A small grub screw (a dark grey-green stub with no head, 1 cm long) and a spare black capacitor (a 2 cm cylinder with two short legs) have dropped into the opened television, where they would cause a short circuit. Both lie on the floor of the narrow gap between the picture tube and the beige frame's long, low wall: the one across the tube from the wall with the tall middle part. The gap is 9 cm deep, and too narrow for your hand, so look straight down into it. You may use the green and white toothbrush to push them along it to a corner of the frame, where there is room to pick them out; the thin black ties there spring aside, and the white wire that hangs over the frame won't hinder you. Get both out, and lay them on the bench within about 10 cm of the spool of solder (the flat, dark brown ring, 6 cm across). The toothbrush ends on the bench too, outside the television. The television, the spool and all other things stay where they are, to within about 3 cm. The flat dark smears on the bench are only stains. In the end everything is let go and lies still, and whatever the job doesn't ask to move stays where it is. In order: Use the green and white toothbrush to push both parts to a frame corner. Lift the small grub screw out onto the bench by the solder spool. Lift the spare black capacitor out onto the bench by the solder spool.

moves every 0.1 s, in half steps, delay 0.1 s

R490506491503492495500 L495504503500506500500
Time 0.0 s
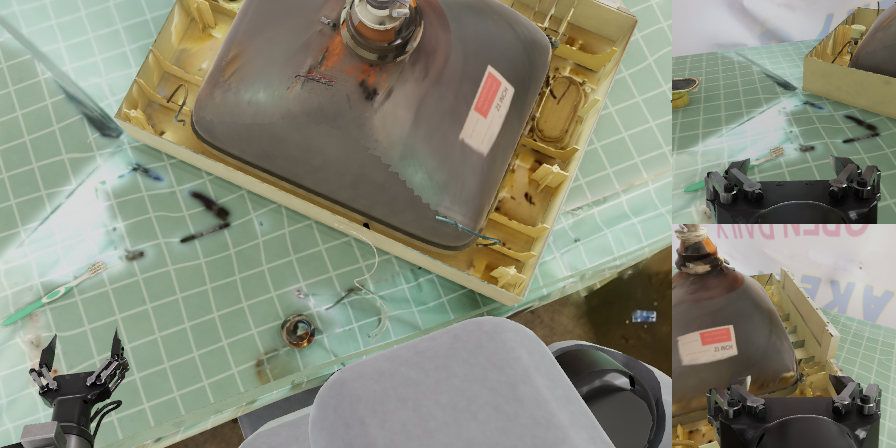C579 R620741346438557554565498576088e645712218 L410784265490560579599499513088e464733129

R480514482505482489500 L490506506500512500500
R459530460509462480486 L473514509500526500486
R440542443514448471486e507458496 L462520513502538501486e369476509
R428550434515440465478e510448494 L445526513499542502478e351472523
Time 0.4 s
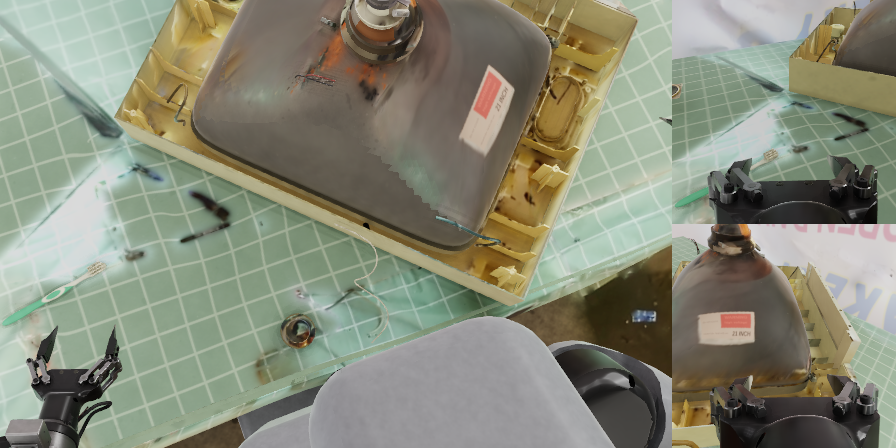C579 R613746339435562543542483589076e645710218 L407785268506558581600499494077e450732131

R426554429516436461486 L446534511498546501485
R422552428516434461480 L442532516500546500479
R420552427516432463486e507456504 L442536516500544500485
R418552425516432463482e507446506 L440542517500546500484
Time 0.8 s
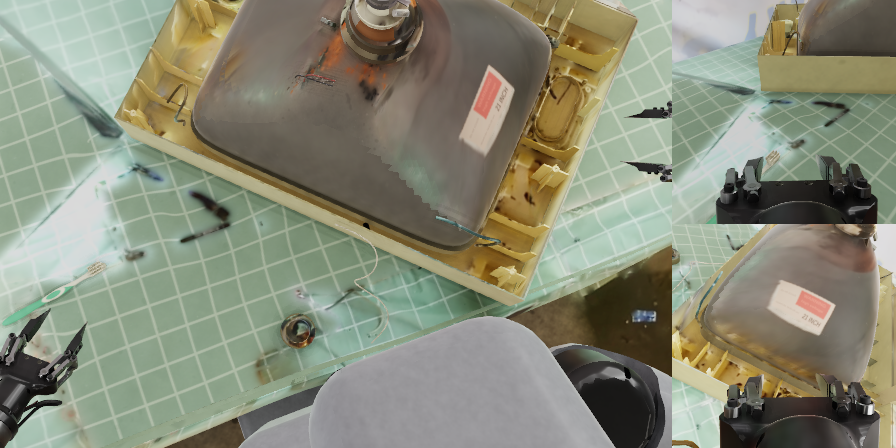C579 R598757325439577522489465593052e646703218 L399791271534558574591499459052e421728142

R421554422516434461488 L437548519500548500491
R415550422518432463484 L431554519499548502491
R411550421518432463489e508472519 L429558519498546501495
R416548424517436465485e509468529 L430556521498542501493
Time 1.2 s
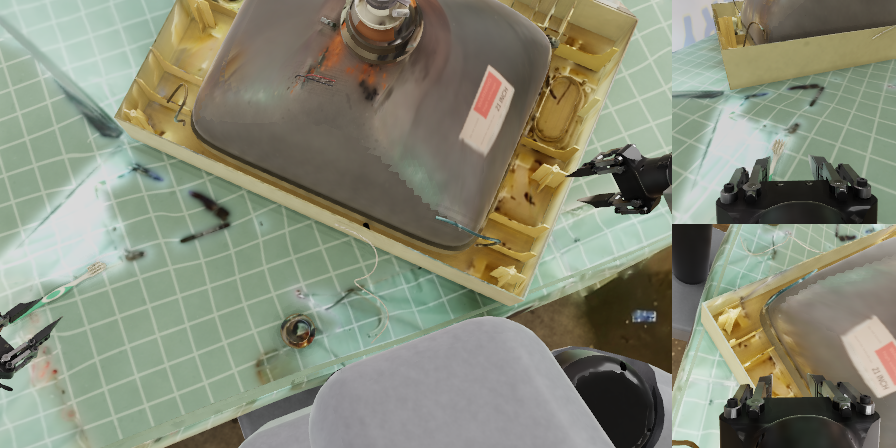C579 R583769310458590508438465570033e648696220 L389801274559557557570499428040e399726165

R421546423515438467490 L435550526500540500495e442520665
R440532443508454477491 L453530531502526499500e440466633
R457520460504470486495 L456526509497520503500e445436610
R484510483504488493500 L466518495497510505500e467452564
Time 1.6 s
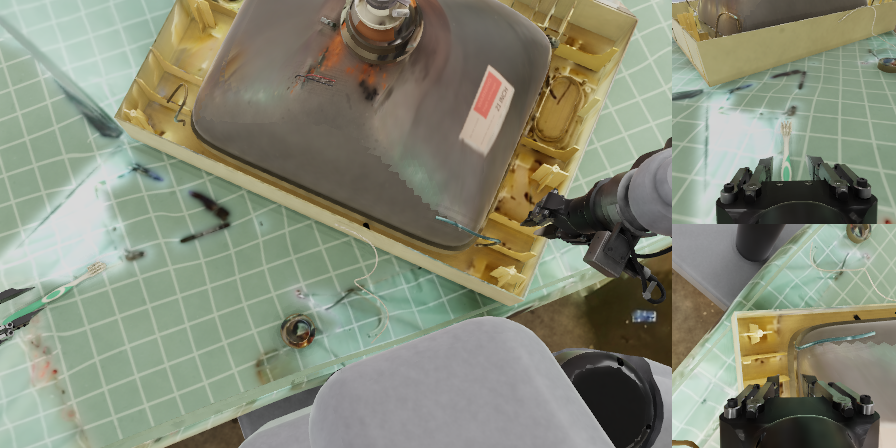C579 R571776299473596504413474543021e649693226 L382808279571555545553500415036e390728189

R492502490 L476512490497504505500e486476529
L486504492
hold
hold
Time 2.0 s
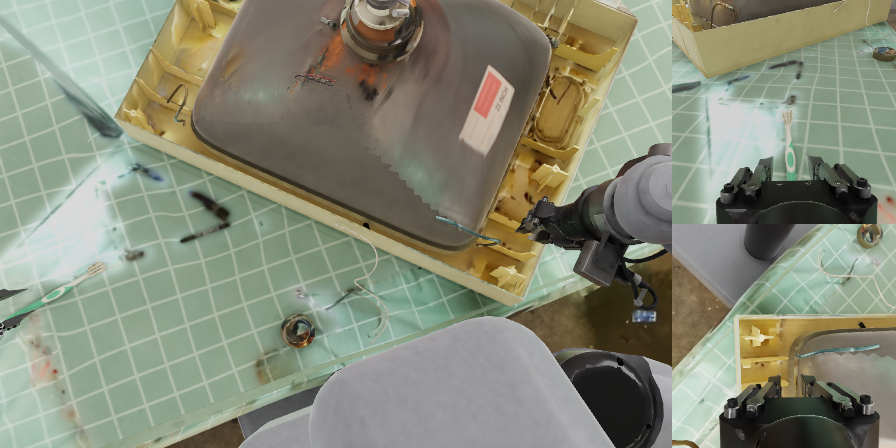C579 R570776298474596505413474541020e649693227 L379809278570557543552500415036e387724195

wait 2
L502512501
L506526502
L510542501498500499494
L510550501498500499494
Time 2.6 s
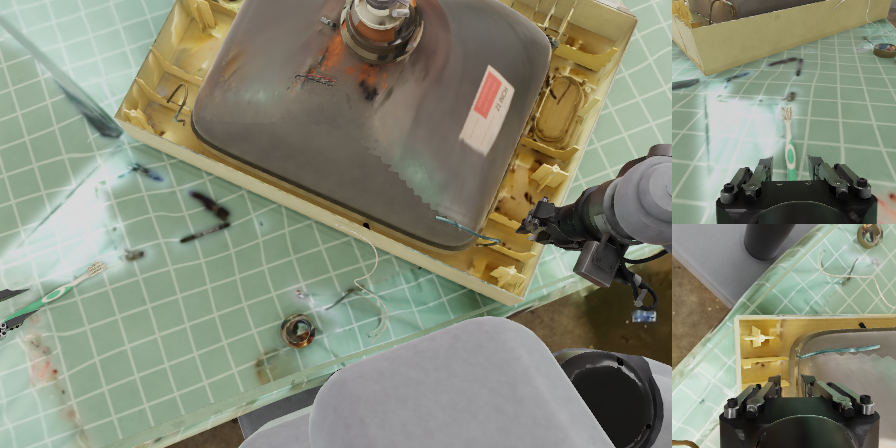C579 R570776298474596505413474541020e649692227 L380814278570557542552500414034e387726196

L508538502500500500494
L503520503
L498510501
L499508502
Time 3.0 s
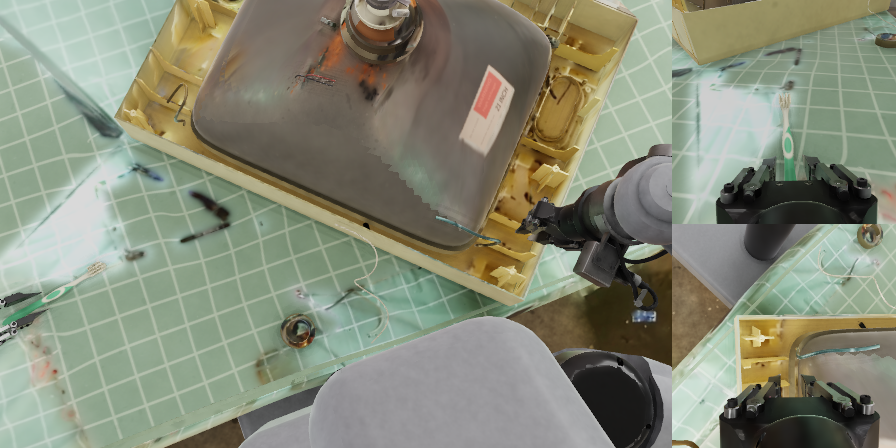C579 R570776298474596505413474541020e649692227 L381819278570557542552500414029e388729199

L501506502
L500506500
L501506498500500500472e496494509
L502508499498500499472e496492509
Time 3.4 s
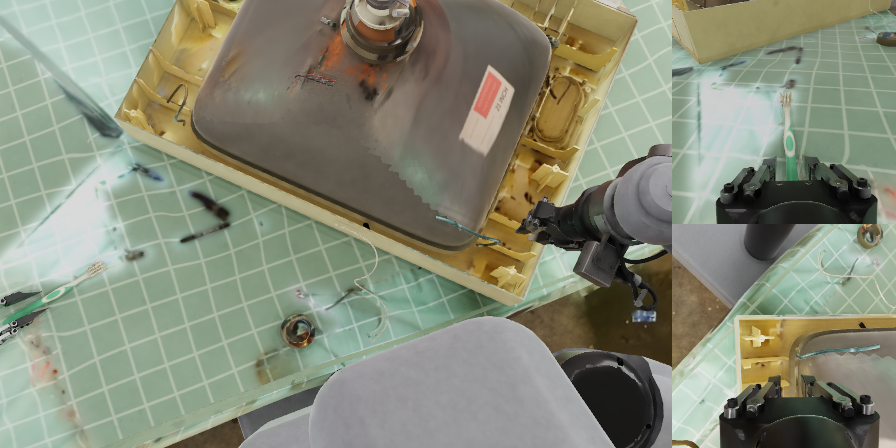C579 R570776298474596505413474541020e649692227 L381819279570556543552501414018e388729200

L499508496498500501483
L499506496498500501490
L499506496498500499490
L500506494498500499490
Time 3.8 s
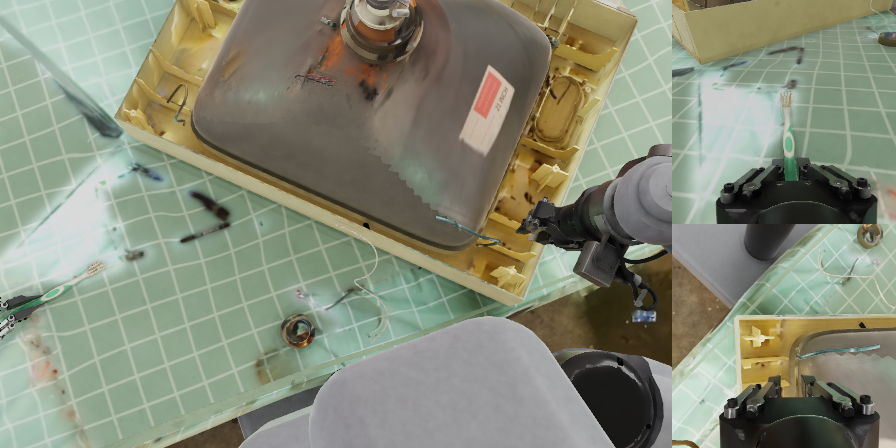C579 R570776298474596505413474541020e649692227 L381820279570557543552500414012e388728200

L500506494
L501506496
L501506496
L500506494
L500506494
L502506494
L502506494
L502506494
L499506496
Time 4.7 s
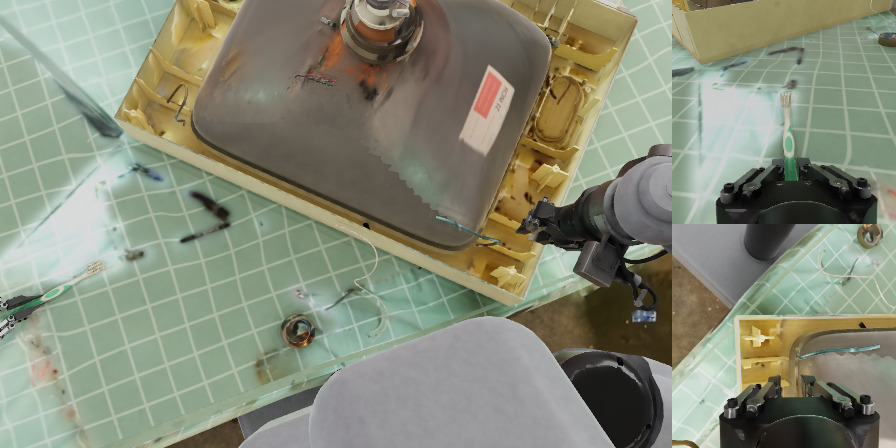C579 R570776298474596505413474541020e649692227 L381820279570557543552500414012e388728200

L503494497
L505482497
L509452504
L515428514502502501490
L534414529512514509490
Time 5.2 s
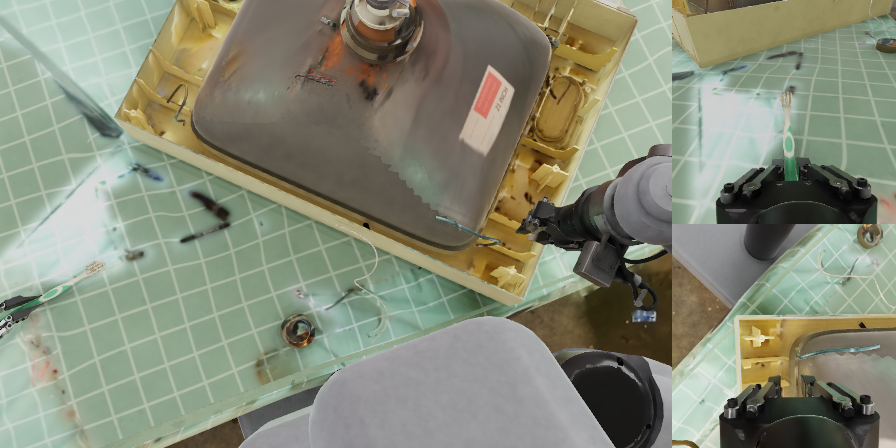C579 R570776298474596505413474541020e649692227 L382812279570558542552499414012e386722195

L550412544520522518490
L574410565533536525490
L588412575539546533490
L596412583541548533490
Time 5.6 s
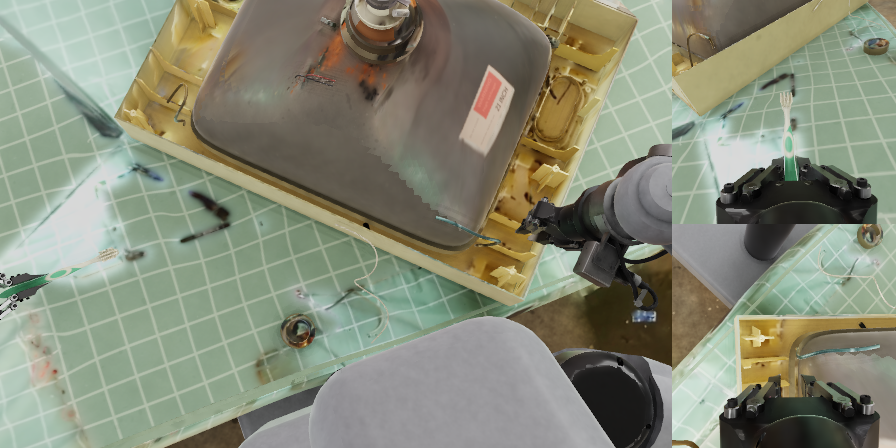C579 R570776298474596505413474541020e649692227 L394797289567564537528524407012e384713190

L594408582543548534490
L593410580543548534490
L593412578543548534490e501518519
L602418570542548536490e503526521
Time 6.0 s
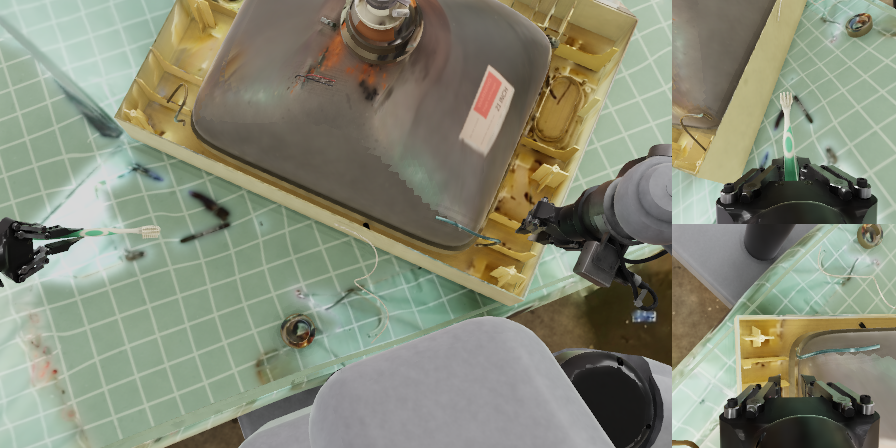C579 R570776298474596505413474541020e649692227 L410782305561572534486552416012e383712192

L610422560543548534490
L617432541544550536490
L622436532544552538490
L633444514544554538490
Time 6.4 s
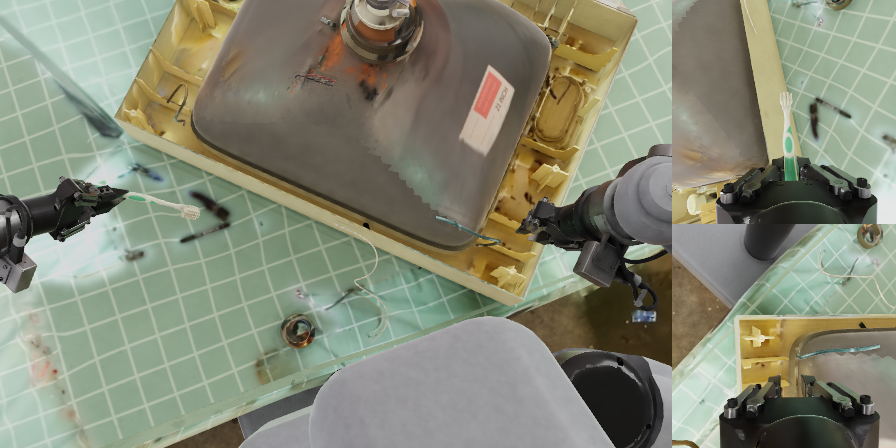C579 R570776298474596505413474541020e649692227 L431770314551578537443563446012e384716196

L639450507546554537490
L644458494544556538490e505522530
L650462488544556538490
L649464485544554538490
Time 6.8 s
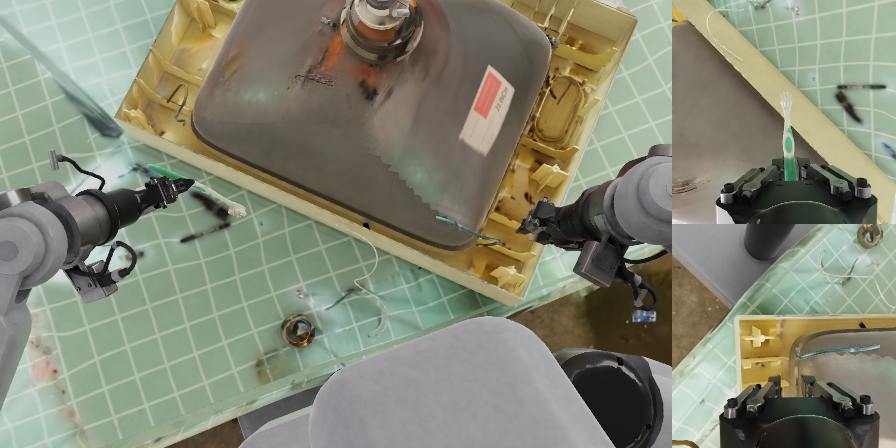C579 R570776298474596505413474541020e649692227 L457763315542579545414550494012e385720204

L645470482540552537490
L635482483532544529490e506506580
L620492484527536524490
L605504484520528520490
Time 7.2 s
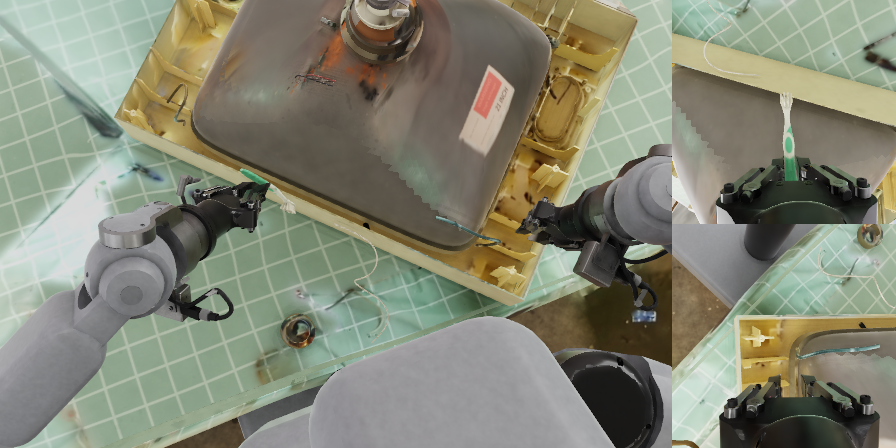C579 R570776298474596505413474541020e649692227 L482760314538576552408525531012e387723218

L602510483515524514490
L592514487513520512490e525506579
L587516485512516511490e525494579
L559512488510512511490
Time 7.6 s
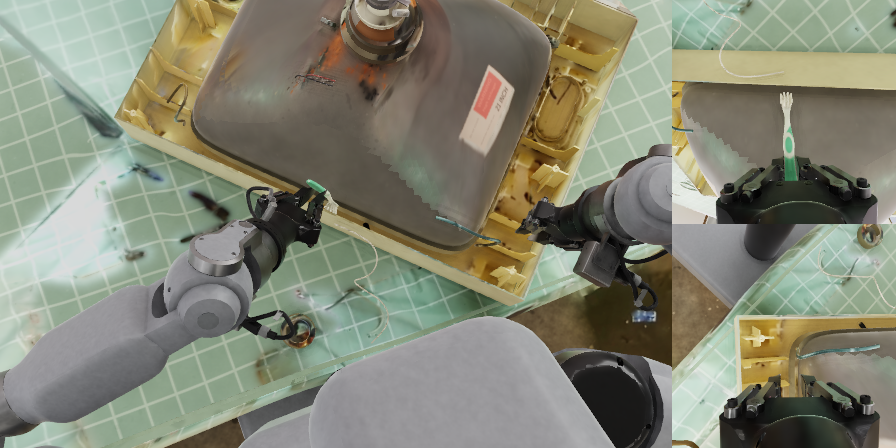C579 R570776298474596505413474541020e649692227 L501763312537575555411511544012e392727232

L542508488505510505490
L518502494e501482521
L507498498e495478511
hold
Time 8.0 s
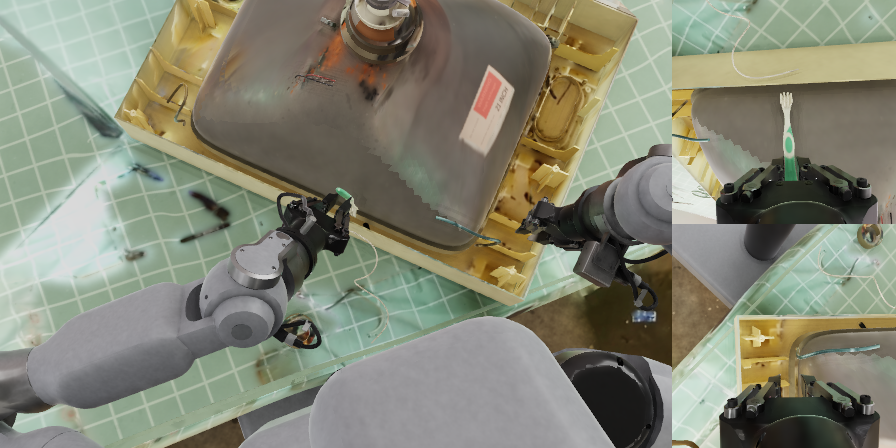C579 R570776298474596505413474541020e649692227 L506764311538574555413508548012e394726239

hold
hold
L502506501
L502514499
L503536497500504500490e490482491
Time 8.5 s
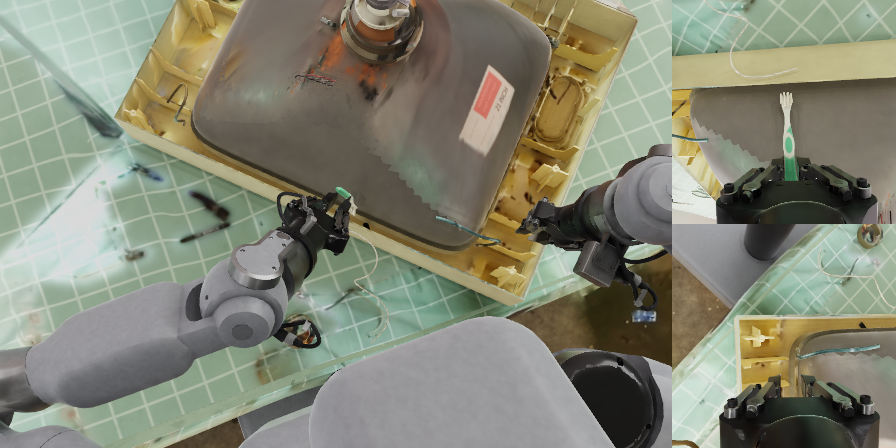C579 R570776298474596505413474541020e649692227 L506765311538574556413508549012e393725239

L503554497e487478488
L494570500501504502490
L499576498
L498582493500502500490
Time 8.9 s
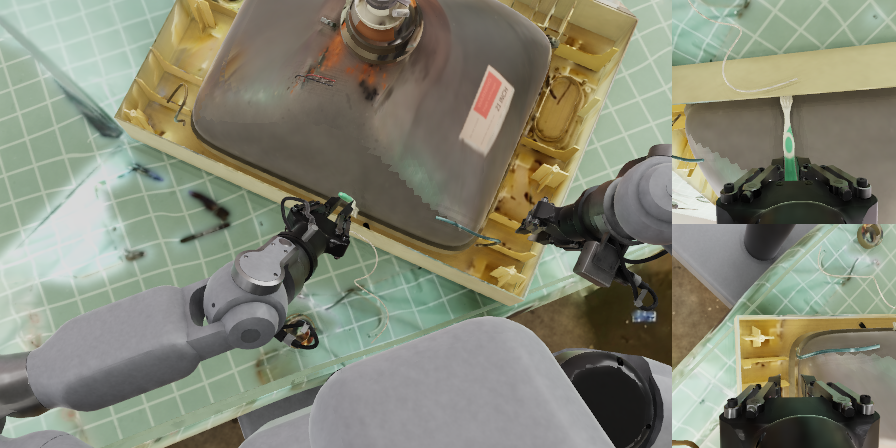C579 R570776298474596505413474541020e649692227 L507776311540573556415507552012e392724237

L500580494e496500491
L497558495e495486503
L494532498499502502490
L499514502
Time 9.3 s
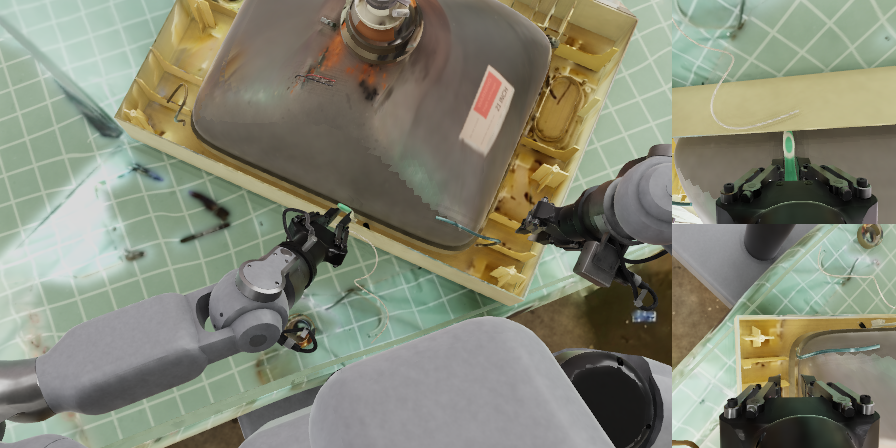C579 R570776298474596505413474541020e649692227 L507787310541572556416507553012e392725235

L498514499
L498512499
L499512498e499486512
L497512497e499484512
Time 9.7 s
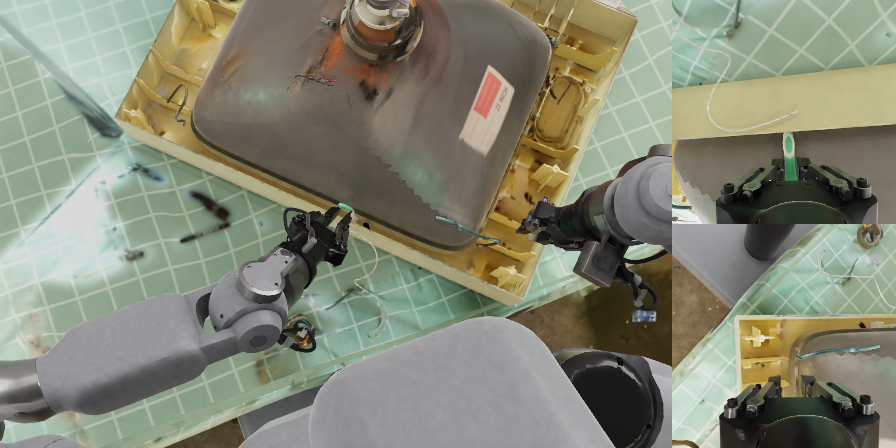C579 R570776298474596505413474541020e649692227 L507788311541571557416507553012e392725236

L497512495
L497512495
L497512495
L497512495
L497512495
L497512497
L497512497
L497512495
L497512495
L497512495
L497512495
L497512495
L497508495
L497506495
L497500495
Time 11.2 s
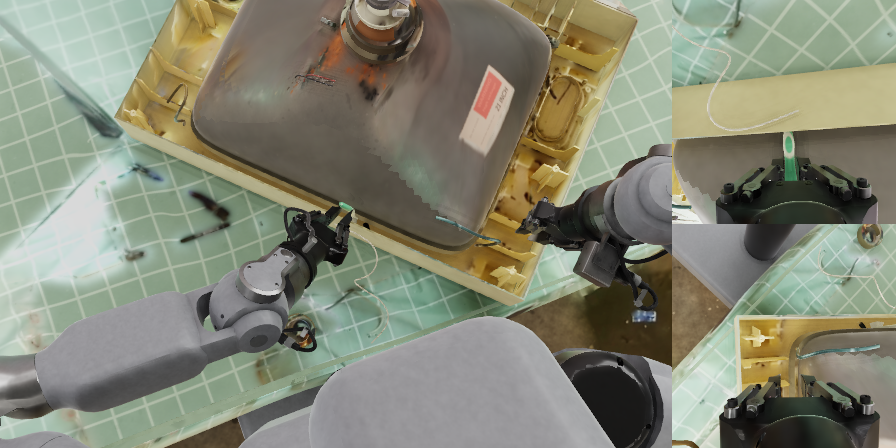C579 R570776298474596505413474541020e649692227 L507788311541571556416507553012e392723237

L497492495
L506492493
L514492493502502501490e502490515
L530496487e509494527
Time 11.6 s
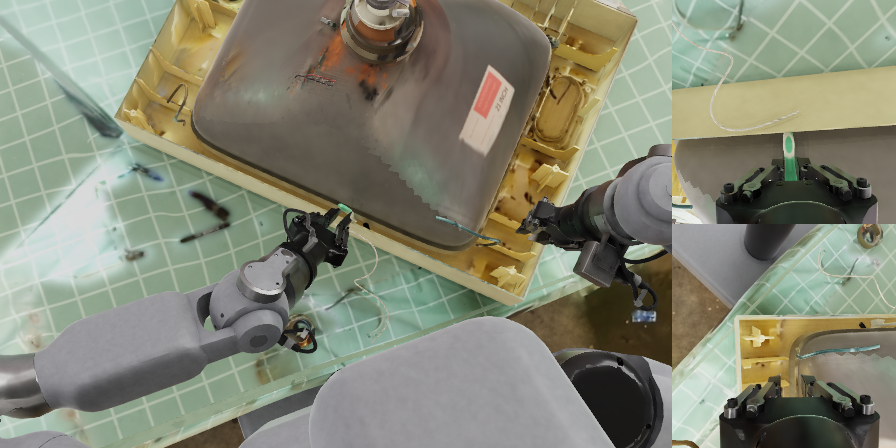C579 R570776298474596505413474541020e649692227 L508787310541572556416507553012e392723239

L535498484498504499490
L544498483
L545498487496500501490
L550500482494500500490
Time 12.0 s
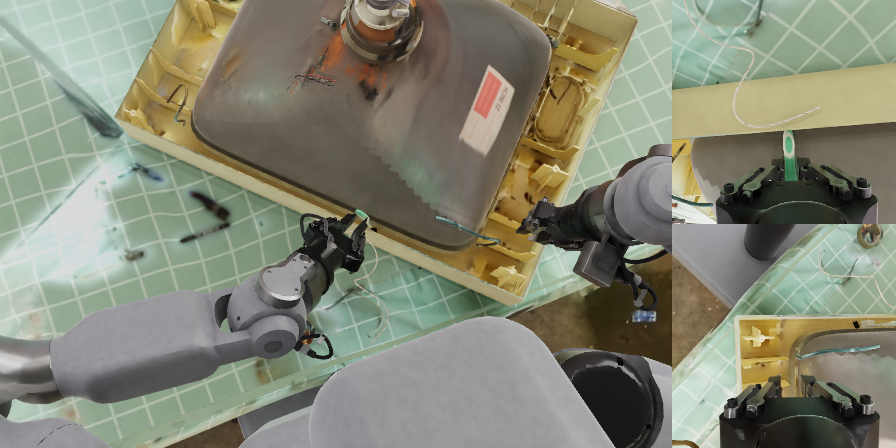C579 R570776298474596505413474541020e649692227 L515787307541574554416507554012e397724245

L550498484494502498490
L547500485492500500490
L546500489491498502490e547514551
L548498490492496500490e548514552
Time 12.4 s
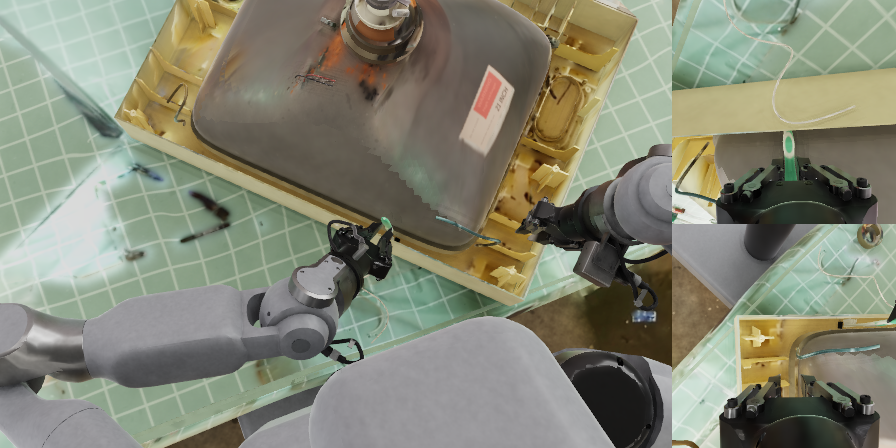C579 R570776298474596505413474541020e649692227 L525787303541577549416511553012e405729254

L545498493493496502490
L546498491493496502490
L546498491494494500490
L542500490494492498490
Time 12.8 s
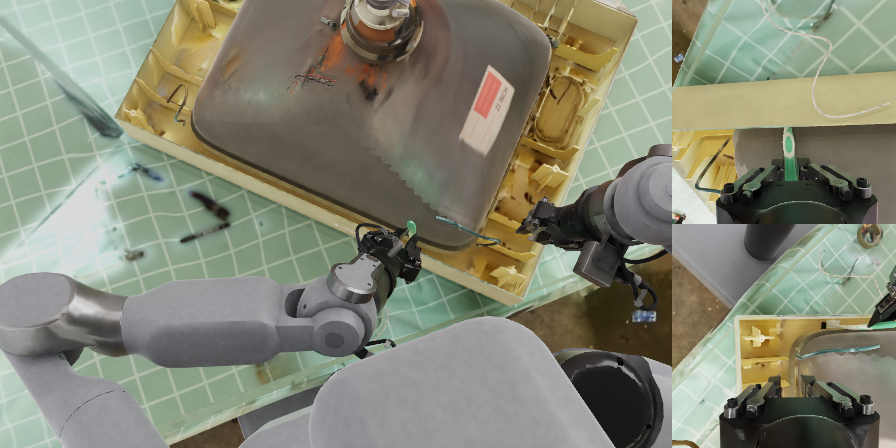C579 R570776298474596505413474541020e649692227 L533787301537580547414512549012e415732263

L540500488494490498490
L529500491496494499490
L522500493498498499490
L507500498e509492513
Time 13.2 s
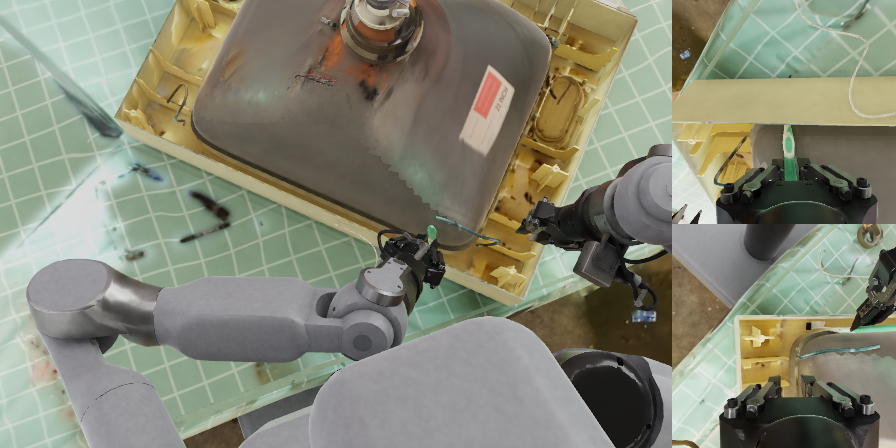C579 R570776298474596505413474541020e649692227 L539788300535581546411513545012e422736267

L505500497e503488511
hold
hold
hold
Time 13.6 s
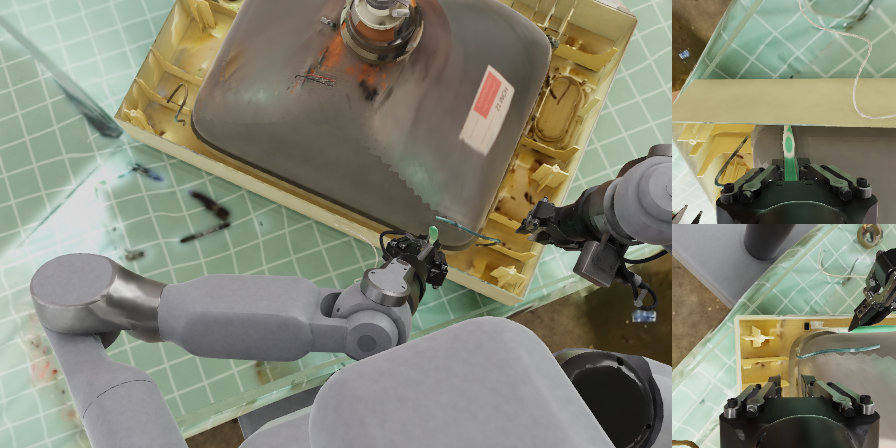C579 R570776298474596505413474541020e649692227 L540788299535581546411513544012e424735268

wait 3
L501500502496494499490
L501500504494490498490
L506500510492482500490
L510502509488476499490e539492531
L519500505486480496490e538480535
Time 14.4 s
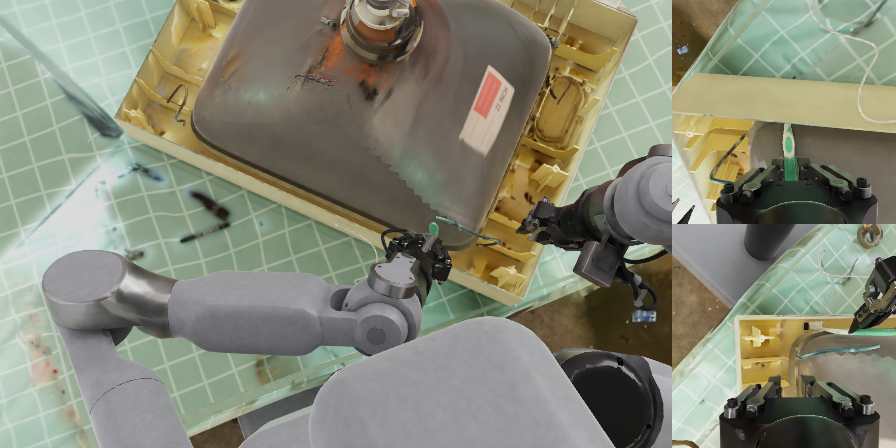C579 R570776298474596505413474541020e649692227 L541788300531584544407518532012e428736271

L517500506490484499490
L518500503492488498490
L521502497495492495490e514480518
L518504496496494493490e505470520
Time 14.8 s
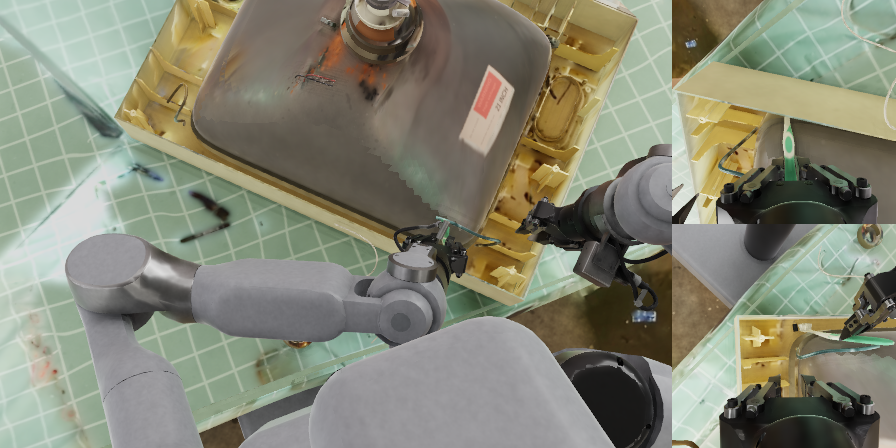C579 R570776298474596505413474541020e649692227 L545788300529586541405522521012e434734275

L515502500498498493490
L515502498498498493490
L518504496496498493490e506488510
L520504495496498493490e507482512
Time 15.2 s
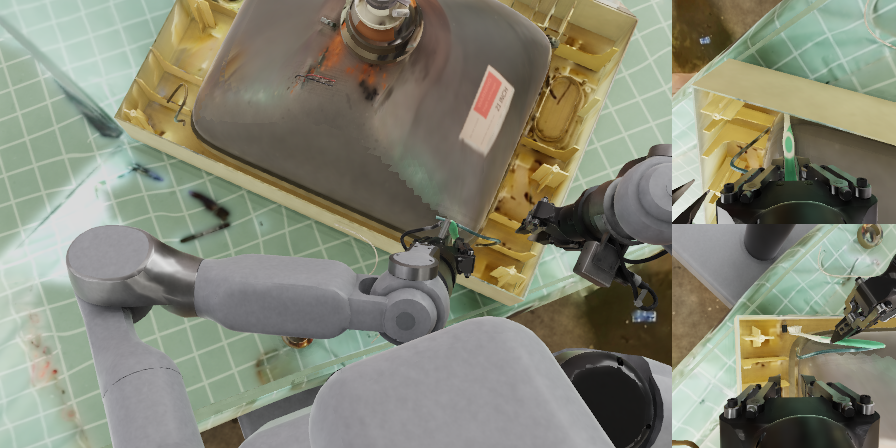C579 R570776298474596505413474541020e649692227 L549788299534586539406528519012e434731277

L516502500499498496490
L513504497
L509502498499500498490
L504502499e499490504
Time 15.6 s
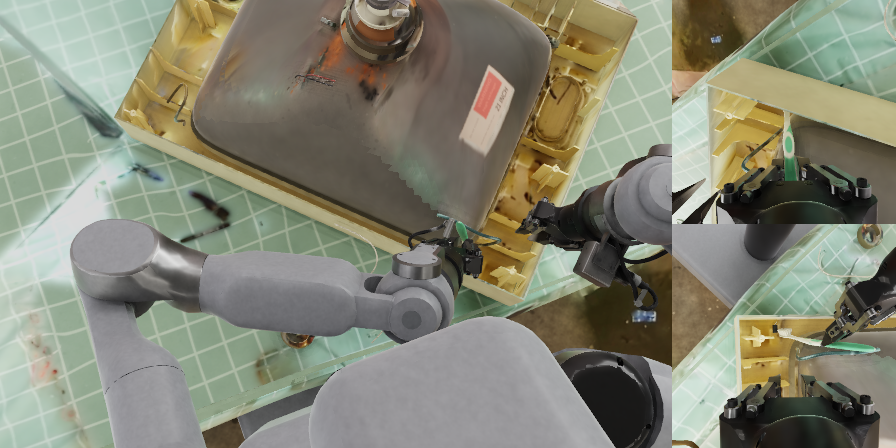C579 R570776298474596505413474541020e649692227 L552789299535585539407530519012e435729278

Le499490504
hold
hold
hold
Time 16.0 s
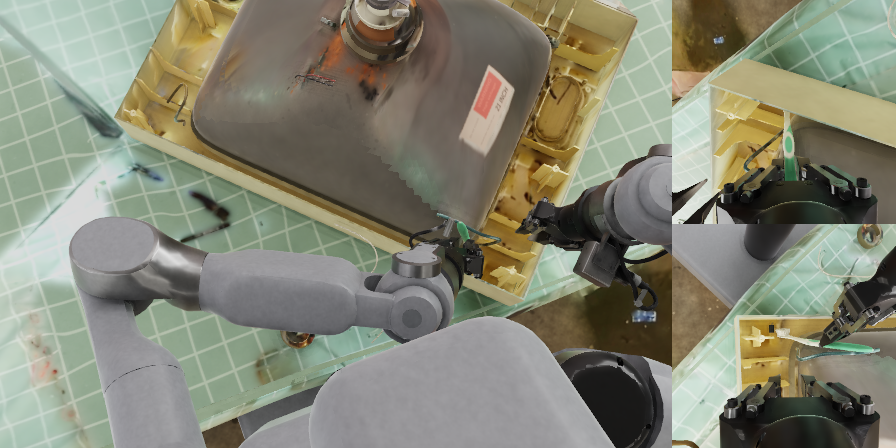C579 R570776298474596505413474541020e649692227 L552789299536585539407531518012e435728279

L498498499499502502490
L496496501501504504490
L487486503506510508490
L479480503510514511490e493452519
L464478503513518512490e476440514
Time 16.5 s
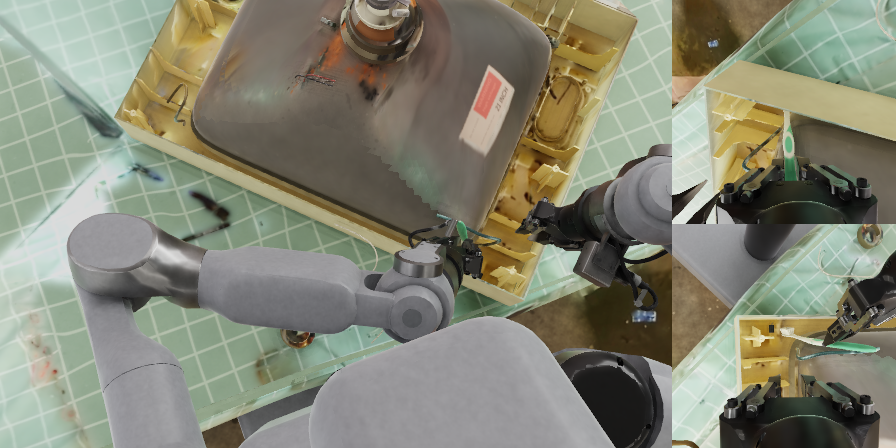C579 R570776298474596505413474541020e649692227 L550787299534585539407526525012e433724280

L453480506517522513490
L436480508518518511490
L430476508517516506490
L413472517516512502490
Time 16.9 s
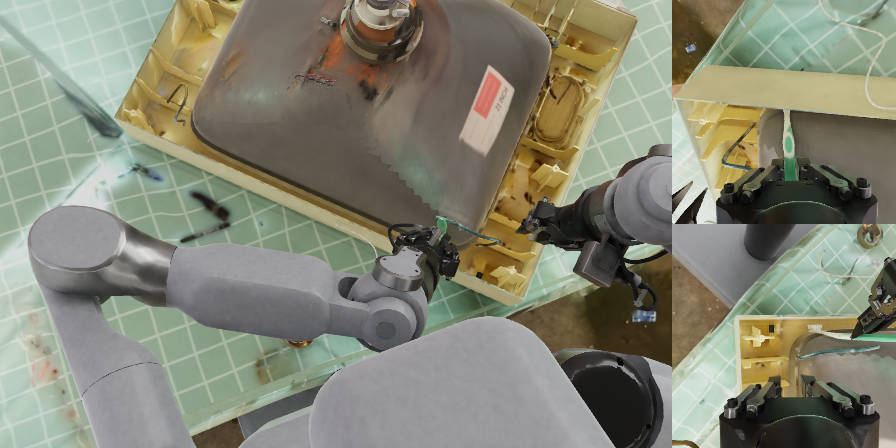C579 R570776298474596505413474541020e649692227 L539782301534582546410515540012e422713277

L399468521515508498490
L389476529511504499490
L388484533508502502490
L386492542505500503490e410470392
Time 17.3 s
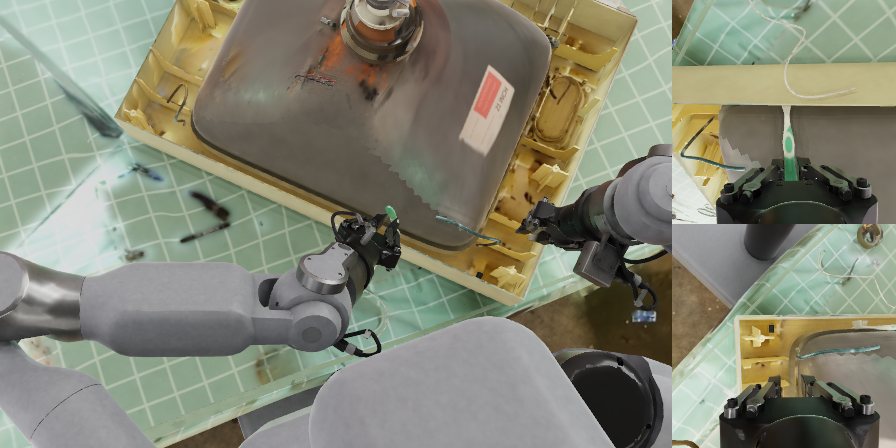C579 R570776298474596505413474541020e649692227 L518777308537577551412512546012e401705261

L385498544503502503490e422478389
L382500550
L379500553503498503490
L383506552
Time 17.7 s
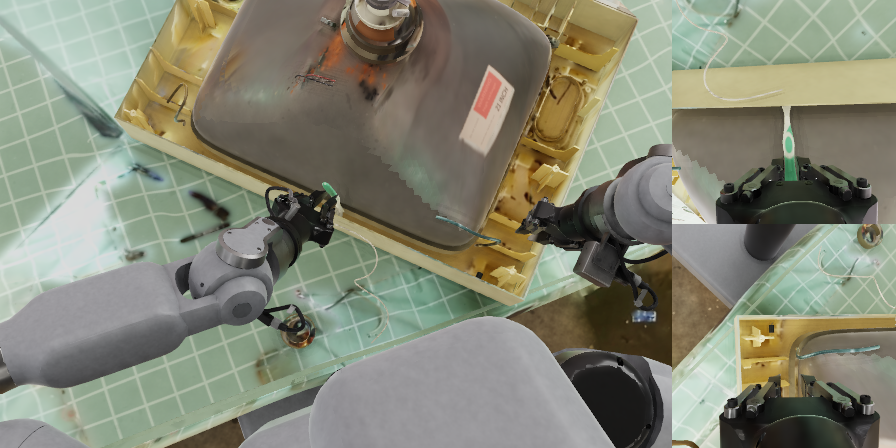C579 R570776298474596505413474541020e649692227 L495776317538576552413510548012e388699241

L391514546501500502490
L428524529
L461532515501498502490
L492538500
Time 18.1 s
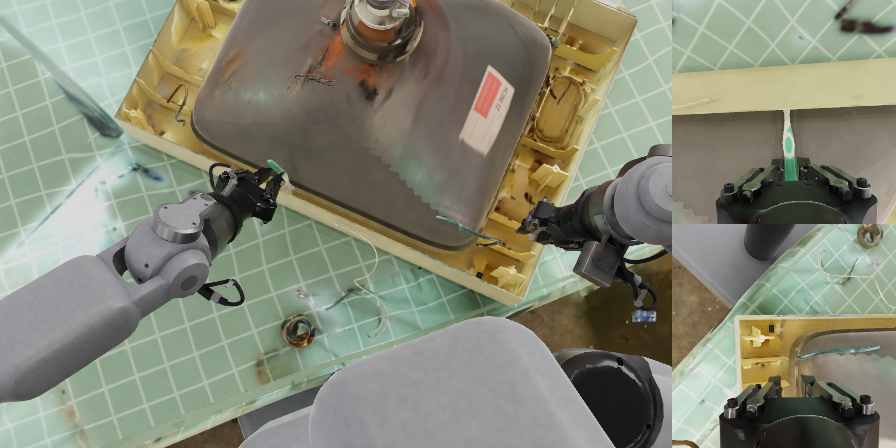C579 R570776298474596505413474541020e649692227 L481780324537576554413507549012e384697231

L495544497
L501534496
L502524494498502499490
L501510496
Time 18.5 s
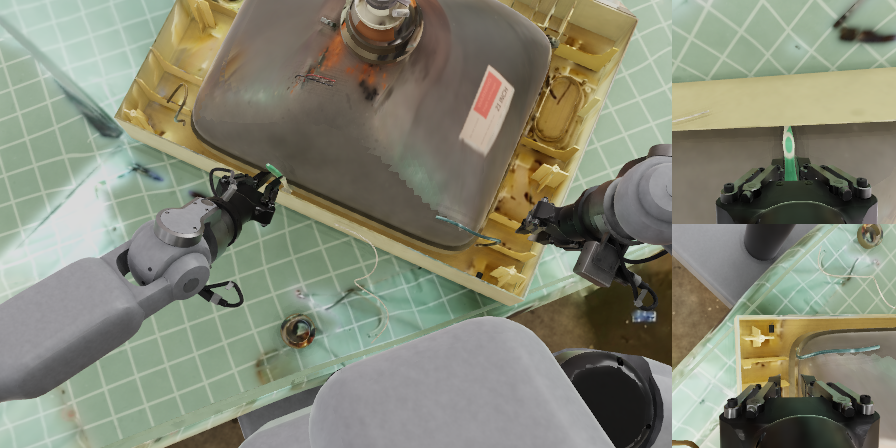C579 R570776298474596505413474541020e649692227 L480786324537576554414507550012e384699231

L499506498
hold
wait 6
L502500499500498500490
L506502500500496500490
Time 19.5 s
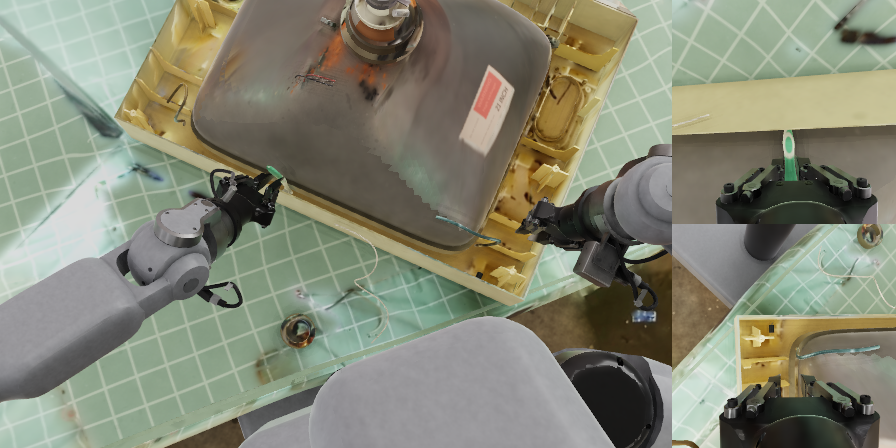C579 R570776298474596505413474541020e649692227 L480787323537576553413508549012e384700232

L515502498498492499490
L519502497496490501490
L529498491498492501490
L532498488498492499490
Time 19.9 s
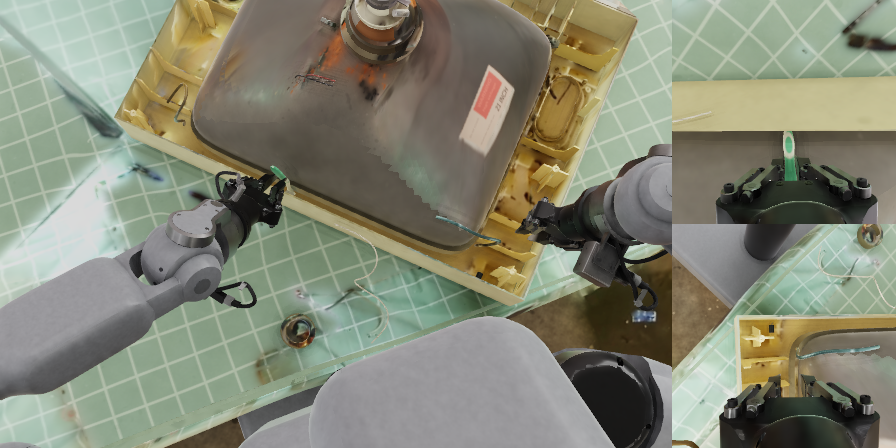C579 R570776298474596505413474541020e649692227 L483788323532577554410508543012e386702235

L535498484
L533498486500496500490
L536498482
L542498480501498498490
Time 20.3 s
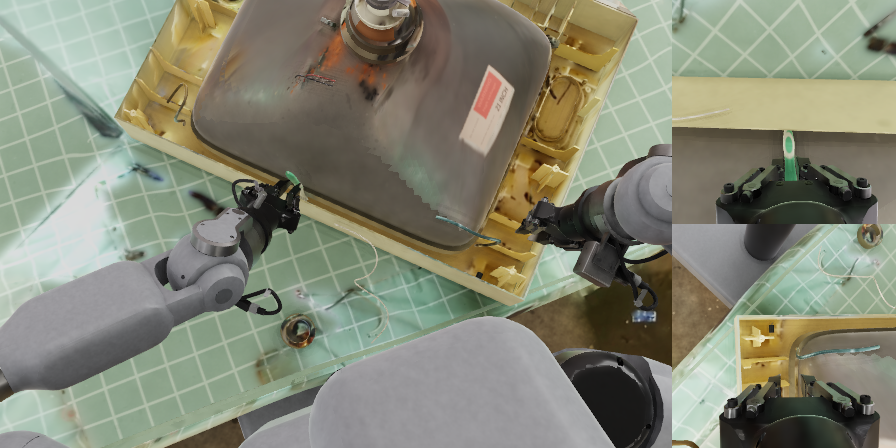C579 R570776298474596505413474541020e649692227 L489788320530578555408508539012e388704240

L542500480
L545498479
L545498477
L545498477
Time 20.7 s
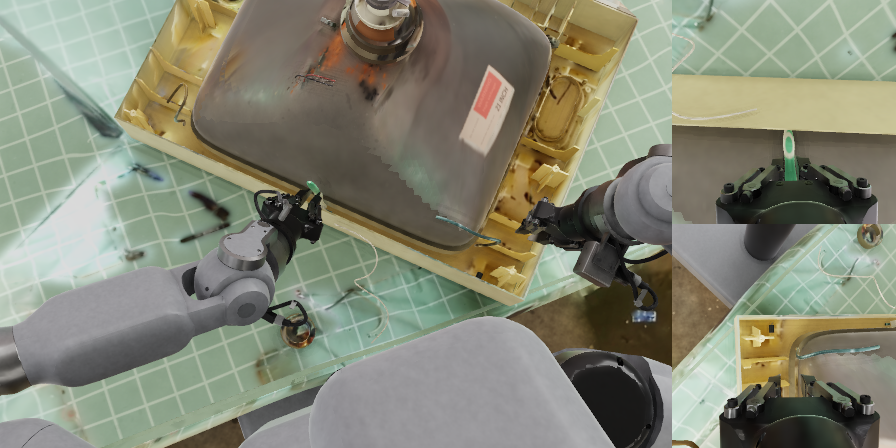C579 R570776298474596505413474541020e649692227 L497788317530577556408508538012e391708246

L545498479
L545498479
L542498480e523530524
L538498481e523532523
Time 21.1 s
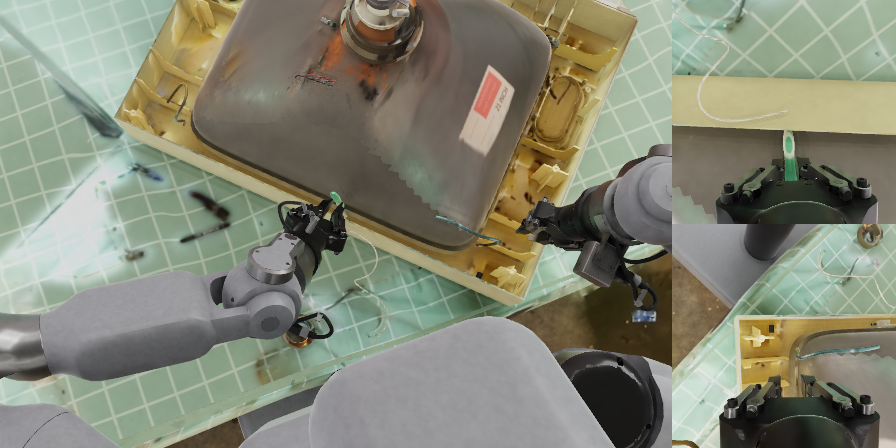C579 R570776298474596505413474541020e649692227 L505788313530577556408508538012e395712251

L529498485
L521498491
L509498496
L502498499
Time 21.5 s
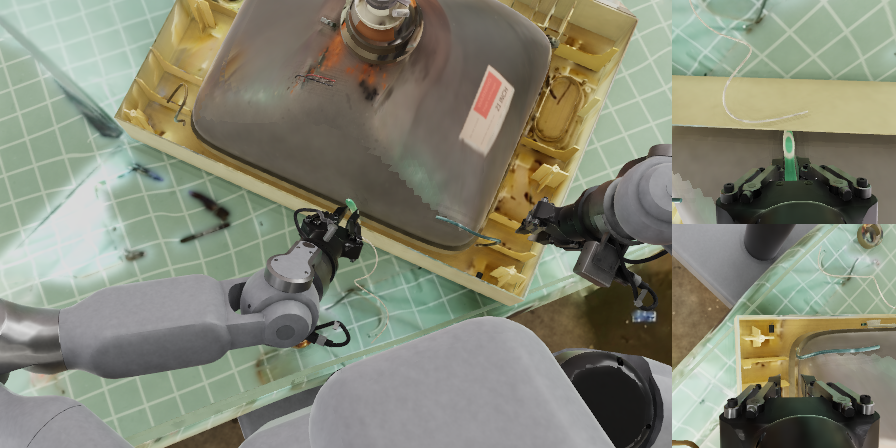C579 R570776298474596505413474541020e649692227 L509788311531577555408509539012e398715254

hold
hold
L505498497
L509498496
L525498490
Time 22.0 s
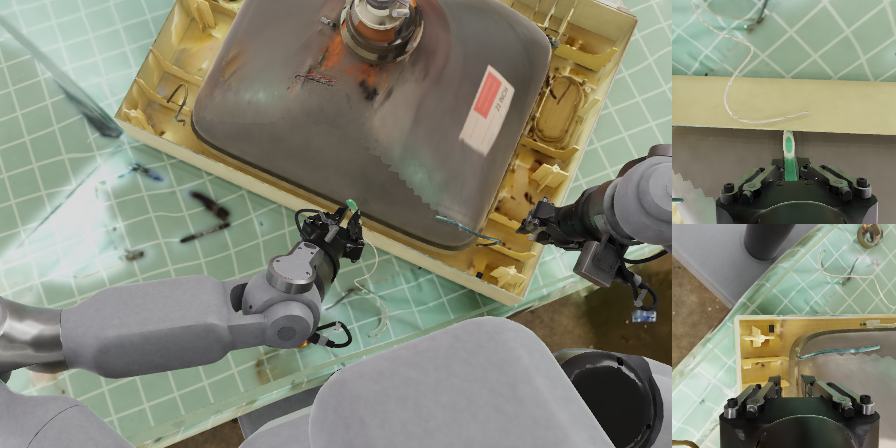C579 R570776298474596505413474541020e649692227 L510788310531577555408509539012e399716255

L533498486498500499490
L540498482
L541498484496500499490
L543498484
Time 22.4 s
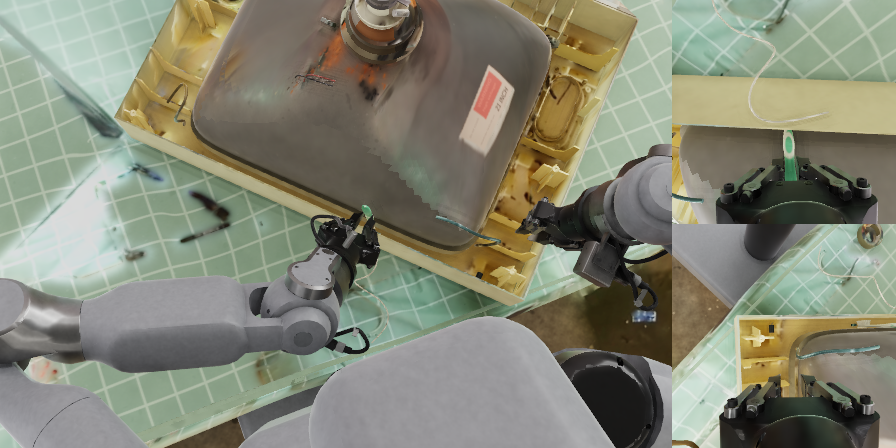C579 R570776298474596505413474541020e649692227 L517788307531579554408510538012e404719260

L540498488498500499490
L541500486496502499490
L540498488
L539498492496500499490
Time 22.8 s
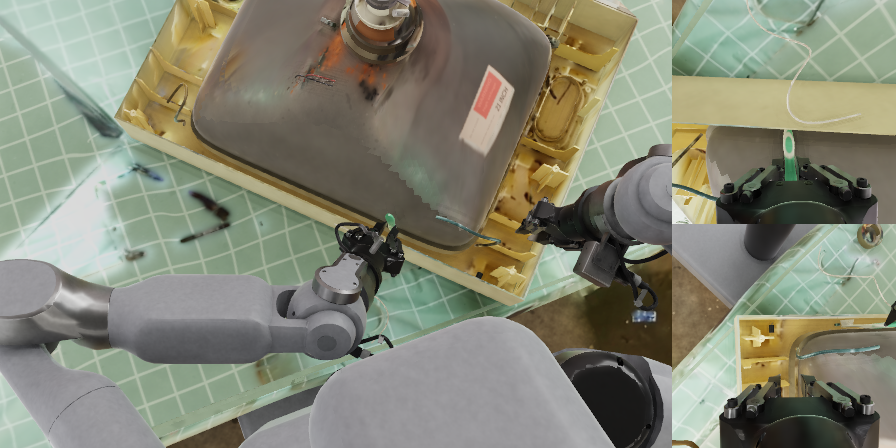C579 R570776298474596505413474541020e649692227 L525788304532579552408511539012e412722266

L542500488494500500490
L539498492496498501490
L539498492496500499490
L535500493496500501490
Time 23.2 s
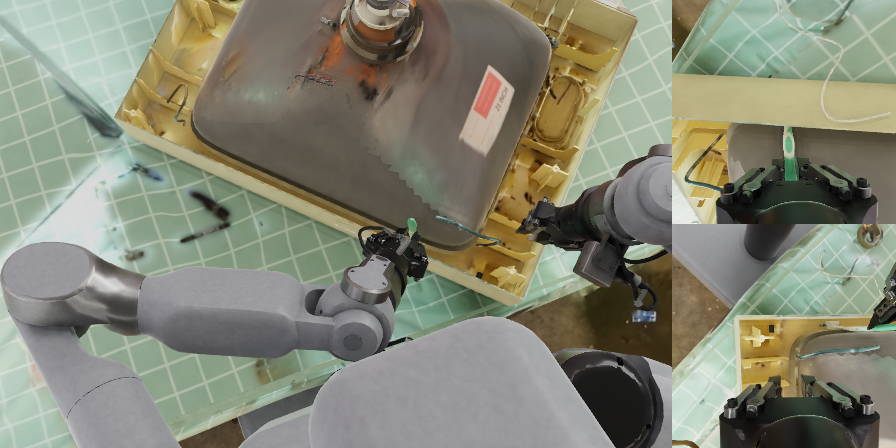C579 R570776298474596505413474541020e649692227 L534788302532581549409513538012e419725271

L532500496496498501490
L526498496
L515500498498500499490e516486517
L506500500e507482512
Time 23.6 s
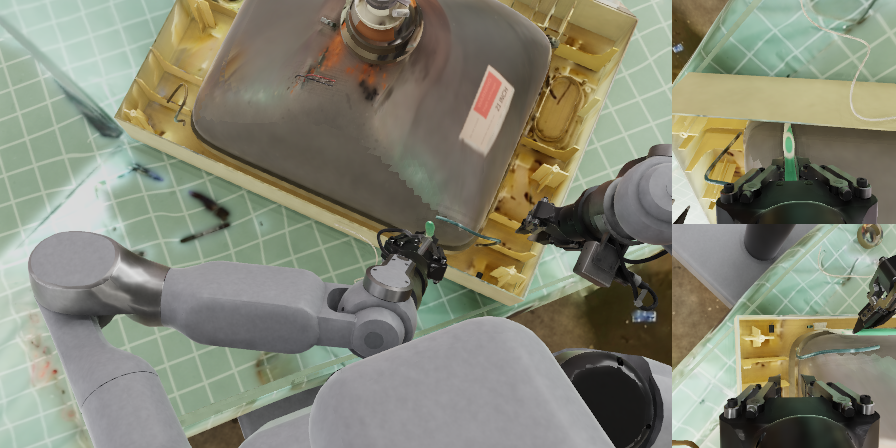C579 R570776298474596505413474541020e649692227 L539788300532583546408514537012e425726274

L499498504
hold
hold
L501500502498498499490
hold
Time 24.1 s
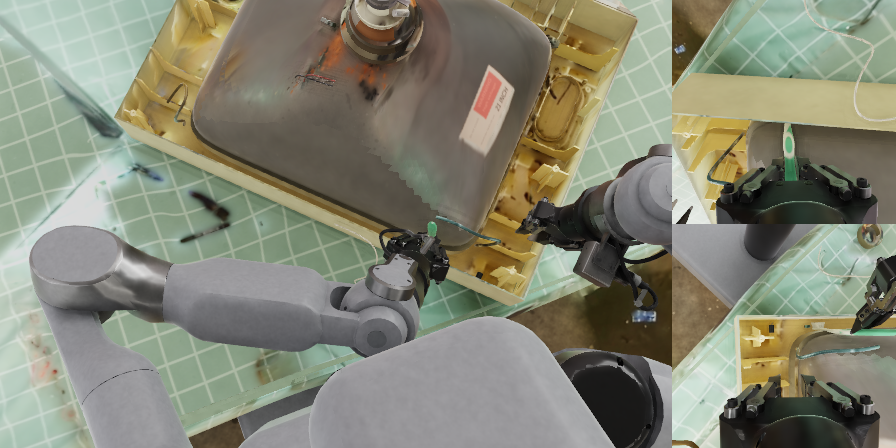C579 R570776298474596505413474541020e649692227 L539788300531583546408514537012e425725275

L508500502497496495490
L511502497496494493490
L516502496494494490490e504502501
L518502496494494490490e505498503
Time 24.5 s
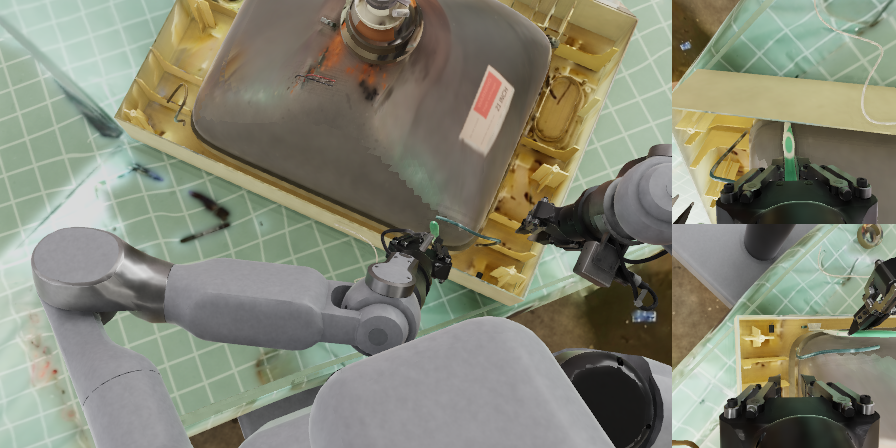C579 R570776298474596505413474541020e649692227 L541788300534582545408520534012e426726275

L517504498495496495490
L520504495495500497490
L522502495
L523502498497502497490
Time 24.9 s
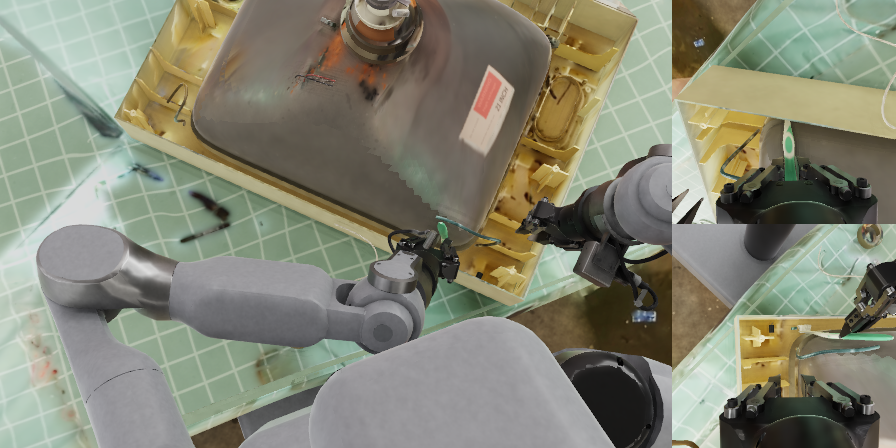C579 R570776298474596505413474541020e649692227 L545788300536582544408523532012e427726276

L518502496
L511502499
L507502498
hold
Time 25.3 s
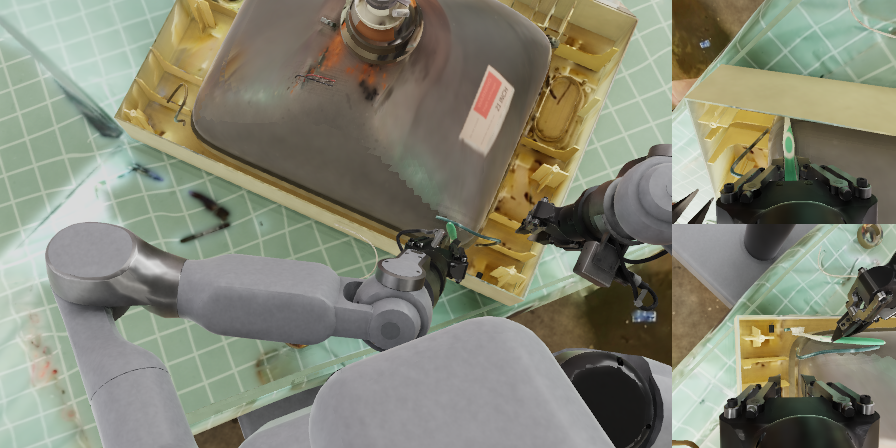C579 R570776298474596505413474541020e649692227 L547788299537582543409524533012e429726277

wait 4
L496496501500502500490
L490492499502504499490
L474480504504508499490
L464470503506510500490
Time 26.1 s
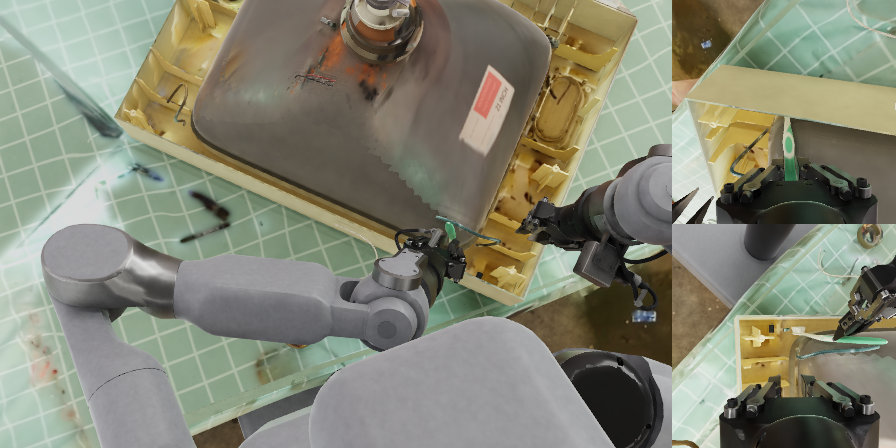C579 R570776298474596505413474541020e649692227 L545787299539582542410524536012e425724275

L449446514510510501490
L438428515510510501490
Re501490504 L426418524512508501490
Re501490504 L416418528514508504490
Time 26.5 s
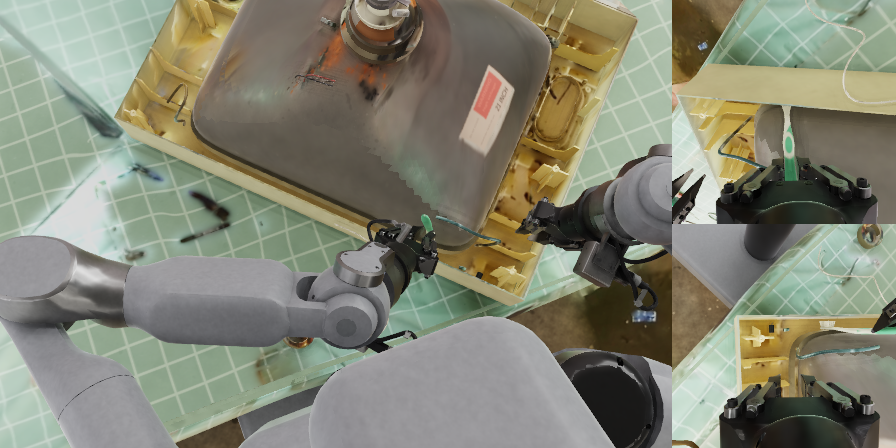C579 R570776298473596505413474541020e649692227 L533775302541580544412521543012e411715268

L405422531514504504490
L398426533512500503490e414452409
L385446530501492496490e413470382
L375460527491484487490
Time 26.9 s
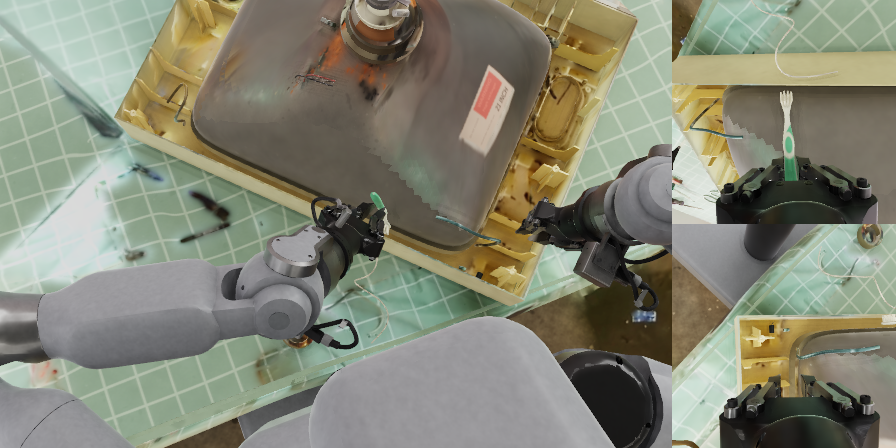C579 R571776298474596505413474541020e649691227 L513762308541578547413519545012e394704250

L363476526483474485490
L359484525480470482490
L358496521475464477490
L357506518470458472490
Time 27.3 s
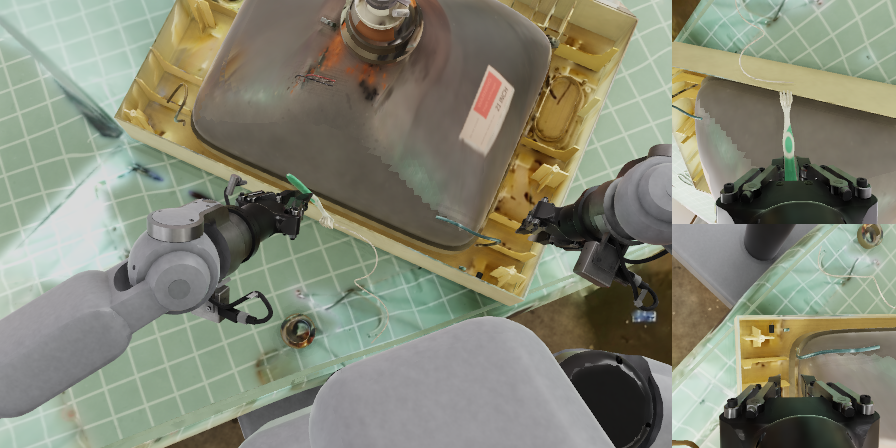C579 R571776298474596505413474541020e649691227 L485759311544579543410538522012e382699223

L359522511463454468490
L357532508460448465490
R493502494499500498500 L358538504456444462490
R487502488497500495500 L359544500454444461490
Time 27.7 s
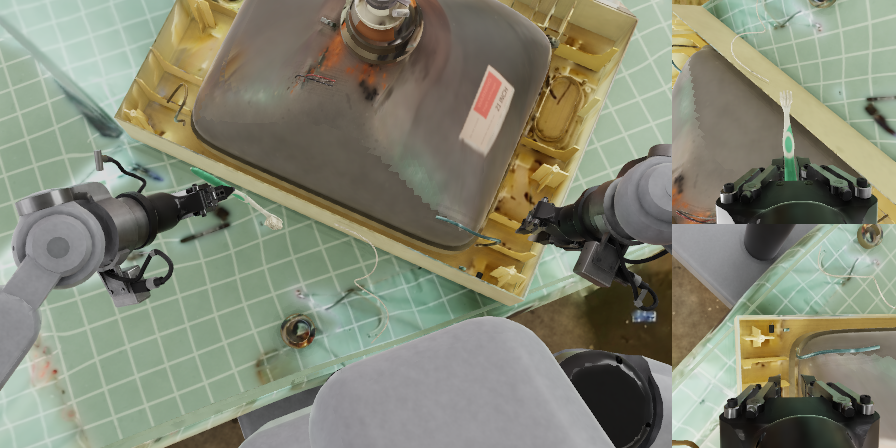C579 R570776298474597505413475542020e650691230 L459763312552578536424561477012e380697205

R471504476494498490500 L365552494454444461490
R459504467491498485500 L372558485454444461490
R451516465492496483500 L380568469452444461490e505516466
R452530471492496483500 L388574460452444461490e504518468
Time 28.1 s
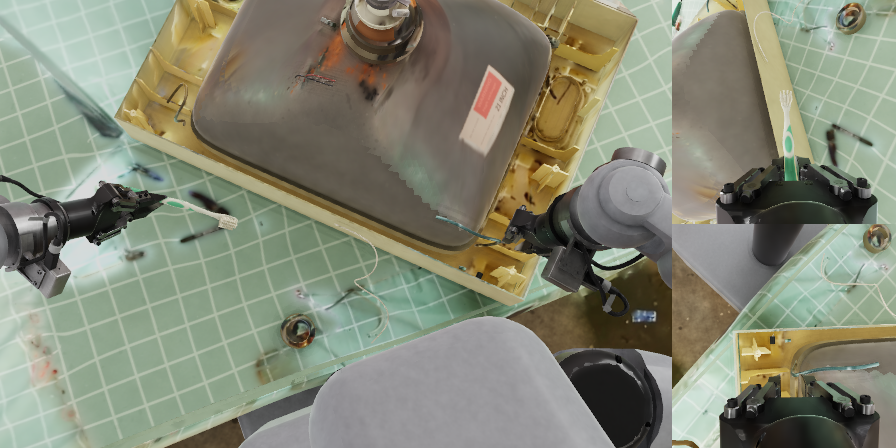C579 R563778294484599501411485543020e650691245 L435773308561572533463563432012e381697196

R462546478491496487500 L400584447452442461490
R472556489492496490500 L408590439452442461490
R485562494496500493500 L416598424450444460490
R493562494 L419602421450444460490
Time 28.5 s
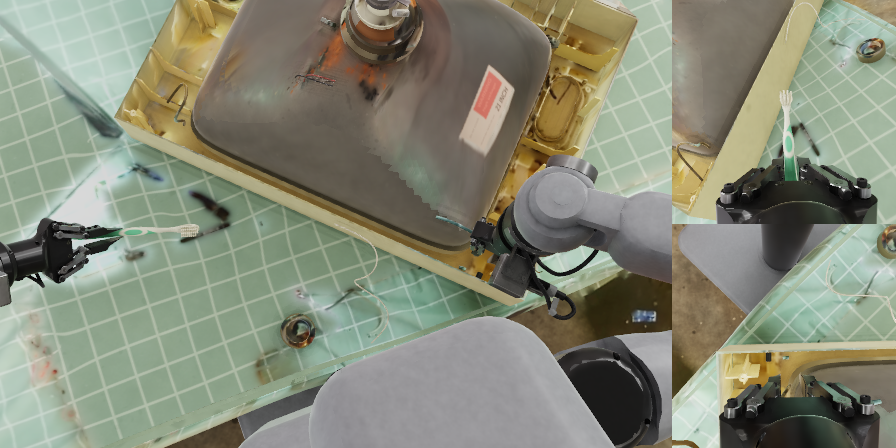C579 R556789291491600497409494541020e647691267 L418789298569563536513538408012e381700192

R500562492 L422604420452446463490
R500564492 L427602423453448465490
R502562494 L452594448469468477490e506546510
R503558495 L473586470484486490490e506554516
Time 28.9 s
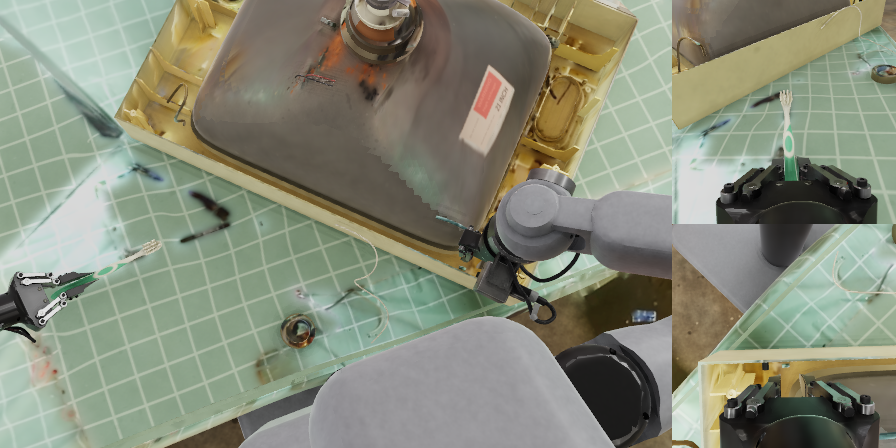C579 R555802290491600496409494541020e644691276 L404809284570558541549502413012e382705193

R504548501496500501500 L491560494495492495490
R503538503493500502500e490492522 L495546495
R505524505e492490514 L496526501
R504512509499500502500 L500514500
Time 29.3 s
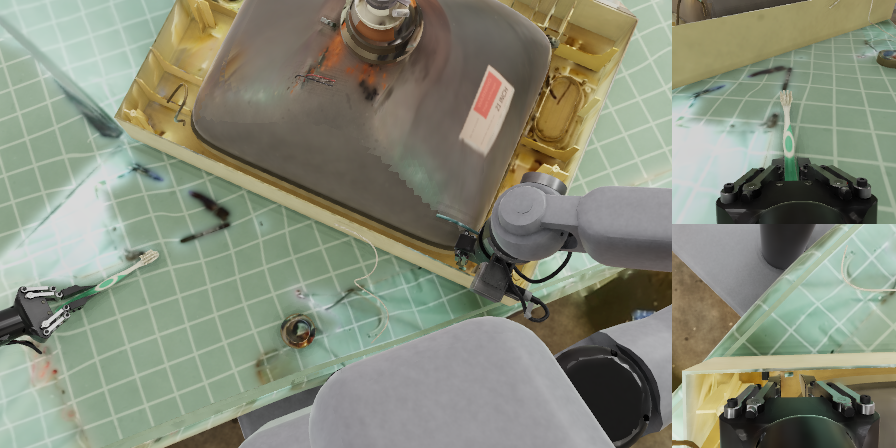C579 R555809291490599493409494542020e641692281 L404819283571557542552499414012e383712195

R499506502 L498504499502500501530
R504502501 L500502500502500501530
R504502499 L500502500500500500524
L501500498500500500507
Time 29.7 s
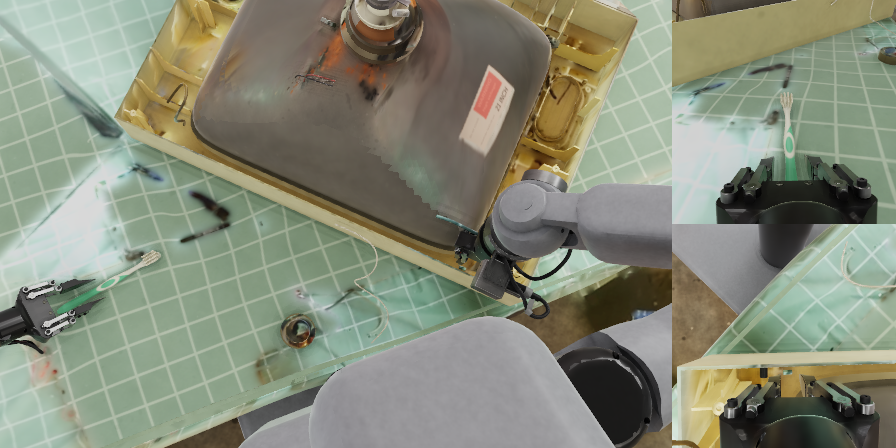C579 R555810291489599493409493541020e641692281 L403819283570557542552500414039e383713196

Le502506492
hold
hold
hold
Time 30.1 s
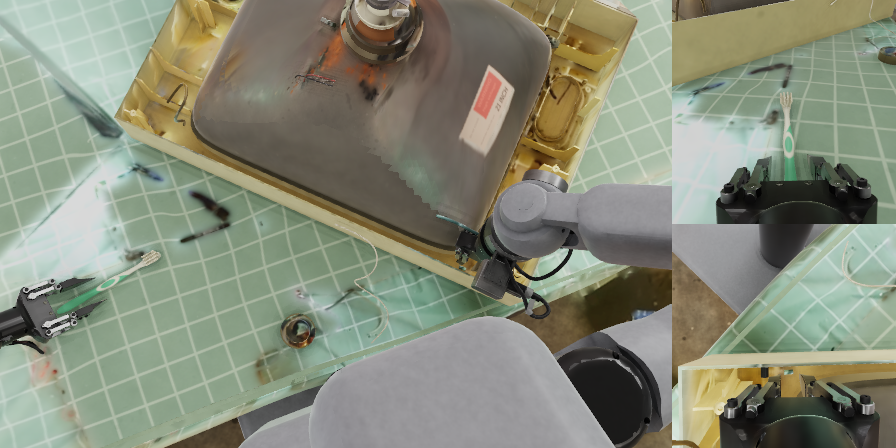C579 R555810291489599493409493542020e641692281 L404819283570557542552500414040e383713195

hold
hold
hold
hold
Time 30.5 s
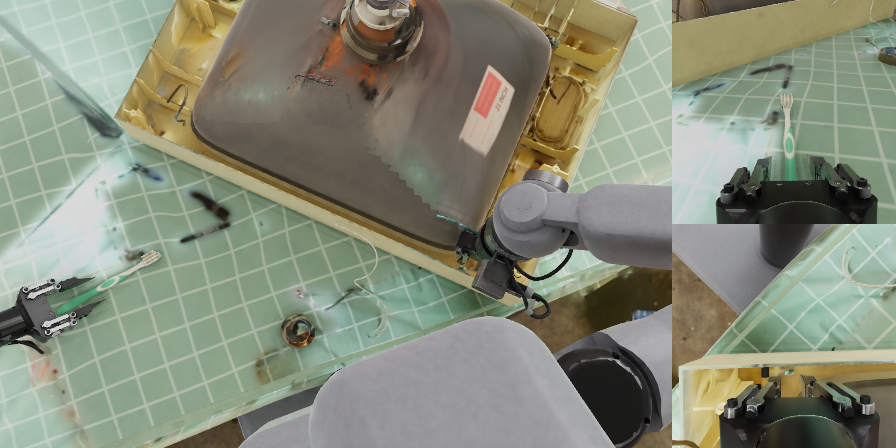C579 R555810291489599493409493542020e641692281 L403819283570557543552500414040e383713195

hold
hold
R500506500502500499493 L498498499
R498512499505500497493 L496494499
R495518497507498498495 L492484498
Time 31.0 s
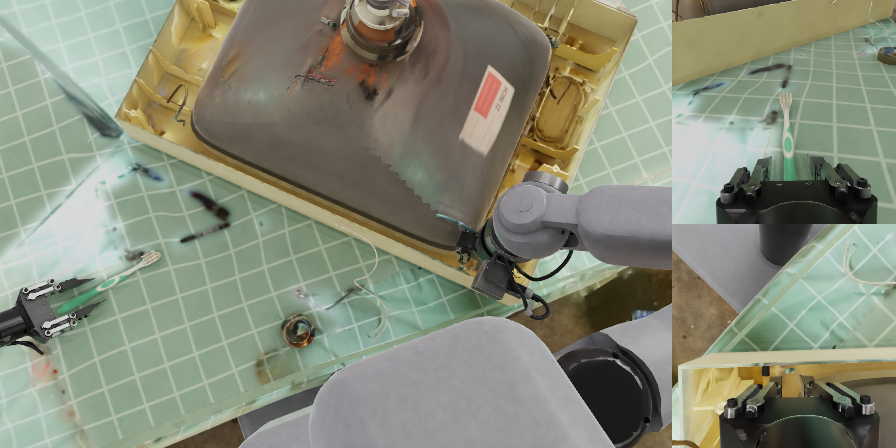C579 R556812291490599495409493542015e641692282 L403819283570557542552500414040e383712194

R495522497507496498500 L490476497
R495518495 L485456496
R497512497e484492529 L481438493
R500508500e486488523 L475428491
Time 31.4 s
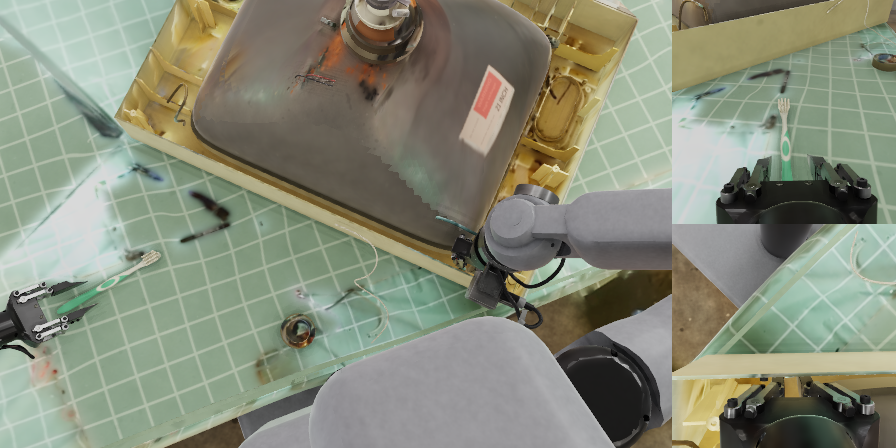C579 R555815290491600498409493540014e638692287 L400811280571557542552499414040e383708191

R498504506 L477428492
R497504503 L479432494e504476468
R499504504 L479434494e504480470
R499502502500500500486 L485452494
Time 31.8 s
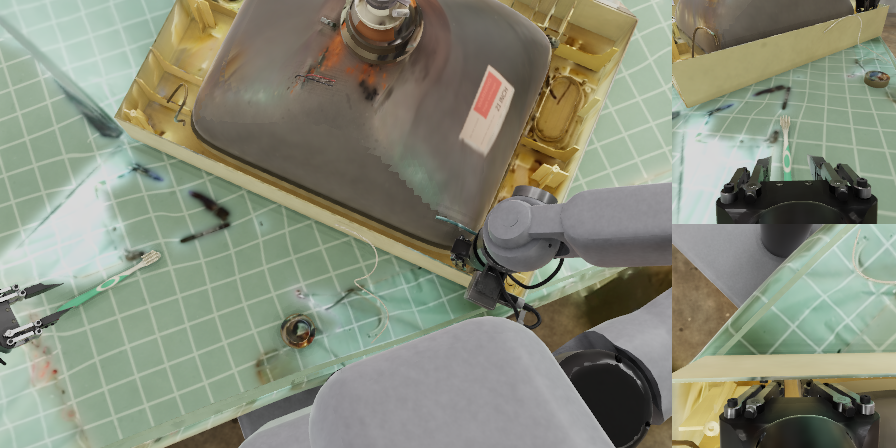C579 R555816291491600498409493540014e637691289 L396797278571557542552499414040e383703185

R498502499500500500486 L490470497
R498500499500498500491 L498486499
R498500499500500500491 L499492504
R498500499500500500491 L499496504
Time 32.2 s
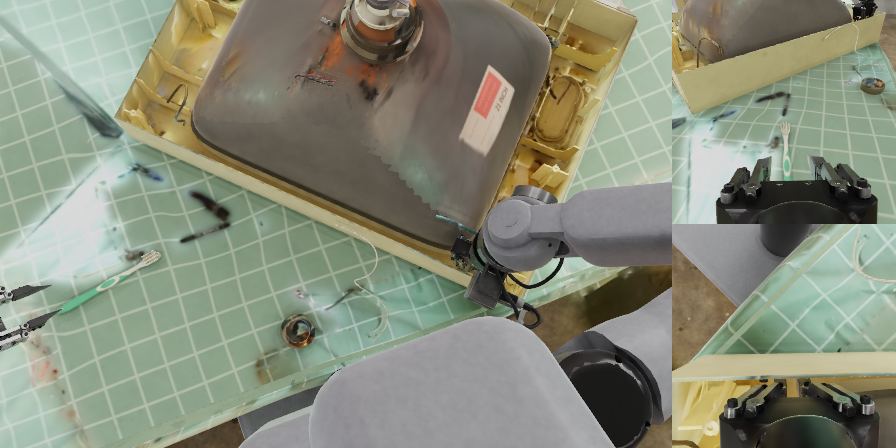C579 R555816291491600498409493540010e637691289 L395794277570557542552500414040e383701183

L499498504
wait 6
R501494498
R501488498
R502472501
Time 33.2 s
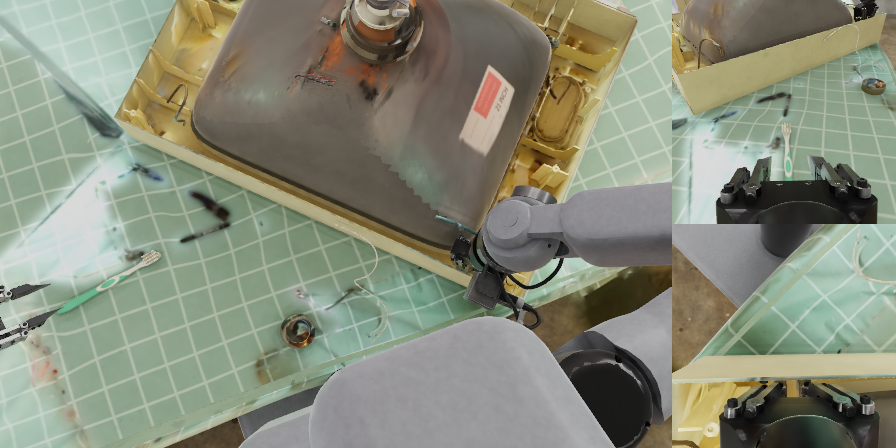C579 R555816290492600498409493540010e638691287 L395793278570557542552500414040e383701183

R501458502
R499428502498502499491
R498406499496502499491
R489394503
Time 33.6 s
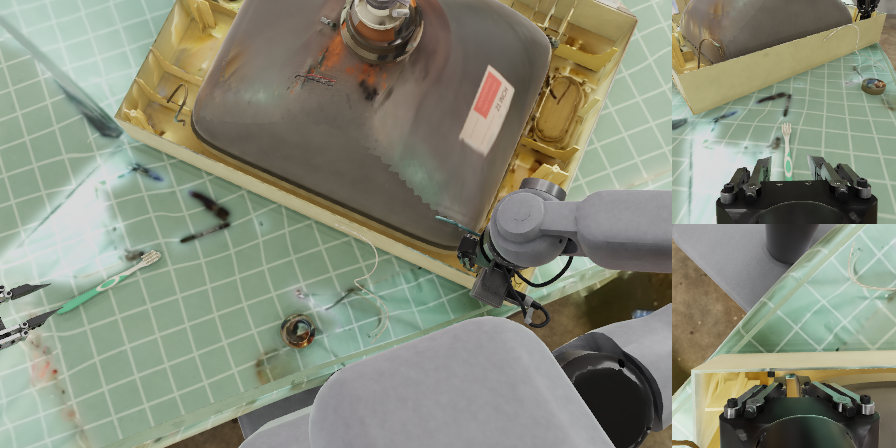C579 R556803289493600495409496541010e642690280 L395793278570557542552500414040e383701183

R487390503
R449422499503504503491
R415456494503506503491
R392484486502504501491
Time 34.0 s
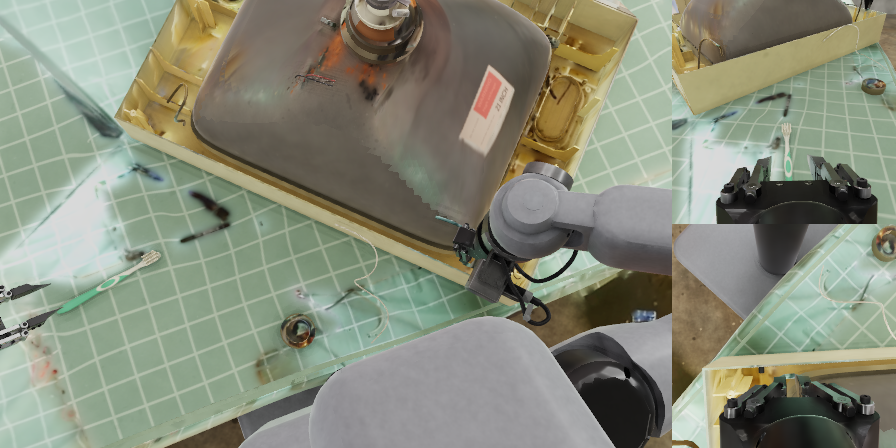C579 R547787288492600495411495545010e637688285 L395793278570557542552500414040e383701183

R380498485504506501491
R376506482504506499491
R375506482502508501491
R381512488504508499491
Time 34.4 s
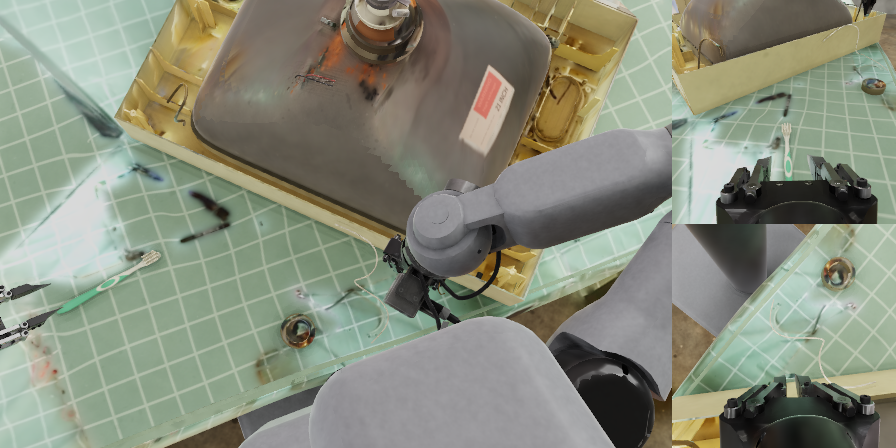C579 R520787281489599493413494549010e604676314 L395793278570557542552500414040e383701183

R387520512512514495491e198318533
R395546520514514493491e240402513
R407564517511510497491e298480505
R440582507
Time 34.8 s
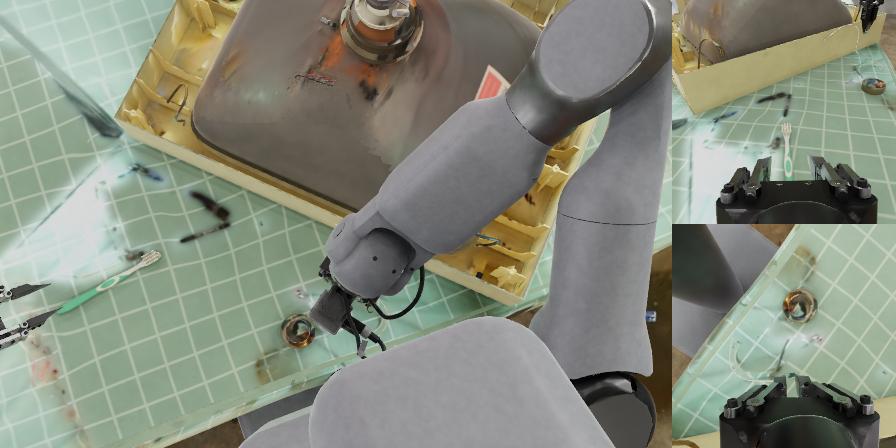C579 R500795281491600500417493555010e561660322 L395793278570557542552500414040e383701183

R463596499
R472600495e419574508
R474598497e423570501
R487562501
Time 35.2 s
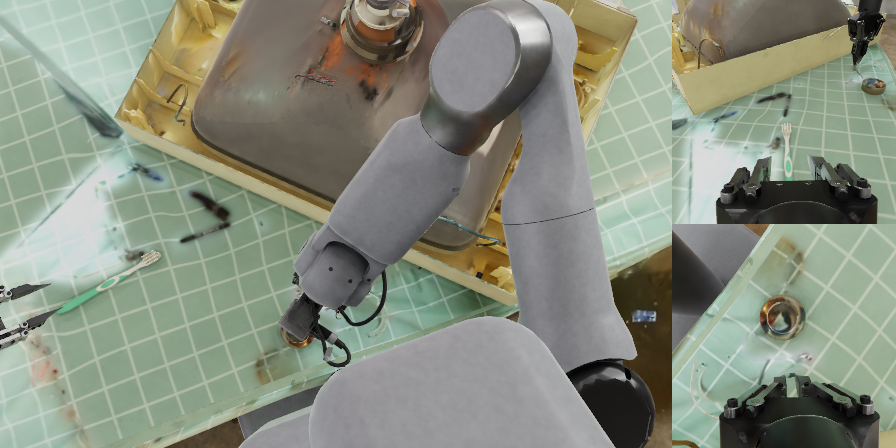C579 R494815280491600500417493555010e544671324 L395793278570557542552500414040e383701183

R498530501
R497510503
R498506501e485496494
R498502501500500500515e483490494
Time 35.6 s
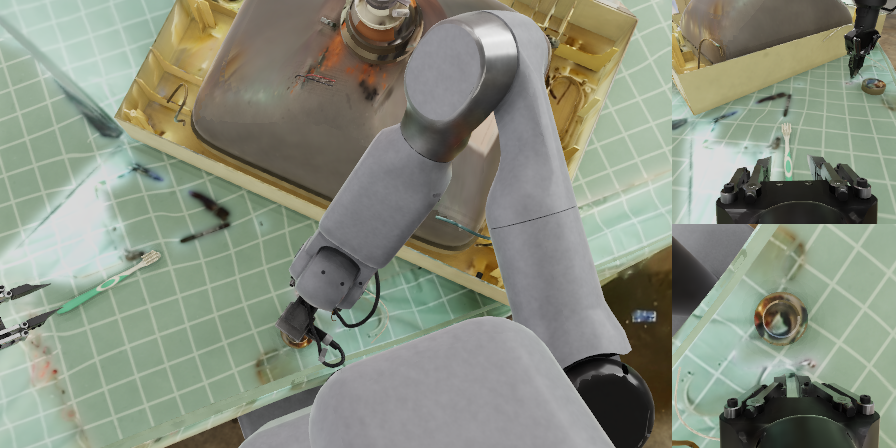C579 R493820280492600499417493555010e539676324 L395793278570557542552500414040e383701183

R499498504502500501515
R497498503502500501512
hold
hold
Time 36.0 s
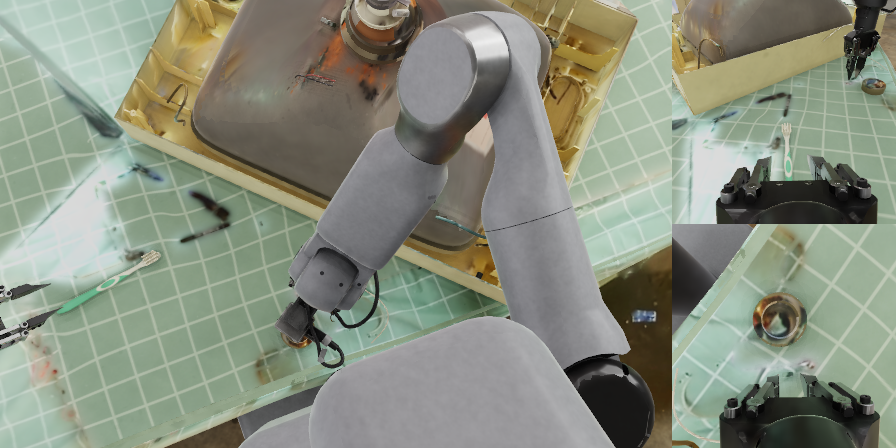C579 R493820280492600500417493555023e538675324 L395793278570557542552500414040e383701183

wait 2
R499492502
R499486502
R504462499500500500507
R510440501498502499507
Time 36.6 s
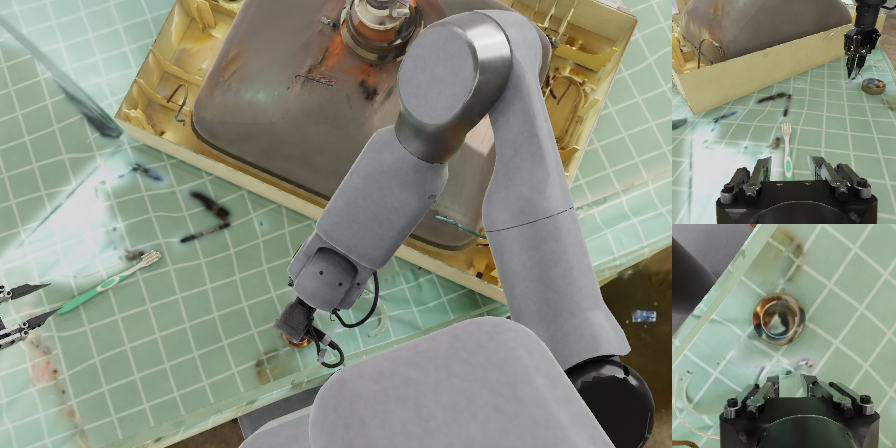C579 R493816280492600500417493555026e540669323 L395793278570557542552500414040e383701183

R519412505499500502505
R528394505e553388470
R545402503e558384459
R556414508500496500500
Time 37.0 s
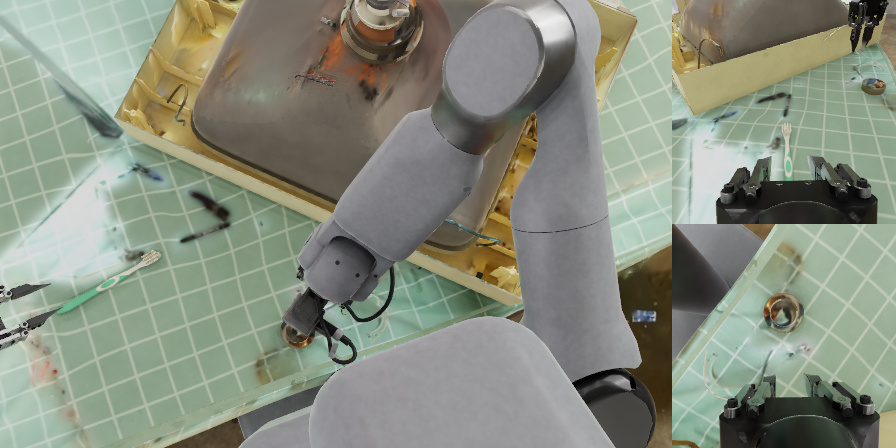C579 R499797282491600500417492555030e550653318 L395793278570557542552500414040e383701183

R582440509499494498500
R596460513499494498500
R617480512497492497500
R623490513497490497500
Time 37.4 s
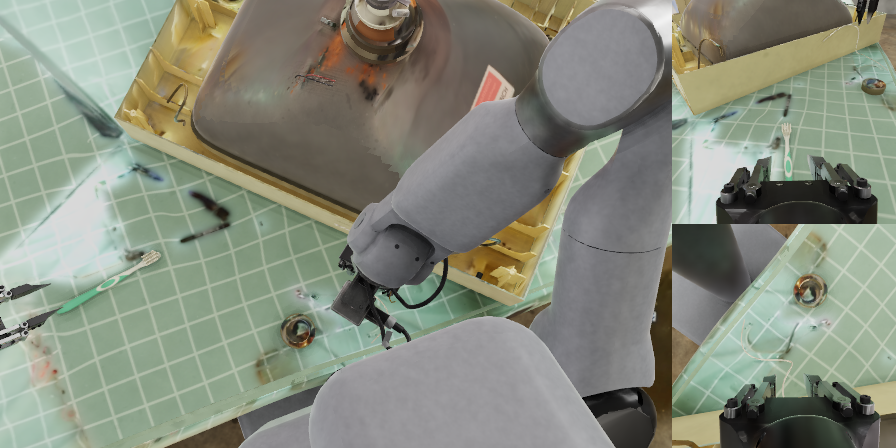C579 R518787285492600498413494550030e568637310 L395793278570557542552500414040e383701183

R629494511497494497491e592460450
R627492513497494497491
R625494512495492497493
R623498513497492497500e584478439
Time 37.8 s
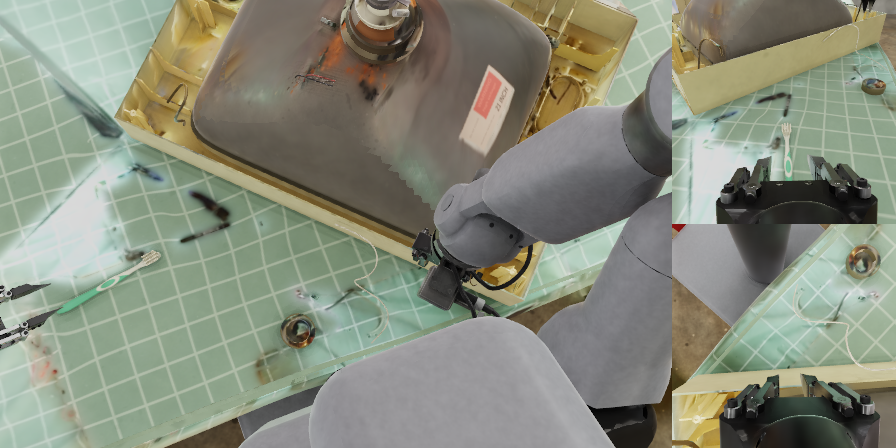C579 R544786288494600495410497542022e584631301 L395793278570557542552500414040e383701183

R584524510e554512489
R541546502
R518562501499500498500
R511570499
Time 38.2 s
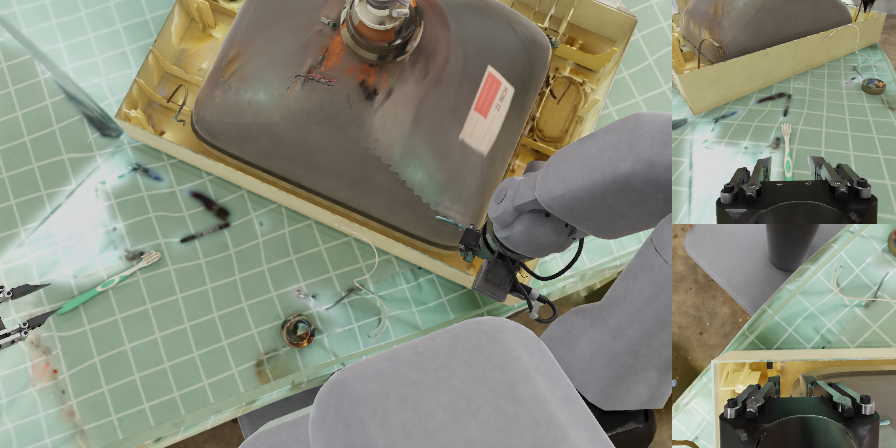C579 R556794289496600495409499541021e591635302 L395793278570557542552500414040e383701183

R505568497494490498500
R507562498490482497500
R505540503488470499500e479536532
R505520503484460500500e479516517
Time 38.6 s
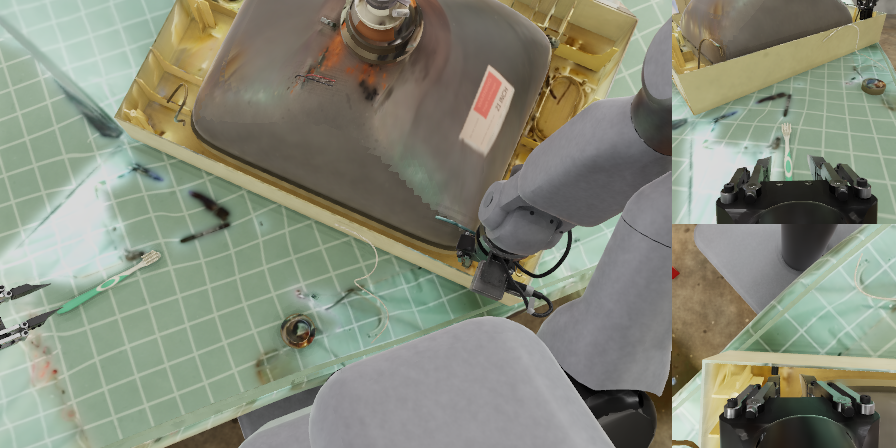C579 R557805288498599488404502528021e586645312 L395793278570557542552500414040e383701183

R506514508482454504500
R510514509482450506500
R513514507481450508500
R511516507481450510500
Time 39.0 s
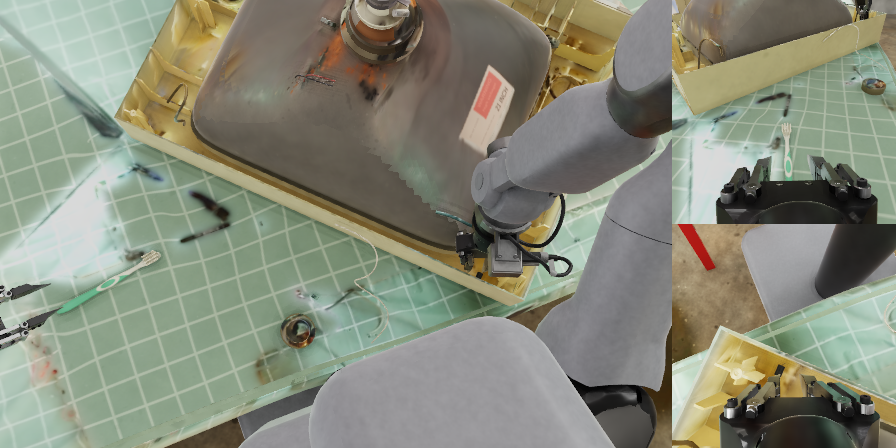C579 R559807288501596473400499491021e582648315 L395793278570557542552500414040e383701183

R511516507483452510500
R510514509484456512500e511530513
R507510506489470510500e514524510
R503510505494482507500
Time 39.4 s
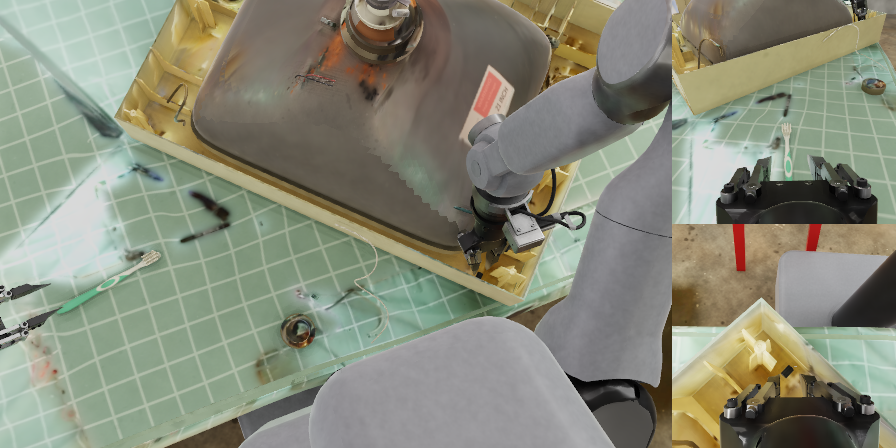C579 R561810289504593463408489461021e580652318 L395793278570557542552500414040e383701183

R500506500497490503500
hold
hold
hold
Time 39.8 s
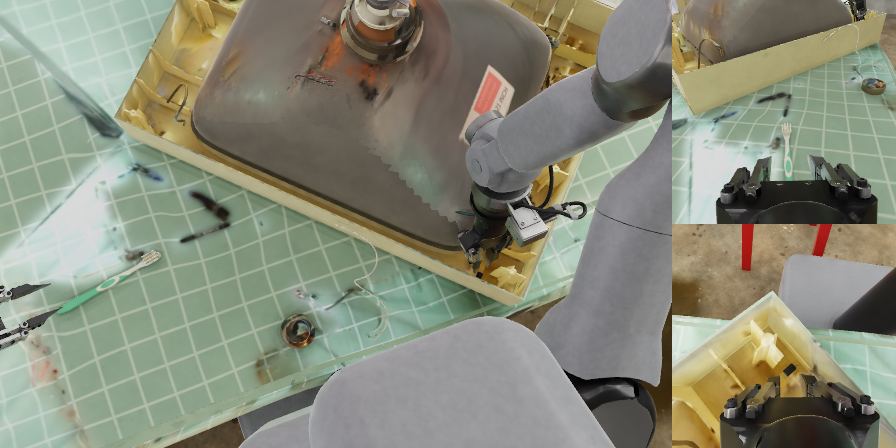C579 R561810289505593462410487457021e581654319 L395793278570557542552500414040e383701183

R499506496
R499510496
R502516492
R503520490
R501518490
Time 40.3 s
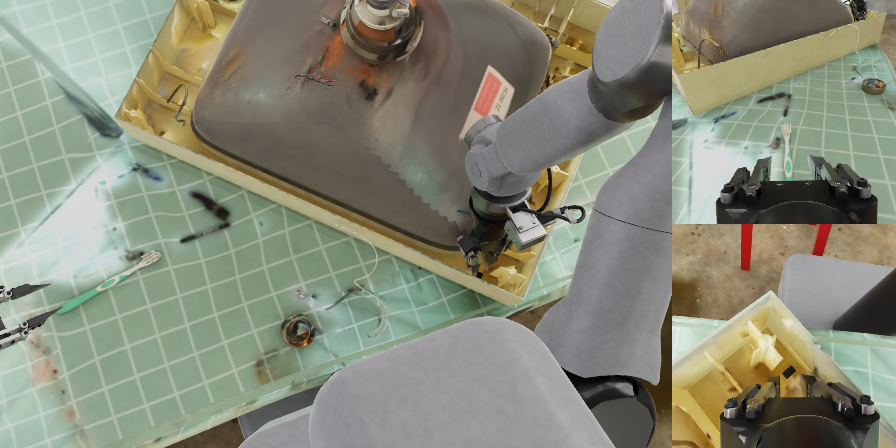C579 R561813288504593462410487457021e580656320 L395793278570557542552500414040e383701183

R500514494
R501510498
R502508501
R497504503502508501500
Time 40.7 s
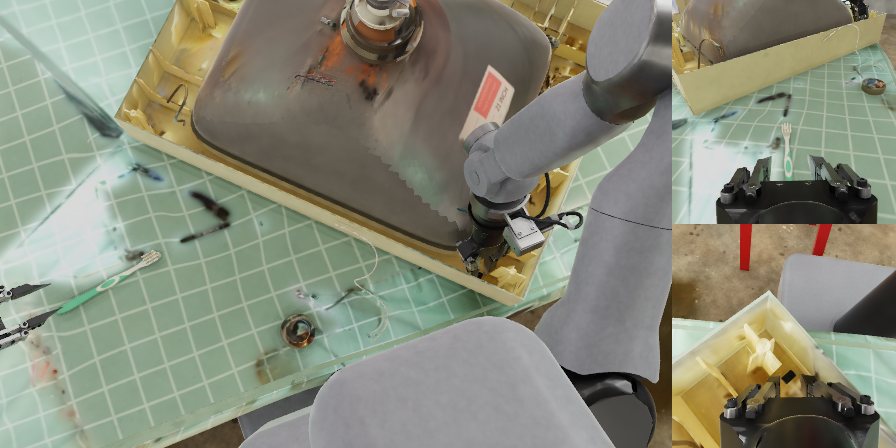C579 R561815287504592462410487457021e581658321 L395793278570557542552500414040e383701183

R495502505504516501500
R495500503504518501500
R495500503506518502500
R495500503506516502500
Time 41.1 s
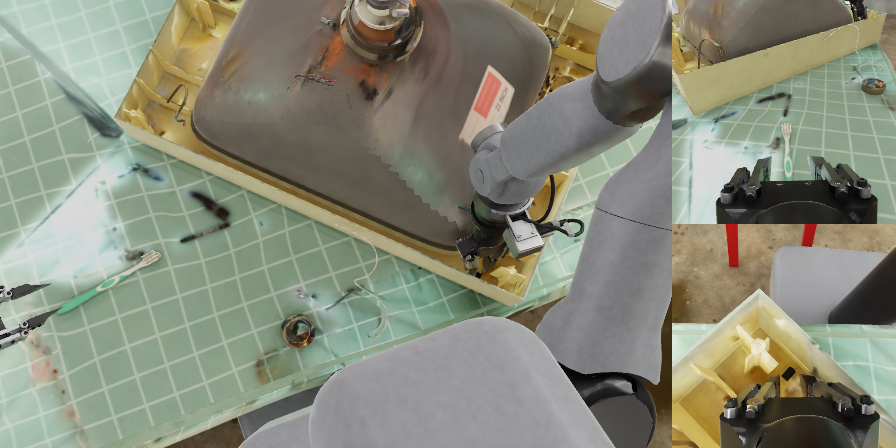C579 R560816288499594465406487468021e583658320 L395793278570557542552500414040e383701183

R496498501504514501500
R498498501502508501500
hold
hold
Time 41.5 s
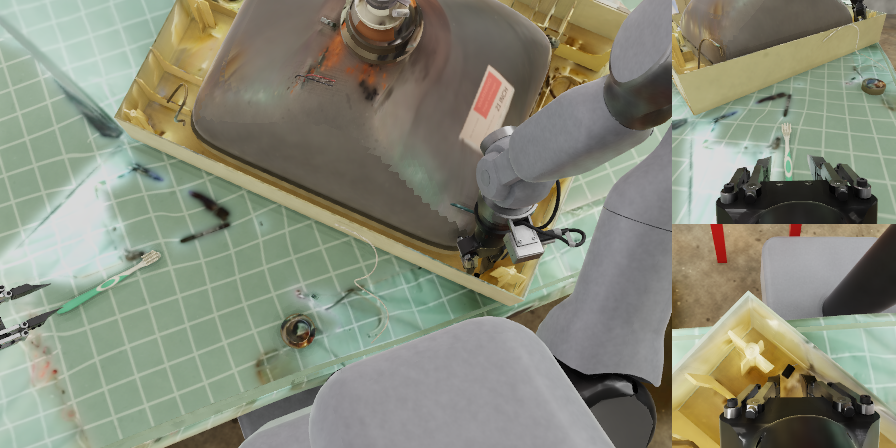C579 R559816288497594467404487473021e585658319 L395793278570557542552500414040e383701183

hold
R502500499499502498500
R505500495498502493500
R505502495496500491500
R503502495496500491500
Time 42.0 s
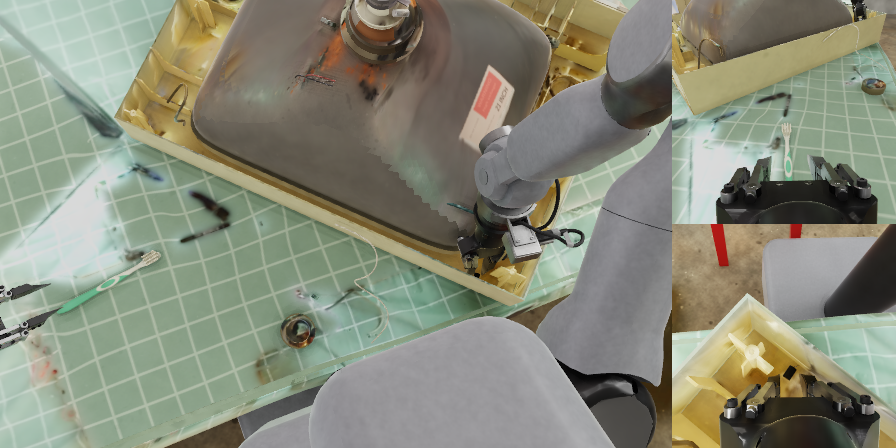C579 R560816287500594465404491475021e584658320 L395793278570557542552500414040e383701183

R502502499497500495500
R501502498
R500504500501500498479
R499506498500500500479
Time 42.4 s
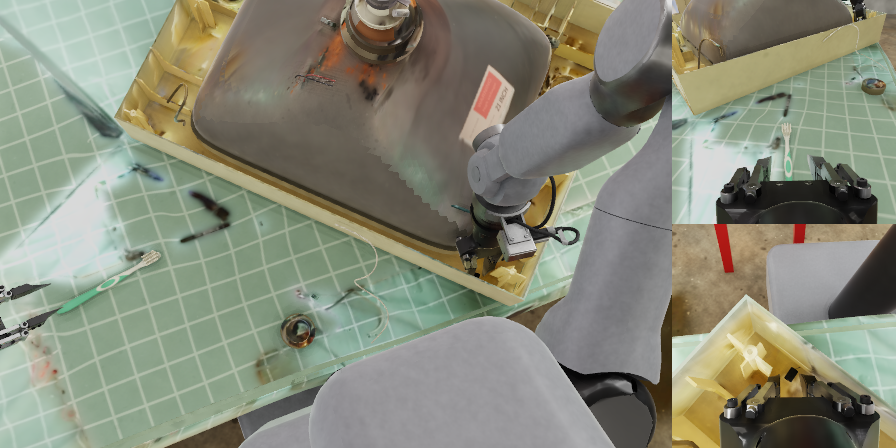C579 R560816287502594465403493475012e582658320 L395793278570557542552500414040e383701183

R499504498500500500489
R501502498498500499490
R501502498498500499490
R501502498500502500490
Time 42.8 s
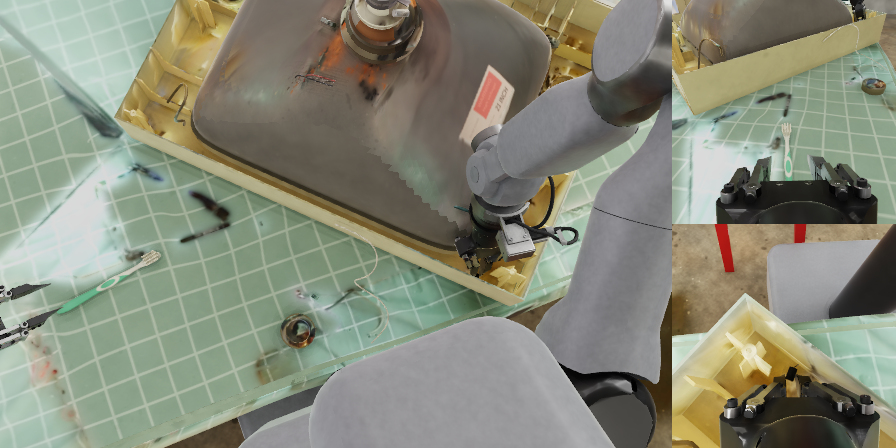C579 R560816287502593464404493475011e582659321 L395793278570557542552500414040e383701183

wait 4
R500500500
R499498502
R498492506
R497486510
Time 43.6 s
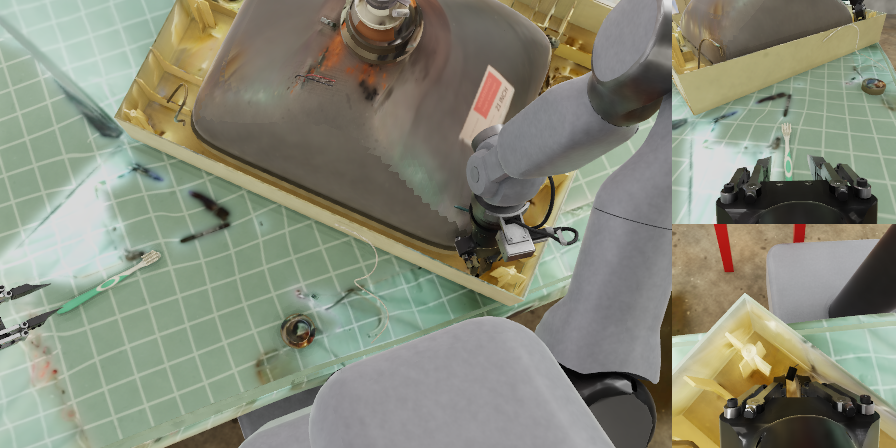C579 R560816287502593464403493475010e582658320 L395793278570557542552500414040e383701183

R497476512
R497468512
R496474507
R499482504
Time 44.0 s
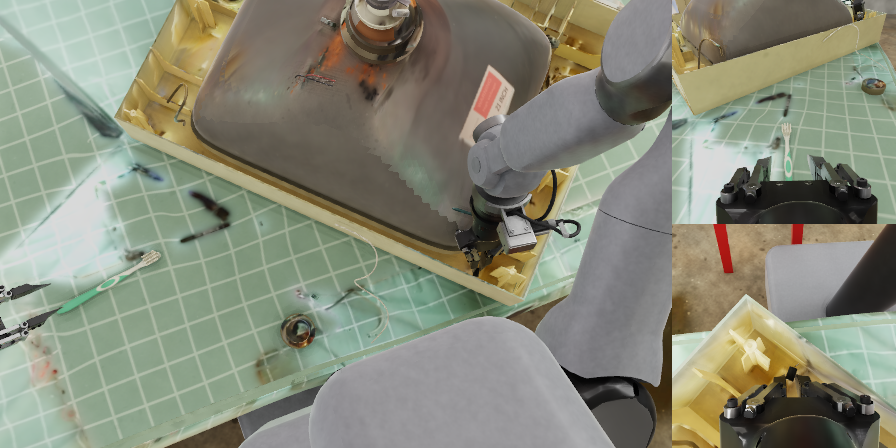C579 R559811290501594465403492476010e582654318 L395793278570557542552500414040e383701183

R500490500
R499496502
hold
hold
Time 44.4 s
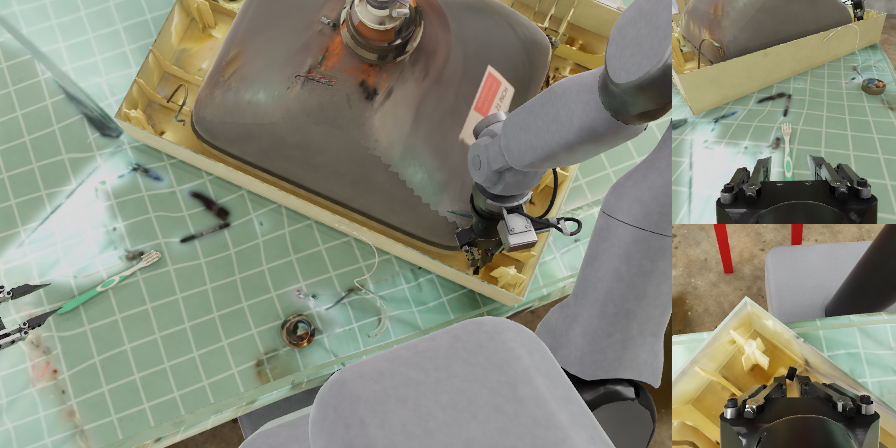C579 R559810289502593464403492476010e583651317 L395793278570557542552500414040e383701183

R502488501
R501476502
R499448502
R499426502
R498408501
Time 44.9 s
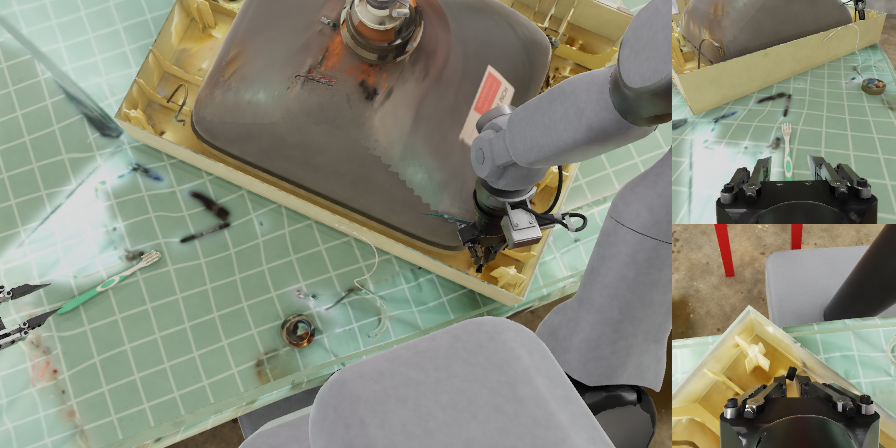C579 R559800290502593464403492476010e584644312 L395793278570557542552500414040e383701183

R496398501
R455430490500504500490
R417468478500510500490e461476490
R395492468500512500490e448502515
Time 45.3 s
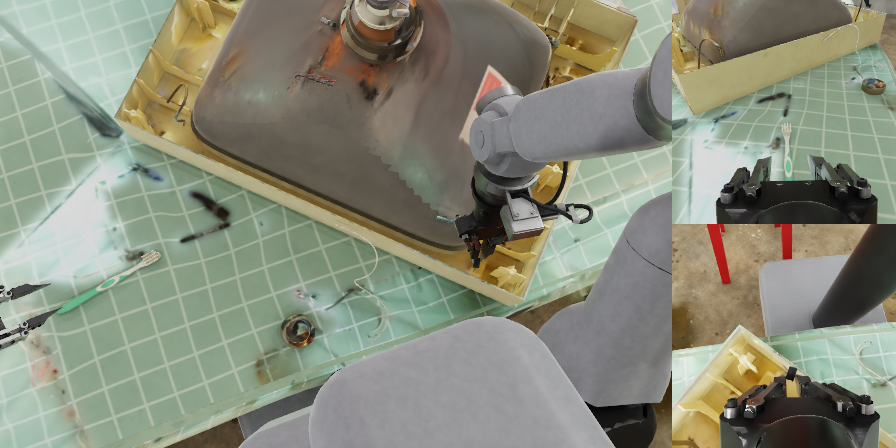C579 R550786288500593464402493480010e580632304 L395793278570557542552500414040e383701183

R383504463500514500490
R380508460498514499490
R382508461498514499490
R388518469500514500490e457544538
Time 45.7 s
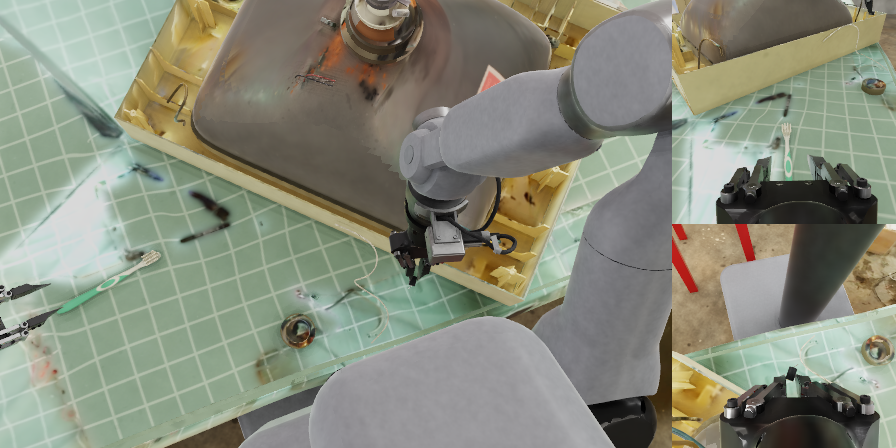C579 R525787281495593464401493493010e566635308 L395793278570557542552500414040e383701183

R394526470500512500490e473562549
R409544470498510501490
R429560477500506500490
R453582483e471606555
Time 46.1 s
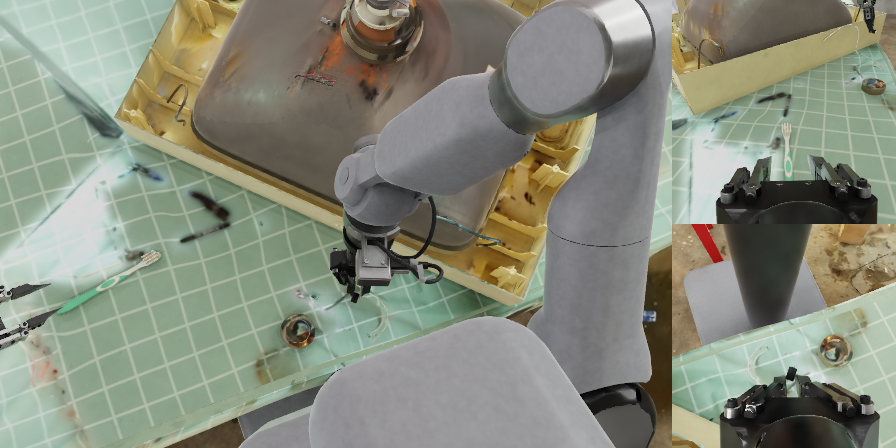C579 R507796276493594465400493501010e556648317 L395793278570557542552500414040e383701183

R464596487e491626560
R471598486
R474594489
R486562496e507584522
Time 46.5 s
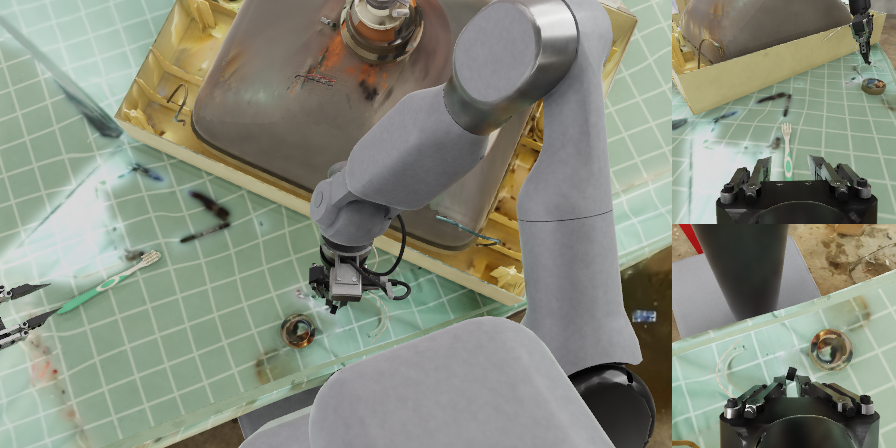C579 R500815273493593465400493501010e551668325 L395793278570557542552500414040e383701183

R498530499e537560518
R496510501
R496506499
R499504502500500500514
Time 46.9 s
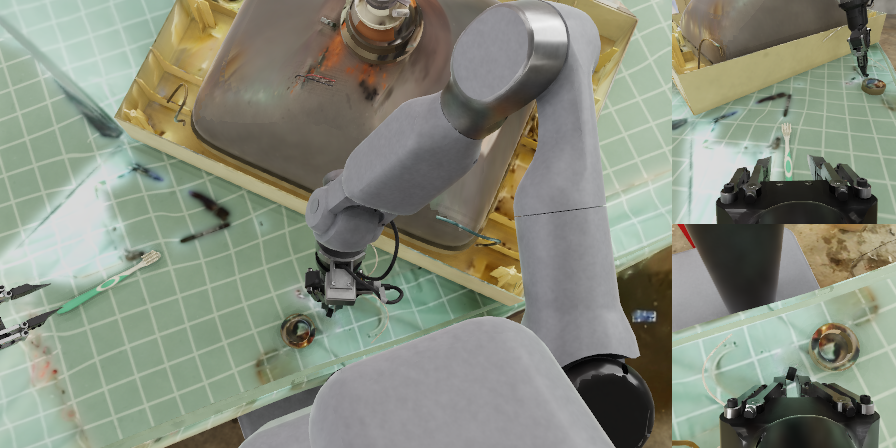C579 R500819273493593465400493501010e553677327 L395793278570557542552500414040e383701183

R500502500500500500514e527522507
R500502500500500500512e527522507
hold
hold
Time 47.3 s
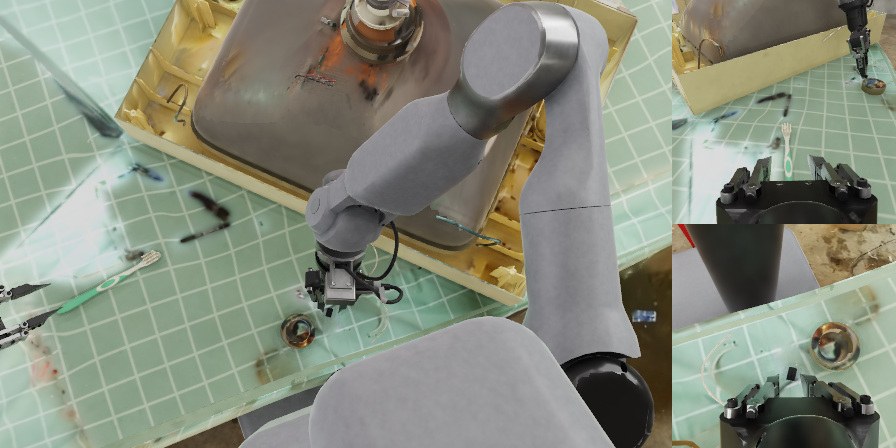C579 R500819273493593465400493501024e555679328 L395793278570557542552500414040e383701183

hold
hold
hold
hold
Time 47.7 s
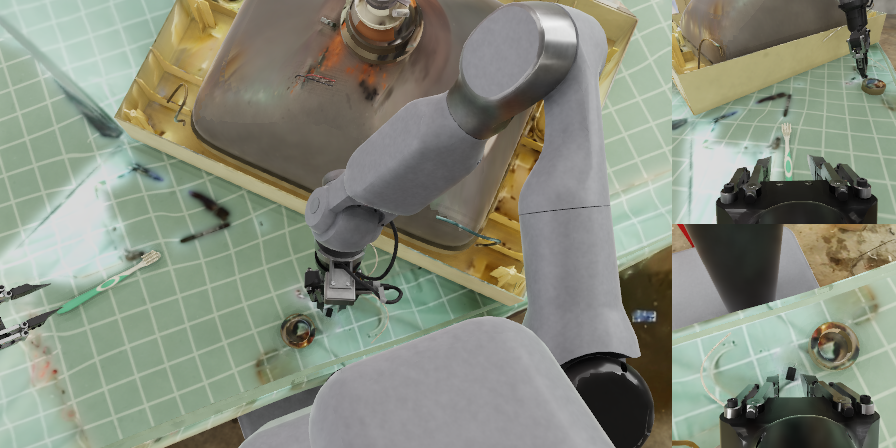C579 R499819273493594465400493501024e555679328 L395793278570557542552500414040e383701183

hold
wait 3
R499492502
R501486502
R502464507
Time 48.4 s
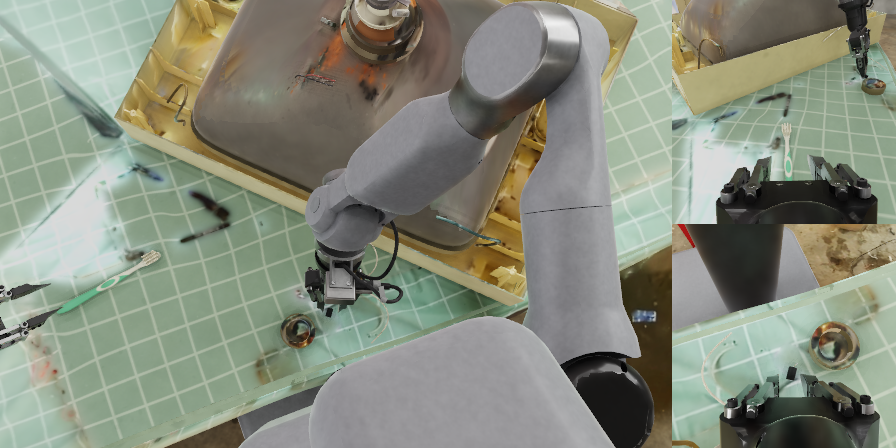C579 R500818274493594465400493501024e558678328 L395793278570557542552500414040e383701183

R503446511e542470497
R502418525e560452491
R504400532
R503396536499500502516
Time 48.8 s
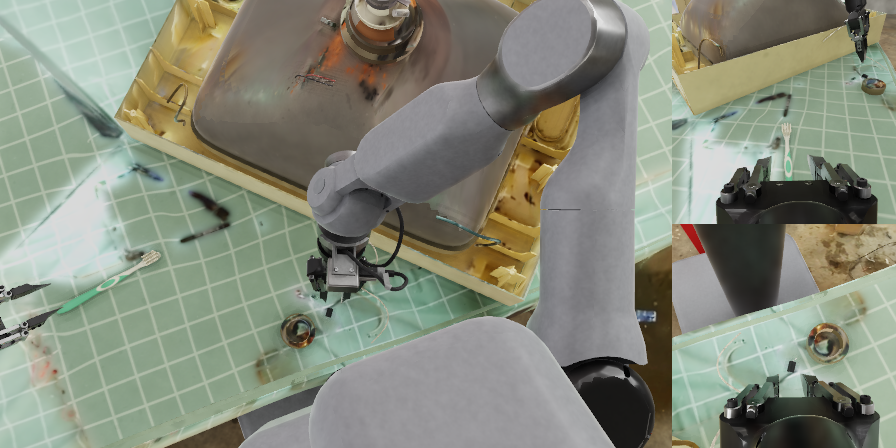C579 R501803278494593465400494501024e566670326 L395793278570557542552500414040e383701183

R504400534499500502516
R502428525501500502516
R500454516501500502508
R503478503
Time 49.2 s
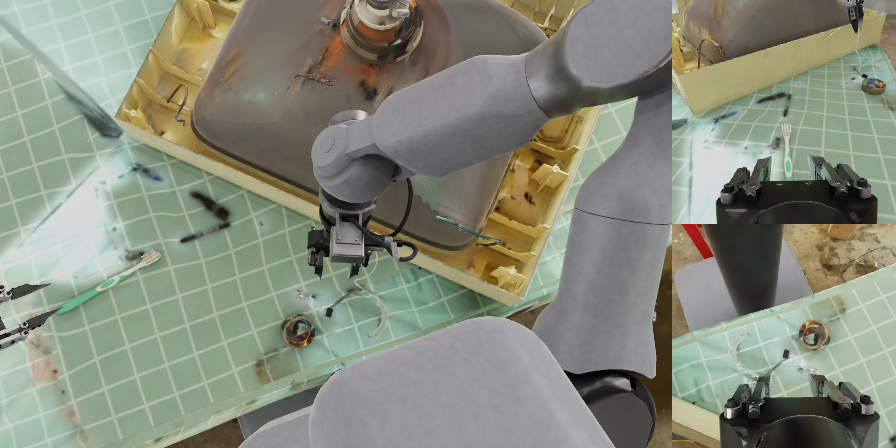C579 R502788284493593465400493502044e575659322 L395793278570557542552500414040e383701183

R499492502
R501496496
R501498496
hold
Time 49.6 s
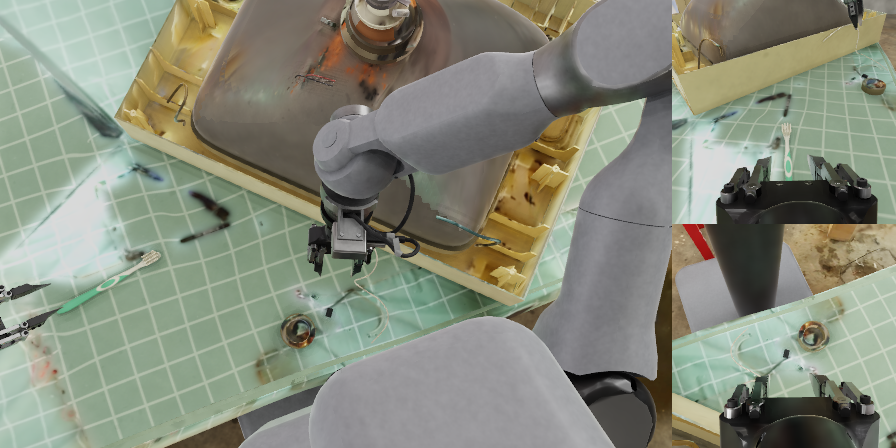C579 R502787284492593465400492502044e576658322 L395793278570557542552500414040e383701183

hold
hold
hold
hold
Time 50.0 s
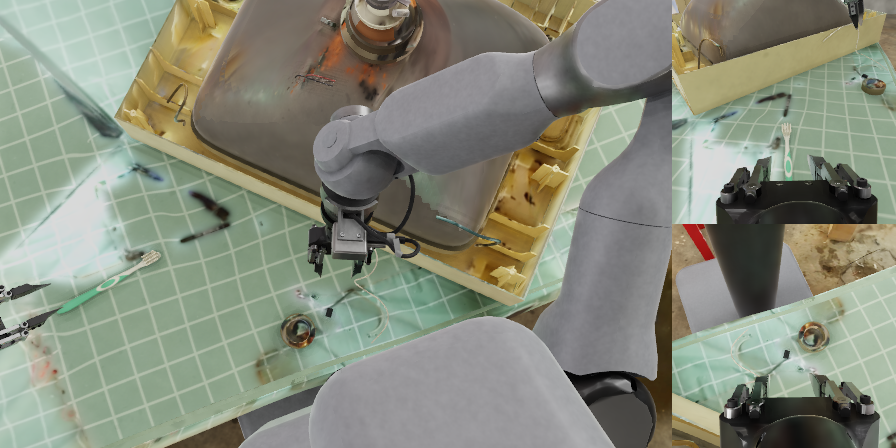C579 R502787284492593465400492501044e576658322 L395793278570557542552500414040e383701183

hold
hold
hold
hold
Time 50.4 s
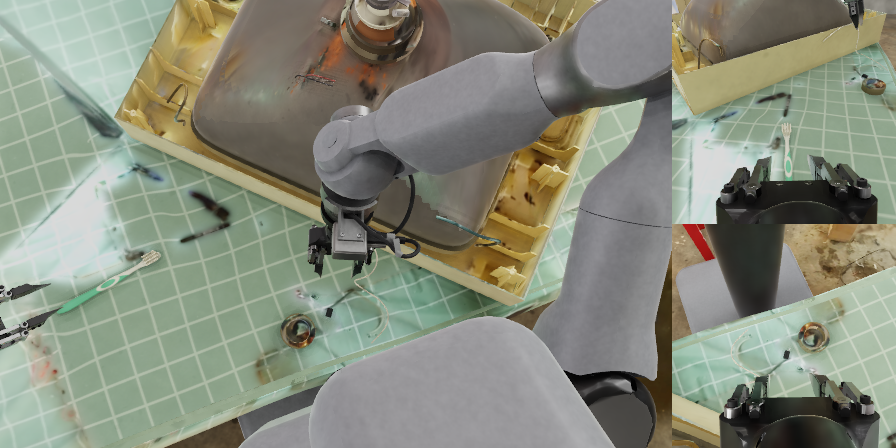C579 R502787284492593465400492501044e576658322 L395793278570557542552500414040e383701183

hold
hold
hold
hold
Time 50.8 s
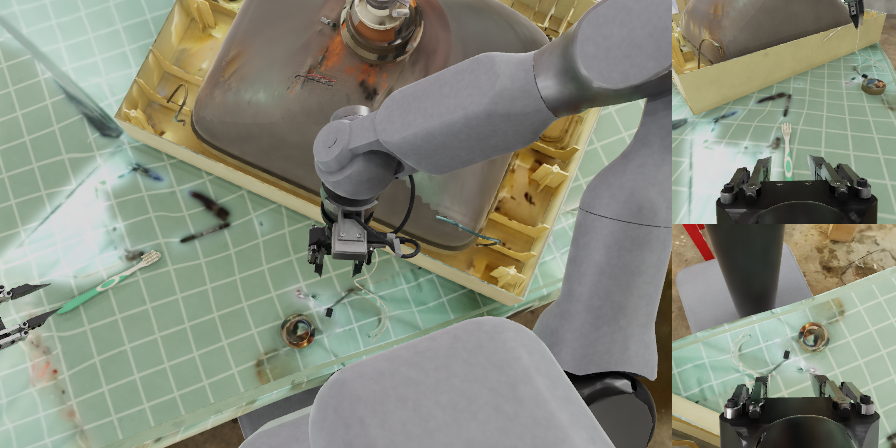C579 R502787284492593465400492501044e576658322 L395793278570557542552500414040e383701183

done
